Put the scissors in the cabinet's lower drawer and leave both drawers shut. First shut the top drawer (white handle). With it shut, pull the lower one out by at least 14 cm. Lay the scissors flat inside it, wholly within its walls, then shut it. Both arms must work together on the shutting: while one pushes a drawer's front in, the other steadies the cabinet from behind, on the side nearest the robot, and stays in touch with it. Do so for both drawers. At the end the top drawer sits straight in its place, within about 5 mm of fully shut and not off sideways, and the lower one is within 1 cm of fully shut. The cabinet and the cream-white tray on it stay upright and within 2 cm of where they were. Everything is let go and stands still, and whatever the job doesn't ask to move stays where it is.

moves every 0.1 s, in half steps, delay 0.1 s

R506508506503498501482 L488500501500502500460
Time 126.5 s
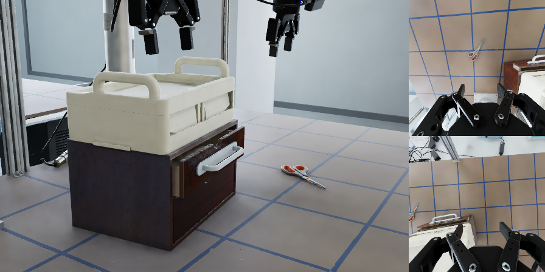C515 R488523445512599494443501418088 L555536580496599516444511418087

R514516510507494500482 L477498501501504502460
R520522515510492501482 L465498502501506502460
R525528519513490501490 L456496503501508502490
R528528520513490501500 L452496503501508502460
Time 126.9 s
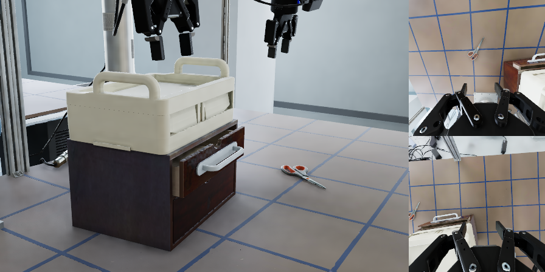C515 R489525446512599496444503417071 L553536580495599516443511419068

R531530520513490501500 L449496503501508502460
R531530520516490502500 L449496503501508502465
R530530523516490502500 L449496503501508502465
R529530522516490502500 L449496503501508502460
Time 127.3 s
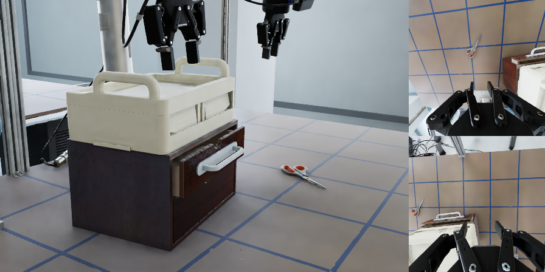C515 R493528449511599502448508415069 L547535580495598517440511421033

R529530522514490500500 L449496503501508502473
R528530520513490501500 L449498503501508502484
R528530520513490501500 L450498505501508502488
R528530520513490501500 L450498505503508501494
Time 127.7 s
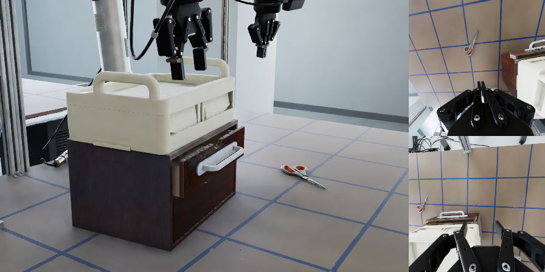C515 R496532451510599509451513414069 L541535581495598517438511423003

R528530520514490500500 L450498505503508501500
R529530522514490500500 L448498506503508501500
R526528521514490500500 L450498505501508502500
R525528519514490500500 L450500505501508502500
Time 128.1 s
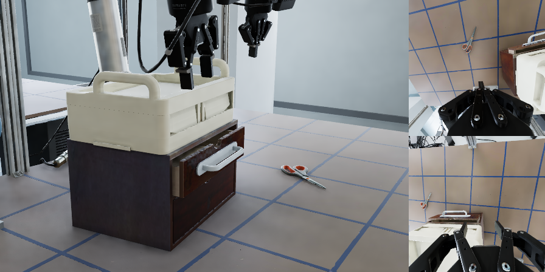C515 R500536454510598515455517412069 L535535581495598519435511425000

R525528519514488500500 L450500505501508502500
R524530518514488500500 L448502506501508502500
R526530517514488500500 L448502506503508501500
R526530517514490500500 L450502507503510501500
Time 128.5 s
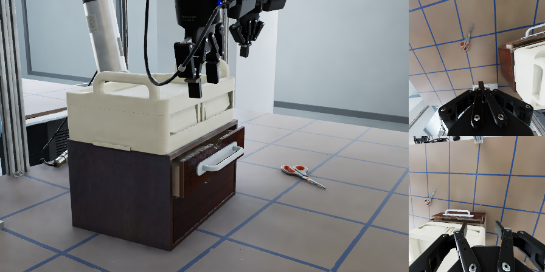C515 R502539456509597521459523412069 L529535582495598519433511427000

R526530517514490500500 L450502507503510501500
R524530518514490500500 L450502507503510501500
R523528516514490500500 L451502506501508502500
R523528516514490500500 L451504506501508502500
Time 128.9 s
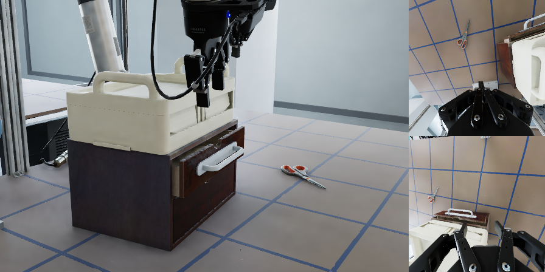C515 R505543458508596527463528411069 L523535582495598520430511430000

R523528516514490500500 L450504507503508501500
R520528515514490500500 L450506507503508501500
R520530515513490498500 L450506507503510501500
R520530515513490498500 L450506507503510501500
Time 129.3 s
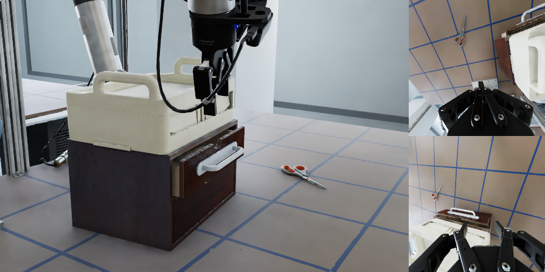C515 R508546460506594533467533412069 L517536583496598521428512432000

R520530515513490498500 L451506509503510501500
R521530517514490500500 L451506509502508499500
R520528515514490500500 L451506509502508499500
R520528515514490500500 L452508508502508499500
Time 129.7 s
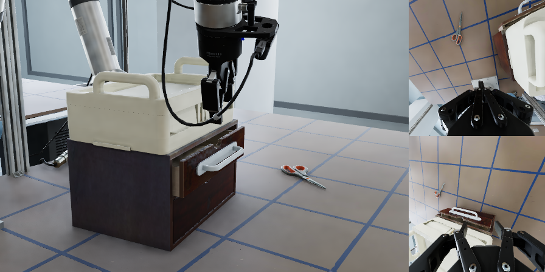C515 R510550462505592538471538412069 L511537584496597523425512435000

R518528517514490500500 L452508508503508498500
R518530517516490499500 L452510508503510498500
R519530518516490499500 L452510508502510496500
R518530519516492499500 L451510509502510496500
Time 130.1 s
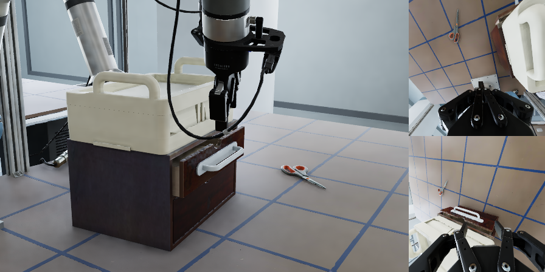C515 R512554465503590544474544414069 L506538585498597524423513438000

R518530519516492499500 L451510509502510496500
R517530518513492498500 L452510508502508496500
R517530518513490498500 L452510508502508496500
R517530518513490498500 L453510505502508496500
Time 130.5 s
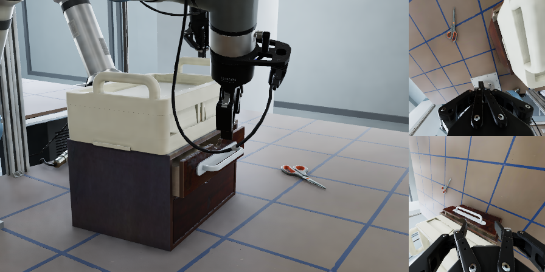C515 R515557467502587550478549416069 L500539586500597525421515441000

R516530520516490499500 L453512505501508494500
R516530520516490499500 L453512505503508493500
R516530523516492499500 L452514503502508492500
R516530523516492499500 L453514502502508492500
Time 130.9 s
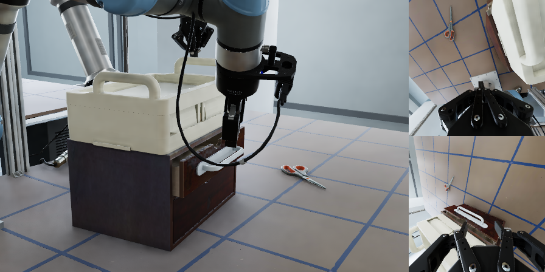C515 R516561469501583555481554418069 L494540587503597525419517444000

R516530523516492499500 L453514502501508490500
R516530523516490499500 L453514502501508490500
R514528522513490498500 L455514504499508491500
R513528523513490498500 L455514501499508491500
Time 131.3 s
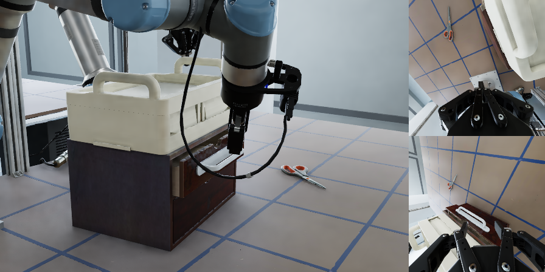C515 R518565472499580561484560421069 L489542587507596526418521446000

R513530523513490498500 L456514498498506489500
R512530525515492497500 L455514497498506489500
R512530525516492499500 L453516495495506489500
R512530525516492499500 L455516494495506489500
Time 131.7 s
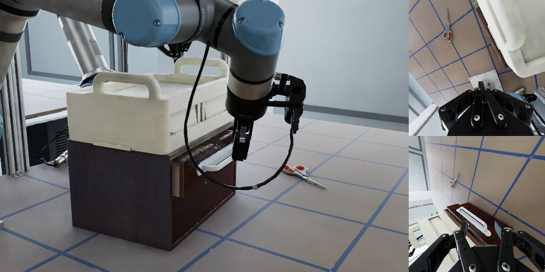C515 R520568475497576565488564424069 L483544587512596525418523449000

R512530525516492499500 L455516494495504489500
R512530525516490499500 L455516494495504489500
R512530525515490497500 L455516494495504489500
R512530525515490497500 L456516491493504490500
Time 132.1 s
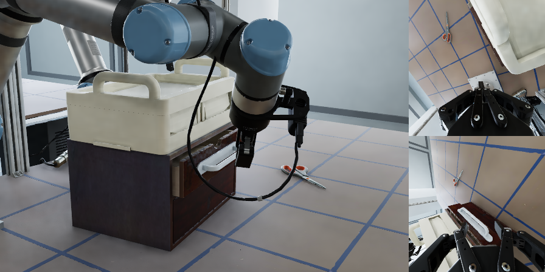C515 R521572478495572570491569428069 L478546586517596523418526450000

R512530525515492497500 L456518488493504490500
R511530527515492497500 L458518487492502491500
R511532527515492497500 L458520485492502491500
R512532528515492497500 L458520485492502491500
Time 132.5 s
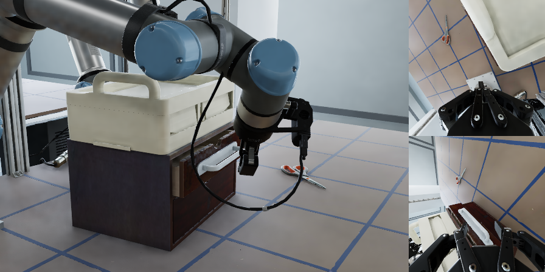C515 R522576481493567574494574432069 L473548585521596520418528450000

R512532528515492497500 L458520485490502492500
R512532528515490497500 L458520485490502492500
R511530527515490497500 L458520485490502492500
R511530527515492497500 L462522482490502492500
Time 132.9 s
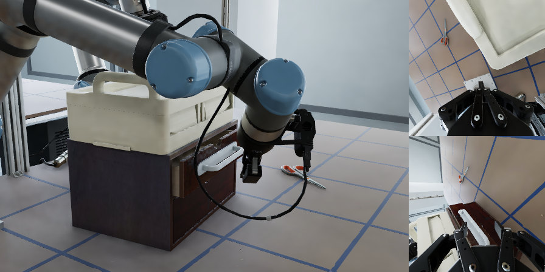C515 R523579484491563577497578437069 L468551583524596516419529450000

R510530525515492497500 L462522480490502492500
R508530526514492496500 L466524477488500493500
R508530526514492496500 L466524475488500493500
R508530526514492496500 L466526475489500495500
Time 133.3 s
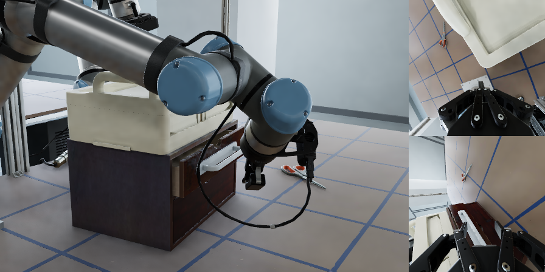C515 R524583487489558581501581442069 L463553581527596512419529449000

R508530526514492496500 L466526475489500495500
R509530528514492496500 L466528475489502495500
R510528525512494497500 L469526475489502495500
R507524522511494498500 L472526473489502495500
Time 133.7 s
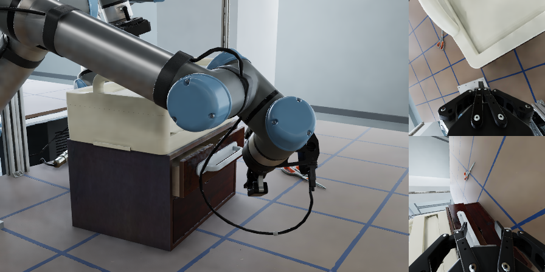C515 R525587490487554584504584447069 L459556578529595508420529448000

R507520517509496499500 L476526471489502495500
R504516514509496499500 L478528467489500495500
R503514512506498498500 L478528467489500495500
R503512512506498498500 L479528466489500495500
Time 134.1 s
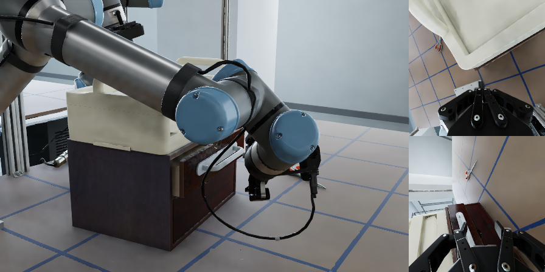C515 R526589492486550585506586450069 L456559574531595503420528447000

R503512512506498498500 L479528466489500495500
R505512511506498498500 L479530466489502495500
R505512511506496498500 L480528467492502496500
R503508508 L484528465491502494500
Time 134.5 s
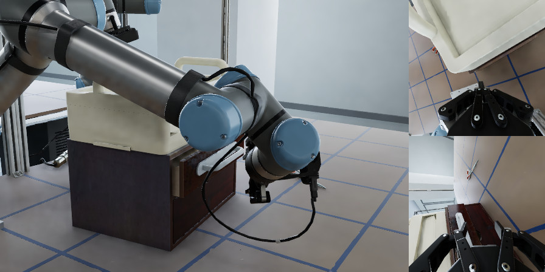C515 R526591493486548586507588452069 L454563570533594499421527446000

R502506506 L485528464491502494500
R502504503 L486528461491500494500
L486528461489500495500
L486530461489500495500
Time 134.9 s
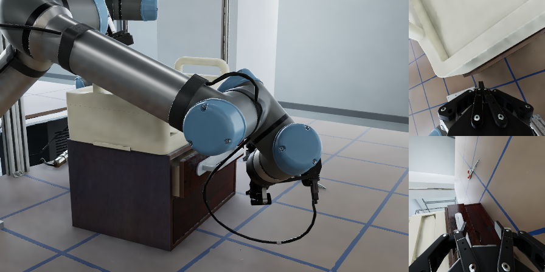C515 R527592494485547587508588454069 L452566566535593495421527445000

L488530460489502495500
L489530462489502495500
L489528462491502494500
L489528462491502494500
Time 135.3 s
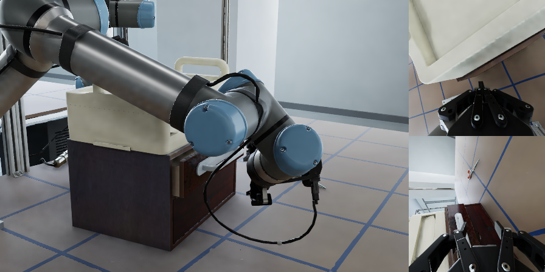C515 R527592494485547587508588454069 L450570561537592491421526444000

L488528465491500494500
L489526466491500494500
L490526468489500495500
L492524470491500494500
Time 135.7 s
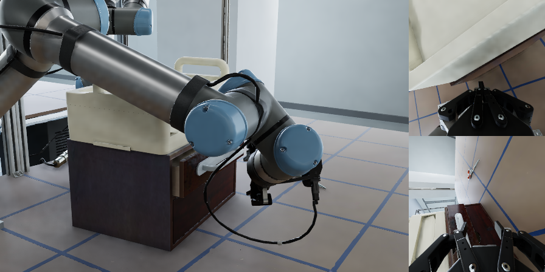C515 R527592494485547587508588454069 L449573556539591488422526444000

L492522474491500494500
L493520476492500496500
L493518478492502496500
L494516480493502497500
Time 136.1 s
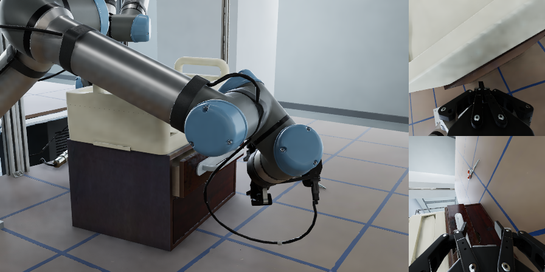C515 R527592494485547587508588454069 L448576553541590485422526443000

L495514482495502496500
L496512483
L496510486496500498500
L498508489
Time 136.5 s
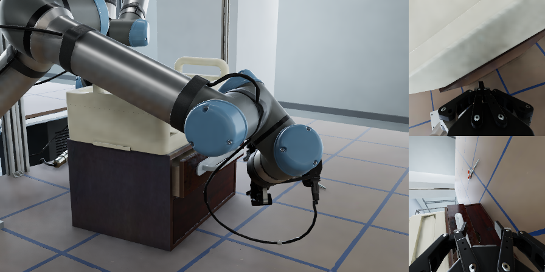C515 R527592494485547587508588454069 L447578551543589482422526443000

L496506491
L497506492496500498500
L497506492
L497506492
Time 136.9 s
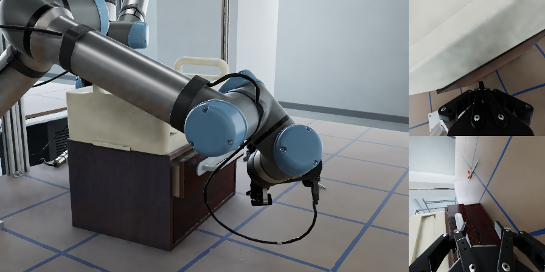C515 R527592494485547587508588454069 L447579550543588481423526442000

L497506492
L497506492
L497506492497500499500
L498506494
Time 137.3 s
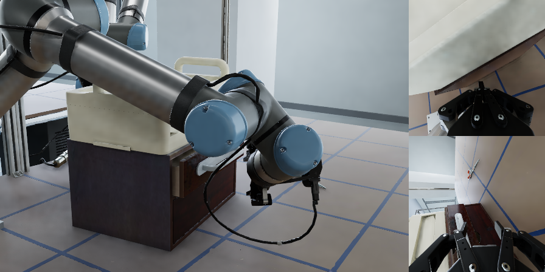C515 R527592494485547587508588454069 L447579549544588480423525442000

L498506494
L498506494496500498500
L498506494
L498506494
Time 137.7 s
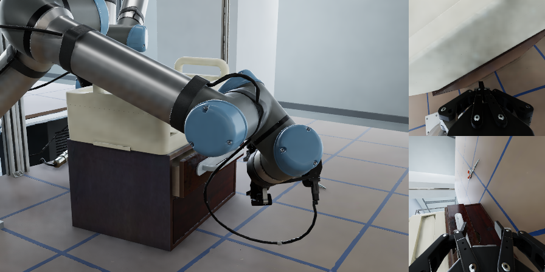C515 R527592494485547587508588454069 L447580548544588480423525442000

L498504494
L498504494
L498504494
L497504495
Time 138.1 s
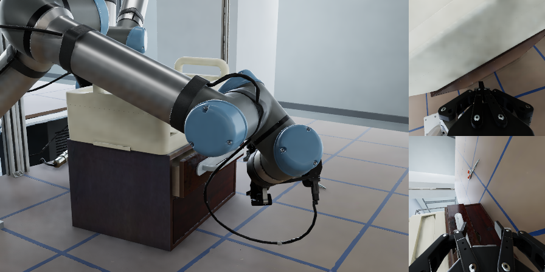C515 R527592494485547587508588454069 L446581547544587479423525441000

L498502497
hold
hold
hold
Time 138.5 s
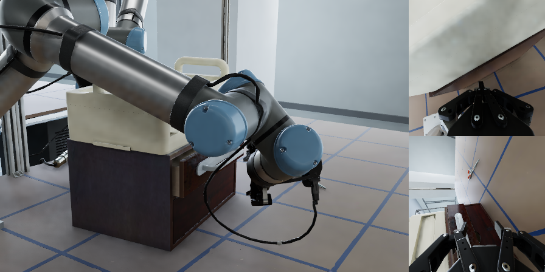C515 R527592494485547587508588454069 L446581547544587479423525441000

hold
L504498495
L508496494
L512496492
L513496491
L513496491
L512498492
L509498492
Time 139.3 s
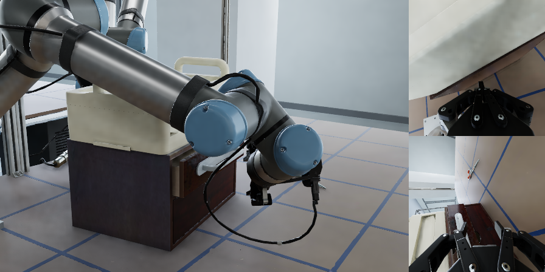C515 R527592494485547587508588454069 L448581546545587479423525441000

L509498492
L509498492
L510498493
L508498494
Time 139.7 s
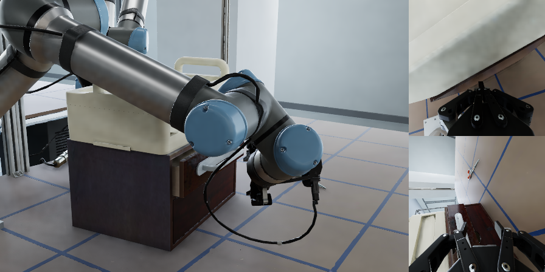C515 R527592494485547587508588454069 L449581545545587479423525441000

L508498494
L507498496
L507498496
L507498496
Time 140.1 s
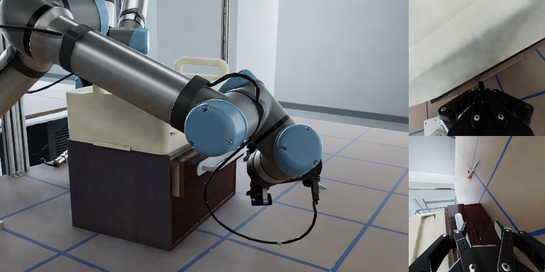C515 R527592494485547587508588454069 L450580545545587479423525441000

L507498496
L507498496
L507498496
L507498496
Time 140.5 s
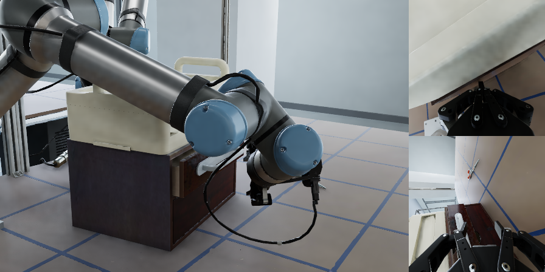C515 R527592494485547587508588454069 L450580544545587479423525441000

L505498497
L505500497
L507498496
L505498497
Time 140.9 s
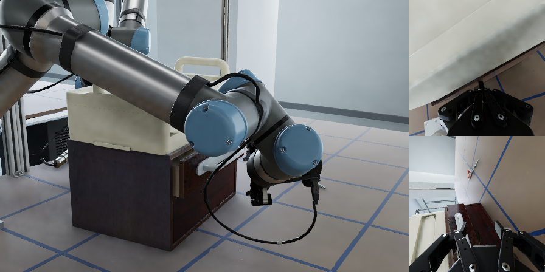C515 R527592494485547587508588454069 L451580544544587479423525442000

L505498497
L503498498
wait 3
R491496501
R482490502
R474490505
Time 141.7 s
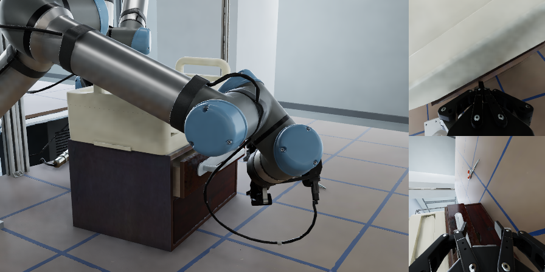C515 R527592494485547587508588454069 L451580544544587479423525442000

R471494507
R477496506
R478498507 L503500498
R478500507
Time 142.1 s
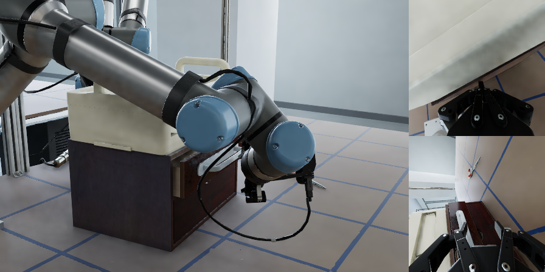C515 R524591495485547587508588454069 L451580544544587479423525442000

R478500510
R478502510
R481502508
R481502508
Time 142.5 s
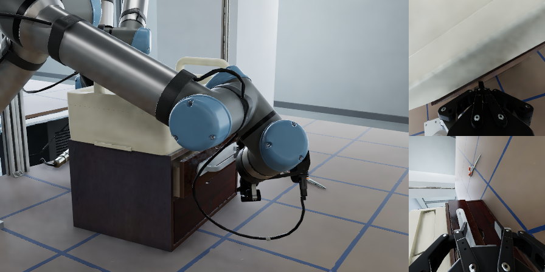C515 R521590496485547587508588454069 L452580543544587479423525442000

R483500507
R484500508
R486500507
R487500506
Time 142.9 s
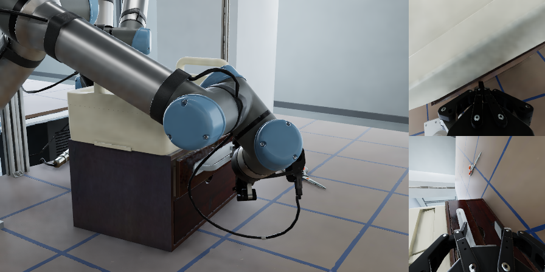C515 R519590497485547587508588454069 L452580543544587479423525442000

R487502506
R487502506
R487502506
R487502506
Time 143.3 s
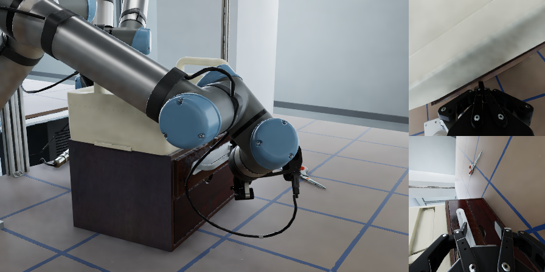C515 R518590498485547587508588454070 L452580543544587479423525442000

R489504505
R492500506
R492500506
R492500506
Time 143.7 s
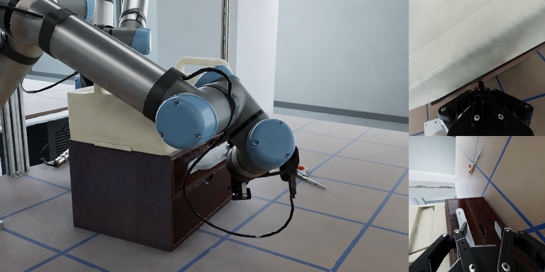C515 R517590498485547587508588454070 L452580543544587479423525442000

R492502506
R492502506
R492502506
R492502506
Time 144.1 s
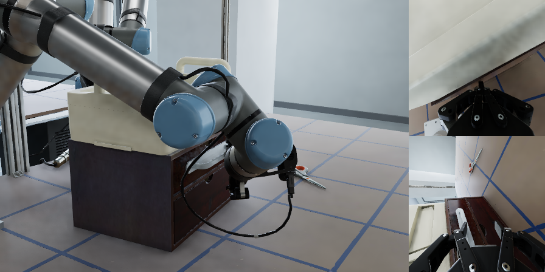C515 R516590499485547587508588454070 L452580543544587479423525442000

R492500506
R492500506
R493500504
R495500503
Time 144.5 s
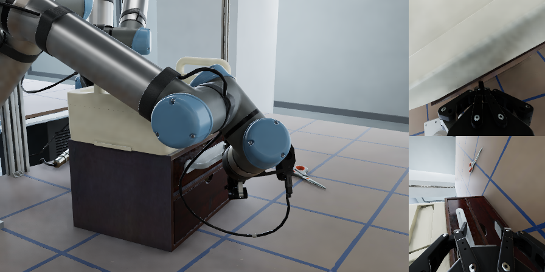C515 R515590499485547587508588454070 L452580543544587479423525442000

R495500503
R497502502
hold
hold
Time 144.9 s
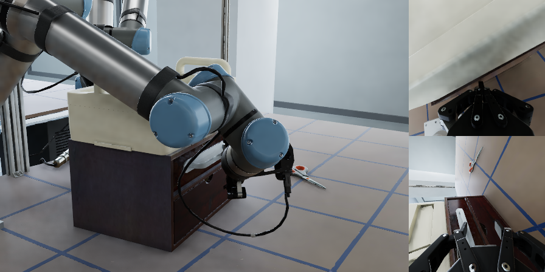C515 R515590499485547587508588454070 L452580543544587479423525442000

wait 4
R503502498500494500500 L498490508503500501500
R507504496500488500500 L494482516507500503500
R511508495502484499500 L492474524511498505500
R511512495503480501500 L490470531512498507500
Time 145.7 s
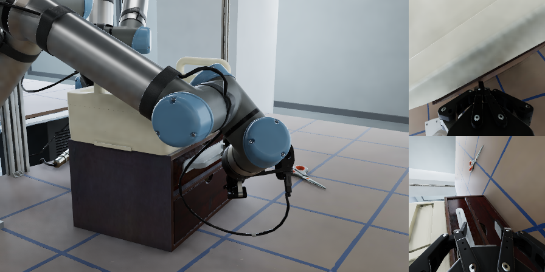C515 R515590499483547587509588454070 L452579544544587480423526442000

R511512495503480501500 L490472528512498507500
R508514497504484502500 L494470531512498507500
R503516498504490502500 L497468531513498506500
R500520500506494501500 L500466532514496507500
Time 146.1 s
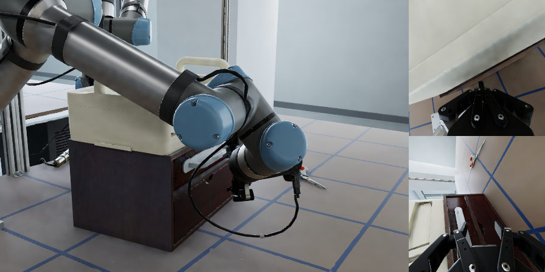C515 R516592499476546586512589456070 L451576547542589484423526442000

R498522501507496503500 L502464532514496507500
R498522501507496503500 L503462534514496507500
R498522501507496503500 L503462534516496509500
R498522501507496503500 L505462535516496509500
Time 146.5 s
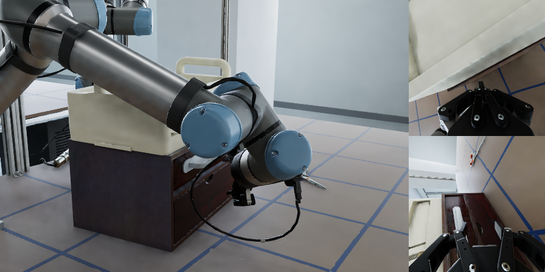C515 R516594499474544586513590458070 L451572551540591490423528443000

R498520501506498501500 L503466529514498507500
R497520502506498501500 L504468531513498506500
R495520503506500501500 L504468531512496507500
R493522504507500503500 L505466533512496507500
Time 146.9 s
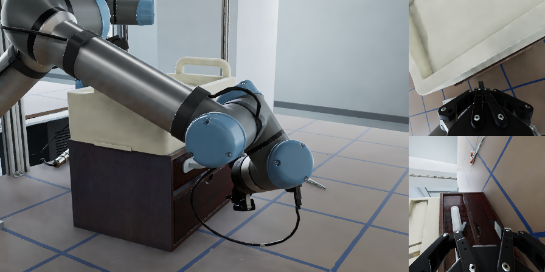C515 R515596499472542587513591460070 L451568555537593496423529444000

R493522504507500503500 L506466534512496507500
R492524506507500503500 L507464536513496506500
R492524503507500503500 L507464536513496506500
R492524503507500503500 L507464536513496506500
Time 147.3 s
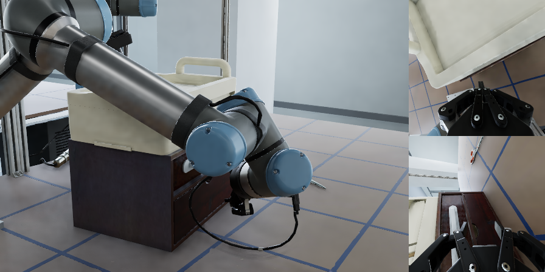C515 R515598500472540587512592462070 L452564559535594502423530444000

R492524503507500503500 L507464536514494507500
R494518502507502503500 L506472527511496505500
R493516504507502503500 L507472529511496505500
R493516504 L509472528511496505500
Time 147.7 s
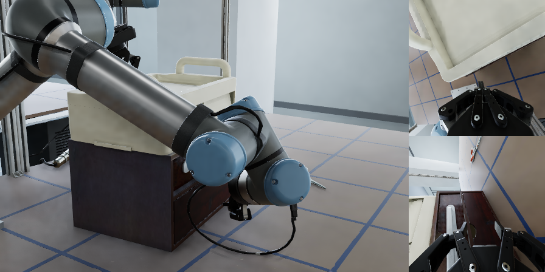C515 R514600500471537588512593465070 L453560563533594507423531444000

R493516504 L511470531512494504500
R492516503 L512468533513494506500
R492516503504500502500 L513466534513494506500
R492516503 L513466534513494506500
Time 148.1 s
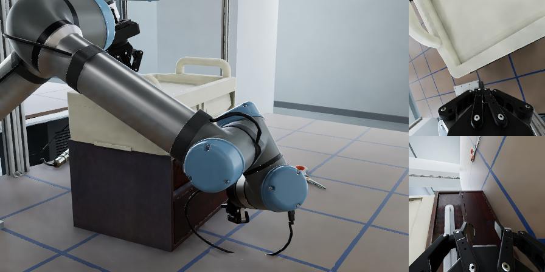C515 R513602501472536589511593466070 L455556566531594513424532444000

R493516504506500501500 L513464534513494506500
R492516506507500503500 L513466534513492506500
R492514506507500503500 L517466532515492504500
R491514504 L521466532515492504500
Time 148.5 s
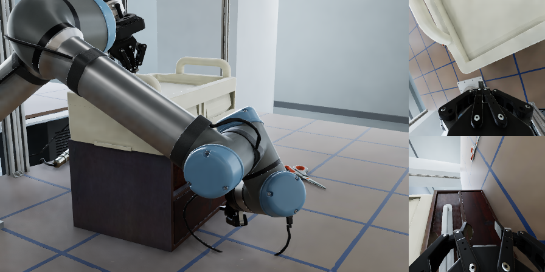C515 R512603502471534589511594468070 L456552570528594519425534444000

R492512503 L523466530515492504500
R492512503 L524468529515492504500
R492512503 L526468528514492503500
R492512503 L526468528516492502500
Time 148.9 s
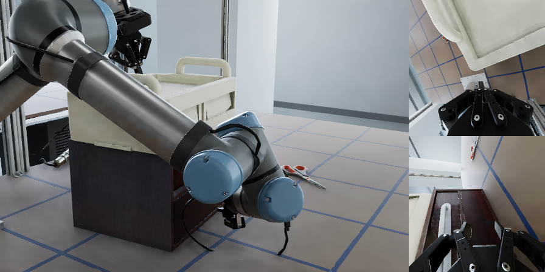C515 R511604502471532590510595469070 L459548574526593525426536443000

R493512504503502501500 L527468530516492502500
R495510503 L525470527514492503500
R495506503 L528472524514492503500
R494506502 L532474522514490503500
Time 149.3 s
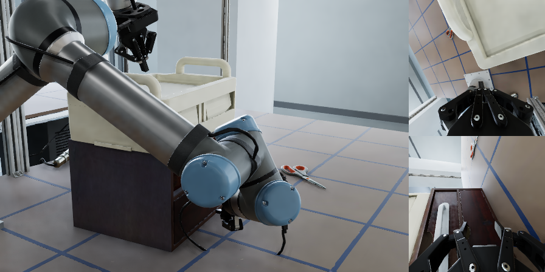C515 R510606503471532590510595470070 L462544577524592532428539443000

R496504501 L535474520515490504500
R496502501 L537474519515490504500
R496500501 L538474518517490503500
R496500501 L540474517517490503500
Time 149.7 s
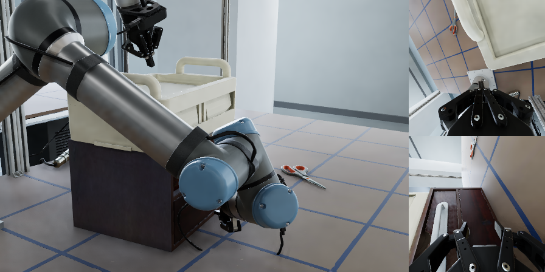C515 R509606503471531590510595470070 L466541579521590538429541442000

L540476517516490502500
R497500499 L536478517514492503500
R498500501 L536482514514492503500
R498500501 L539484512512492504500
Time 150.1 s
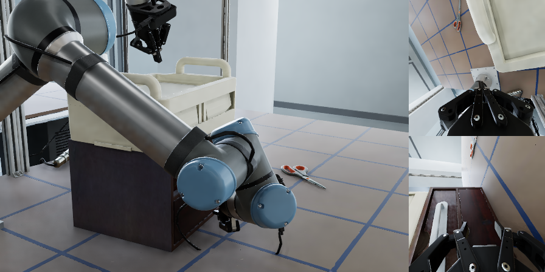C515 R509606503471531590510595470070 L471539581519587545431544442000

L542486513512492504500
R498500501 L546486510512492504500
R497500499 L546486510512492504500
R497500499 L546486510512492504500
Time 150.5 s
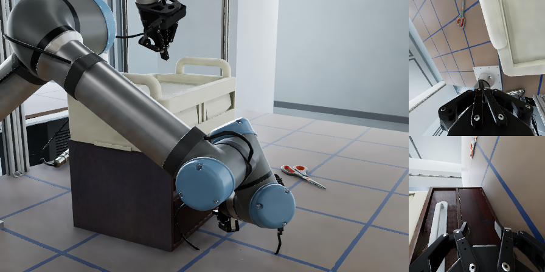C515 R508606504471531591510595470070 L476537582516585550433546442000

R497500499 L546486510514492503500
R498500501 L546488510513492501500
R498500501 L546490510511492502500
R498500501 L547492509511492502500
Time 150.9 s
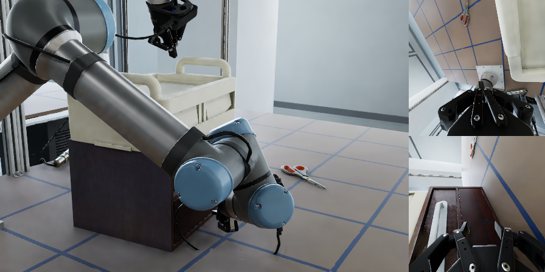C515 R508606504471531591510595470070 L482535583513583554434548443000

R497500502 L547496509511492505500
L547496509511492505500
R497502502 L547498509511492505500
L547498509511492505500
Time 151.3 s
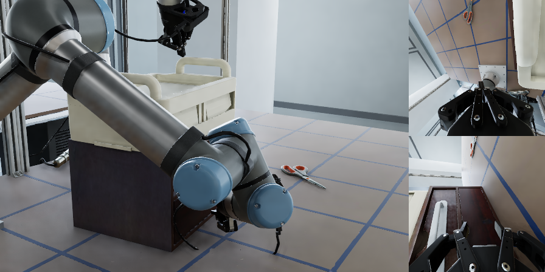C515 R508606504471531591510595470070 L487535584510581558435550442000

L547498509511492505500
L547498509511492505500
R498502501 L547500509509492506500
L547504509506492506500
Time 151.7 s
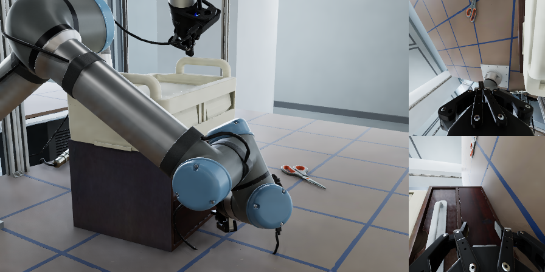C515 R507607504472531591510595470070 L493534585507578562436551442000

R497502502 L547506509506492506500
L547508509506492506500
L547508509506492506500
L547508509506492508500
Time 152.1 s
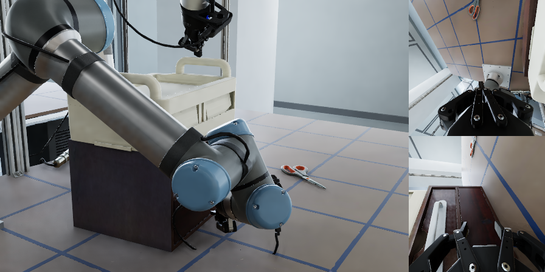C515 R507607504472531591510595470070 L499535586503576564437551442000

L547508509506492508500
R498500501 L547508509506492508500
L546512508504494507500
R498502501 L546514508503494508500
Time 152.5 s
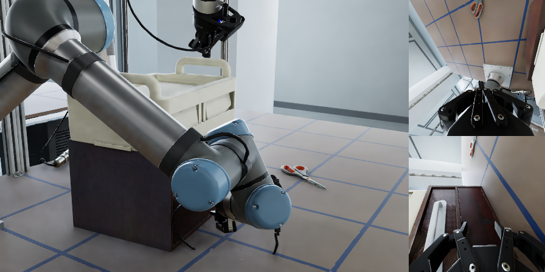C515 R507607504472531591510595470070 L504536587498575566437551441000

L543518507501494509500
L545518506501494509500
L543520507501494509500
L543520507499496510500
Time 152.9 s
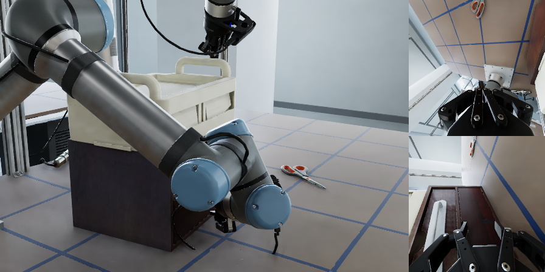C515 R507607504472531591510595470070 L510538588494574567437549440000

L542520505499496510500
L542520505499496510500
L541522504498496508500
L540526502497496509500
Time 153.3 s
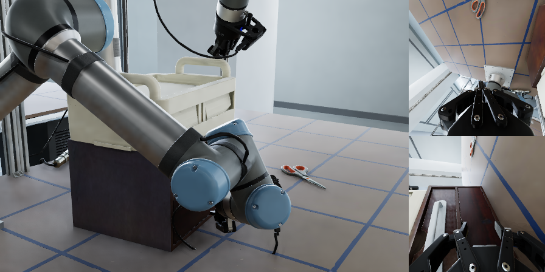C515 R507607504472531591510595470070 L515540589490574567436547439000

L540528499497498509500
L539530498494498509500
L539530498494500509500
L539530498494500509500
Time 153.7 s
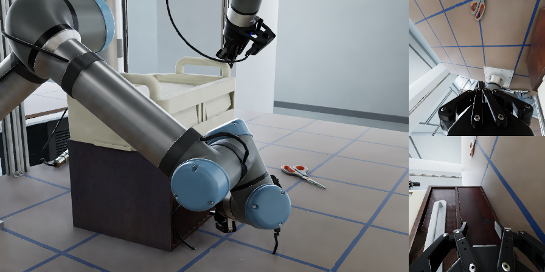C515 R507607504472531591510595470070 L520544589487574565436544437000

L539530498494500509500
L538528499494500509500
L537530497494500509500
L535530495494500509500
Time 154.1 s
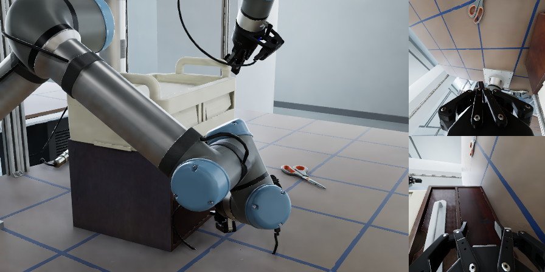C515 R507607504472531591510595470070 L525547589484576563434540436000

L536532493492502510500
L535534491491502508500
L535534491491504508500
L535534491491504508500
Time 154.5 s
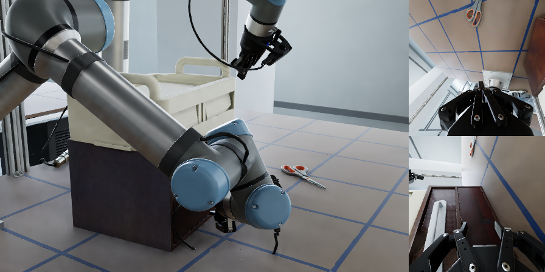C515 R507607504472531591510595470070 L529551588482577561432535435000

L535534491491504508500
L535534491491504508500
L526526492494502506500
L526526492493504504515
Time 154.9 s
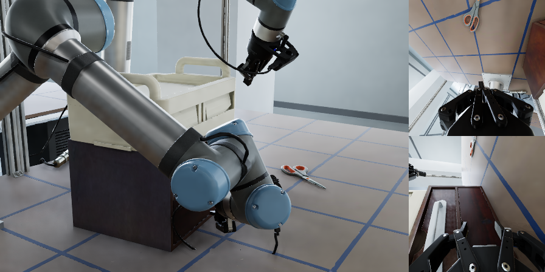C515 R507607504472531591510595470070 L533555587480578559430531435000

L528526491493504504515
L529528490492506506515
L531532489492506506515
L533534488492506506506
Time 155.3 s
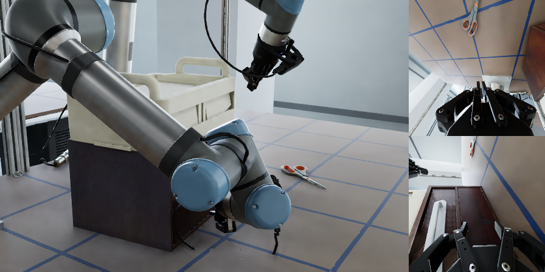C515 R507607504472531591510595470070 L537558586479580557428528436012

L533534488492506506500
L533534488492506506500
L534534489490508507500
L526526492492506506500
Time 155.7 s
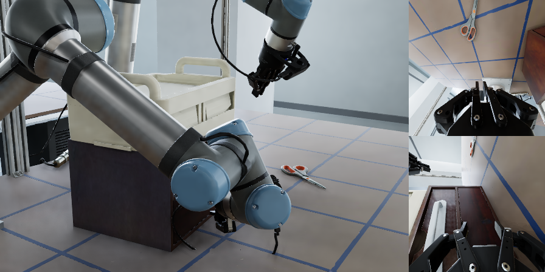C515 R507607504472531591510595470070 L541562585479581555426524437015

L526526492493506504515
L527528489493506504515
L528530488492506503515
L531532489492508503515
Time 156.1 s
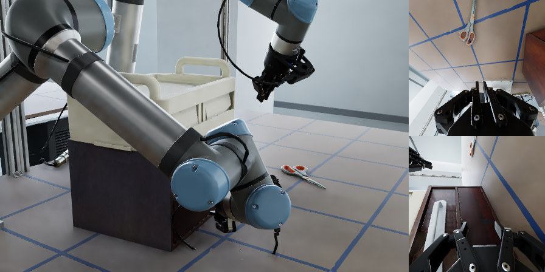C515 R507607504472531591510595470070 L544566584479582553424520438019

L533534488491508504506
L533536488491508504500
L533536488492508506500
L533536488492508506500
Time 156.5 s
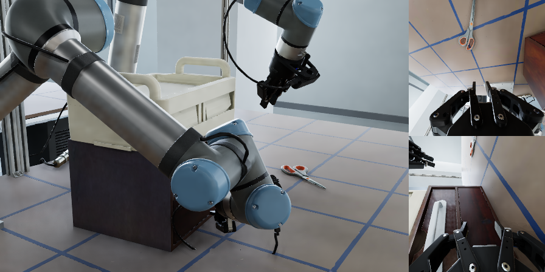C515 R507607504472531591510595470070 L548570582480584550422517440030

L525528490493506504500
L525528490492508503515
L525528490494508502515
L528530491492508503515
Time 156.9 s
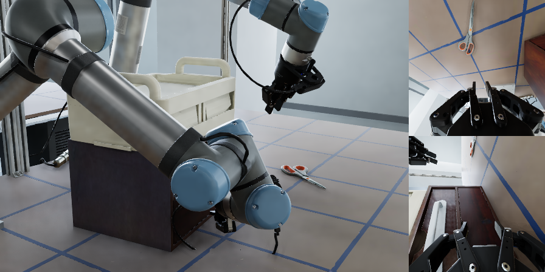C515 R507607504472531591510595470070 L552573581480585548420514442030

L529534490492510503515
L529536490492510503506
L531538489492510503500
L531538489492510503500
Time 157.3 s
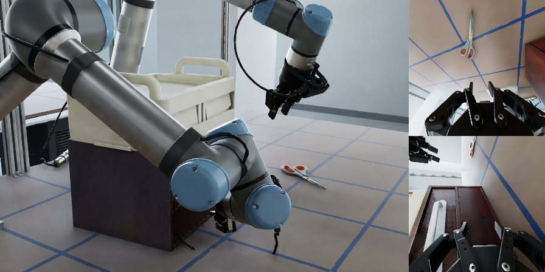C515 R507607504472531591510595470070 L555577580481586546417512445045

L531538489493510504500
L523530492495508503500
L523528492495508503500
L526530492494508502500
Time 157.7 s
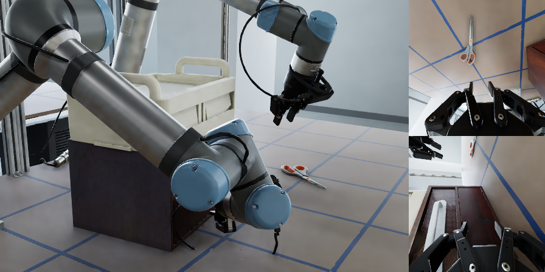C515 R507607504472531591510595470070 L559581579482587545415509448045

L528532491494508502500
L529534490492510503500
L529536490492510503500
L529536490492510503500
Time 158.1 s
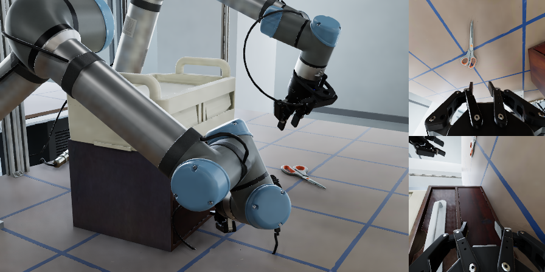C515 R507607504472531591510595470070 L562585578483588543413507451045

L532538490492510503500
L532538490492510503500
L524530493494508502500
L524530493494508502500
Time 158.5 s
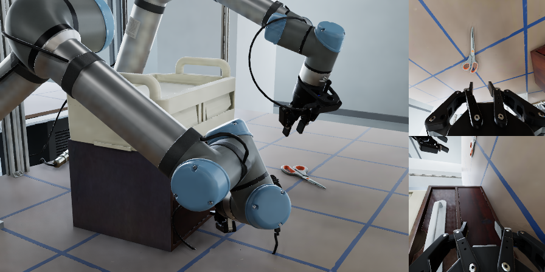C515 R507607504472531591510595470070 L566589576483590541411505454045

L523530492496508501500
L523530492496510501500
L523530492496510501500
L522528493494508502500
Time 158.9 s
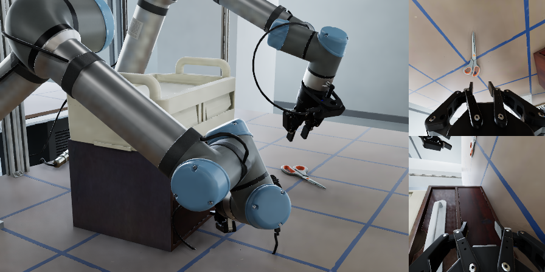C515 R507607504472531591510595470070 L569593576485590540410503457045

L522528493494508502500
L520526494494508502500
L518522495496506501500
L517520496496506501500
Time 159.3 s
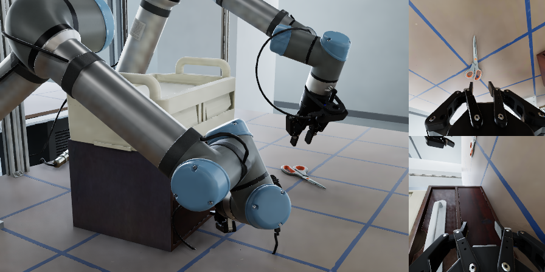C515 R507607504472531591510595470070 L571596575486591538408502461045

L514518496498506501500
L512516497
L512516497498504501500
L508512497
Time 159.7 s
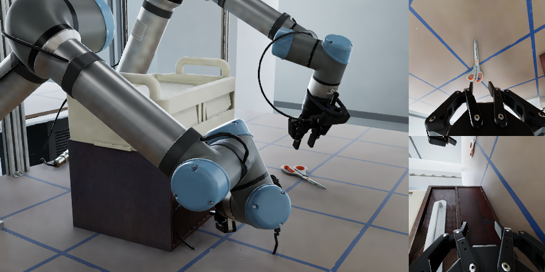C515 R507607504472531591510595470070 L573598574486592538407501463045

L508510497
L506510498498502501500
L506510498
L506510498498504501500
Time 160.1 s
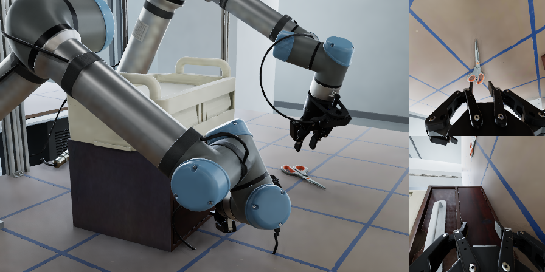C515 R507607504472531591510595470070 L574600574487592537407501464045

L506508498
L506508498
L506508498
L506508498497502499500
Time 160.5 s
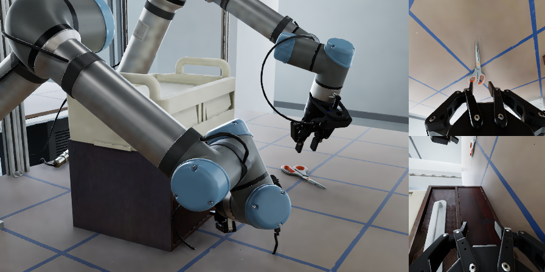C515 R507607504472531591510595470070 L575601574487592537406501465045

L505508497
L505508497
L503508498
L502508499498502501500
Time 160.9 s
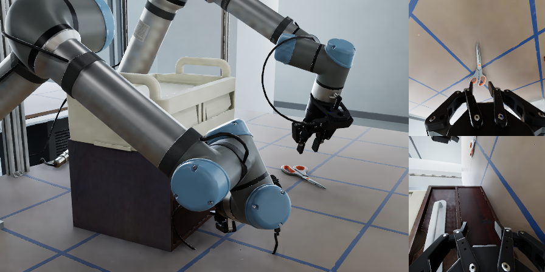C515 R507607504472531591510595470070 L576601574488592536406501466045

L502508499
L502508499
L502508499
L502508499
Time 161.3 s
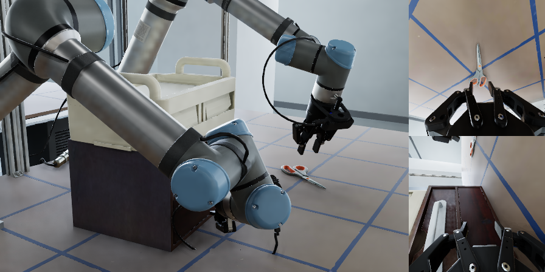C515 R507607504472531591510595470070 L577602573488593536406501466045

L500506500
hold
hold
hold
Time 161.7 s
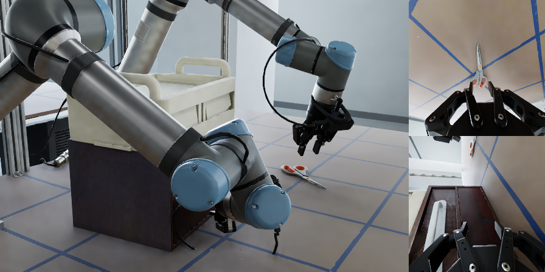C515 R507607504472531591510595470070 L577603573488593536406500466045

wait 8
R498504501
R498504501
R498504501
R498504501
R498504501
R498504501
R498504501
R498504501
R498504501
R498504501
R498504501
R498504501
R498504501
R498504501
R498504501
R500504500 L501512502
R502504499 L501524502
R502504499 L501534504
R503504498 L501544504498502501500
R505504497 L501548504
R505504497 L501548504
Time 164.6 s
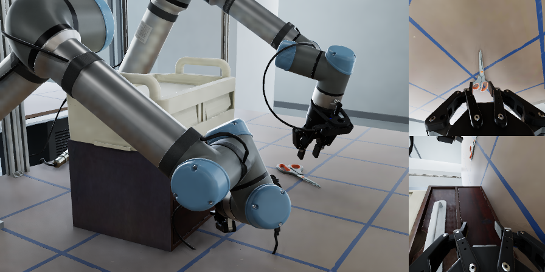C515 R507607504472531591510595470070 L577606574488593536406500466045

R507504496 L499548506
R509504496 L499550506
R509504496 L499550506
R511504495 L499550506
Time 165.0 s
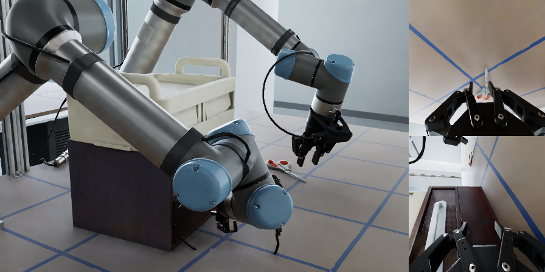C515 R508607504471531591510595470070 L577612574488593535406500467045

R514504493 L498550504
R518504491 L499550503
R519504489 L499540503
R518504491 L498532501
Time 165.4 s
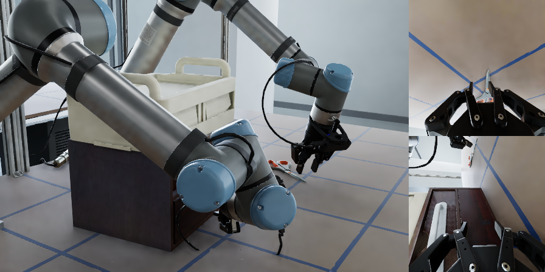C515 R509607503471531591510595470070 L577618575488593535406500467045

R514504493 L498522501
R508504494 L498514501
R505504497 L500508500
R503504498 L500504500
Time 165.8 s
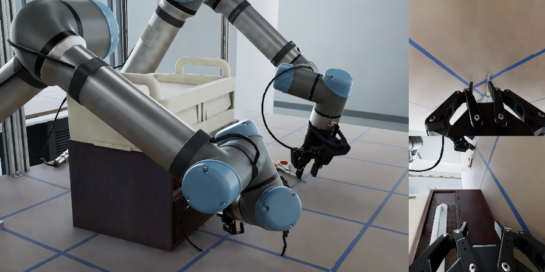C515 R511607502471531591510595470070 L577621575488593535406500467045

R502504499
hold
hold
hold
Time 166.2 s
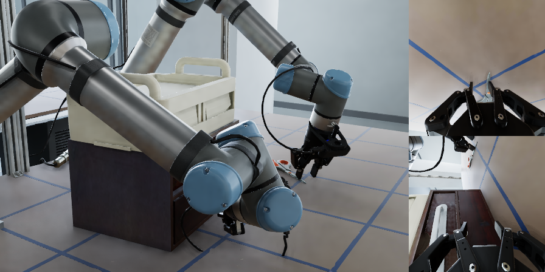C515 R511607502471531591510595470070 L577621575487593535406500467045

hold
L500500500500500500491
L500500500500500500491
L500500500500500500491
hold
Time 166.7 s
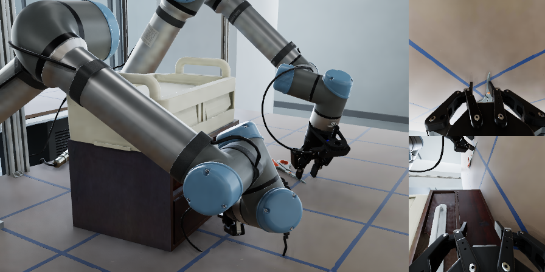C515 R511608502471531591510595470070 L577621575487593535406500467042

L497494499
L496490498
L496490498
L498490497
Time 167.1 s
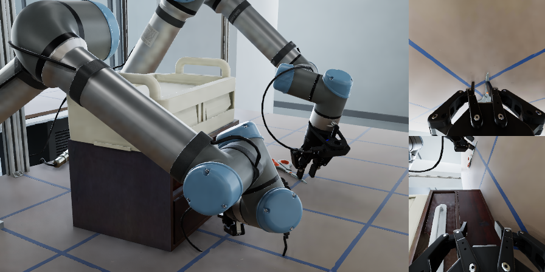C515 R511608502471531591510595470070 L577621575487593535406499467036

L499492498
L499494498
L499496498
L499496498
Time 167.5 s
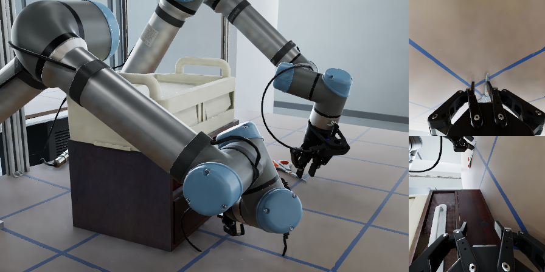C515 R511608502471531591510595470070 L576620575487593535406499467036

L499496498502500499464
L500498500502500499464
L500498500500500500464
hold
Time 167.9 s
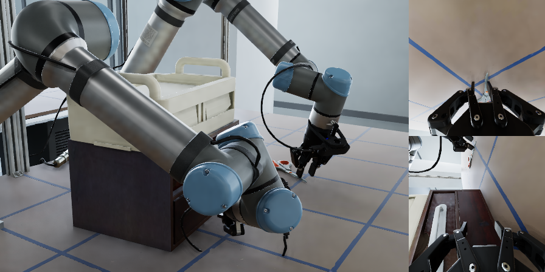C515 R511608502471531591510595470070 L576620575487593535406500467030

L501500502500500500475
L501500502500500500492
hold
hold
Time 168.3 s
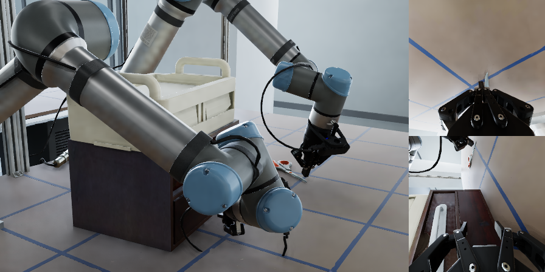C515 R511608502471531591510595470070 L576619575488593535406500467000

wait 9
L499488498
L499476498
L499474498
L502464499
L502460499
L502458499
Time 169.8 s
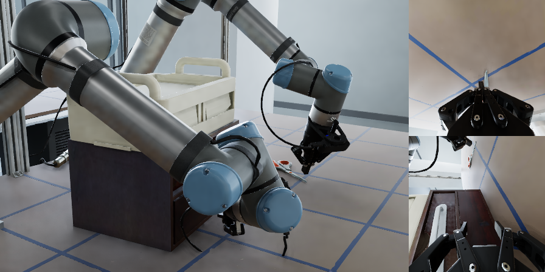C515 R511608502471531591510595470070 L576617575487593536406500467000

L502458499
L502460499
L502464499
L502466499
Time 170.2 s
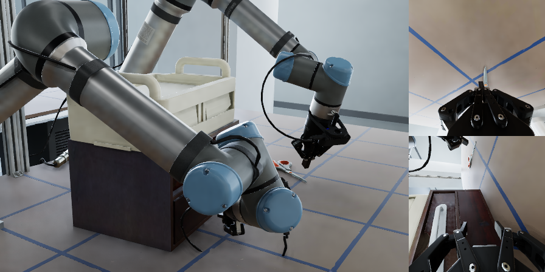C515 R511608502471531591510595470070 L576613575487593536406500467000

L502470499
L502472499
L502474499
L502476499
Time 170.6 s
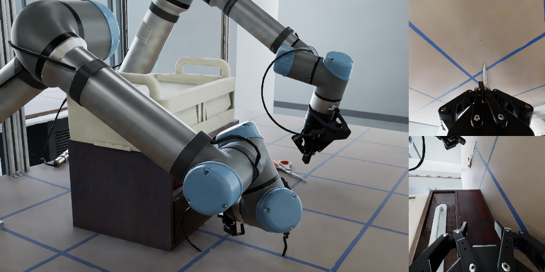C515 R511608502471531591510595470070 L576609575487593536406500467000

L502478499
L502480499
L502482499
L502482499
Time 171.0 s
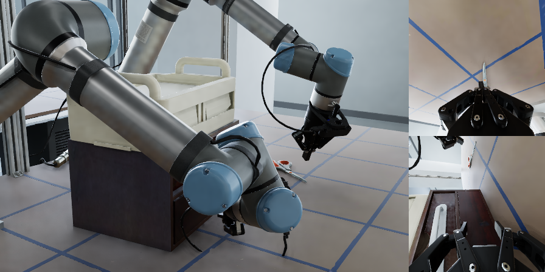C515 R511608502471531591510595470070 L576607575487593536406500467000

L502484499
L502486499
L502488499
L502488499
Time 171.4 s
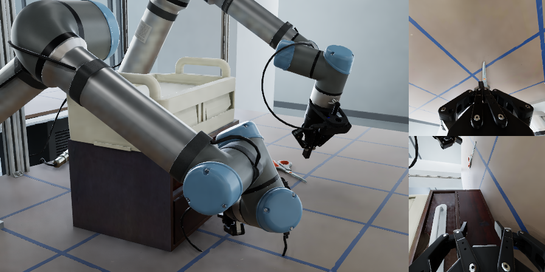C515 R511608502471531591510595470070 L576605575487593536406500467000

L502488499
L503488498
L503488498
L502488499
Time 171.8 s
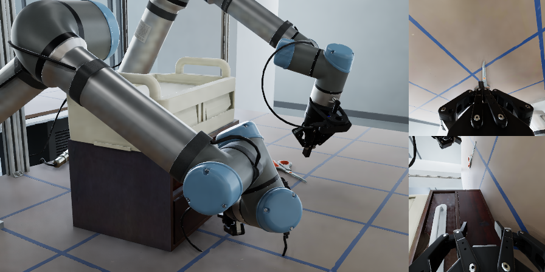C515 R511608502471531591510595470070 L576604575487593536406500467000

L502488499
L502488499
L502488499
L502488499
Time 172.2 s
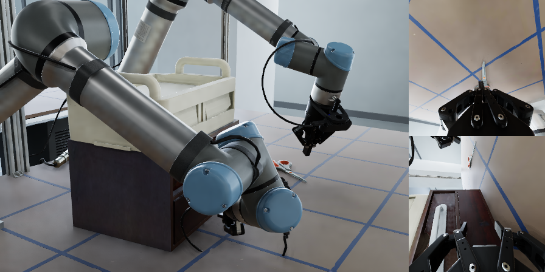C515 R511608502471531591510595470070 L576603575487593536406500467000

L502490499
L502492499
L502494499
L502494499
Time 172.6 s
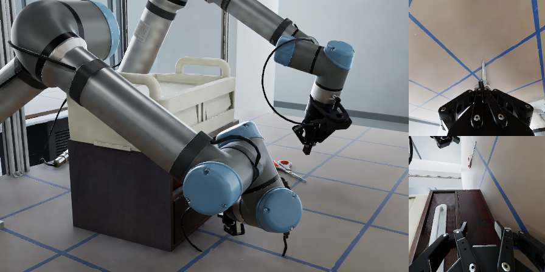C515 R511608502471531591510595470070 L576603575487593536406500467000

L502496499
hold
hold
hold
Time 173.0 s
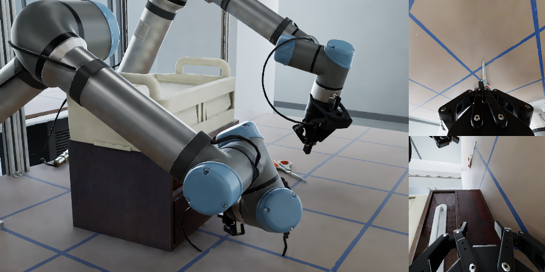C515 R511608502471531591510595470070 L576602575488593535406500467000

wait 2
R500496500503508498500 L493508507500500500515
R499492503506516494500 L488514515500500500515
R498488504506524491500 L481522522500500500515
R498488504505520489500 L483520521500500500515
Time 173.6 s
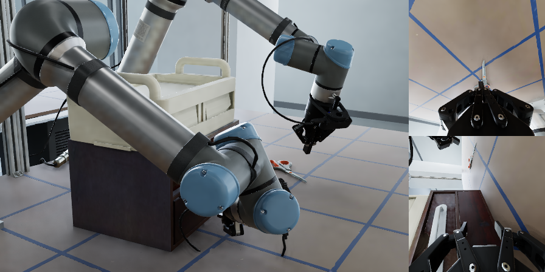C515 R511608502474530592509595471070 L576602575488593535406500467004

R495490503504518492500 L481522525500500500520
R493492504503514493500 L481522525500500500515
R493494504501510494500 L479524526501500502515
R493496504502508496500 L482522524501500502515
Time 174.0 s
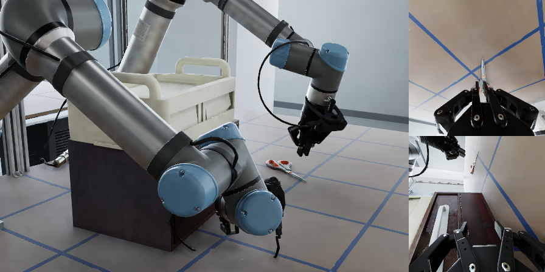C515 R511607503482529594511595472070 L574605578488593535406500467019

R493498504501506497500 L482522524501500502521
R493498504 L484520523500500500515
R494498502 L484520523500502500515
R494498502 L483518521500502500515
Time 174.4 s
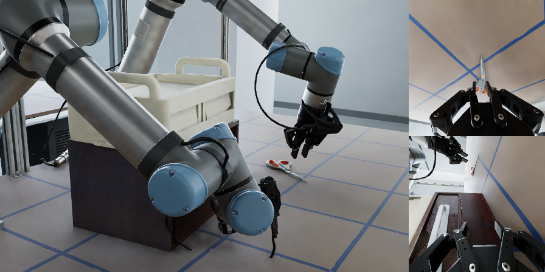C515 R510606503485529594511595472070 L572607580488593535406500467034

R494498502 L485516520500500500506
R496498501 L487514516
R497498502 L488514515
R497498502 L490512514
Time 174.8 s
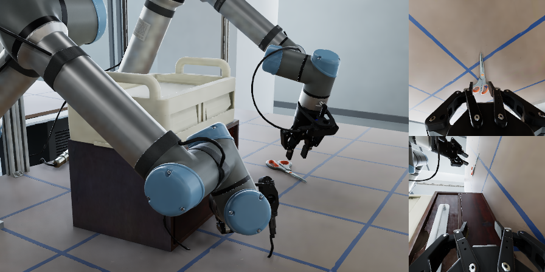C515 R509606504486529595511595472070 L570609583488593535405500468045

L490512514
R497498502 L490512514
L492510513
R498500501 L491510511
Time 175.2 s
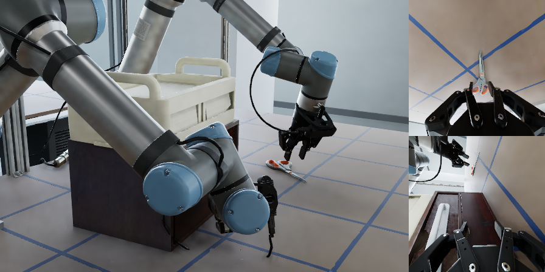C515 R509606504486529595511595472070 L569610584488593535405500467045

R498500501 L492508510
L492508510
R498500501 L494508509
L496506508
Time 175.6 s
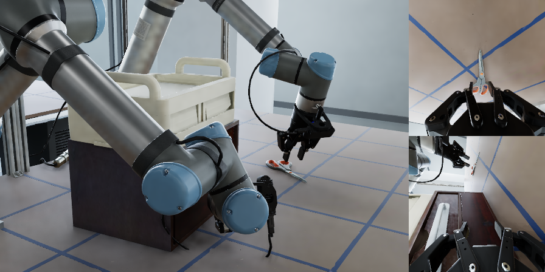C515 R508606504486529595511595472070 L568611585488593535405500467045

R498502501 L494506506
L494506506
R498502501 L493506507
R497502499 L493506507
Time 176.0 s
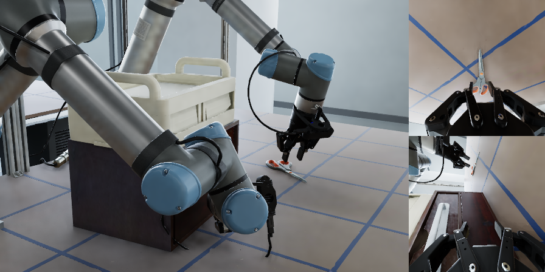C515 R508606504486529595511595472070 L568612585488593535405500467045

R496502501 L494506509
L496506508
R497502502 L496506505
R497504502 L496504505
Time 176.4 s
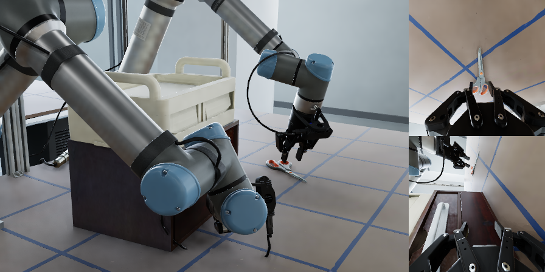C515 R508607504486529595511595472070 L567612586488593535405500467045

R498504501 L498504504
R498504501 L498502504
R498504501 L498502504
R498504501
R497504499
R497504499
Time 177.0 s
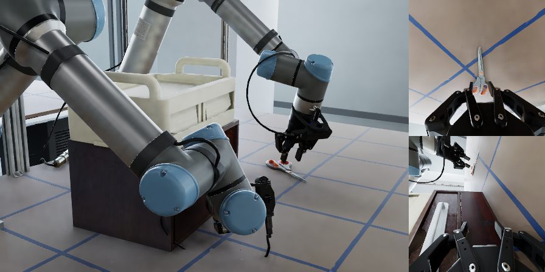C515 R508607504486529595511595472070 L567613587488593535405500467045

R498504501
R498504501
R498504501
R498504501
R497504499
R497504499
R497504499
R498504501
R498504501
hold
R498504501
R500504500
R500504500
R500504500
R500504500
R500504500
R500504500
R500504500
R500504500
R498504501
R498504501
R498504501
R498504501
R498504501
R498504501
R502504499 L498512501
R505504497 L498524504
R507504496 L498528504
R513504494 L494538506
R516504492 L494544509
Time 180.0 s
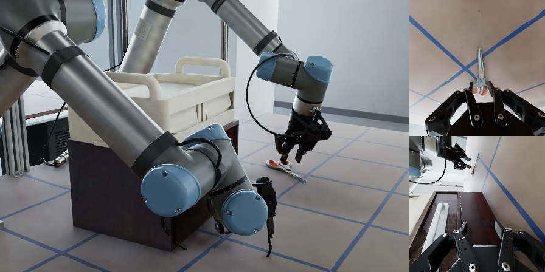C515 R509607504486529595511595472070 L567614587488593535405500467045

R514504493 L496536508
R518504491 L494534506
R523504487 L496530505
R527504487 L496526505
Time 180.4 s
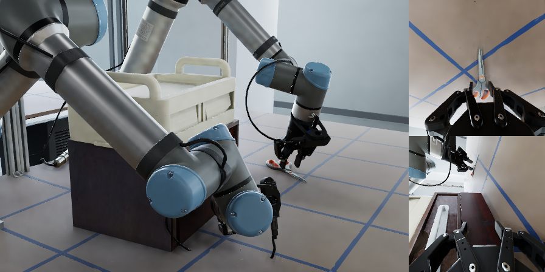C515 R511607503486529595511595472070 L567618587488593535405500467045

R530504484 L498522504
R532504483 L498516504
R534504482 L498510504
R534504482 L497508502501502502491
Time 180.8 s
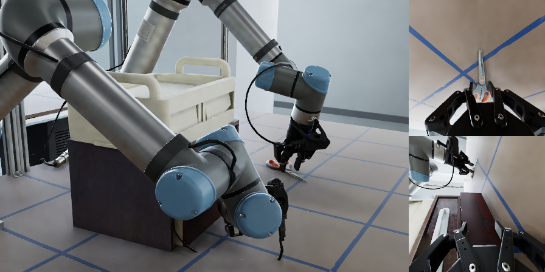C515 R514607501486529595511595472070 L567620587488593535405500467045

R534504482 L497506502501502502491
R534504482 L497504502501502502460
R534504482 L498502501500500500460
R530504484 L498500501500500500461
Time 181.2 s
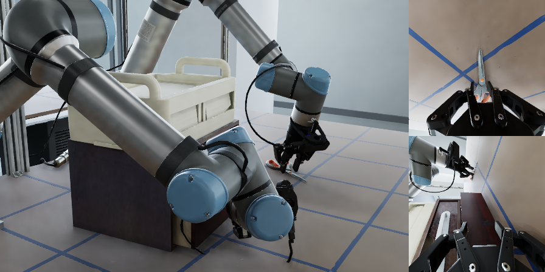C515 R518607499486529595511595472070 L567621588488593536405500468037

R527504487 L500500500500500500464
R518504491 L500500500500500500473
R511504495 L500500500500500500473
R505504497 L500488500500500500473
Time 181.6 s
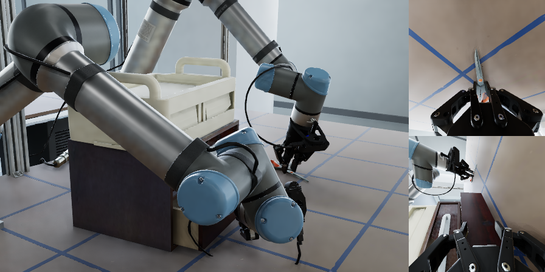C515 R522607497486529595511595472070 L566621588488593536405500468026

R502504499 L500476500
L500472500
L502462499
L503458498
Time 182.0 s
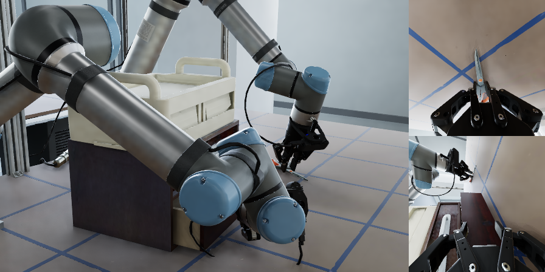C515 R522607497486529595511595472070 L566620588487592536405499468026

L504456499
L503456498
L504458499
L504462499
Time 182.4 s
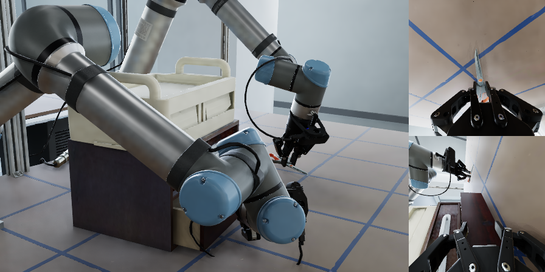C515 R522607497486529595511595472070 L566615588487592536405499468026

L504464499
L503468498
L503470498
L503472498
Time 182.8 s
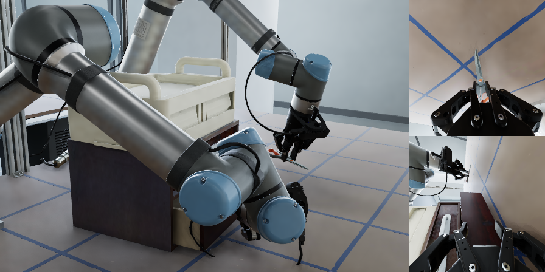C515 R522607497486529595511595472070 L566612588487592536405499468026

L505474497
L506476498
L506478498
L503480498
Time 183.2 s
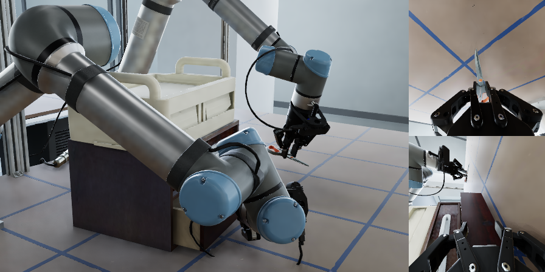C515 R522607497486529595511595472070 L566609588487592536405499468026

L503480498
L503482498
L503484498
L503486498
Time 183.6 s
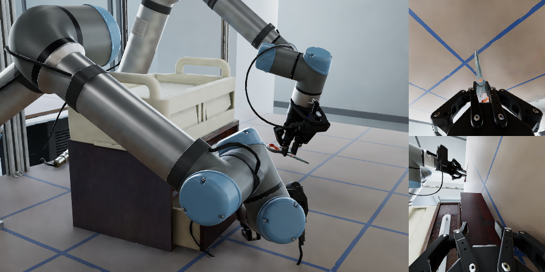C515 R522607497486529595511595472070 L566608588487592536405499468026

L503486498
L503486498
L503486498
L503486498
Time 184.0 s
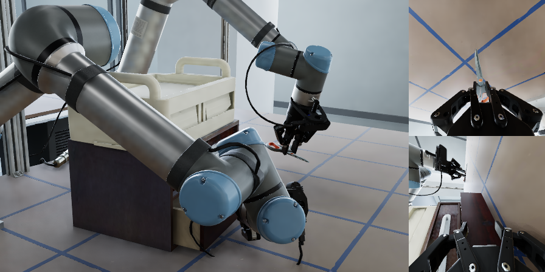C515 R522607497486529595511595472070 L566607588487592536405499468026

L503486498
L504486499
L504486499
L504486499
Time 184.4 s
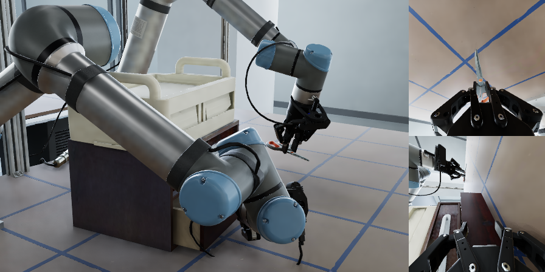C515 R522607497486529595511595472070 L566606588487592536405499468026

L503486498
L503488498
L503490498
L503492498
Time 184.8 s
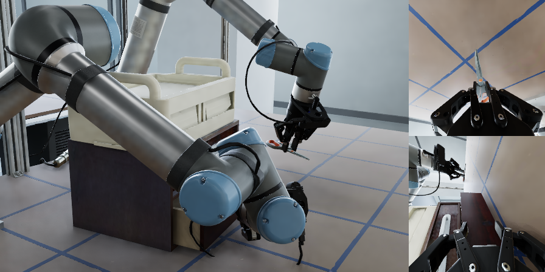C515 R522607497486529595511595472070 L566605588487592536405499468026

L504494499
L503494498
L503496498
hold
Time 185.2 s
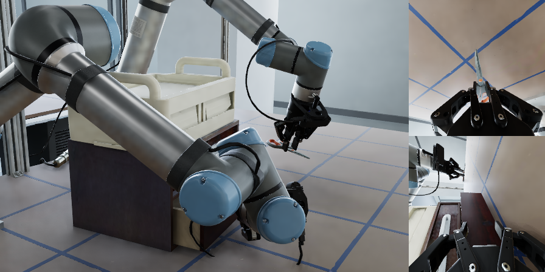C515 R522607497486529595511595472070 L566604588488593536405500468026

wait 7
R501496497498496497500
R501488497496494491500
R502484496490488478500
R505482497483484468500
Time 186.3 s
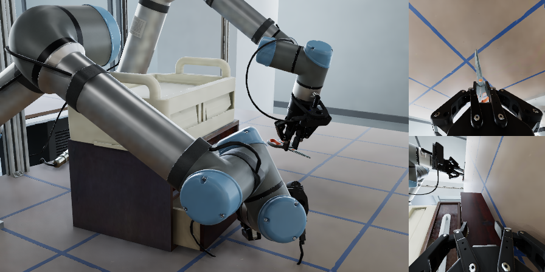C515 R522607497485530594513595472070 L567604588488593536405500468026

R509478496478480457500
R509478499475478452500
R510480501474476447500
R508480502473474446500
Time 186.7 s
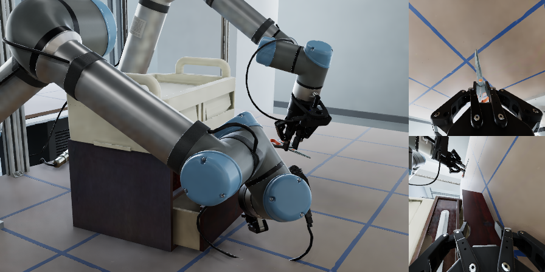C515 R523605497484540590530589466070 L567604588488593536405500468026

R505482504473474446500
R502482506472474444500
R497482507472474444500
R494482509472474444500
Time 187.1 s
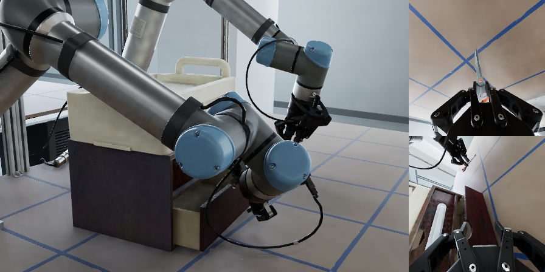C515 R524603497485553583552576461070 L566604588488593536405500468026

R492486510474474447500
R491488511474476450500
R494500509480480463500
R494512506487486473500
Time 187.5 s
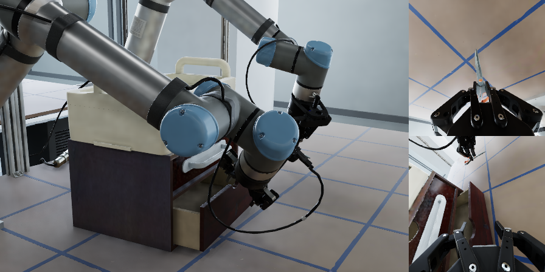C515 R523602498490565575571558460070 L566604588488593536405500468026

R499518503492492484500
R504522499496496491500
R516516494498498494500
R525512488
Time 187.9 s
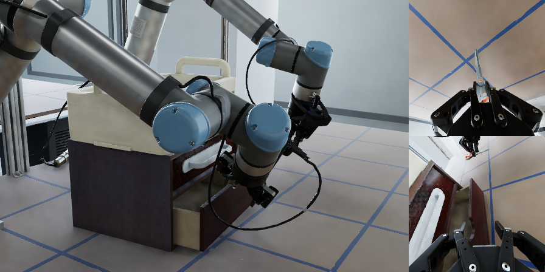C515 R523604499492569572578549461070 L566604588488593536405500468026

R529510485
R537504483499500496500
R540502480
R542500479499500496500
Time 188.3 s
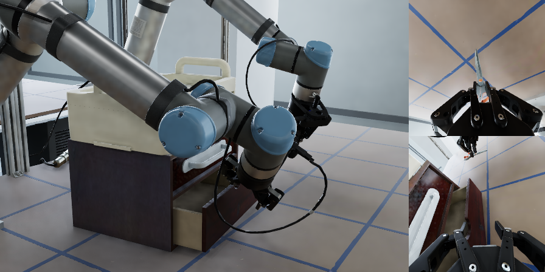C515 R526605497493569572579548461070 L566604588488593536405500468026

R543498478501500494500
R545498477501500494500
R545498477501500494500
R545498477501502494500
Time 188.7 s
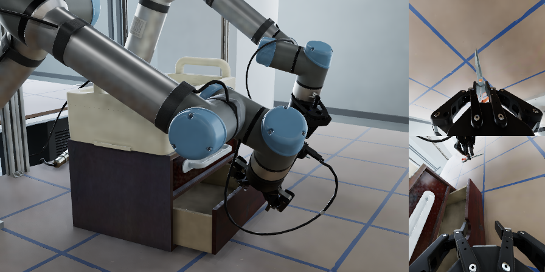C515 R531605495495569572580546461070 L566604588488593536405500468026

R544498475501502494500
R544498475501502494500
R544498475500500493500
R535500481
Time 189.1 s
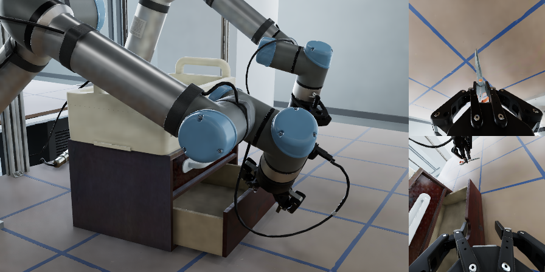C515 R537605492497569572581544461070 L566604588488593536405500468026

R535500481
R537500480
R537500480501500497500
R537500480499502496500
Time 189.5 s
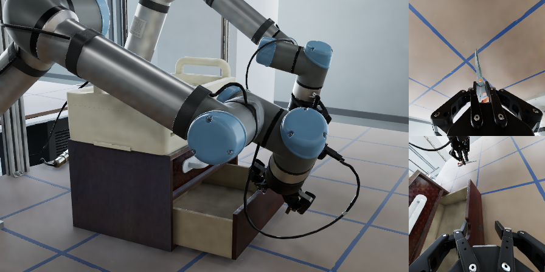C515 R541604490498570572582543461070 L566604588488593536405500468026

R535500481
R534500482
R529500483
R528500484501500497500
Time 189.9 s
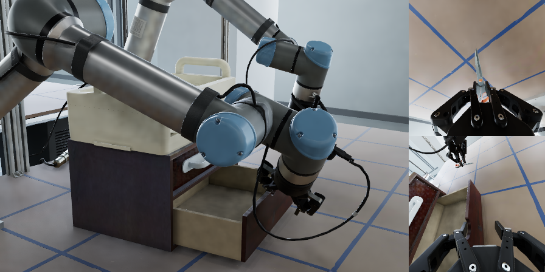C515 R546604488499570572582541461070 L566604588488593536405500468026

R524500486
R523500487
R521500488
R517500489
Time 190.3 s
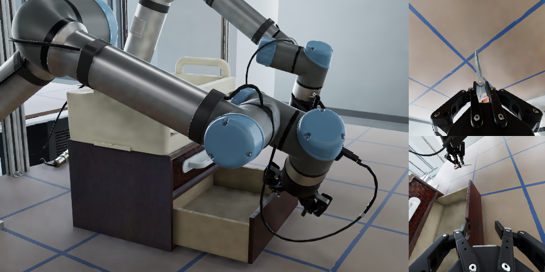C515 R549604486500570572583540461070 L566604588488593536405500468026

R513490491
R510480493
R506472494
R503466498
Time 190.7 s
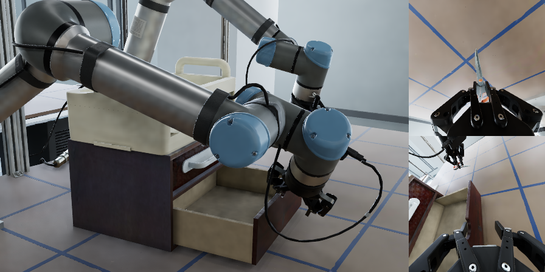C515 R550603485500570572583540461070 L566604588488593536405500468026

R501472497
R501476497
R502480499
R502486499
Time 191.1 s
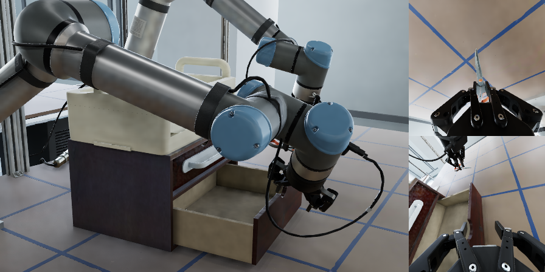C515 R550601485500570572582541461070 L566604588488593536405500468026

R502490499
R502492499
R502496499
hold
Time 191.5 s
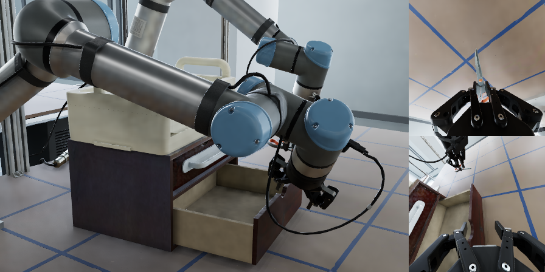C515 R551599485500570572583541461070 L566604588488593536405500468026

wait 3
R499498496 L496496491498502501490
R499494491501502502500 L491490480499504503490
R497490488499504503500 L487486470499506506490
R496488483501504504500 L486482461499506506490
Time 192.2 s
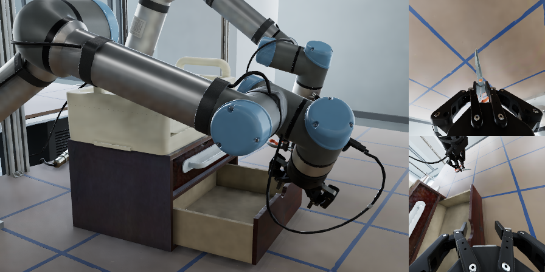C515 R551599485500570572583540461070 L566604587487593536405499468026

R496486483501506504500 L485480460499508506490
R495486482501504504500 L485480457497508507490
R495486482501504504500 L483482456497508507490
R495484482501504504500 L483482456497508507490
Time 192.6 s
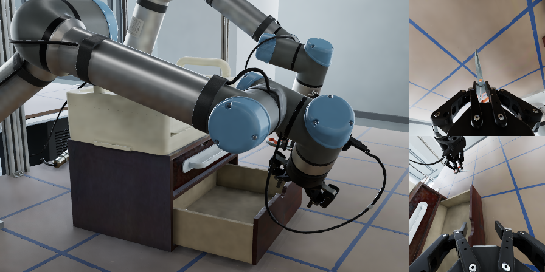C515 R550597483500569572581542459070 L564601582486592535404497471026

R497488485 L487484466499506506490
R496492483499506506500 L487484466499506506490
R495494482500506507500 L485484464499508506490
R494498477498508508500 L484484462499508506490
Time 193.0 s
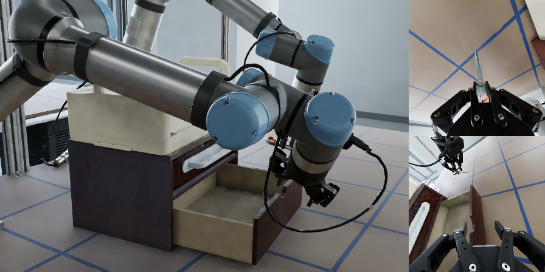C515 R550596481500569572580543458070 L562599578485592535404494474026

R493498476499508510500 L482484459499508506490
R492500474499510510500 L484484458499508506490
R492500474499510510500 L483484456499510506490
R492500474499510510500 L483484456499510506490
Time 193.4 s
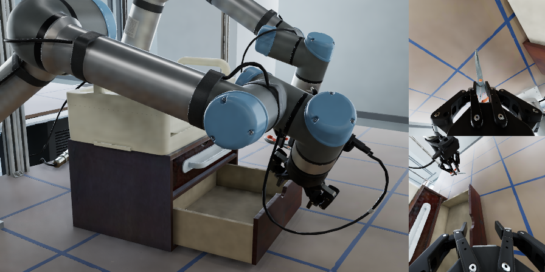C515 R549596478501569572576546455070 L560597573484592535403492477026

R491500472499510510500 L481482457499510506490
R493502478501508509500 L484486465499508503490
R493502478501508509500 L484486465499508503490
R492504477501508509500 L485486464499508503490
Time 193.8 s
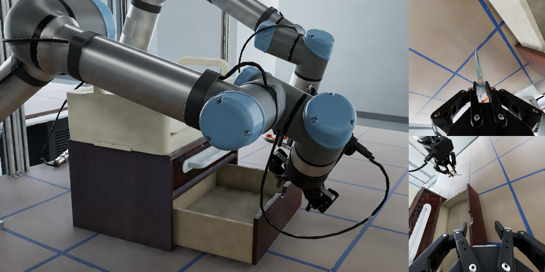C515 R549595475501569572573549452070 L558595568483592535402490481026

R490504475499510510500 L484486462499510503490
R491506472499510510500 L484486458501510504490
R491506472501512512500 L483486456501510504490
R489506473501512512500 L483484456501510504490
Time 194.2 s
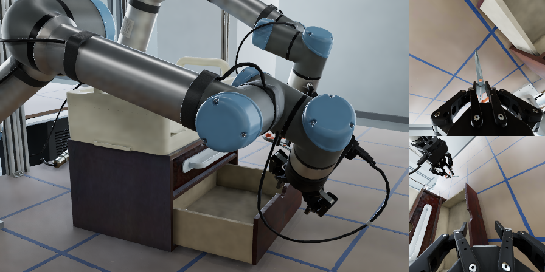C515 R548595472501569572569552449070 L556593564484592536402489485026

R488504472501512512500 L483484456501510504490
R488504472501510512500 L481484457499512506490
R490504478499508510500 L484488465499510503490
R490504478499508510500 L485490464499510503490
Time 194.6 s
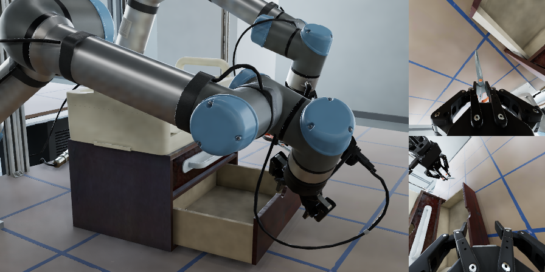C515 R547596469501569572564555446070 L554591559484592537401487489026

R492504477499508510500 L485490464499510503490
R490506475499510510500 L485490460498510501490
R492506474499510510500 L484490458498512501490
R491508472501510512500 L483490456498512501490
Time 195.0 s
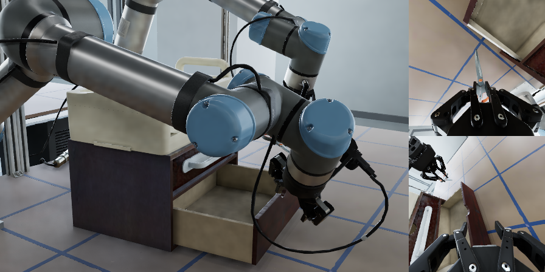C515 R546596466501569572560557444070 L553590554484592537401486493026

R489508473501510512500 L482490455498512501490
R489508473501510512500 L482490455501512502490
R489510473501510512500 L482490455501512502490
R490510478499508510500 L485492464501510502490
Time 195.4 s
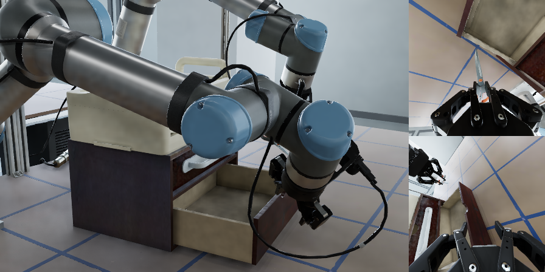C515 R545596463502569572555559442070 L550589549486592537401485498026

R491512480500508507500 L487494463500510500490
R491514480500506507500 L487494463500510500490
R491516480500506507500 L485496460498510501490
R490516478500506507500 L485496457498510501490
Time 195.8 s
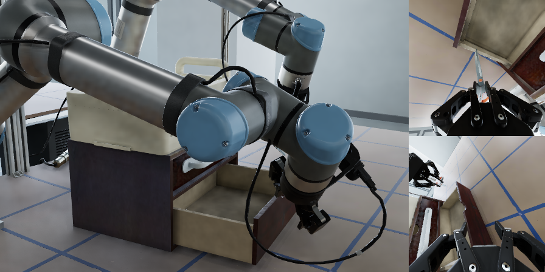C515 R544597460502569572551561440070 L549588545487592538401485502026

R488518479500504507500 L484496455497510499490
R487520477500504507500 L483496453497510499490
R487520477500504507500 L482496452499512498490
R487520477502506506500 L482496452499512498490
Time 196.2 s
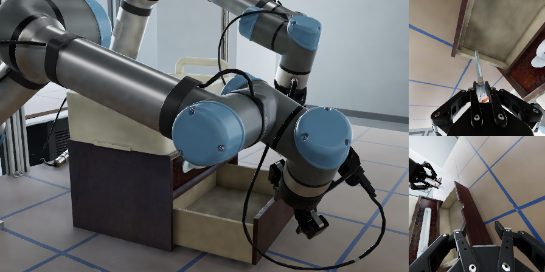C515 R543598457502570572549562439070 L547587539489592538401485506026

R491516482501504504500 L486498461500510500490
R490518485 L485498464500508500490
R491520487 L484500462500508500490
R491520487 L483500461499508498490
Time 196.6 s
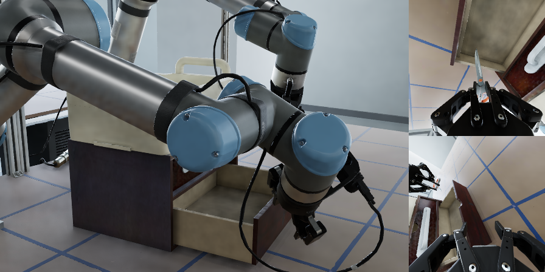C515 R542599455502570572547563438070 L545586534491592538402486511026

R490522485 L483500456497508499490
R490524485 L482502455497508499490
R490524485 L480502453497508499490
R490524485 L480502453497508499490
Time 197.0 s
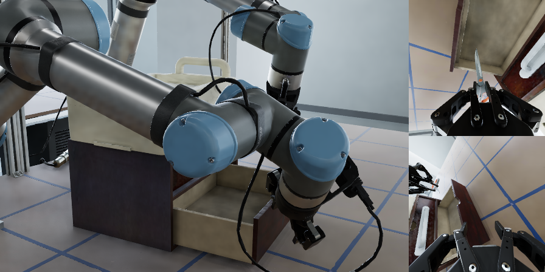C515 R541600453502570572546563438070 L543586530492592537402486514026

R490524485 L480502453499508498490
R491522487 L484500462499508498490
R493520490 L484500462500508500490
R493518493 L484500462500508500490
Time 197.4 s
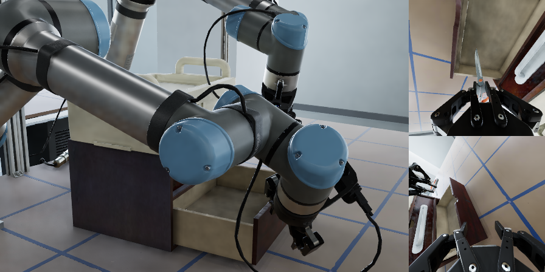C515 R540602451502570572546563438070 L540586524494593537402487517026

R494516494 L483502461500508500490
R494516494 L481502457500508500490
R494514494 L480502456500508500490
R494514494 L479502454500508500490
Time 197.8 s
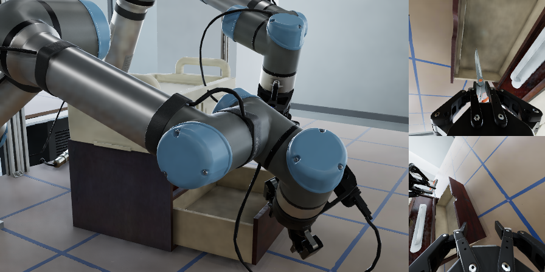C515 R540603450502570572546563438070 L538586520495593537403487520026

R494514494 L477502455500508500490
R494514494 L477502455500508500490
R495514496 L483502463
R496512498 L481502465502506499490
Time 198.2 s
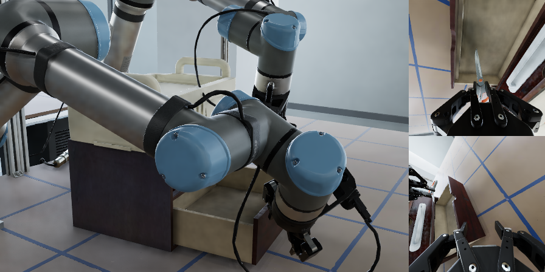C515 R539604449502570572546563438070 L536586514496593537404487524026

R497510499 L481500465502506499490
R498506501 L480500463502506499490
R498504501 L481500465502506499490
L482500466502506499490
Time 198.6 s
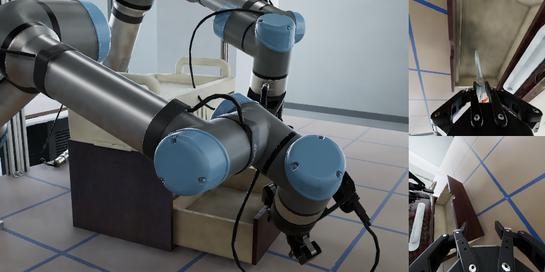C515 R539605449502570572546563438070 L534586510497593537404487526026

L483500468502506499490
L484500472502506499490
L485500474
L486500476502504499490
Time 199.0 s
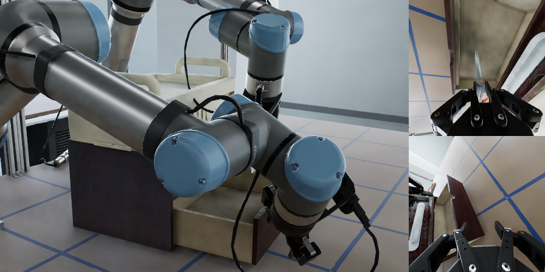C515 R539605449502570572546563438070 L532586506499593538405487528026

L488502479
L489502481503504501490
L491502482
L492500484
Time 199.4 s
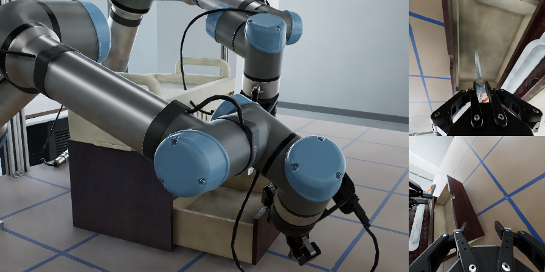C515 R539605449502570572546563438070 L530586504499592538405487530026

L493500486502504499490
L494500487
L495502489
L493502490
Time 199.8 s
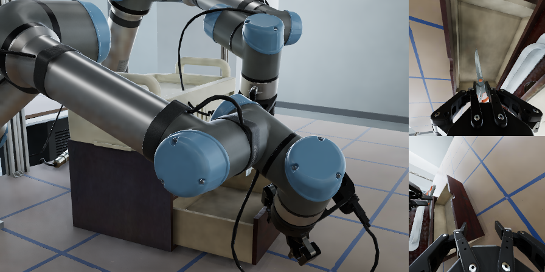C515 R539605449502570572546563438070 L529586502500592539406487531026

L494502492
L494502492502502499490
L494500492
L496500491
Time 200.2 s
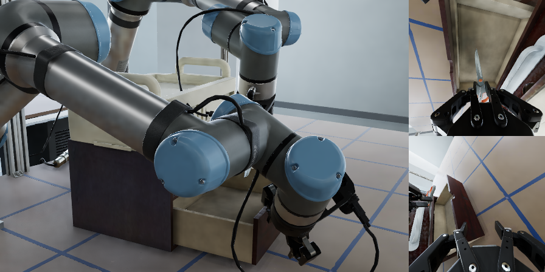C515 R539605449502569572546563438070 L528586501501592539406487531026

L496500491
L497502492
L496502493503502501490
L496502493
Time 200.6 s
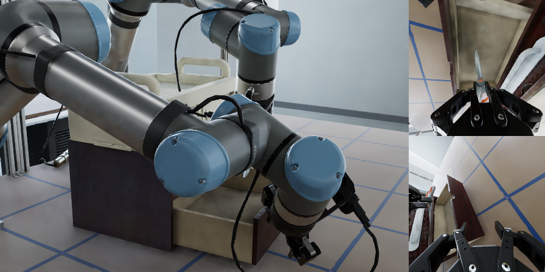C515 R539605449502569572546563438070 L528586500501592539406487532026

L496502493
L496502493
L496502493
L497502495
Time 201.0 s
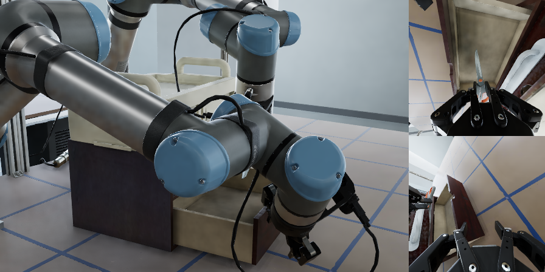C515 R539605449502569572546563438070 L527586499501592540406487532026

L499502496
L501502497
hold
hold
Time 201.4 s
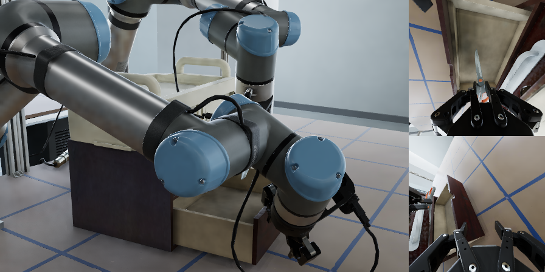C515 R539605449502569572546563438070 L527586499501592540406487532026

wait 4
L498510501500494500490
L498522501500486500490
L498534501500480500490
L499544503500474500490
L498538504500478500490
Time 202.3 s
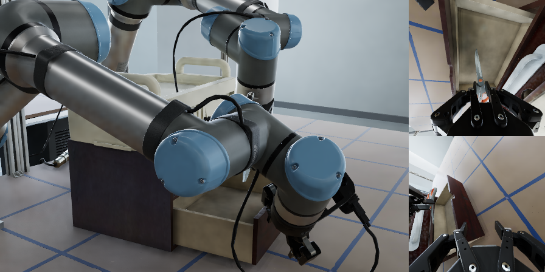C515 R539605449502569572546563438070 L527588498500591540405487528026

L498540504500478500490
L498542504500476500490
L498544504500474500490
L498546504500472500490
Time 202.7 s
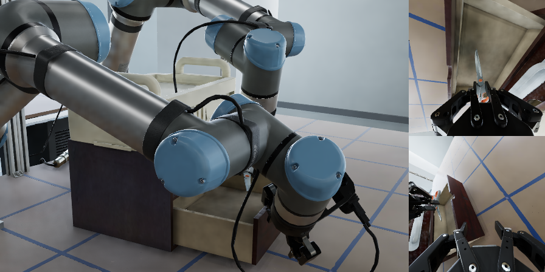C515 R539605449502569572546563438070 L527593499496591540403487519026

L494548506500468500490
L492548506500466500490
L490550507500464500490
L492540506500470500490
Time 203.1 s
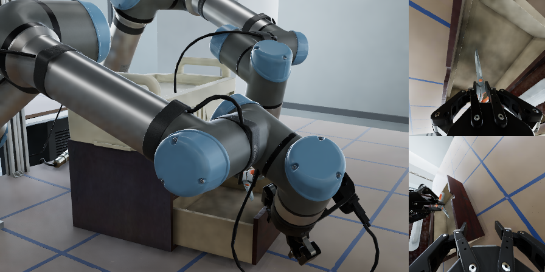C515 R539605449502569572546563438070 L526598499491592539401488507026

L490540507500470500490
L490540507500470500490
L490542507500470500490
L490546507501474497490
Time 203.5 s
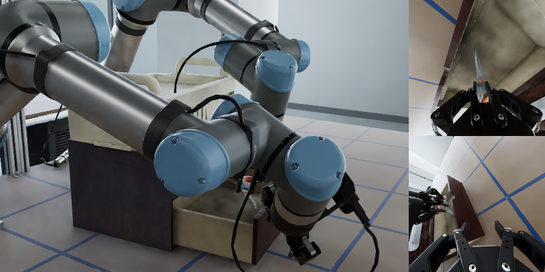C515 R539605449502569572546563438070 L525603500486592538401488494026

L492548506501478494490
L492546506500484493490
L493544504500490493490
L495544503500494493490
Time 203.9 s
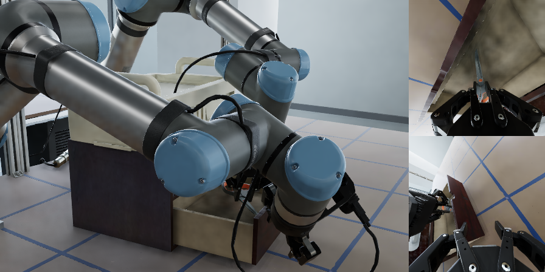C515 R539605449502569572546563438070 L524608500485592537402490484026

L495536503501498494490
L497528502
L497518502501500497516
L497512502499500498516
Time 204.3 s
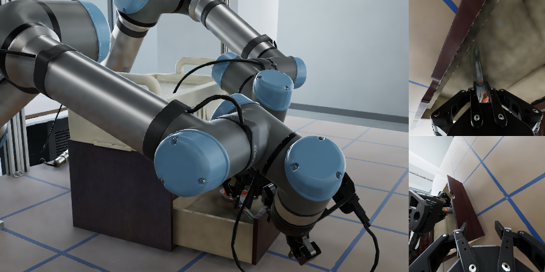C515 R539605449502569572546563438070 L524612500486592536402492483026

L497506502500500500516
L498504501500500500516
L498502501500500500515
hold
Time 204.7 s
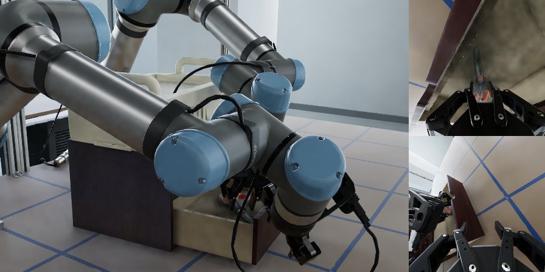C515 R539605449502569572546563438070 L524613500487592536402493483042

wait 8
L502486499499500503500
L502474499499502506500
L503462498500502507500
L508456497498504508500
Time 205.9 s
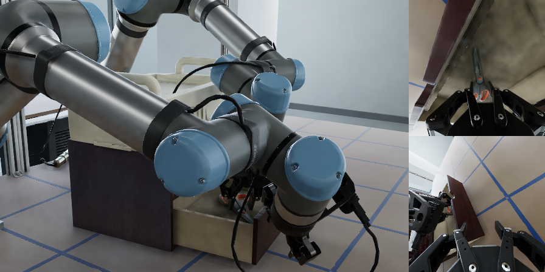C515 R539605449502570572546563438070 L523613501486592537402492483042

L509452496500510507500
L509450496500516507500
L511450495499522506500
L511456495499520506500
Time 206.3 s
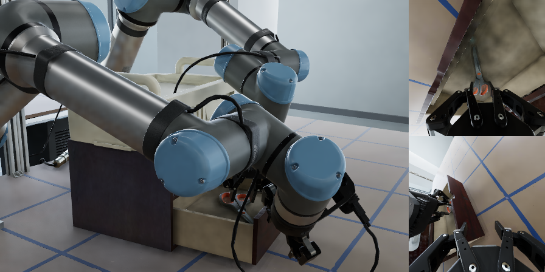C515 R539605449502570572546563438070 L524607500484592537402489486042

L511456495499526503500
L511456495498530501500
L511454495500534500500
L509460496500530500500
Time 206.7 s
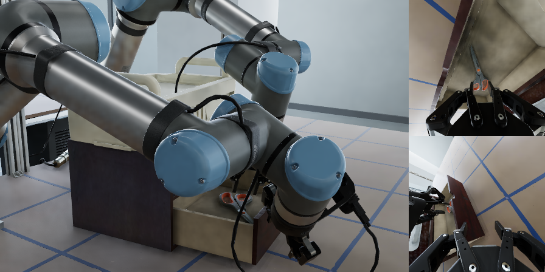C515 R539605449502570572546563438070 L525602500487591538401487497042

L509458496500530500500
L507456496500530500500
L507452496500530500500
L505450497500532500500
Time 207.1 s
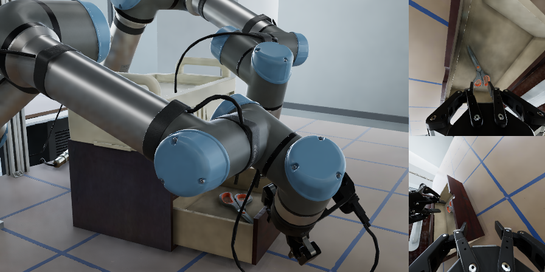C515 R539605449502570572546563438070 L526597499492591540401487509042

L505460497500526500500
L503458498499520498485
L504458499496516498485
L504454499496514498485
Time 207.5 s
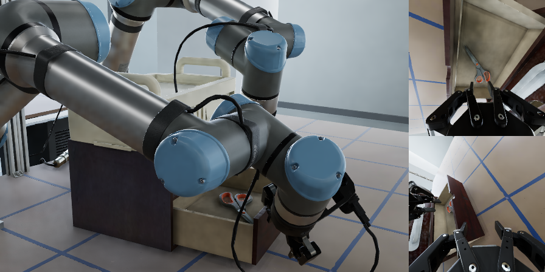C515 R539605449502570572546563438070 L527592499496591540403487520042

L503452501495512496490
L503450501495512496494
L501456502496510498500
L501456502493506497485
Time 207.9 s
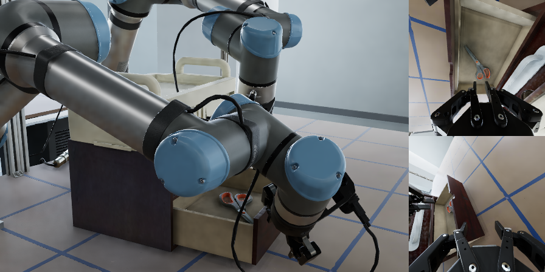C515 R539605449502570572546563438070 L527587499499592539404488526026

L501456502493500497485
L499454503491496497485
L499454503491494497490
L499452503489492495494
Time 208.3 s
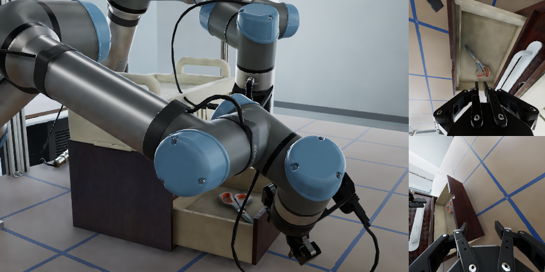C515 R539605449502570572546563438070 L527581499501593536404490527014

L499452503489492495500
L499452503489492495500
L501460502491494497500
L501460504491492497488
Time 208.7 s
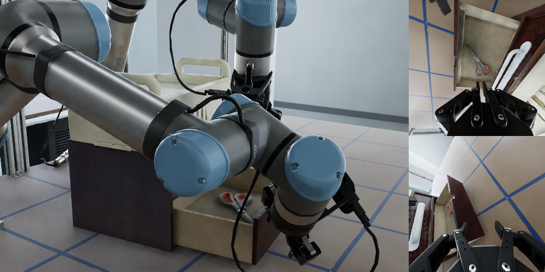C515 R539605449502570572546563438070 L527575499502595532403493525011

L499458506491492497488
L499456506491490497488
L496454505491490497490
L496452505489488495500
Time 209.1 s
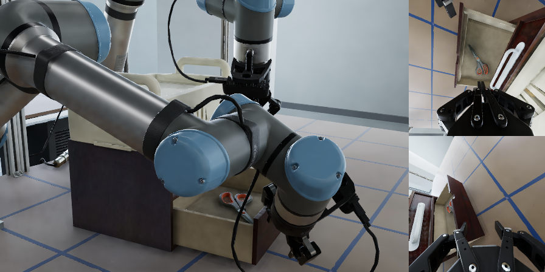C515 R539605449502570572546563438070 L527570500502596528402496522002

L494452506489488495500
L494452506489488495500
L496454505489490495500
L494454506491490497500
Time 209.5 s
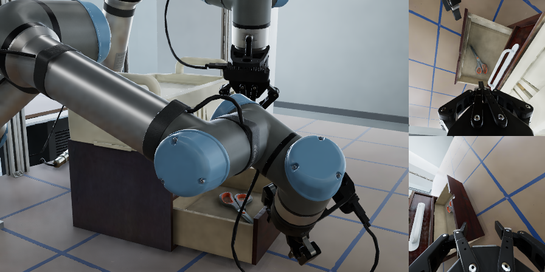C515 R539605449502570572546563438070 L526565500503597524401499517000

L493456507491490497500
L489456509492490496500
L488454511492490496500
L488454511492490496500
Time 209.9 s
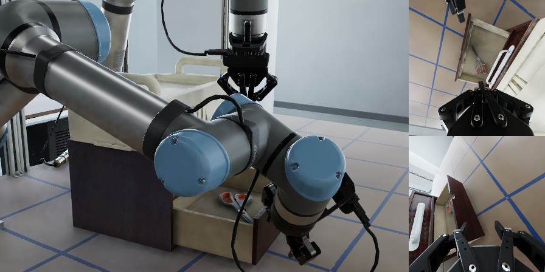C515 R539605449502570572546563438070 L525559501504598521401501513000

L486454512492488496500
L486454512492488496500
L488458511492490496500
L486458512492490496500
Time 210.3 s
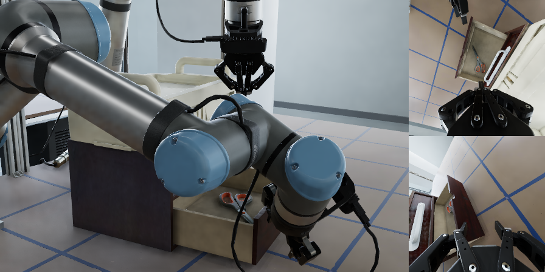C515 R539605449502570572546563438070 L524553502505598518400503509000

L483460514492490496500
L480460513492490496500
L478460514492490496500
L477460513494490494500
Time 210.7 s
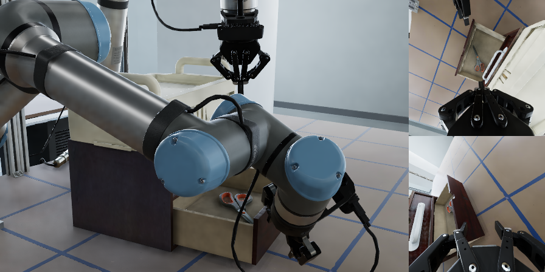C515 R539605449502570572546563438070 L522548504506599515400505504000

L476460514494492494500
L476460514494492494500
L477464513495492496500
L474466515495492496500
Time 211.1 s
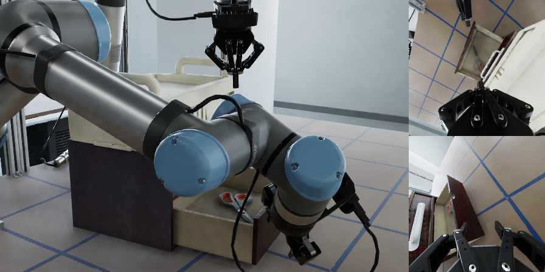C515 R539605449502570572546563438070 L519544505508599512400508500000

L472468516497492495500
L469468518497492495500
L467468520497492495500
L467468520498492494500
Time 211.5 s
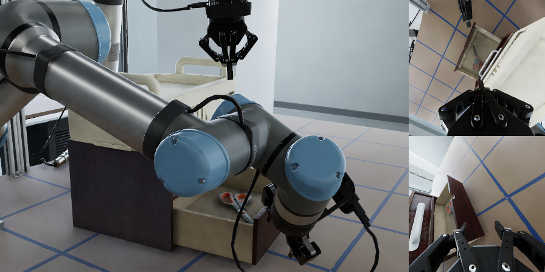C515 R539605449502570572546563438070 L516539507509599510401509497000

L467470520499492496500
L467470520499492496500
L469472518499494496500
L467474520499494496500
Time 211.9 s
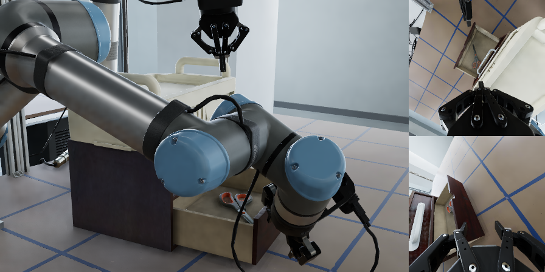C515 R539605449502570572546563438070 L512536509511599510401512493000

L466476521498494494500
L464478522498494494500
L462480523498494494500
L461480521500494493500
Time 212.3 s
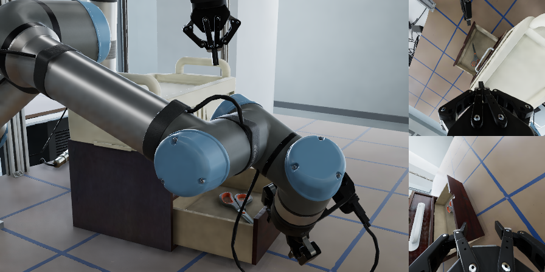C515 R539605449502570572546563438070 L508532511513599510401514491000

L461480521501494494500
L461480521501494494500
L464482522501494494500
L464484522501496494500
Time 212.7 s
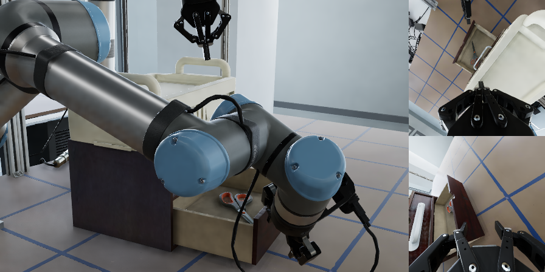C515 R539605449502570572546563438070 L503530514515598510402516488000

L462486523501496494500
L461488524500496493500
L459488525500496493500
L459488525500496493500
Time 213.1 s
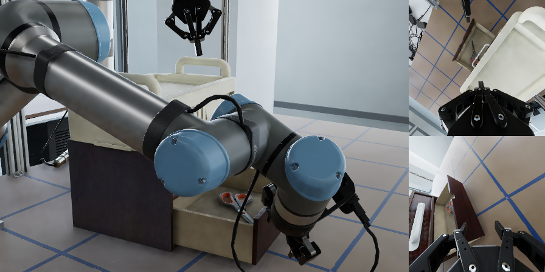C515 R539605449502570572546563438070 L499528517517598510403519487000

L459488525500496493500
L459490525502496492500
L461490524503496493500
L461492524503496493500
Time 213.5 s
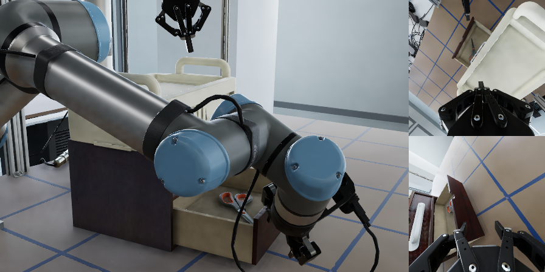C515 R539605449502570572546563438070 L494526519520597511404522485000

L461494524500496493500
L459496525500498493500
L460496527500498493500
L460496527499498491500
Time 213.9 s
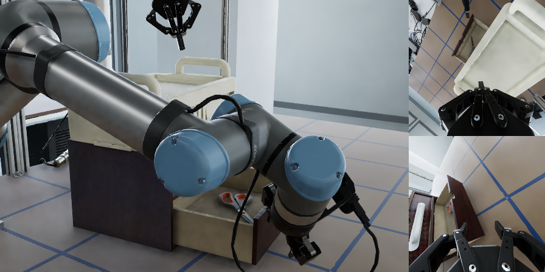C515 R539605449502570572546563438070 L489525522523597511404525484000

L460496527499498491500
L459498525501496490500
L461498524500496493500
L461500524499498491500
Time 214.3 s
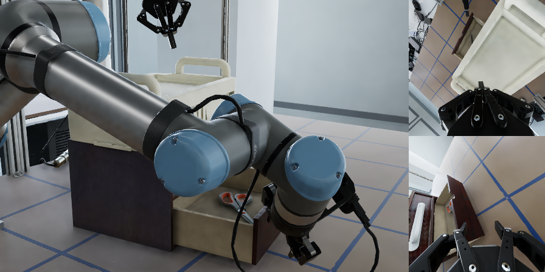C515 R539605449502570572546563438070 L484525525526596511406528483000

L460502527499498491500
L460502527499498491500
L460504527499498491500
L460504527499498491500
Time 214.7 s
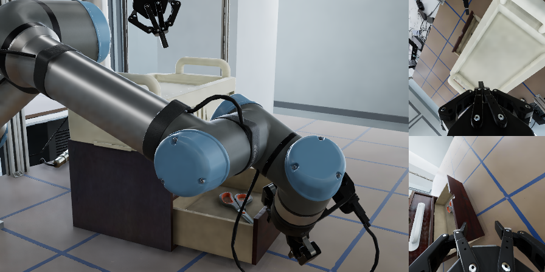C515 R539605449502570572546563438070 L479525528530595511407531481000

L460506527496498491500
L460506527496498491500
L462504526496498491500
L463508525496498491500
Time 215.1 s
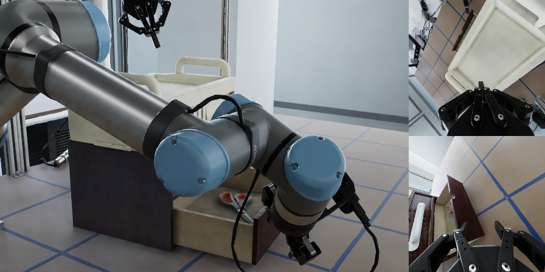C515 R539605449502570572546563438070 L474525532533594510408534480000

L463510525494498492500
L462512523494498492500
L461514524494498492500
L461514524493498490500
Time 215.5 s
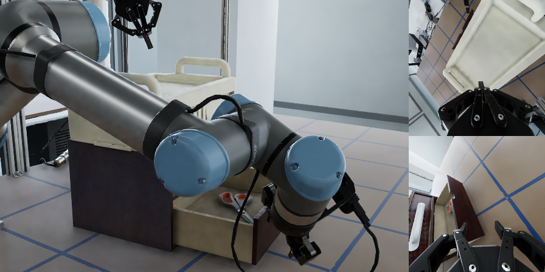C515 R539605449502570572546563438070 L470526535536593509410537479000

L462516526492498491500
L462516526492498491500
L465514523493498493500
L465518523493498493500
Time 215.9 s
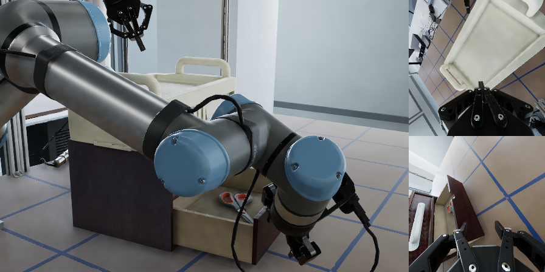C515 R539605449502570572546563438070 L465528537540592506411540477000

L466520521491498494500
L466524521488498493500
L466526521488498493500
L466528521487498494500
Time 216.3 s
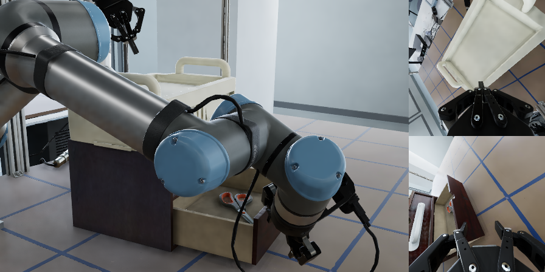C515 R539605449502570572546563438070 L461530540542591503413541475000

L466528521487498494500
L466528521487498494500
L469526518489498495500
L471528517488498496500
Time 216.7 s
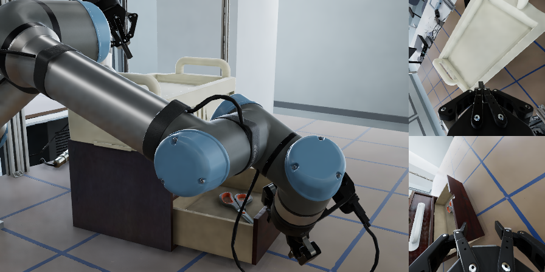C515 R539605449502570572546563438070 L456533543544590498414542471000

L471532515488498496500
L473536513486498497500
L473538513486496497500
L473540513484496498500
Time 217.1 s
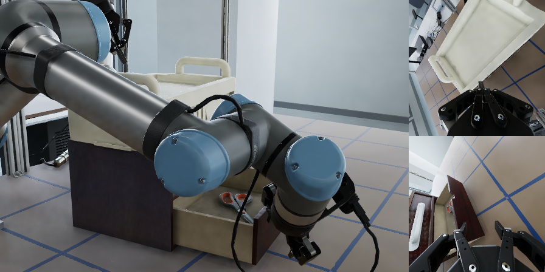C515 R539605449502570572546563438070 L453537544546589494415542469000

L473540513486496500500
L473540513486496500500
L475536512487496499500
L478538510487496499500
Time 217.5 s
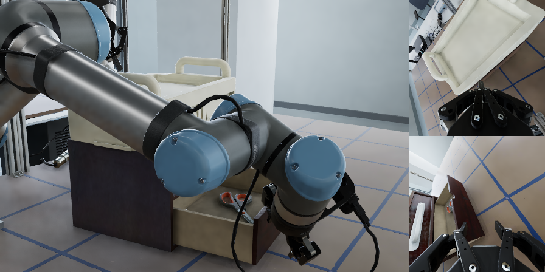C515 R539605449502570572546563438070 L450542546546588490415540465000

L480540506488496501500
L483544504487496502500
L483546504487496502500
L485546503487496502500
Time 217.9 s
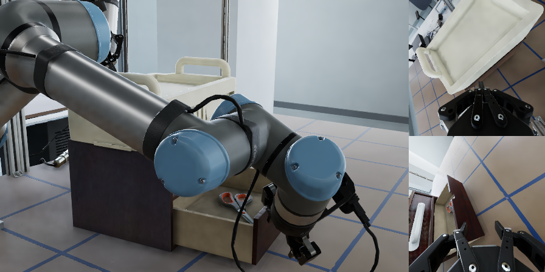C515 R539605449502570572546563438070 L447546547546588486416538461000

L483548504487494502500
L485548503487494502500
L485544503488494503500
L491544501489494502500
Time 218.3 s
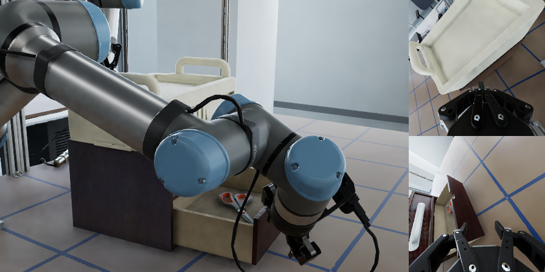C515 R539605449502570572546563438070 L445552547546587482417535457000

L493546500491494504500
L496548498491494504500
L498550497492494503500
L499550496492494503500
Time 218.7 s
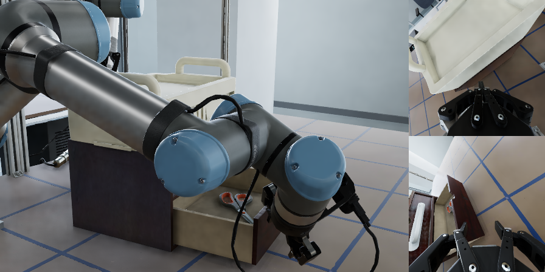C515 R539605449502570572546563438070 L444557547545587479417532454000

L499552496492494503500
L499552496492492503500
L501548497492494503500
L502546496495492503500
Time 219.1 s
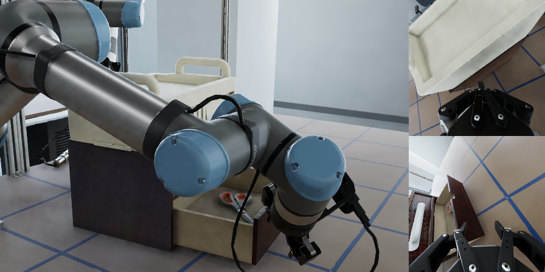C515 R539605449502570572546563438070 L444563547545586477418529451000

L507544496497494502500
L508542494497492502500
L509540496498494501500
L509538496498494501500
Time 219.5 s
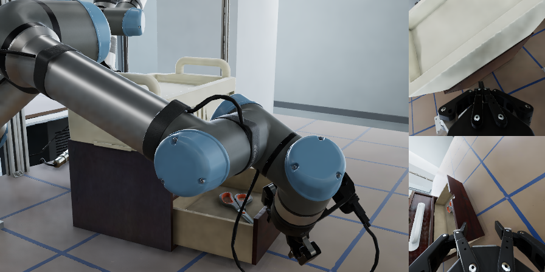C515 R539605449502570572546563438070 L444568546545586476419527448000

L508536497
L508532497498494501500
L508530497
L508526497
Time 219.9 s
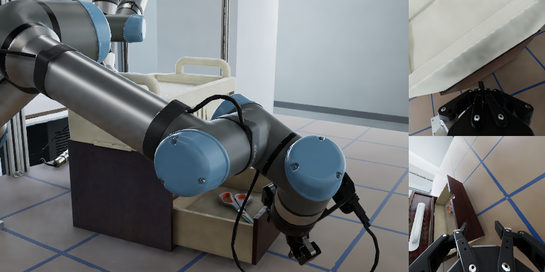C515 R539605449502570572546563438070 L445572546545586477420527446000

L505524497
L505522497498496501500
L505520497
L503516498
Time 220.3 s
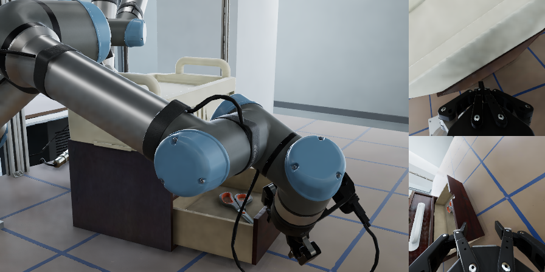C515 R539605449502570572546563438070 L446575545545586477421526444000

L504514499
L504512499
L504512499
L504512499501498502500
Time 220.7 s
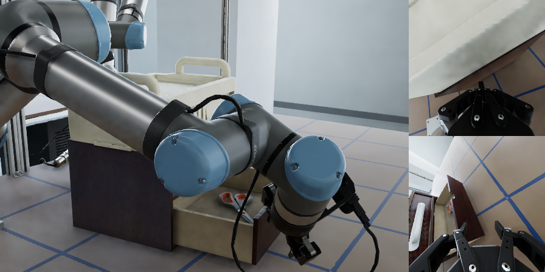C515 R539605449502569572546563438070 L447576545545586477422525443000

L504512499
L503512501
L503512501
L503510501
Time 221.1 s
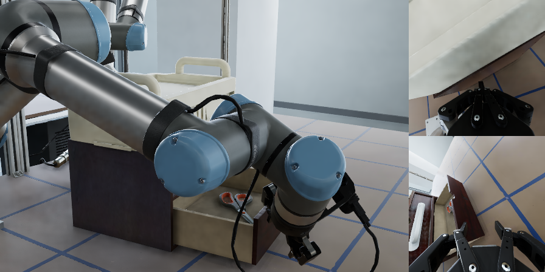C515 R539605449502569572546563438070 L447577545544587477422525443000

L504510499500498500500
L504510499
L503510498
L503510498
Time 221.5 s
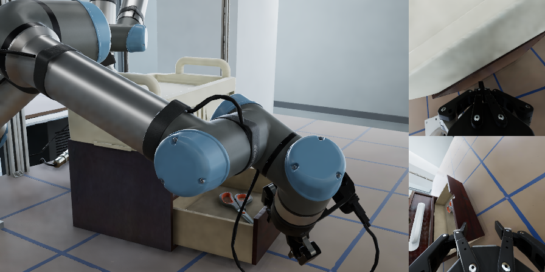C515 R539605449502569572546563438070 L447578545544587477422525443000

L504510499
L504510499500498500500
L503508501
L503508501
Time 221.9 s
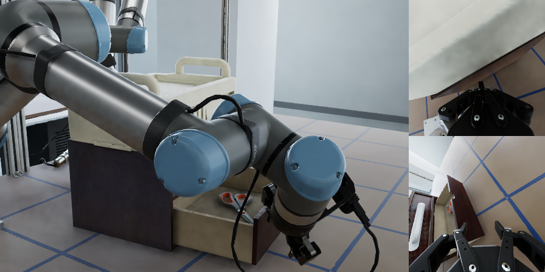C515 R539605449502569572546563438070 L448579545545587477422525442000

L503506501
L503504501
hold
hold
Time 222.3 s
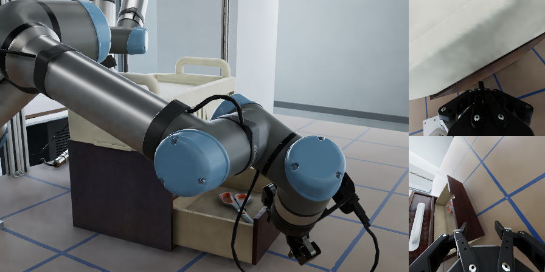C515 R539605449502570572546563438070 L448580545545587478423525442000

hold
L503502498
L505500497
L508500494
L509500496
L509500496
L508500494
L507500496
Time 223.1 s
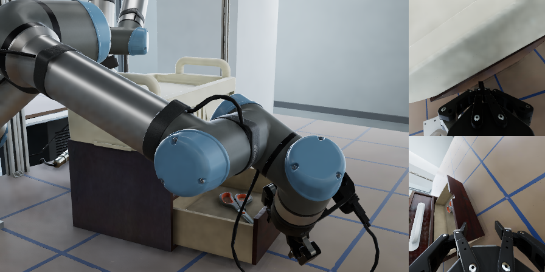C515 R539605449502570572546563438070 L449580544545587478423525442000

L507500496
L507500496
L507498496
L507498496
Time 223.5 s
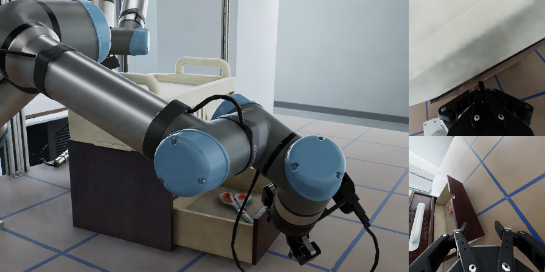C515 R539605449502570572546563438070 L450580544545587478423525442000

L505500497
L505500497
L507500496
L505500497
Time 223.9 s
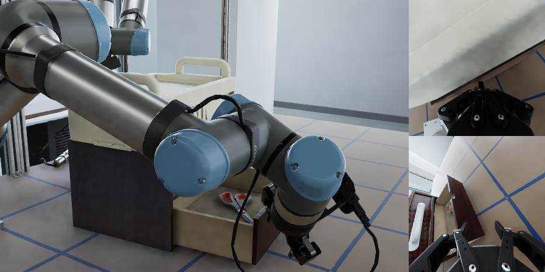C515 R539605449502570572546563438070 L451580543545587478423525442000

L505500497
L505500497
L505498497
L503498498
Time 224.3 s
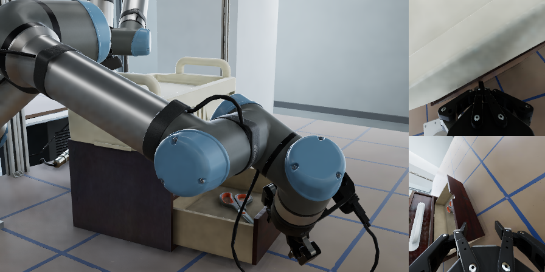C515 R539605449502570572546563438070 L452580543545587478423525442000

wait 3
R489500502501502502500
R477500506
R474500505
R468498510503502505500
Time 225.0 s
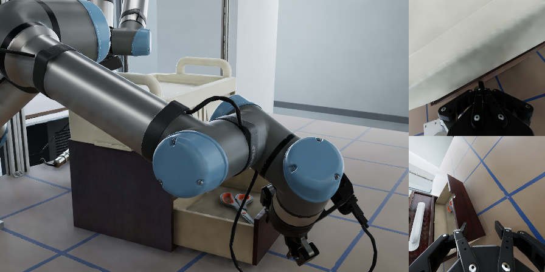C515 R538606450501569572546564438070 L452580543545587478423525442000

R465498512504502507500
R461500517506502508500
R457500519507502510500
R463500517506502508500
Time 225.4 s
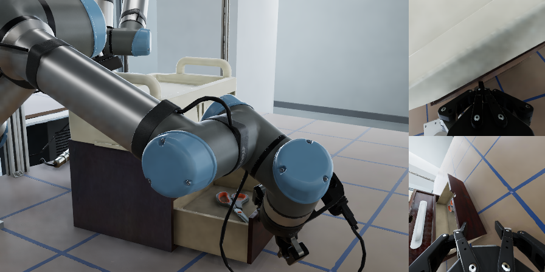C515 R534606451500568573544566439070 L452580543545587478423525442000

R463500517507502510500 L502498499
R462500518507502510500
R459500518508504512500
R456500520508504512500
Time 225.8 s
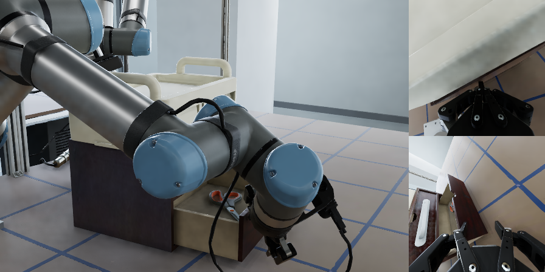C515 R529606453498566575541569440070 L452580543545587478423525442000

R454502521506504513500
R458502521506504513500
R458502521508504512500
R458502521508502512500
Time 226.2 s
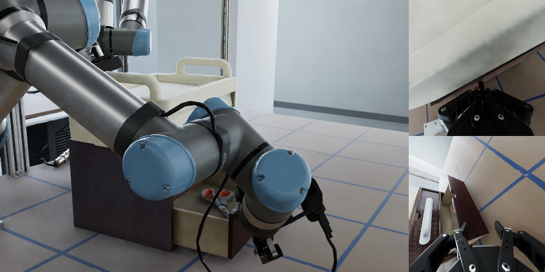C515 R524606456496564577536573441070 L452580543545587478423525442000

R456500520508502512500
R456500520509502513500
R454500521509504513500
R458500521508504512500
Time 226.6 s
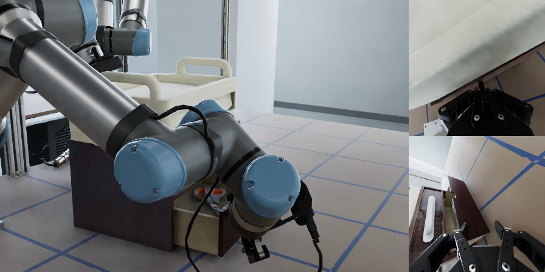C515 R519607458494561579532576444070 L452580543545587478423525442000

R458502521508504512500
R457502522508504512500
R457502522509504513500
R454502521509504513500
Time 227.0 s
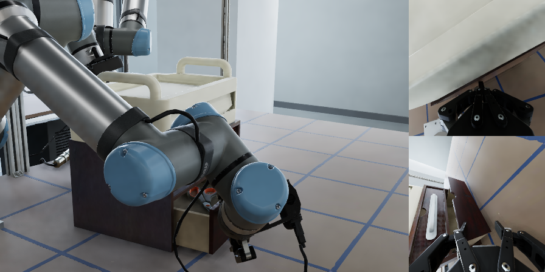C515 R514607460492558581527579446070 L452580543545587478423525442000

R454500521509504513500
R458500521508502512500
R458500521508502512500
R462500518507502510500
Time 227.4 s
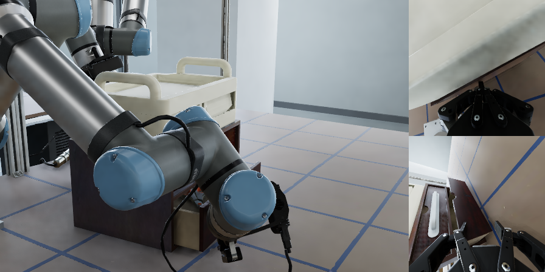C515 R509608463490555583522583448070 L452580543545587478423525442000

R463500517507502510500
R465500516504502509500
R467500515504502509500
R471500515504502509500
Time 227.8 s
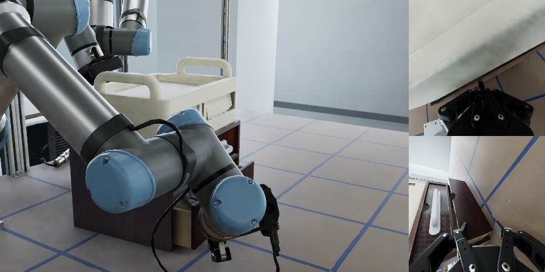C515 R504608465488552585518585450070 L452580543545587478423525442000

R473500513504502507500
R476500511504502507500
R481500508
R484498508
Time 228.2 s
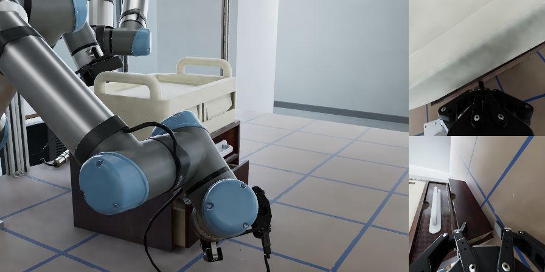C515 R501608467487550585515586451070 L452580543545587478423525442000

R486498507
R486498507
R487498506501500502500
R487498506
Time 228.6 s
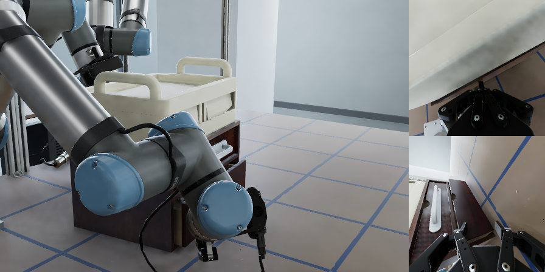C515 R499608468487550586514587452070 L452580543545587478423525442000

R489498505501500502500
R489498505
R489500505
R491500504501502502500
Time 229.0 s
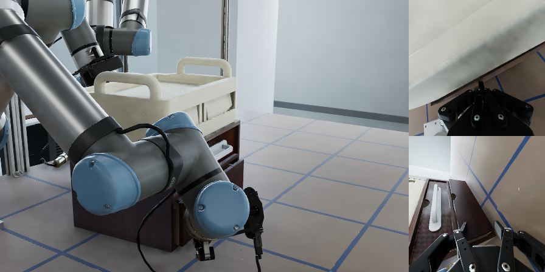C515 R498608469487549586513587453070 L452580543545587478423525442000

R491500504
R492498503
R492498503
R494498502
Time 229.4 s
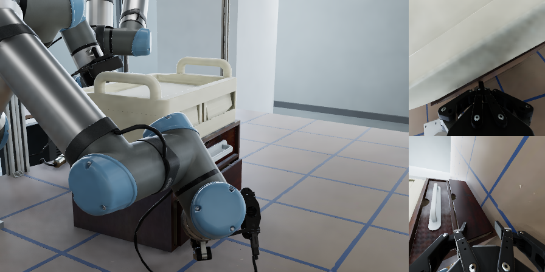C515 R497608469487549586513587453070 L452580543545587478423525442000

R492498503
R492498503
R492498503
R492498503
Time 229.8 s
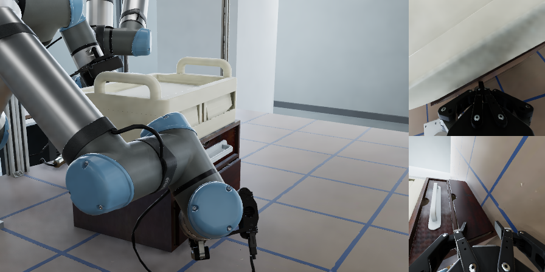C515 R496608469487549586513587453070 L452580543545587478423525442000

R494498502
R494498502
R496498501
hold
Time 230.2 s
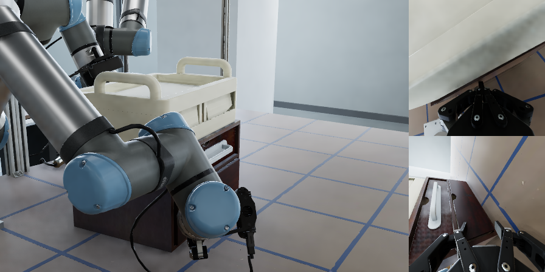C515 R495608470487549586512587453070 L452580543545587478423525442000

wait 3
R498500501
R497500502
R495500503
R495500503
R495500503
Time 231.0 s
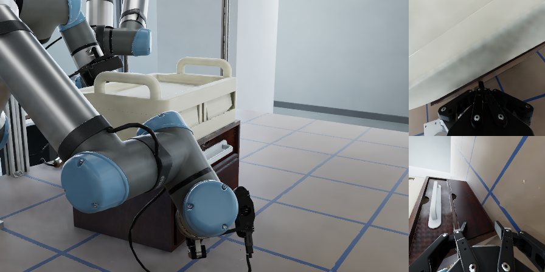C515 R495608470487549586513587453070 L452580543545587478423525442000

R497500502
hold
hold
hold
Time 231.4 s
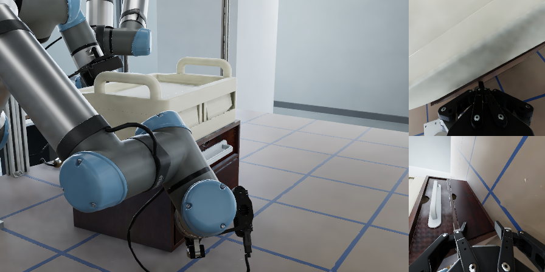C515 R494608470487549586513587453070 L452580543545587478423525442000

hold
R505496489
R509490482
R514484471
R518482466
R517486467
R517482467 L494494502
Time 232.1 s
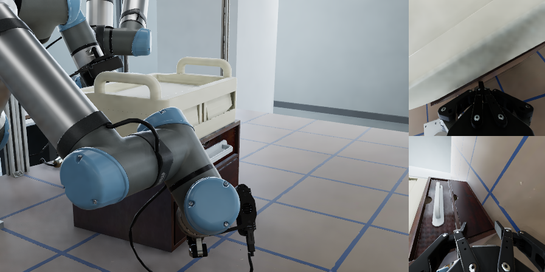C515 R495606467487549586513587453070 L452580543545587478423525442000

R514480467 L486490504
R513478465 L480486509
R513476465 L475484510
R513476465 L475482510
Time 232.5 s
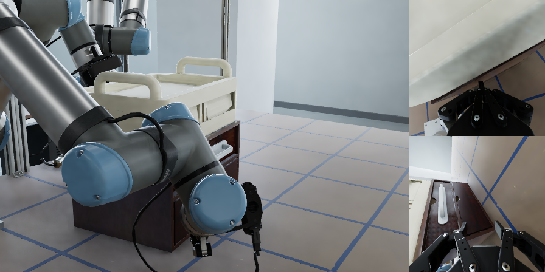C515 R497603463487549586513587453070 L451580544545587478423525442000

R512478468 L475484510
R509484474 L481486508
R507488481 L483484507
R504492485 L483482507
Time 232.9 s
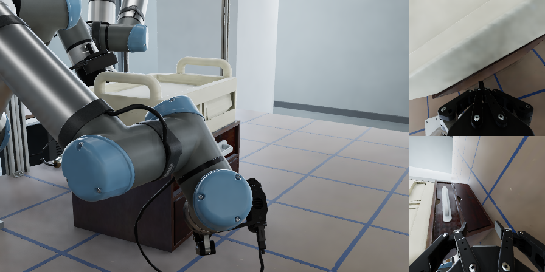C515 R499600460487549586513587453070 L448578545545587478423525442000

R504494488 L483480507
R505494489 L483480507
R505494489 L484480506
R503496491 L486480504
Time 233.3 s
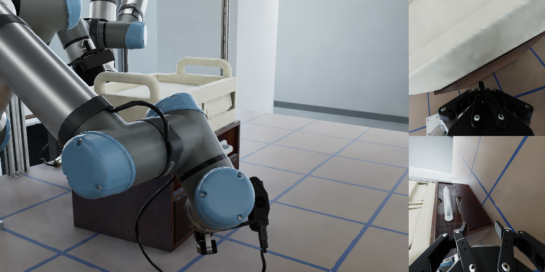C515 R499599458487549586513587453070 L446576546545587478423525442000

R503496491 L486482504
R502498492 L488482503
R503498493 L489484505
R503498493 L491486504
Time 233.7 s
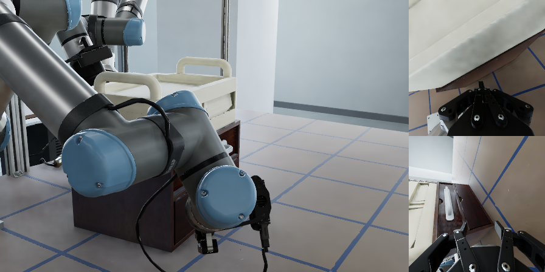C515 R499598457487549586513587453070 L445574546545587478423525442000

R503498493 L491486504
R502500496 L492488503
L494490502
L494490502
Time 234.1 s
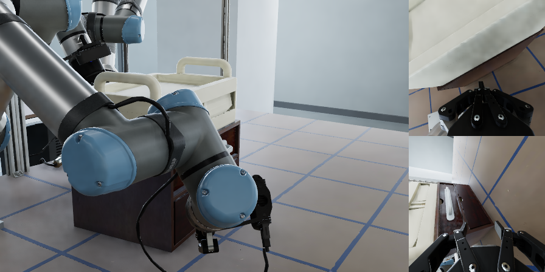C515 R500598456487549586513587453070 L444573547545587478423525442000

L494490502
L494490502
L493490500
L493490500
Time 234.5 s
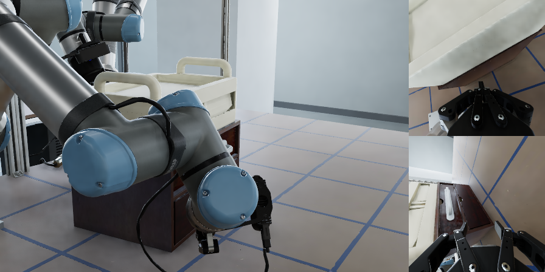C515 R500598456487549586513587453070 L444572547545587478423525442000

L493490500
L494490502
L494490502
L494490502
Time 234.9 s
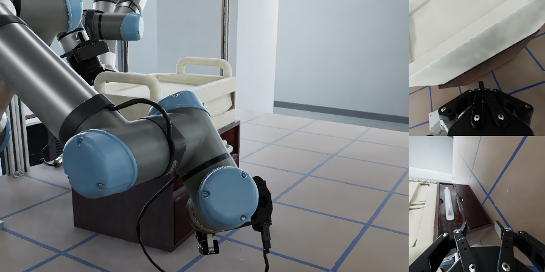C515 R500598456487549586512587453070 L443571548545587478423525442000

L494490502
L496492501
L496494501
L497496499
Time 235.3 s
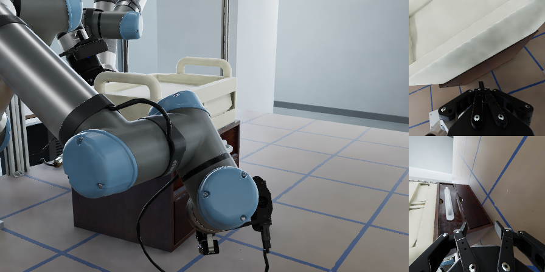C515 R500598456487549586512587453070 L442571548545587478423525442000

L497496499
hold
hold
hold
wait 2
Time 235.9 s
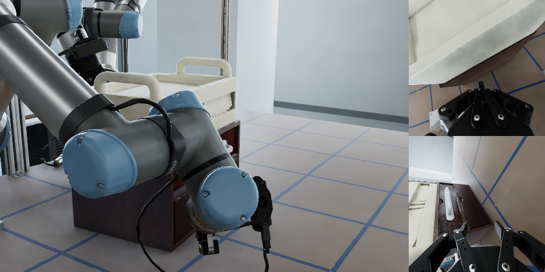C515 R500598456487549586512587453070 L442570548545587478423525442000

hold
hold
hold
hold
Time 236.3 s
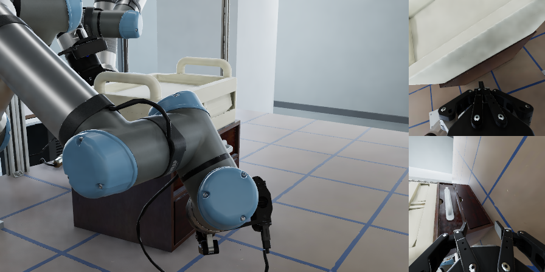C515 R500598456487549586512587453070 L442570548545587478423525442000

hold
hold
hold
hold
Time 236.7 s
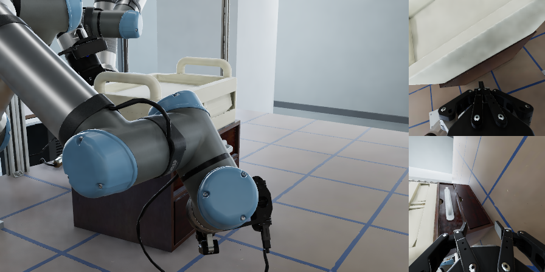C515 R500598456487549586513587453070 L442570548545587478423525442000

hold
hold
hold
hold
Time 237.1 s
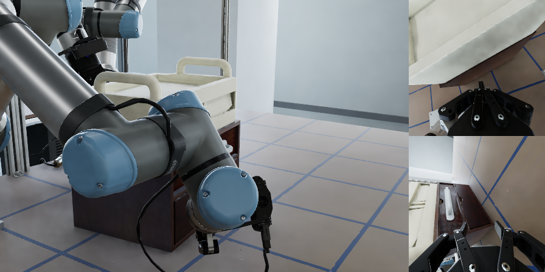C515 R500598456487549586513587453070 L442570548545587478423525442000

done
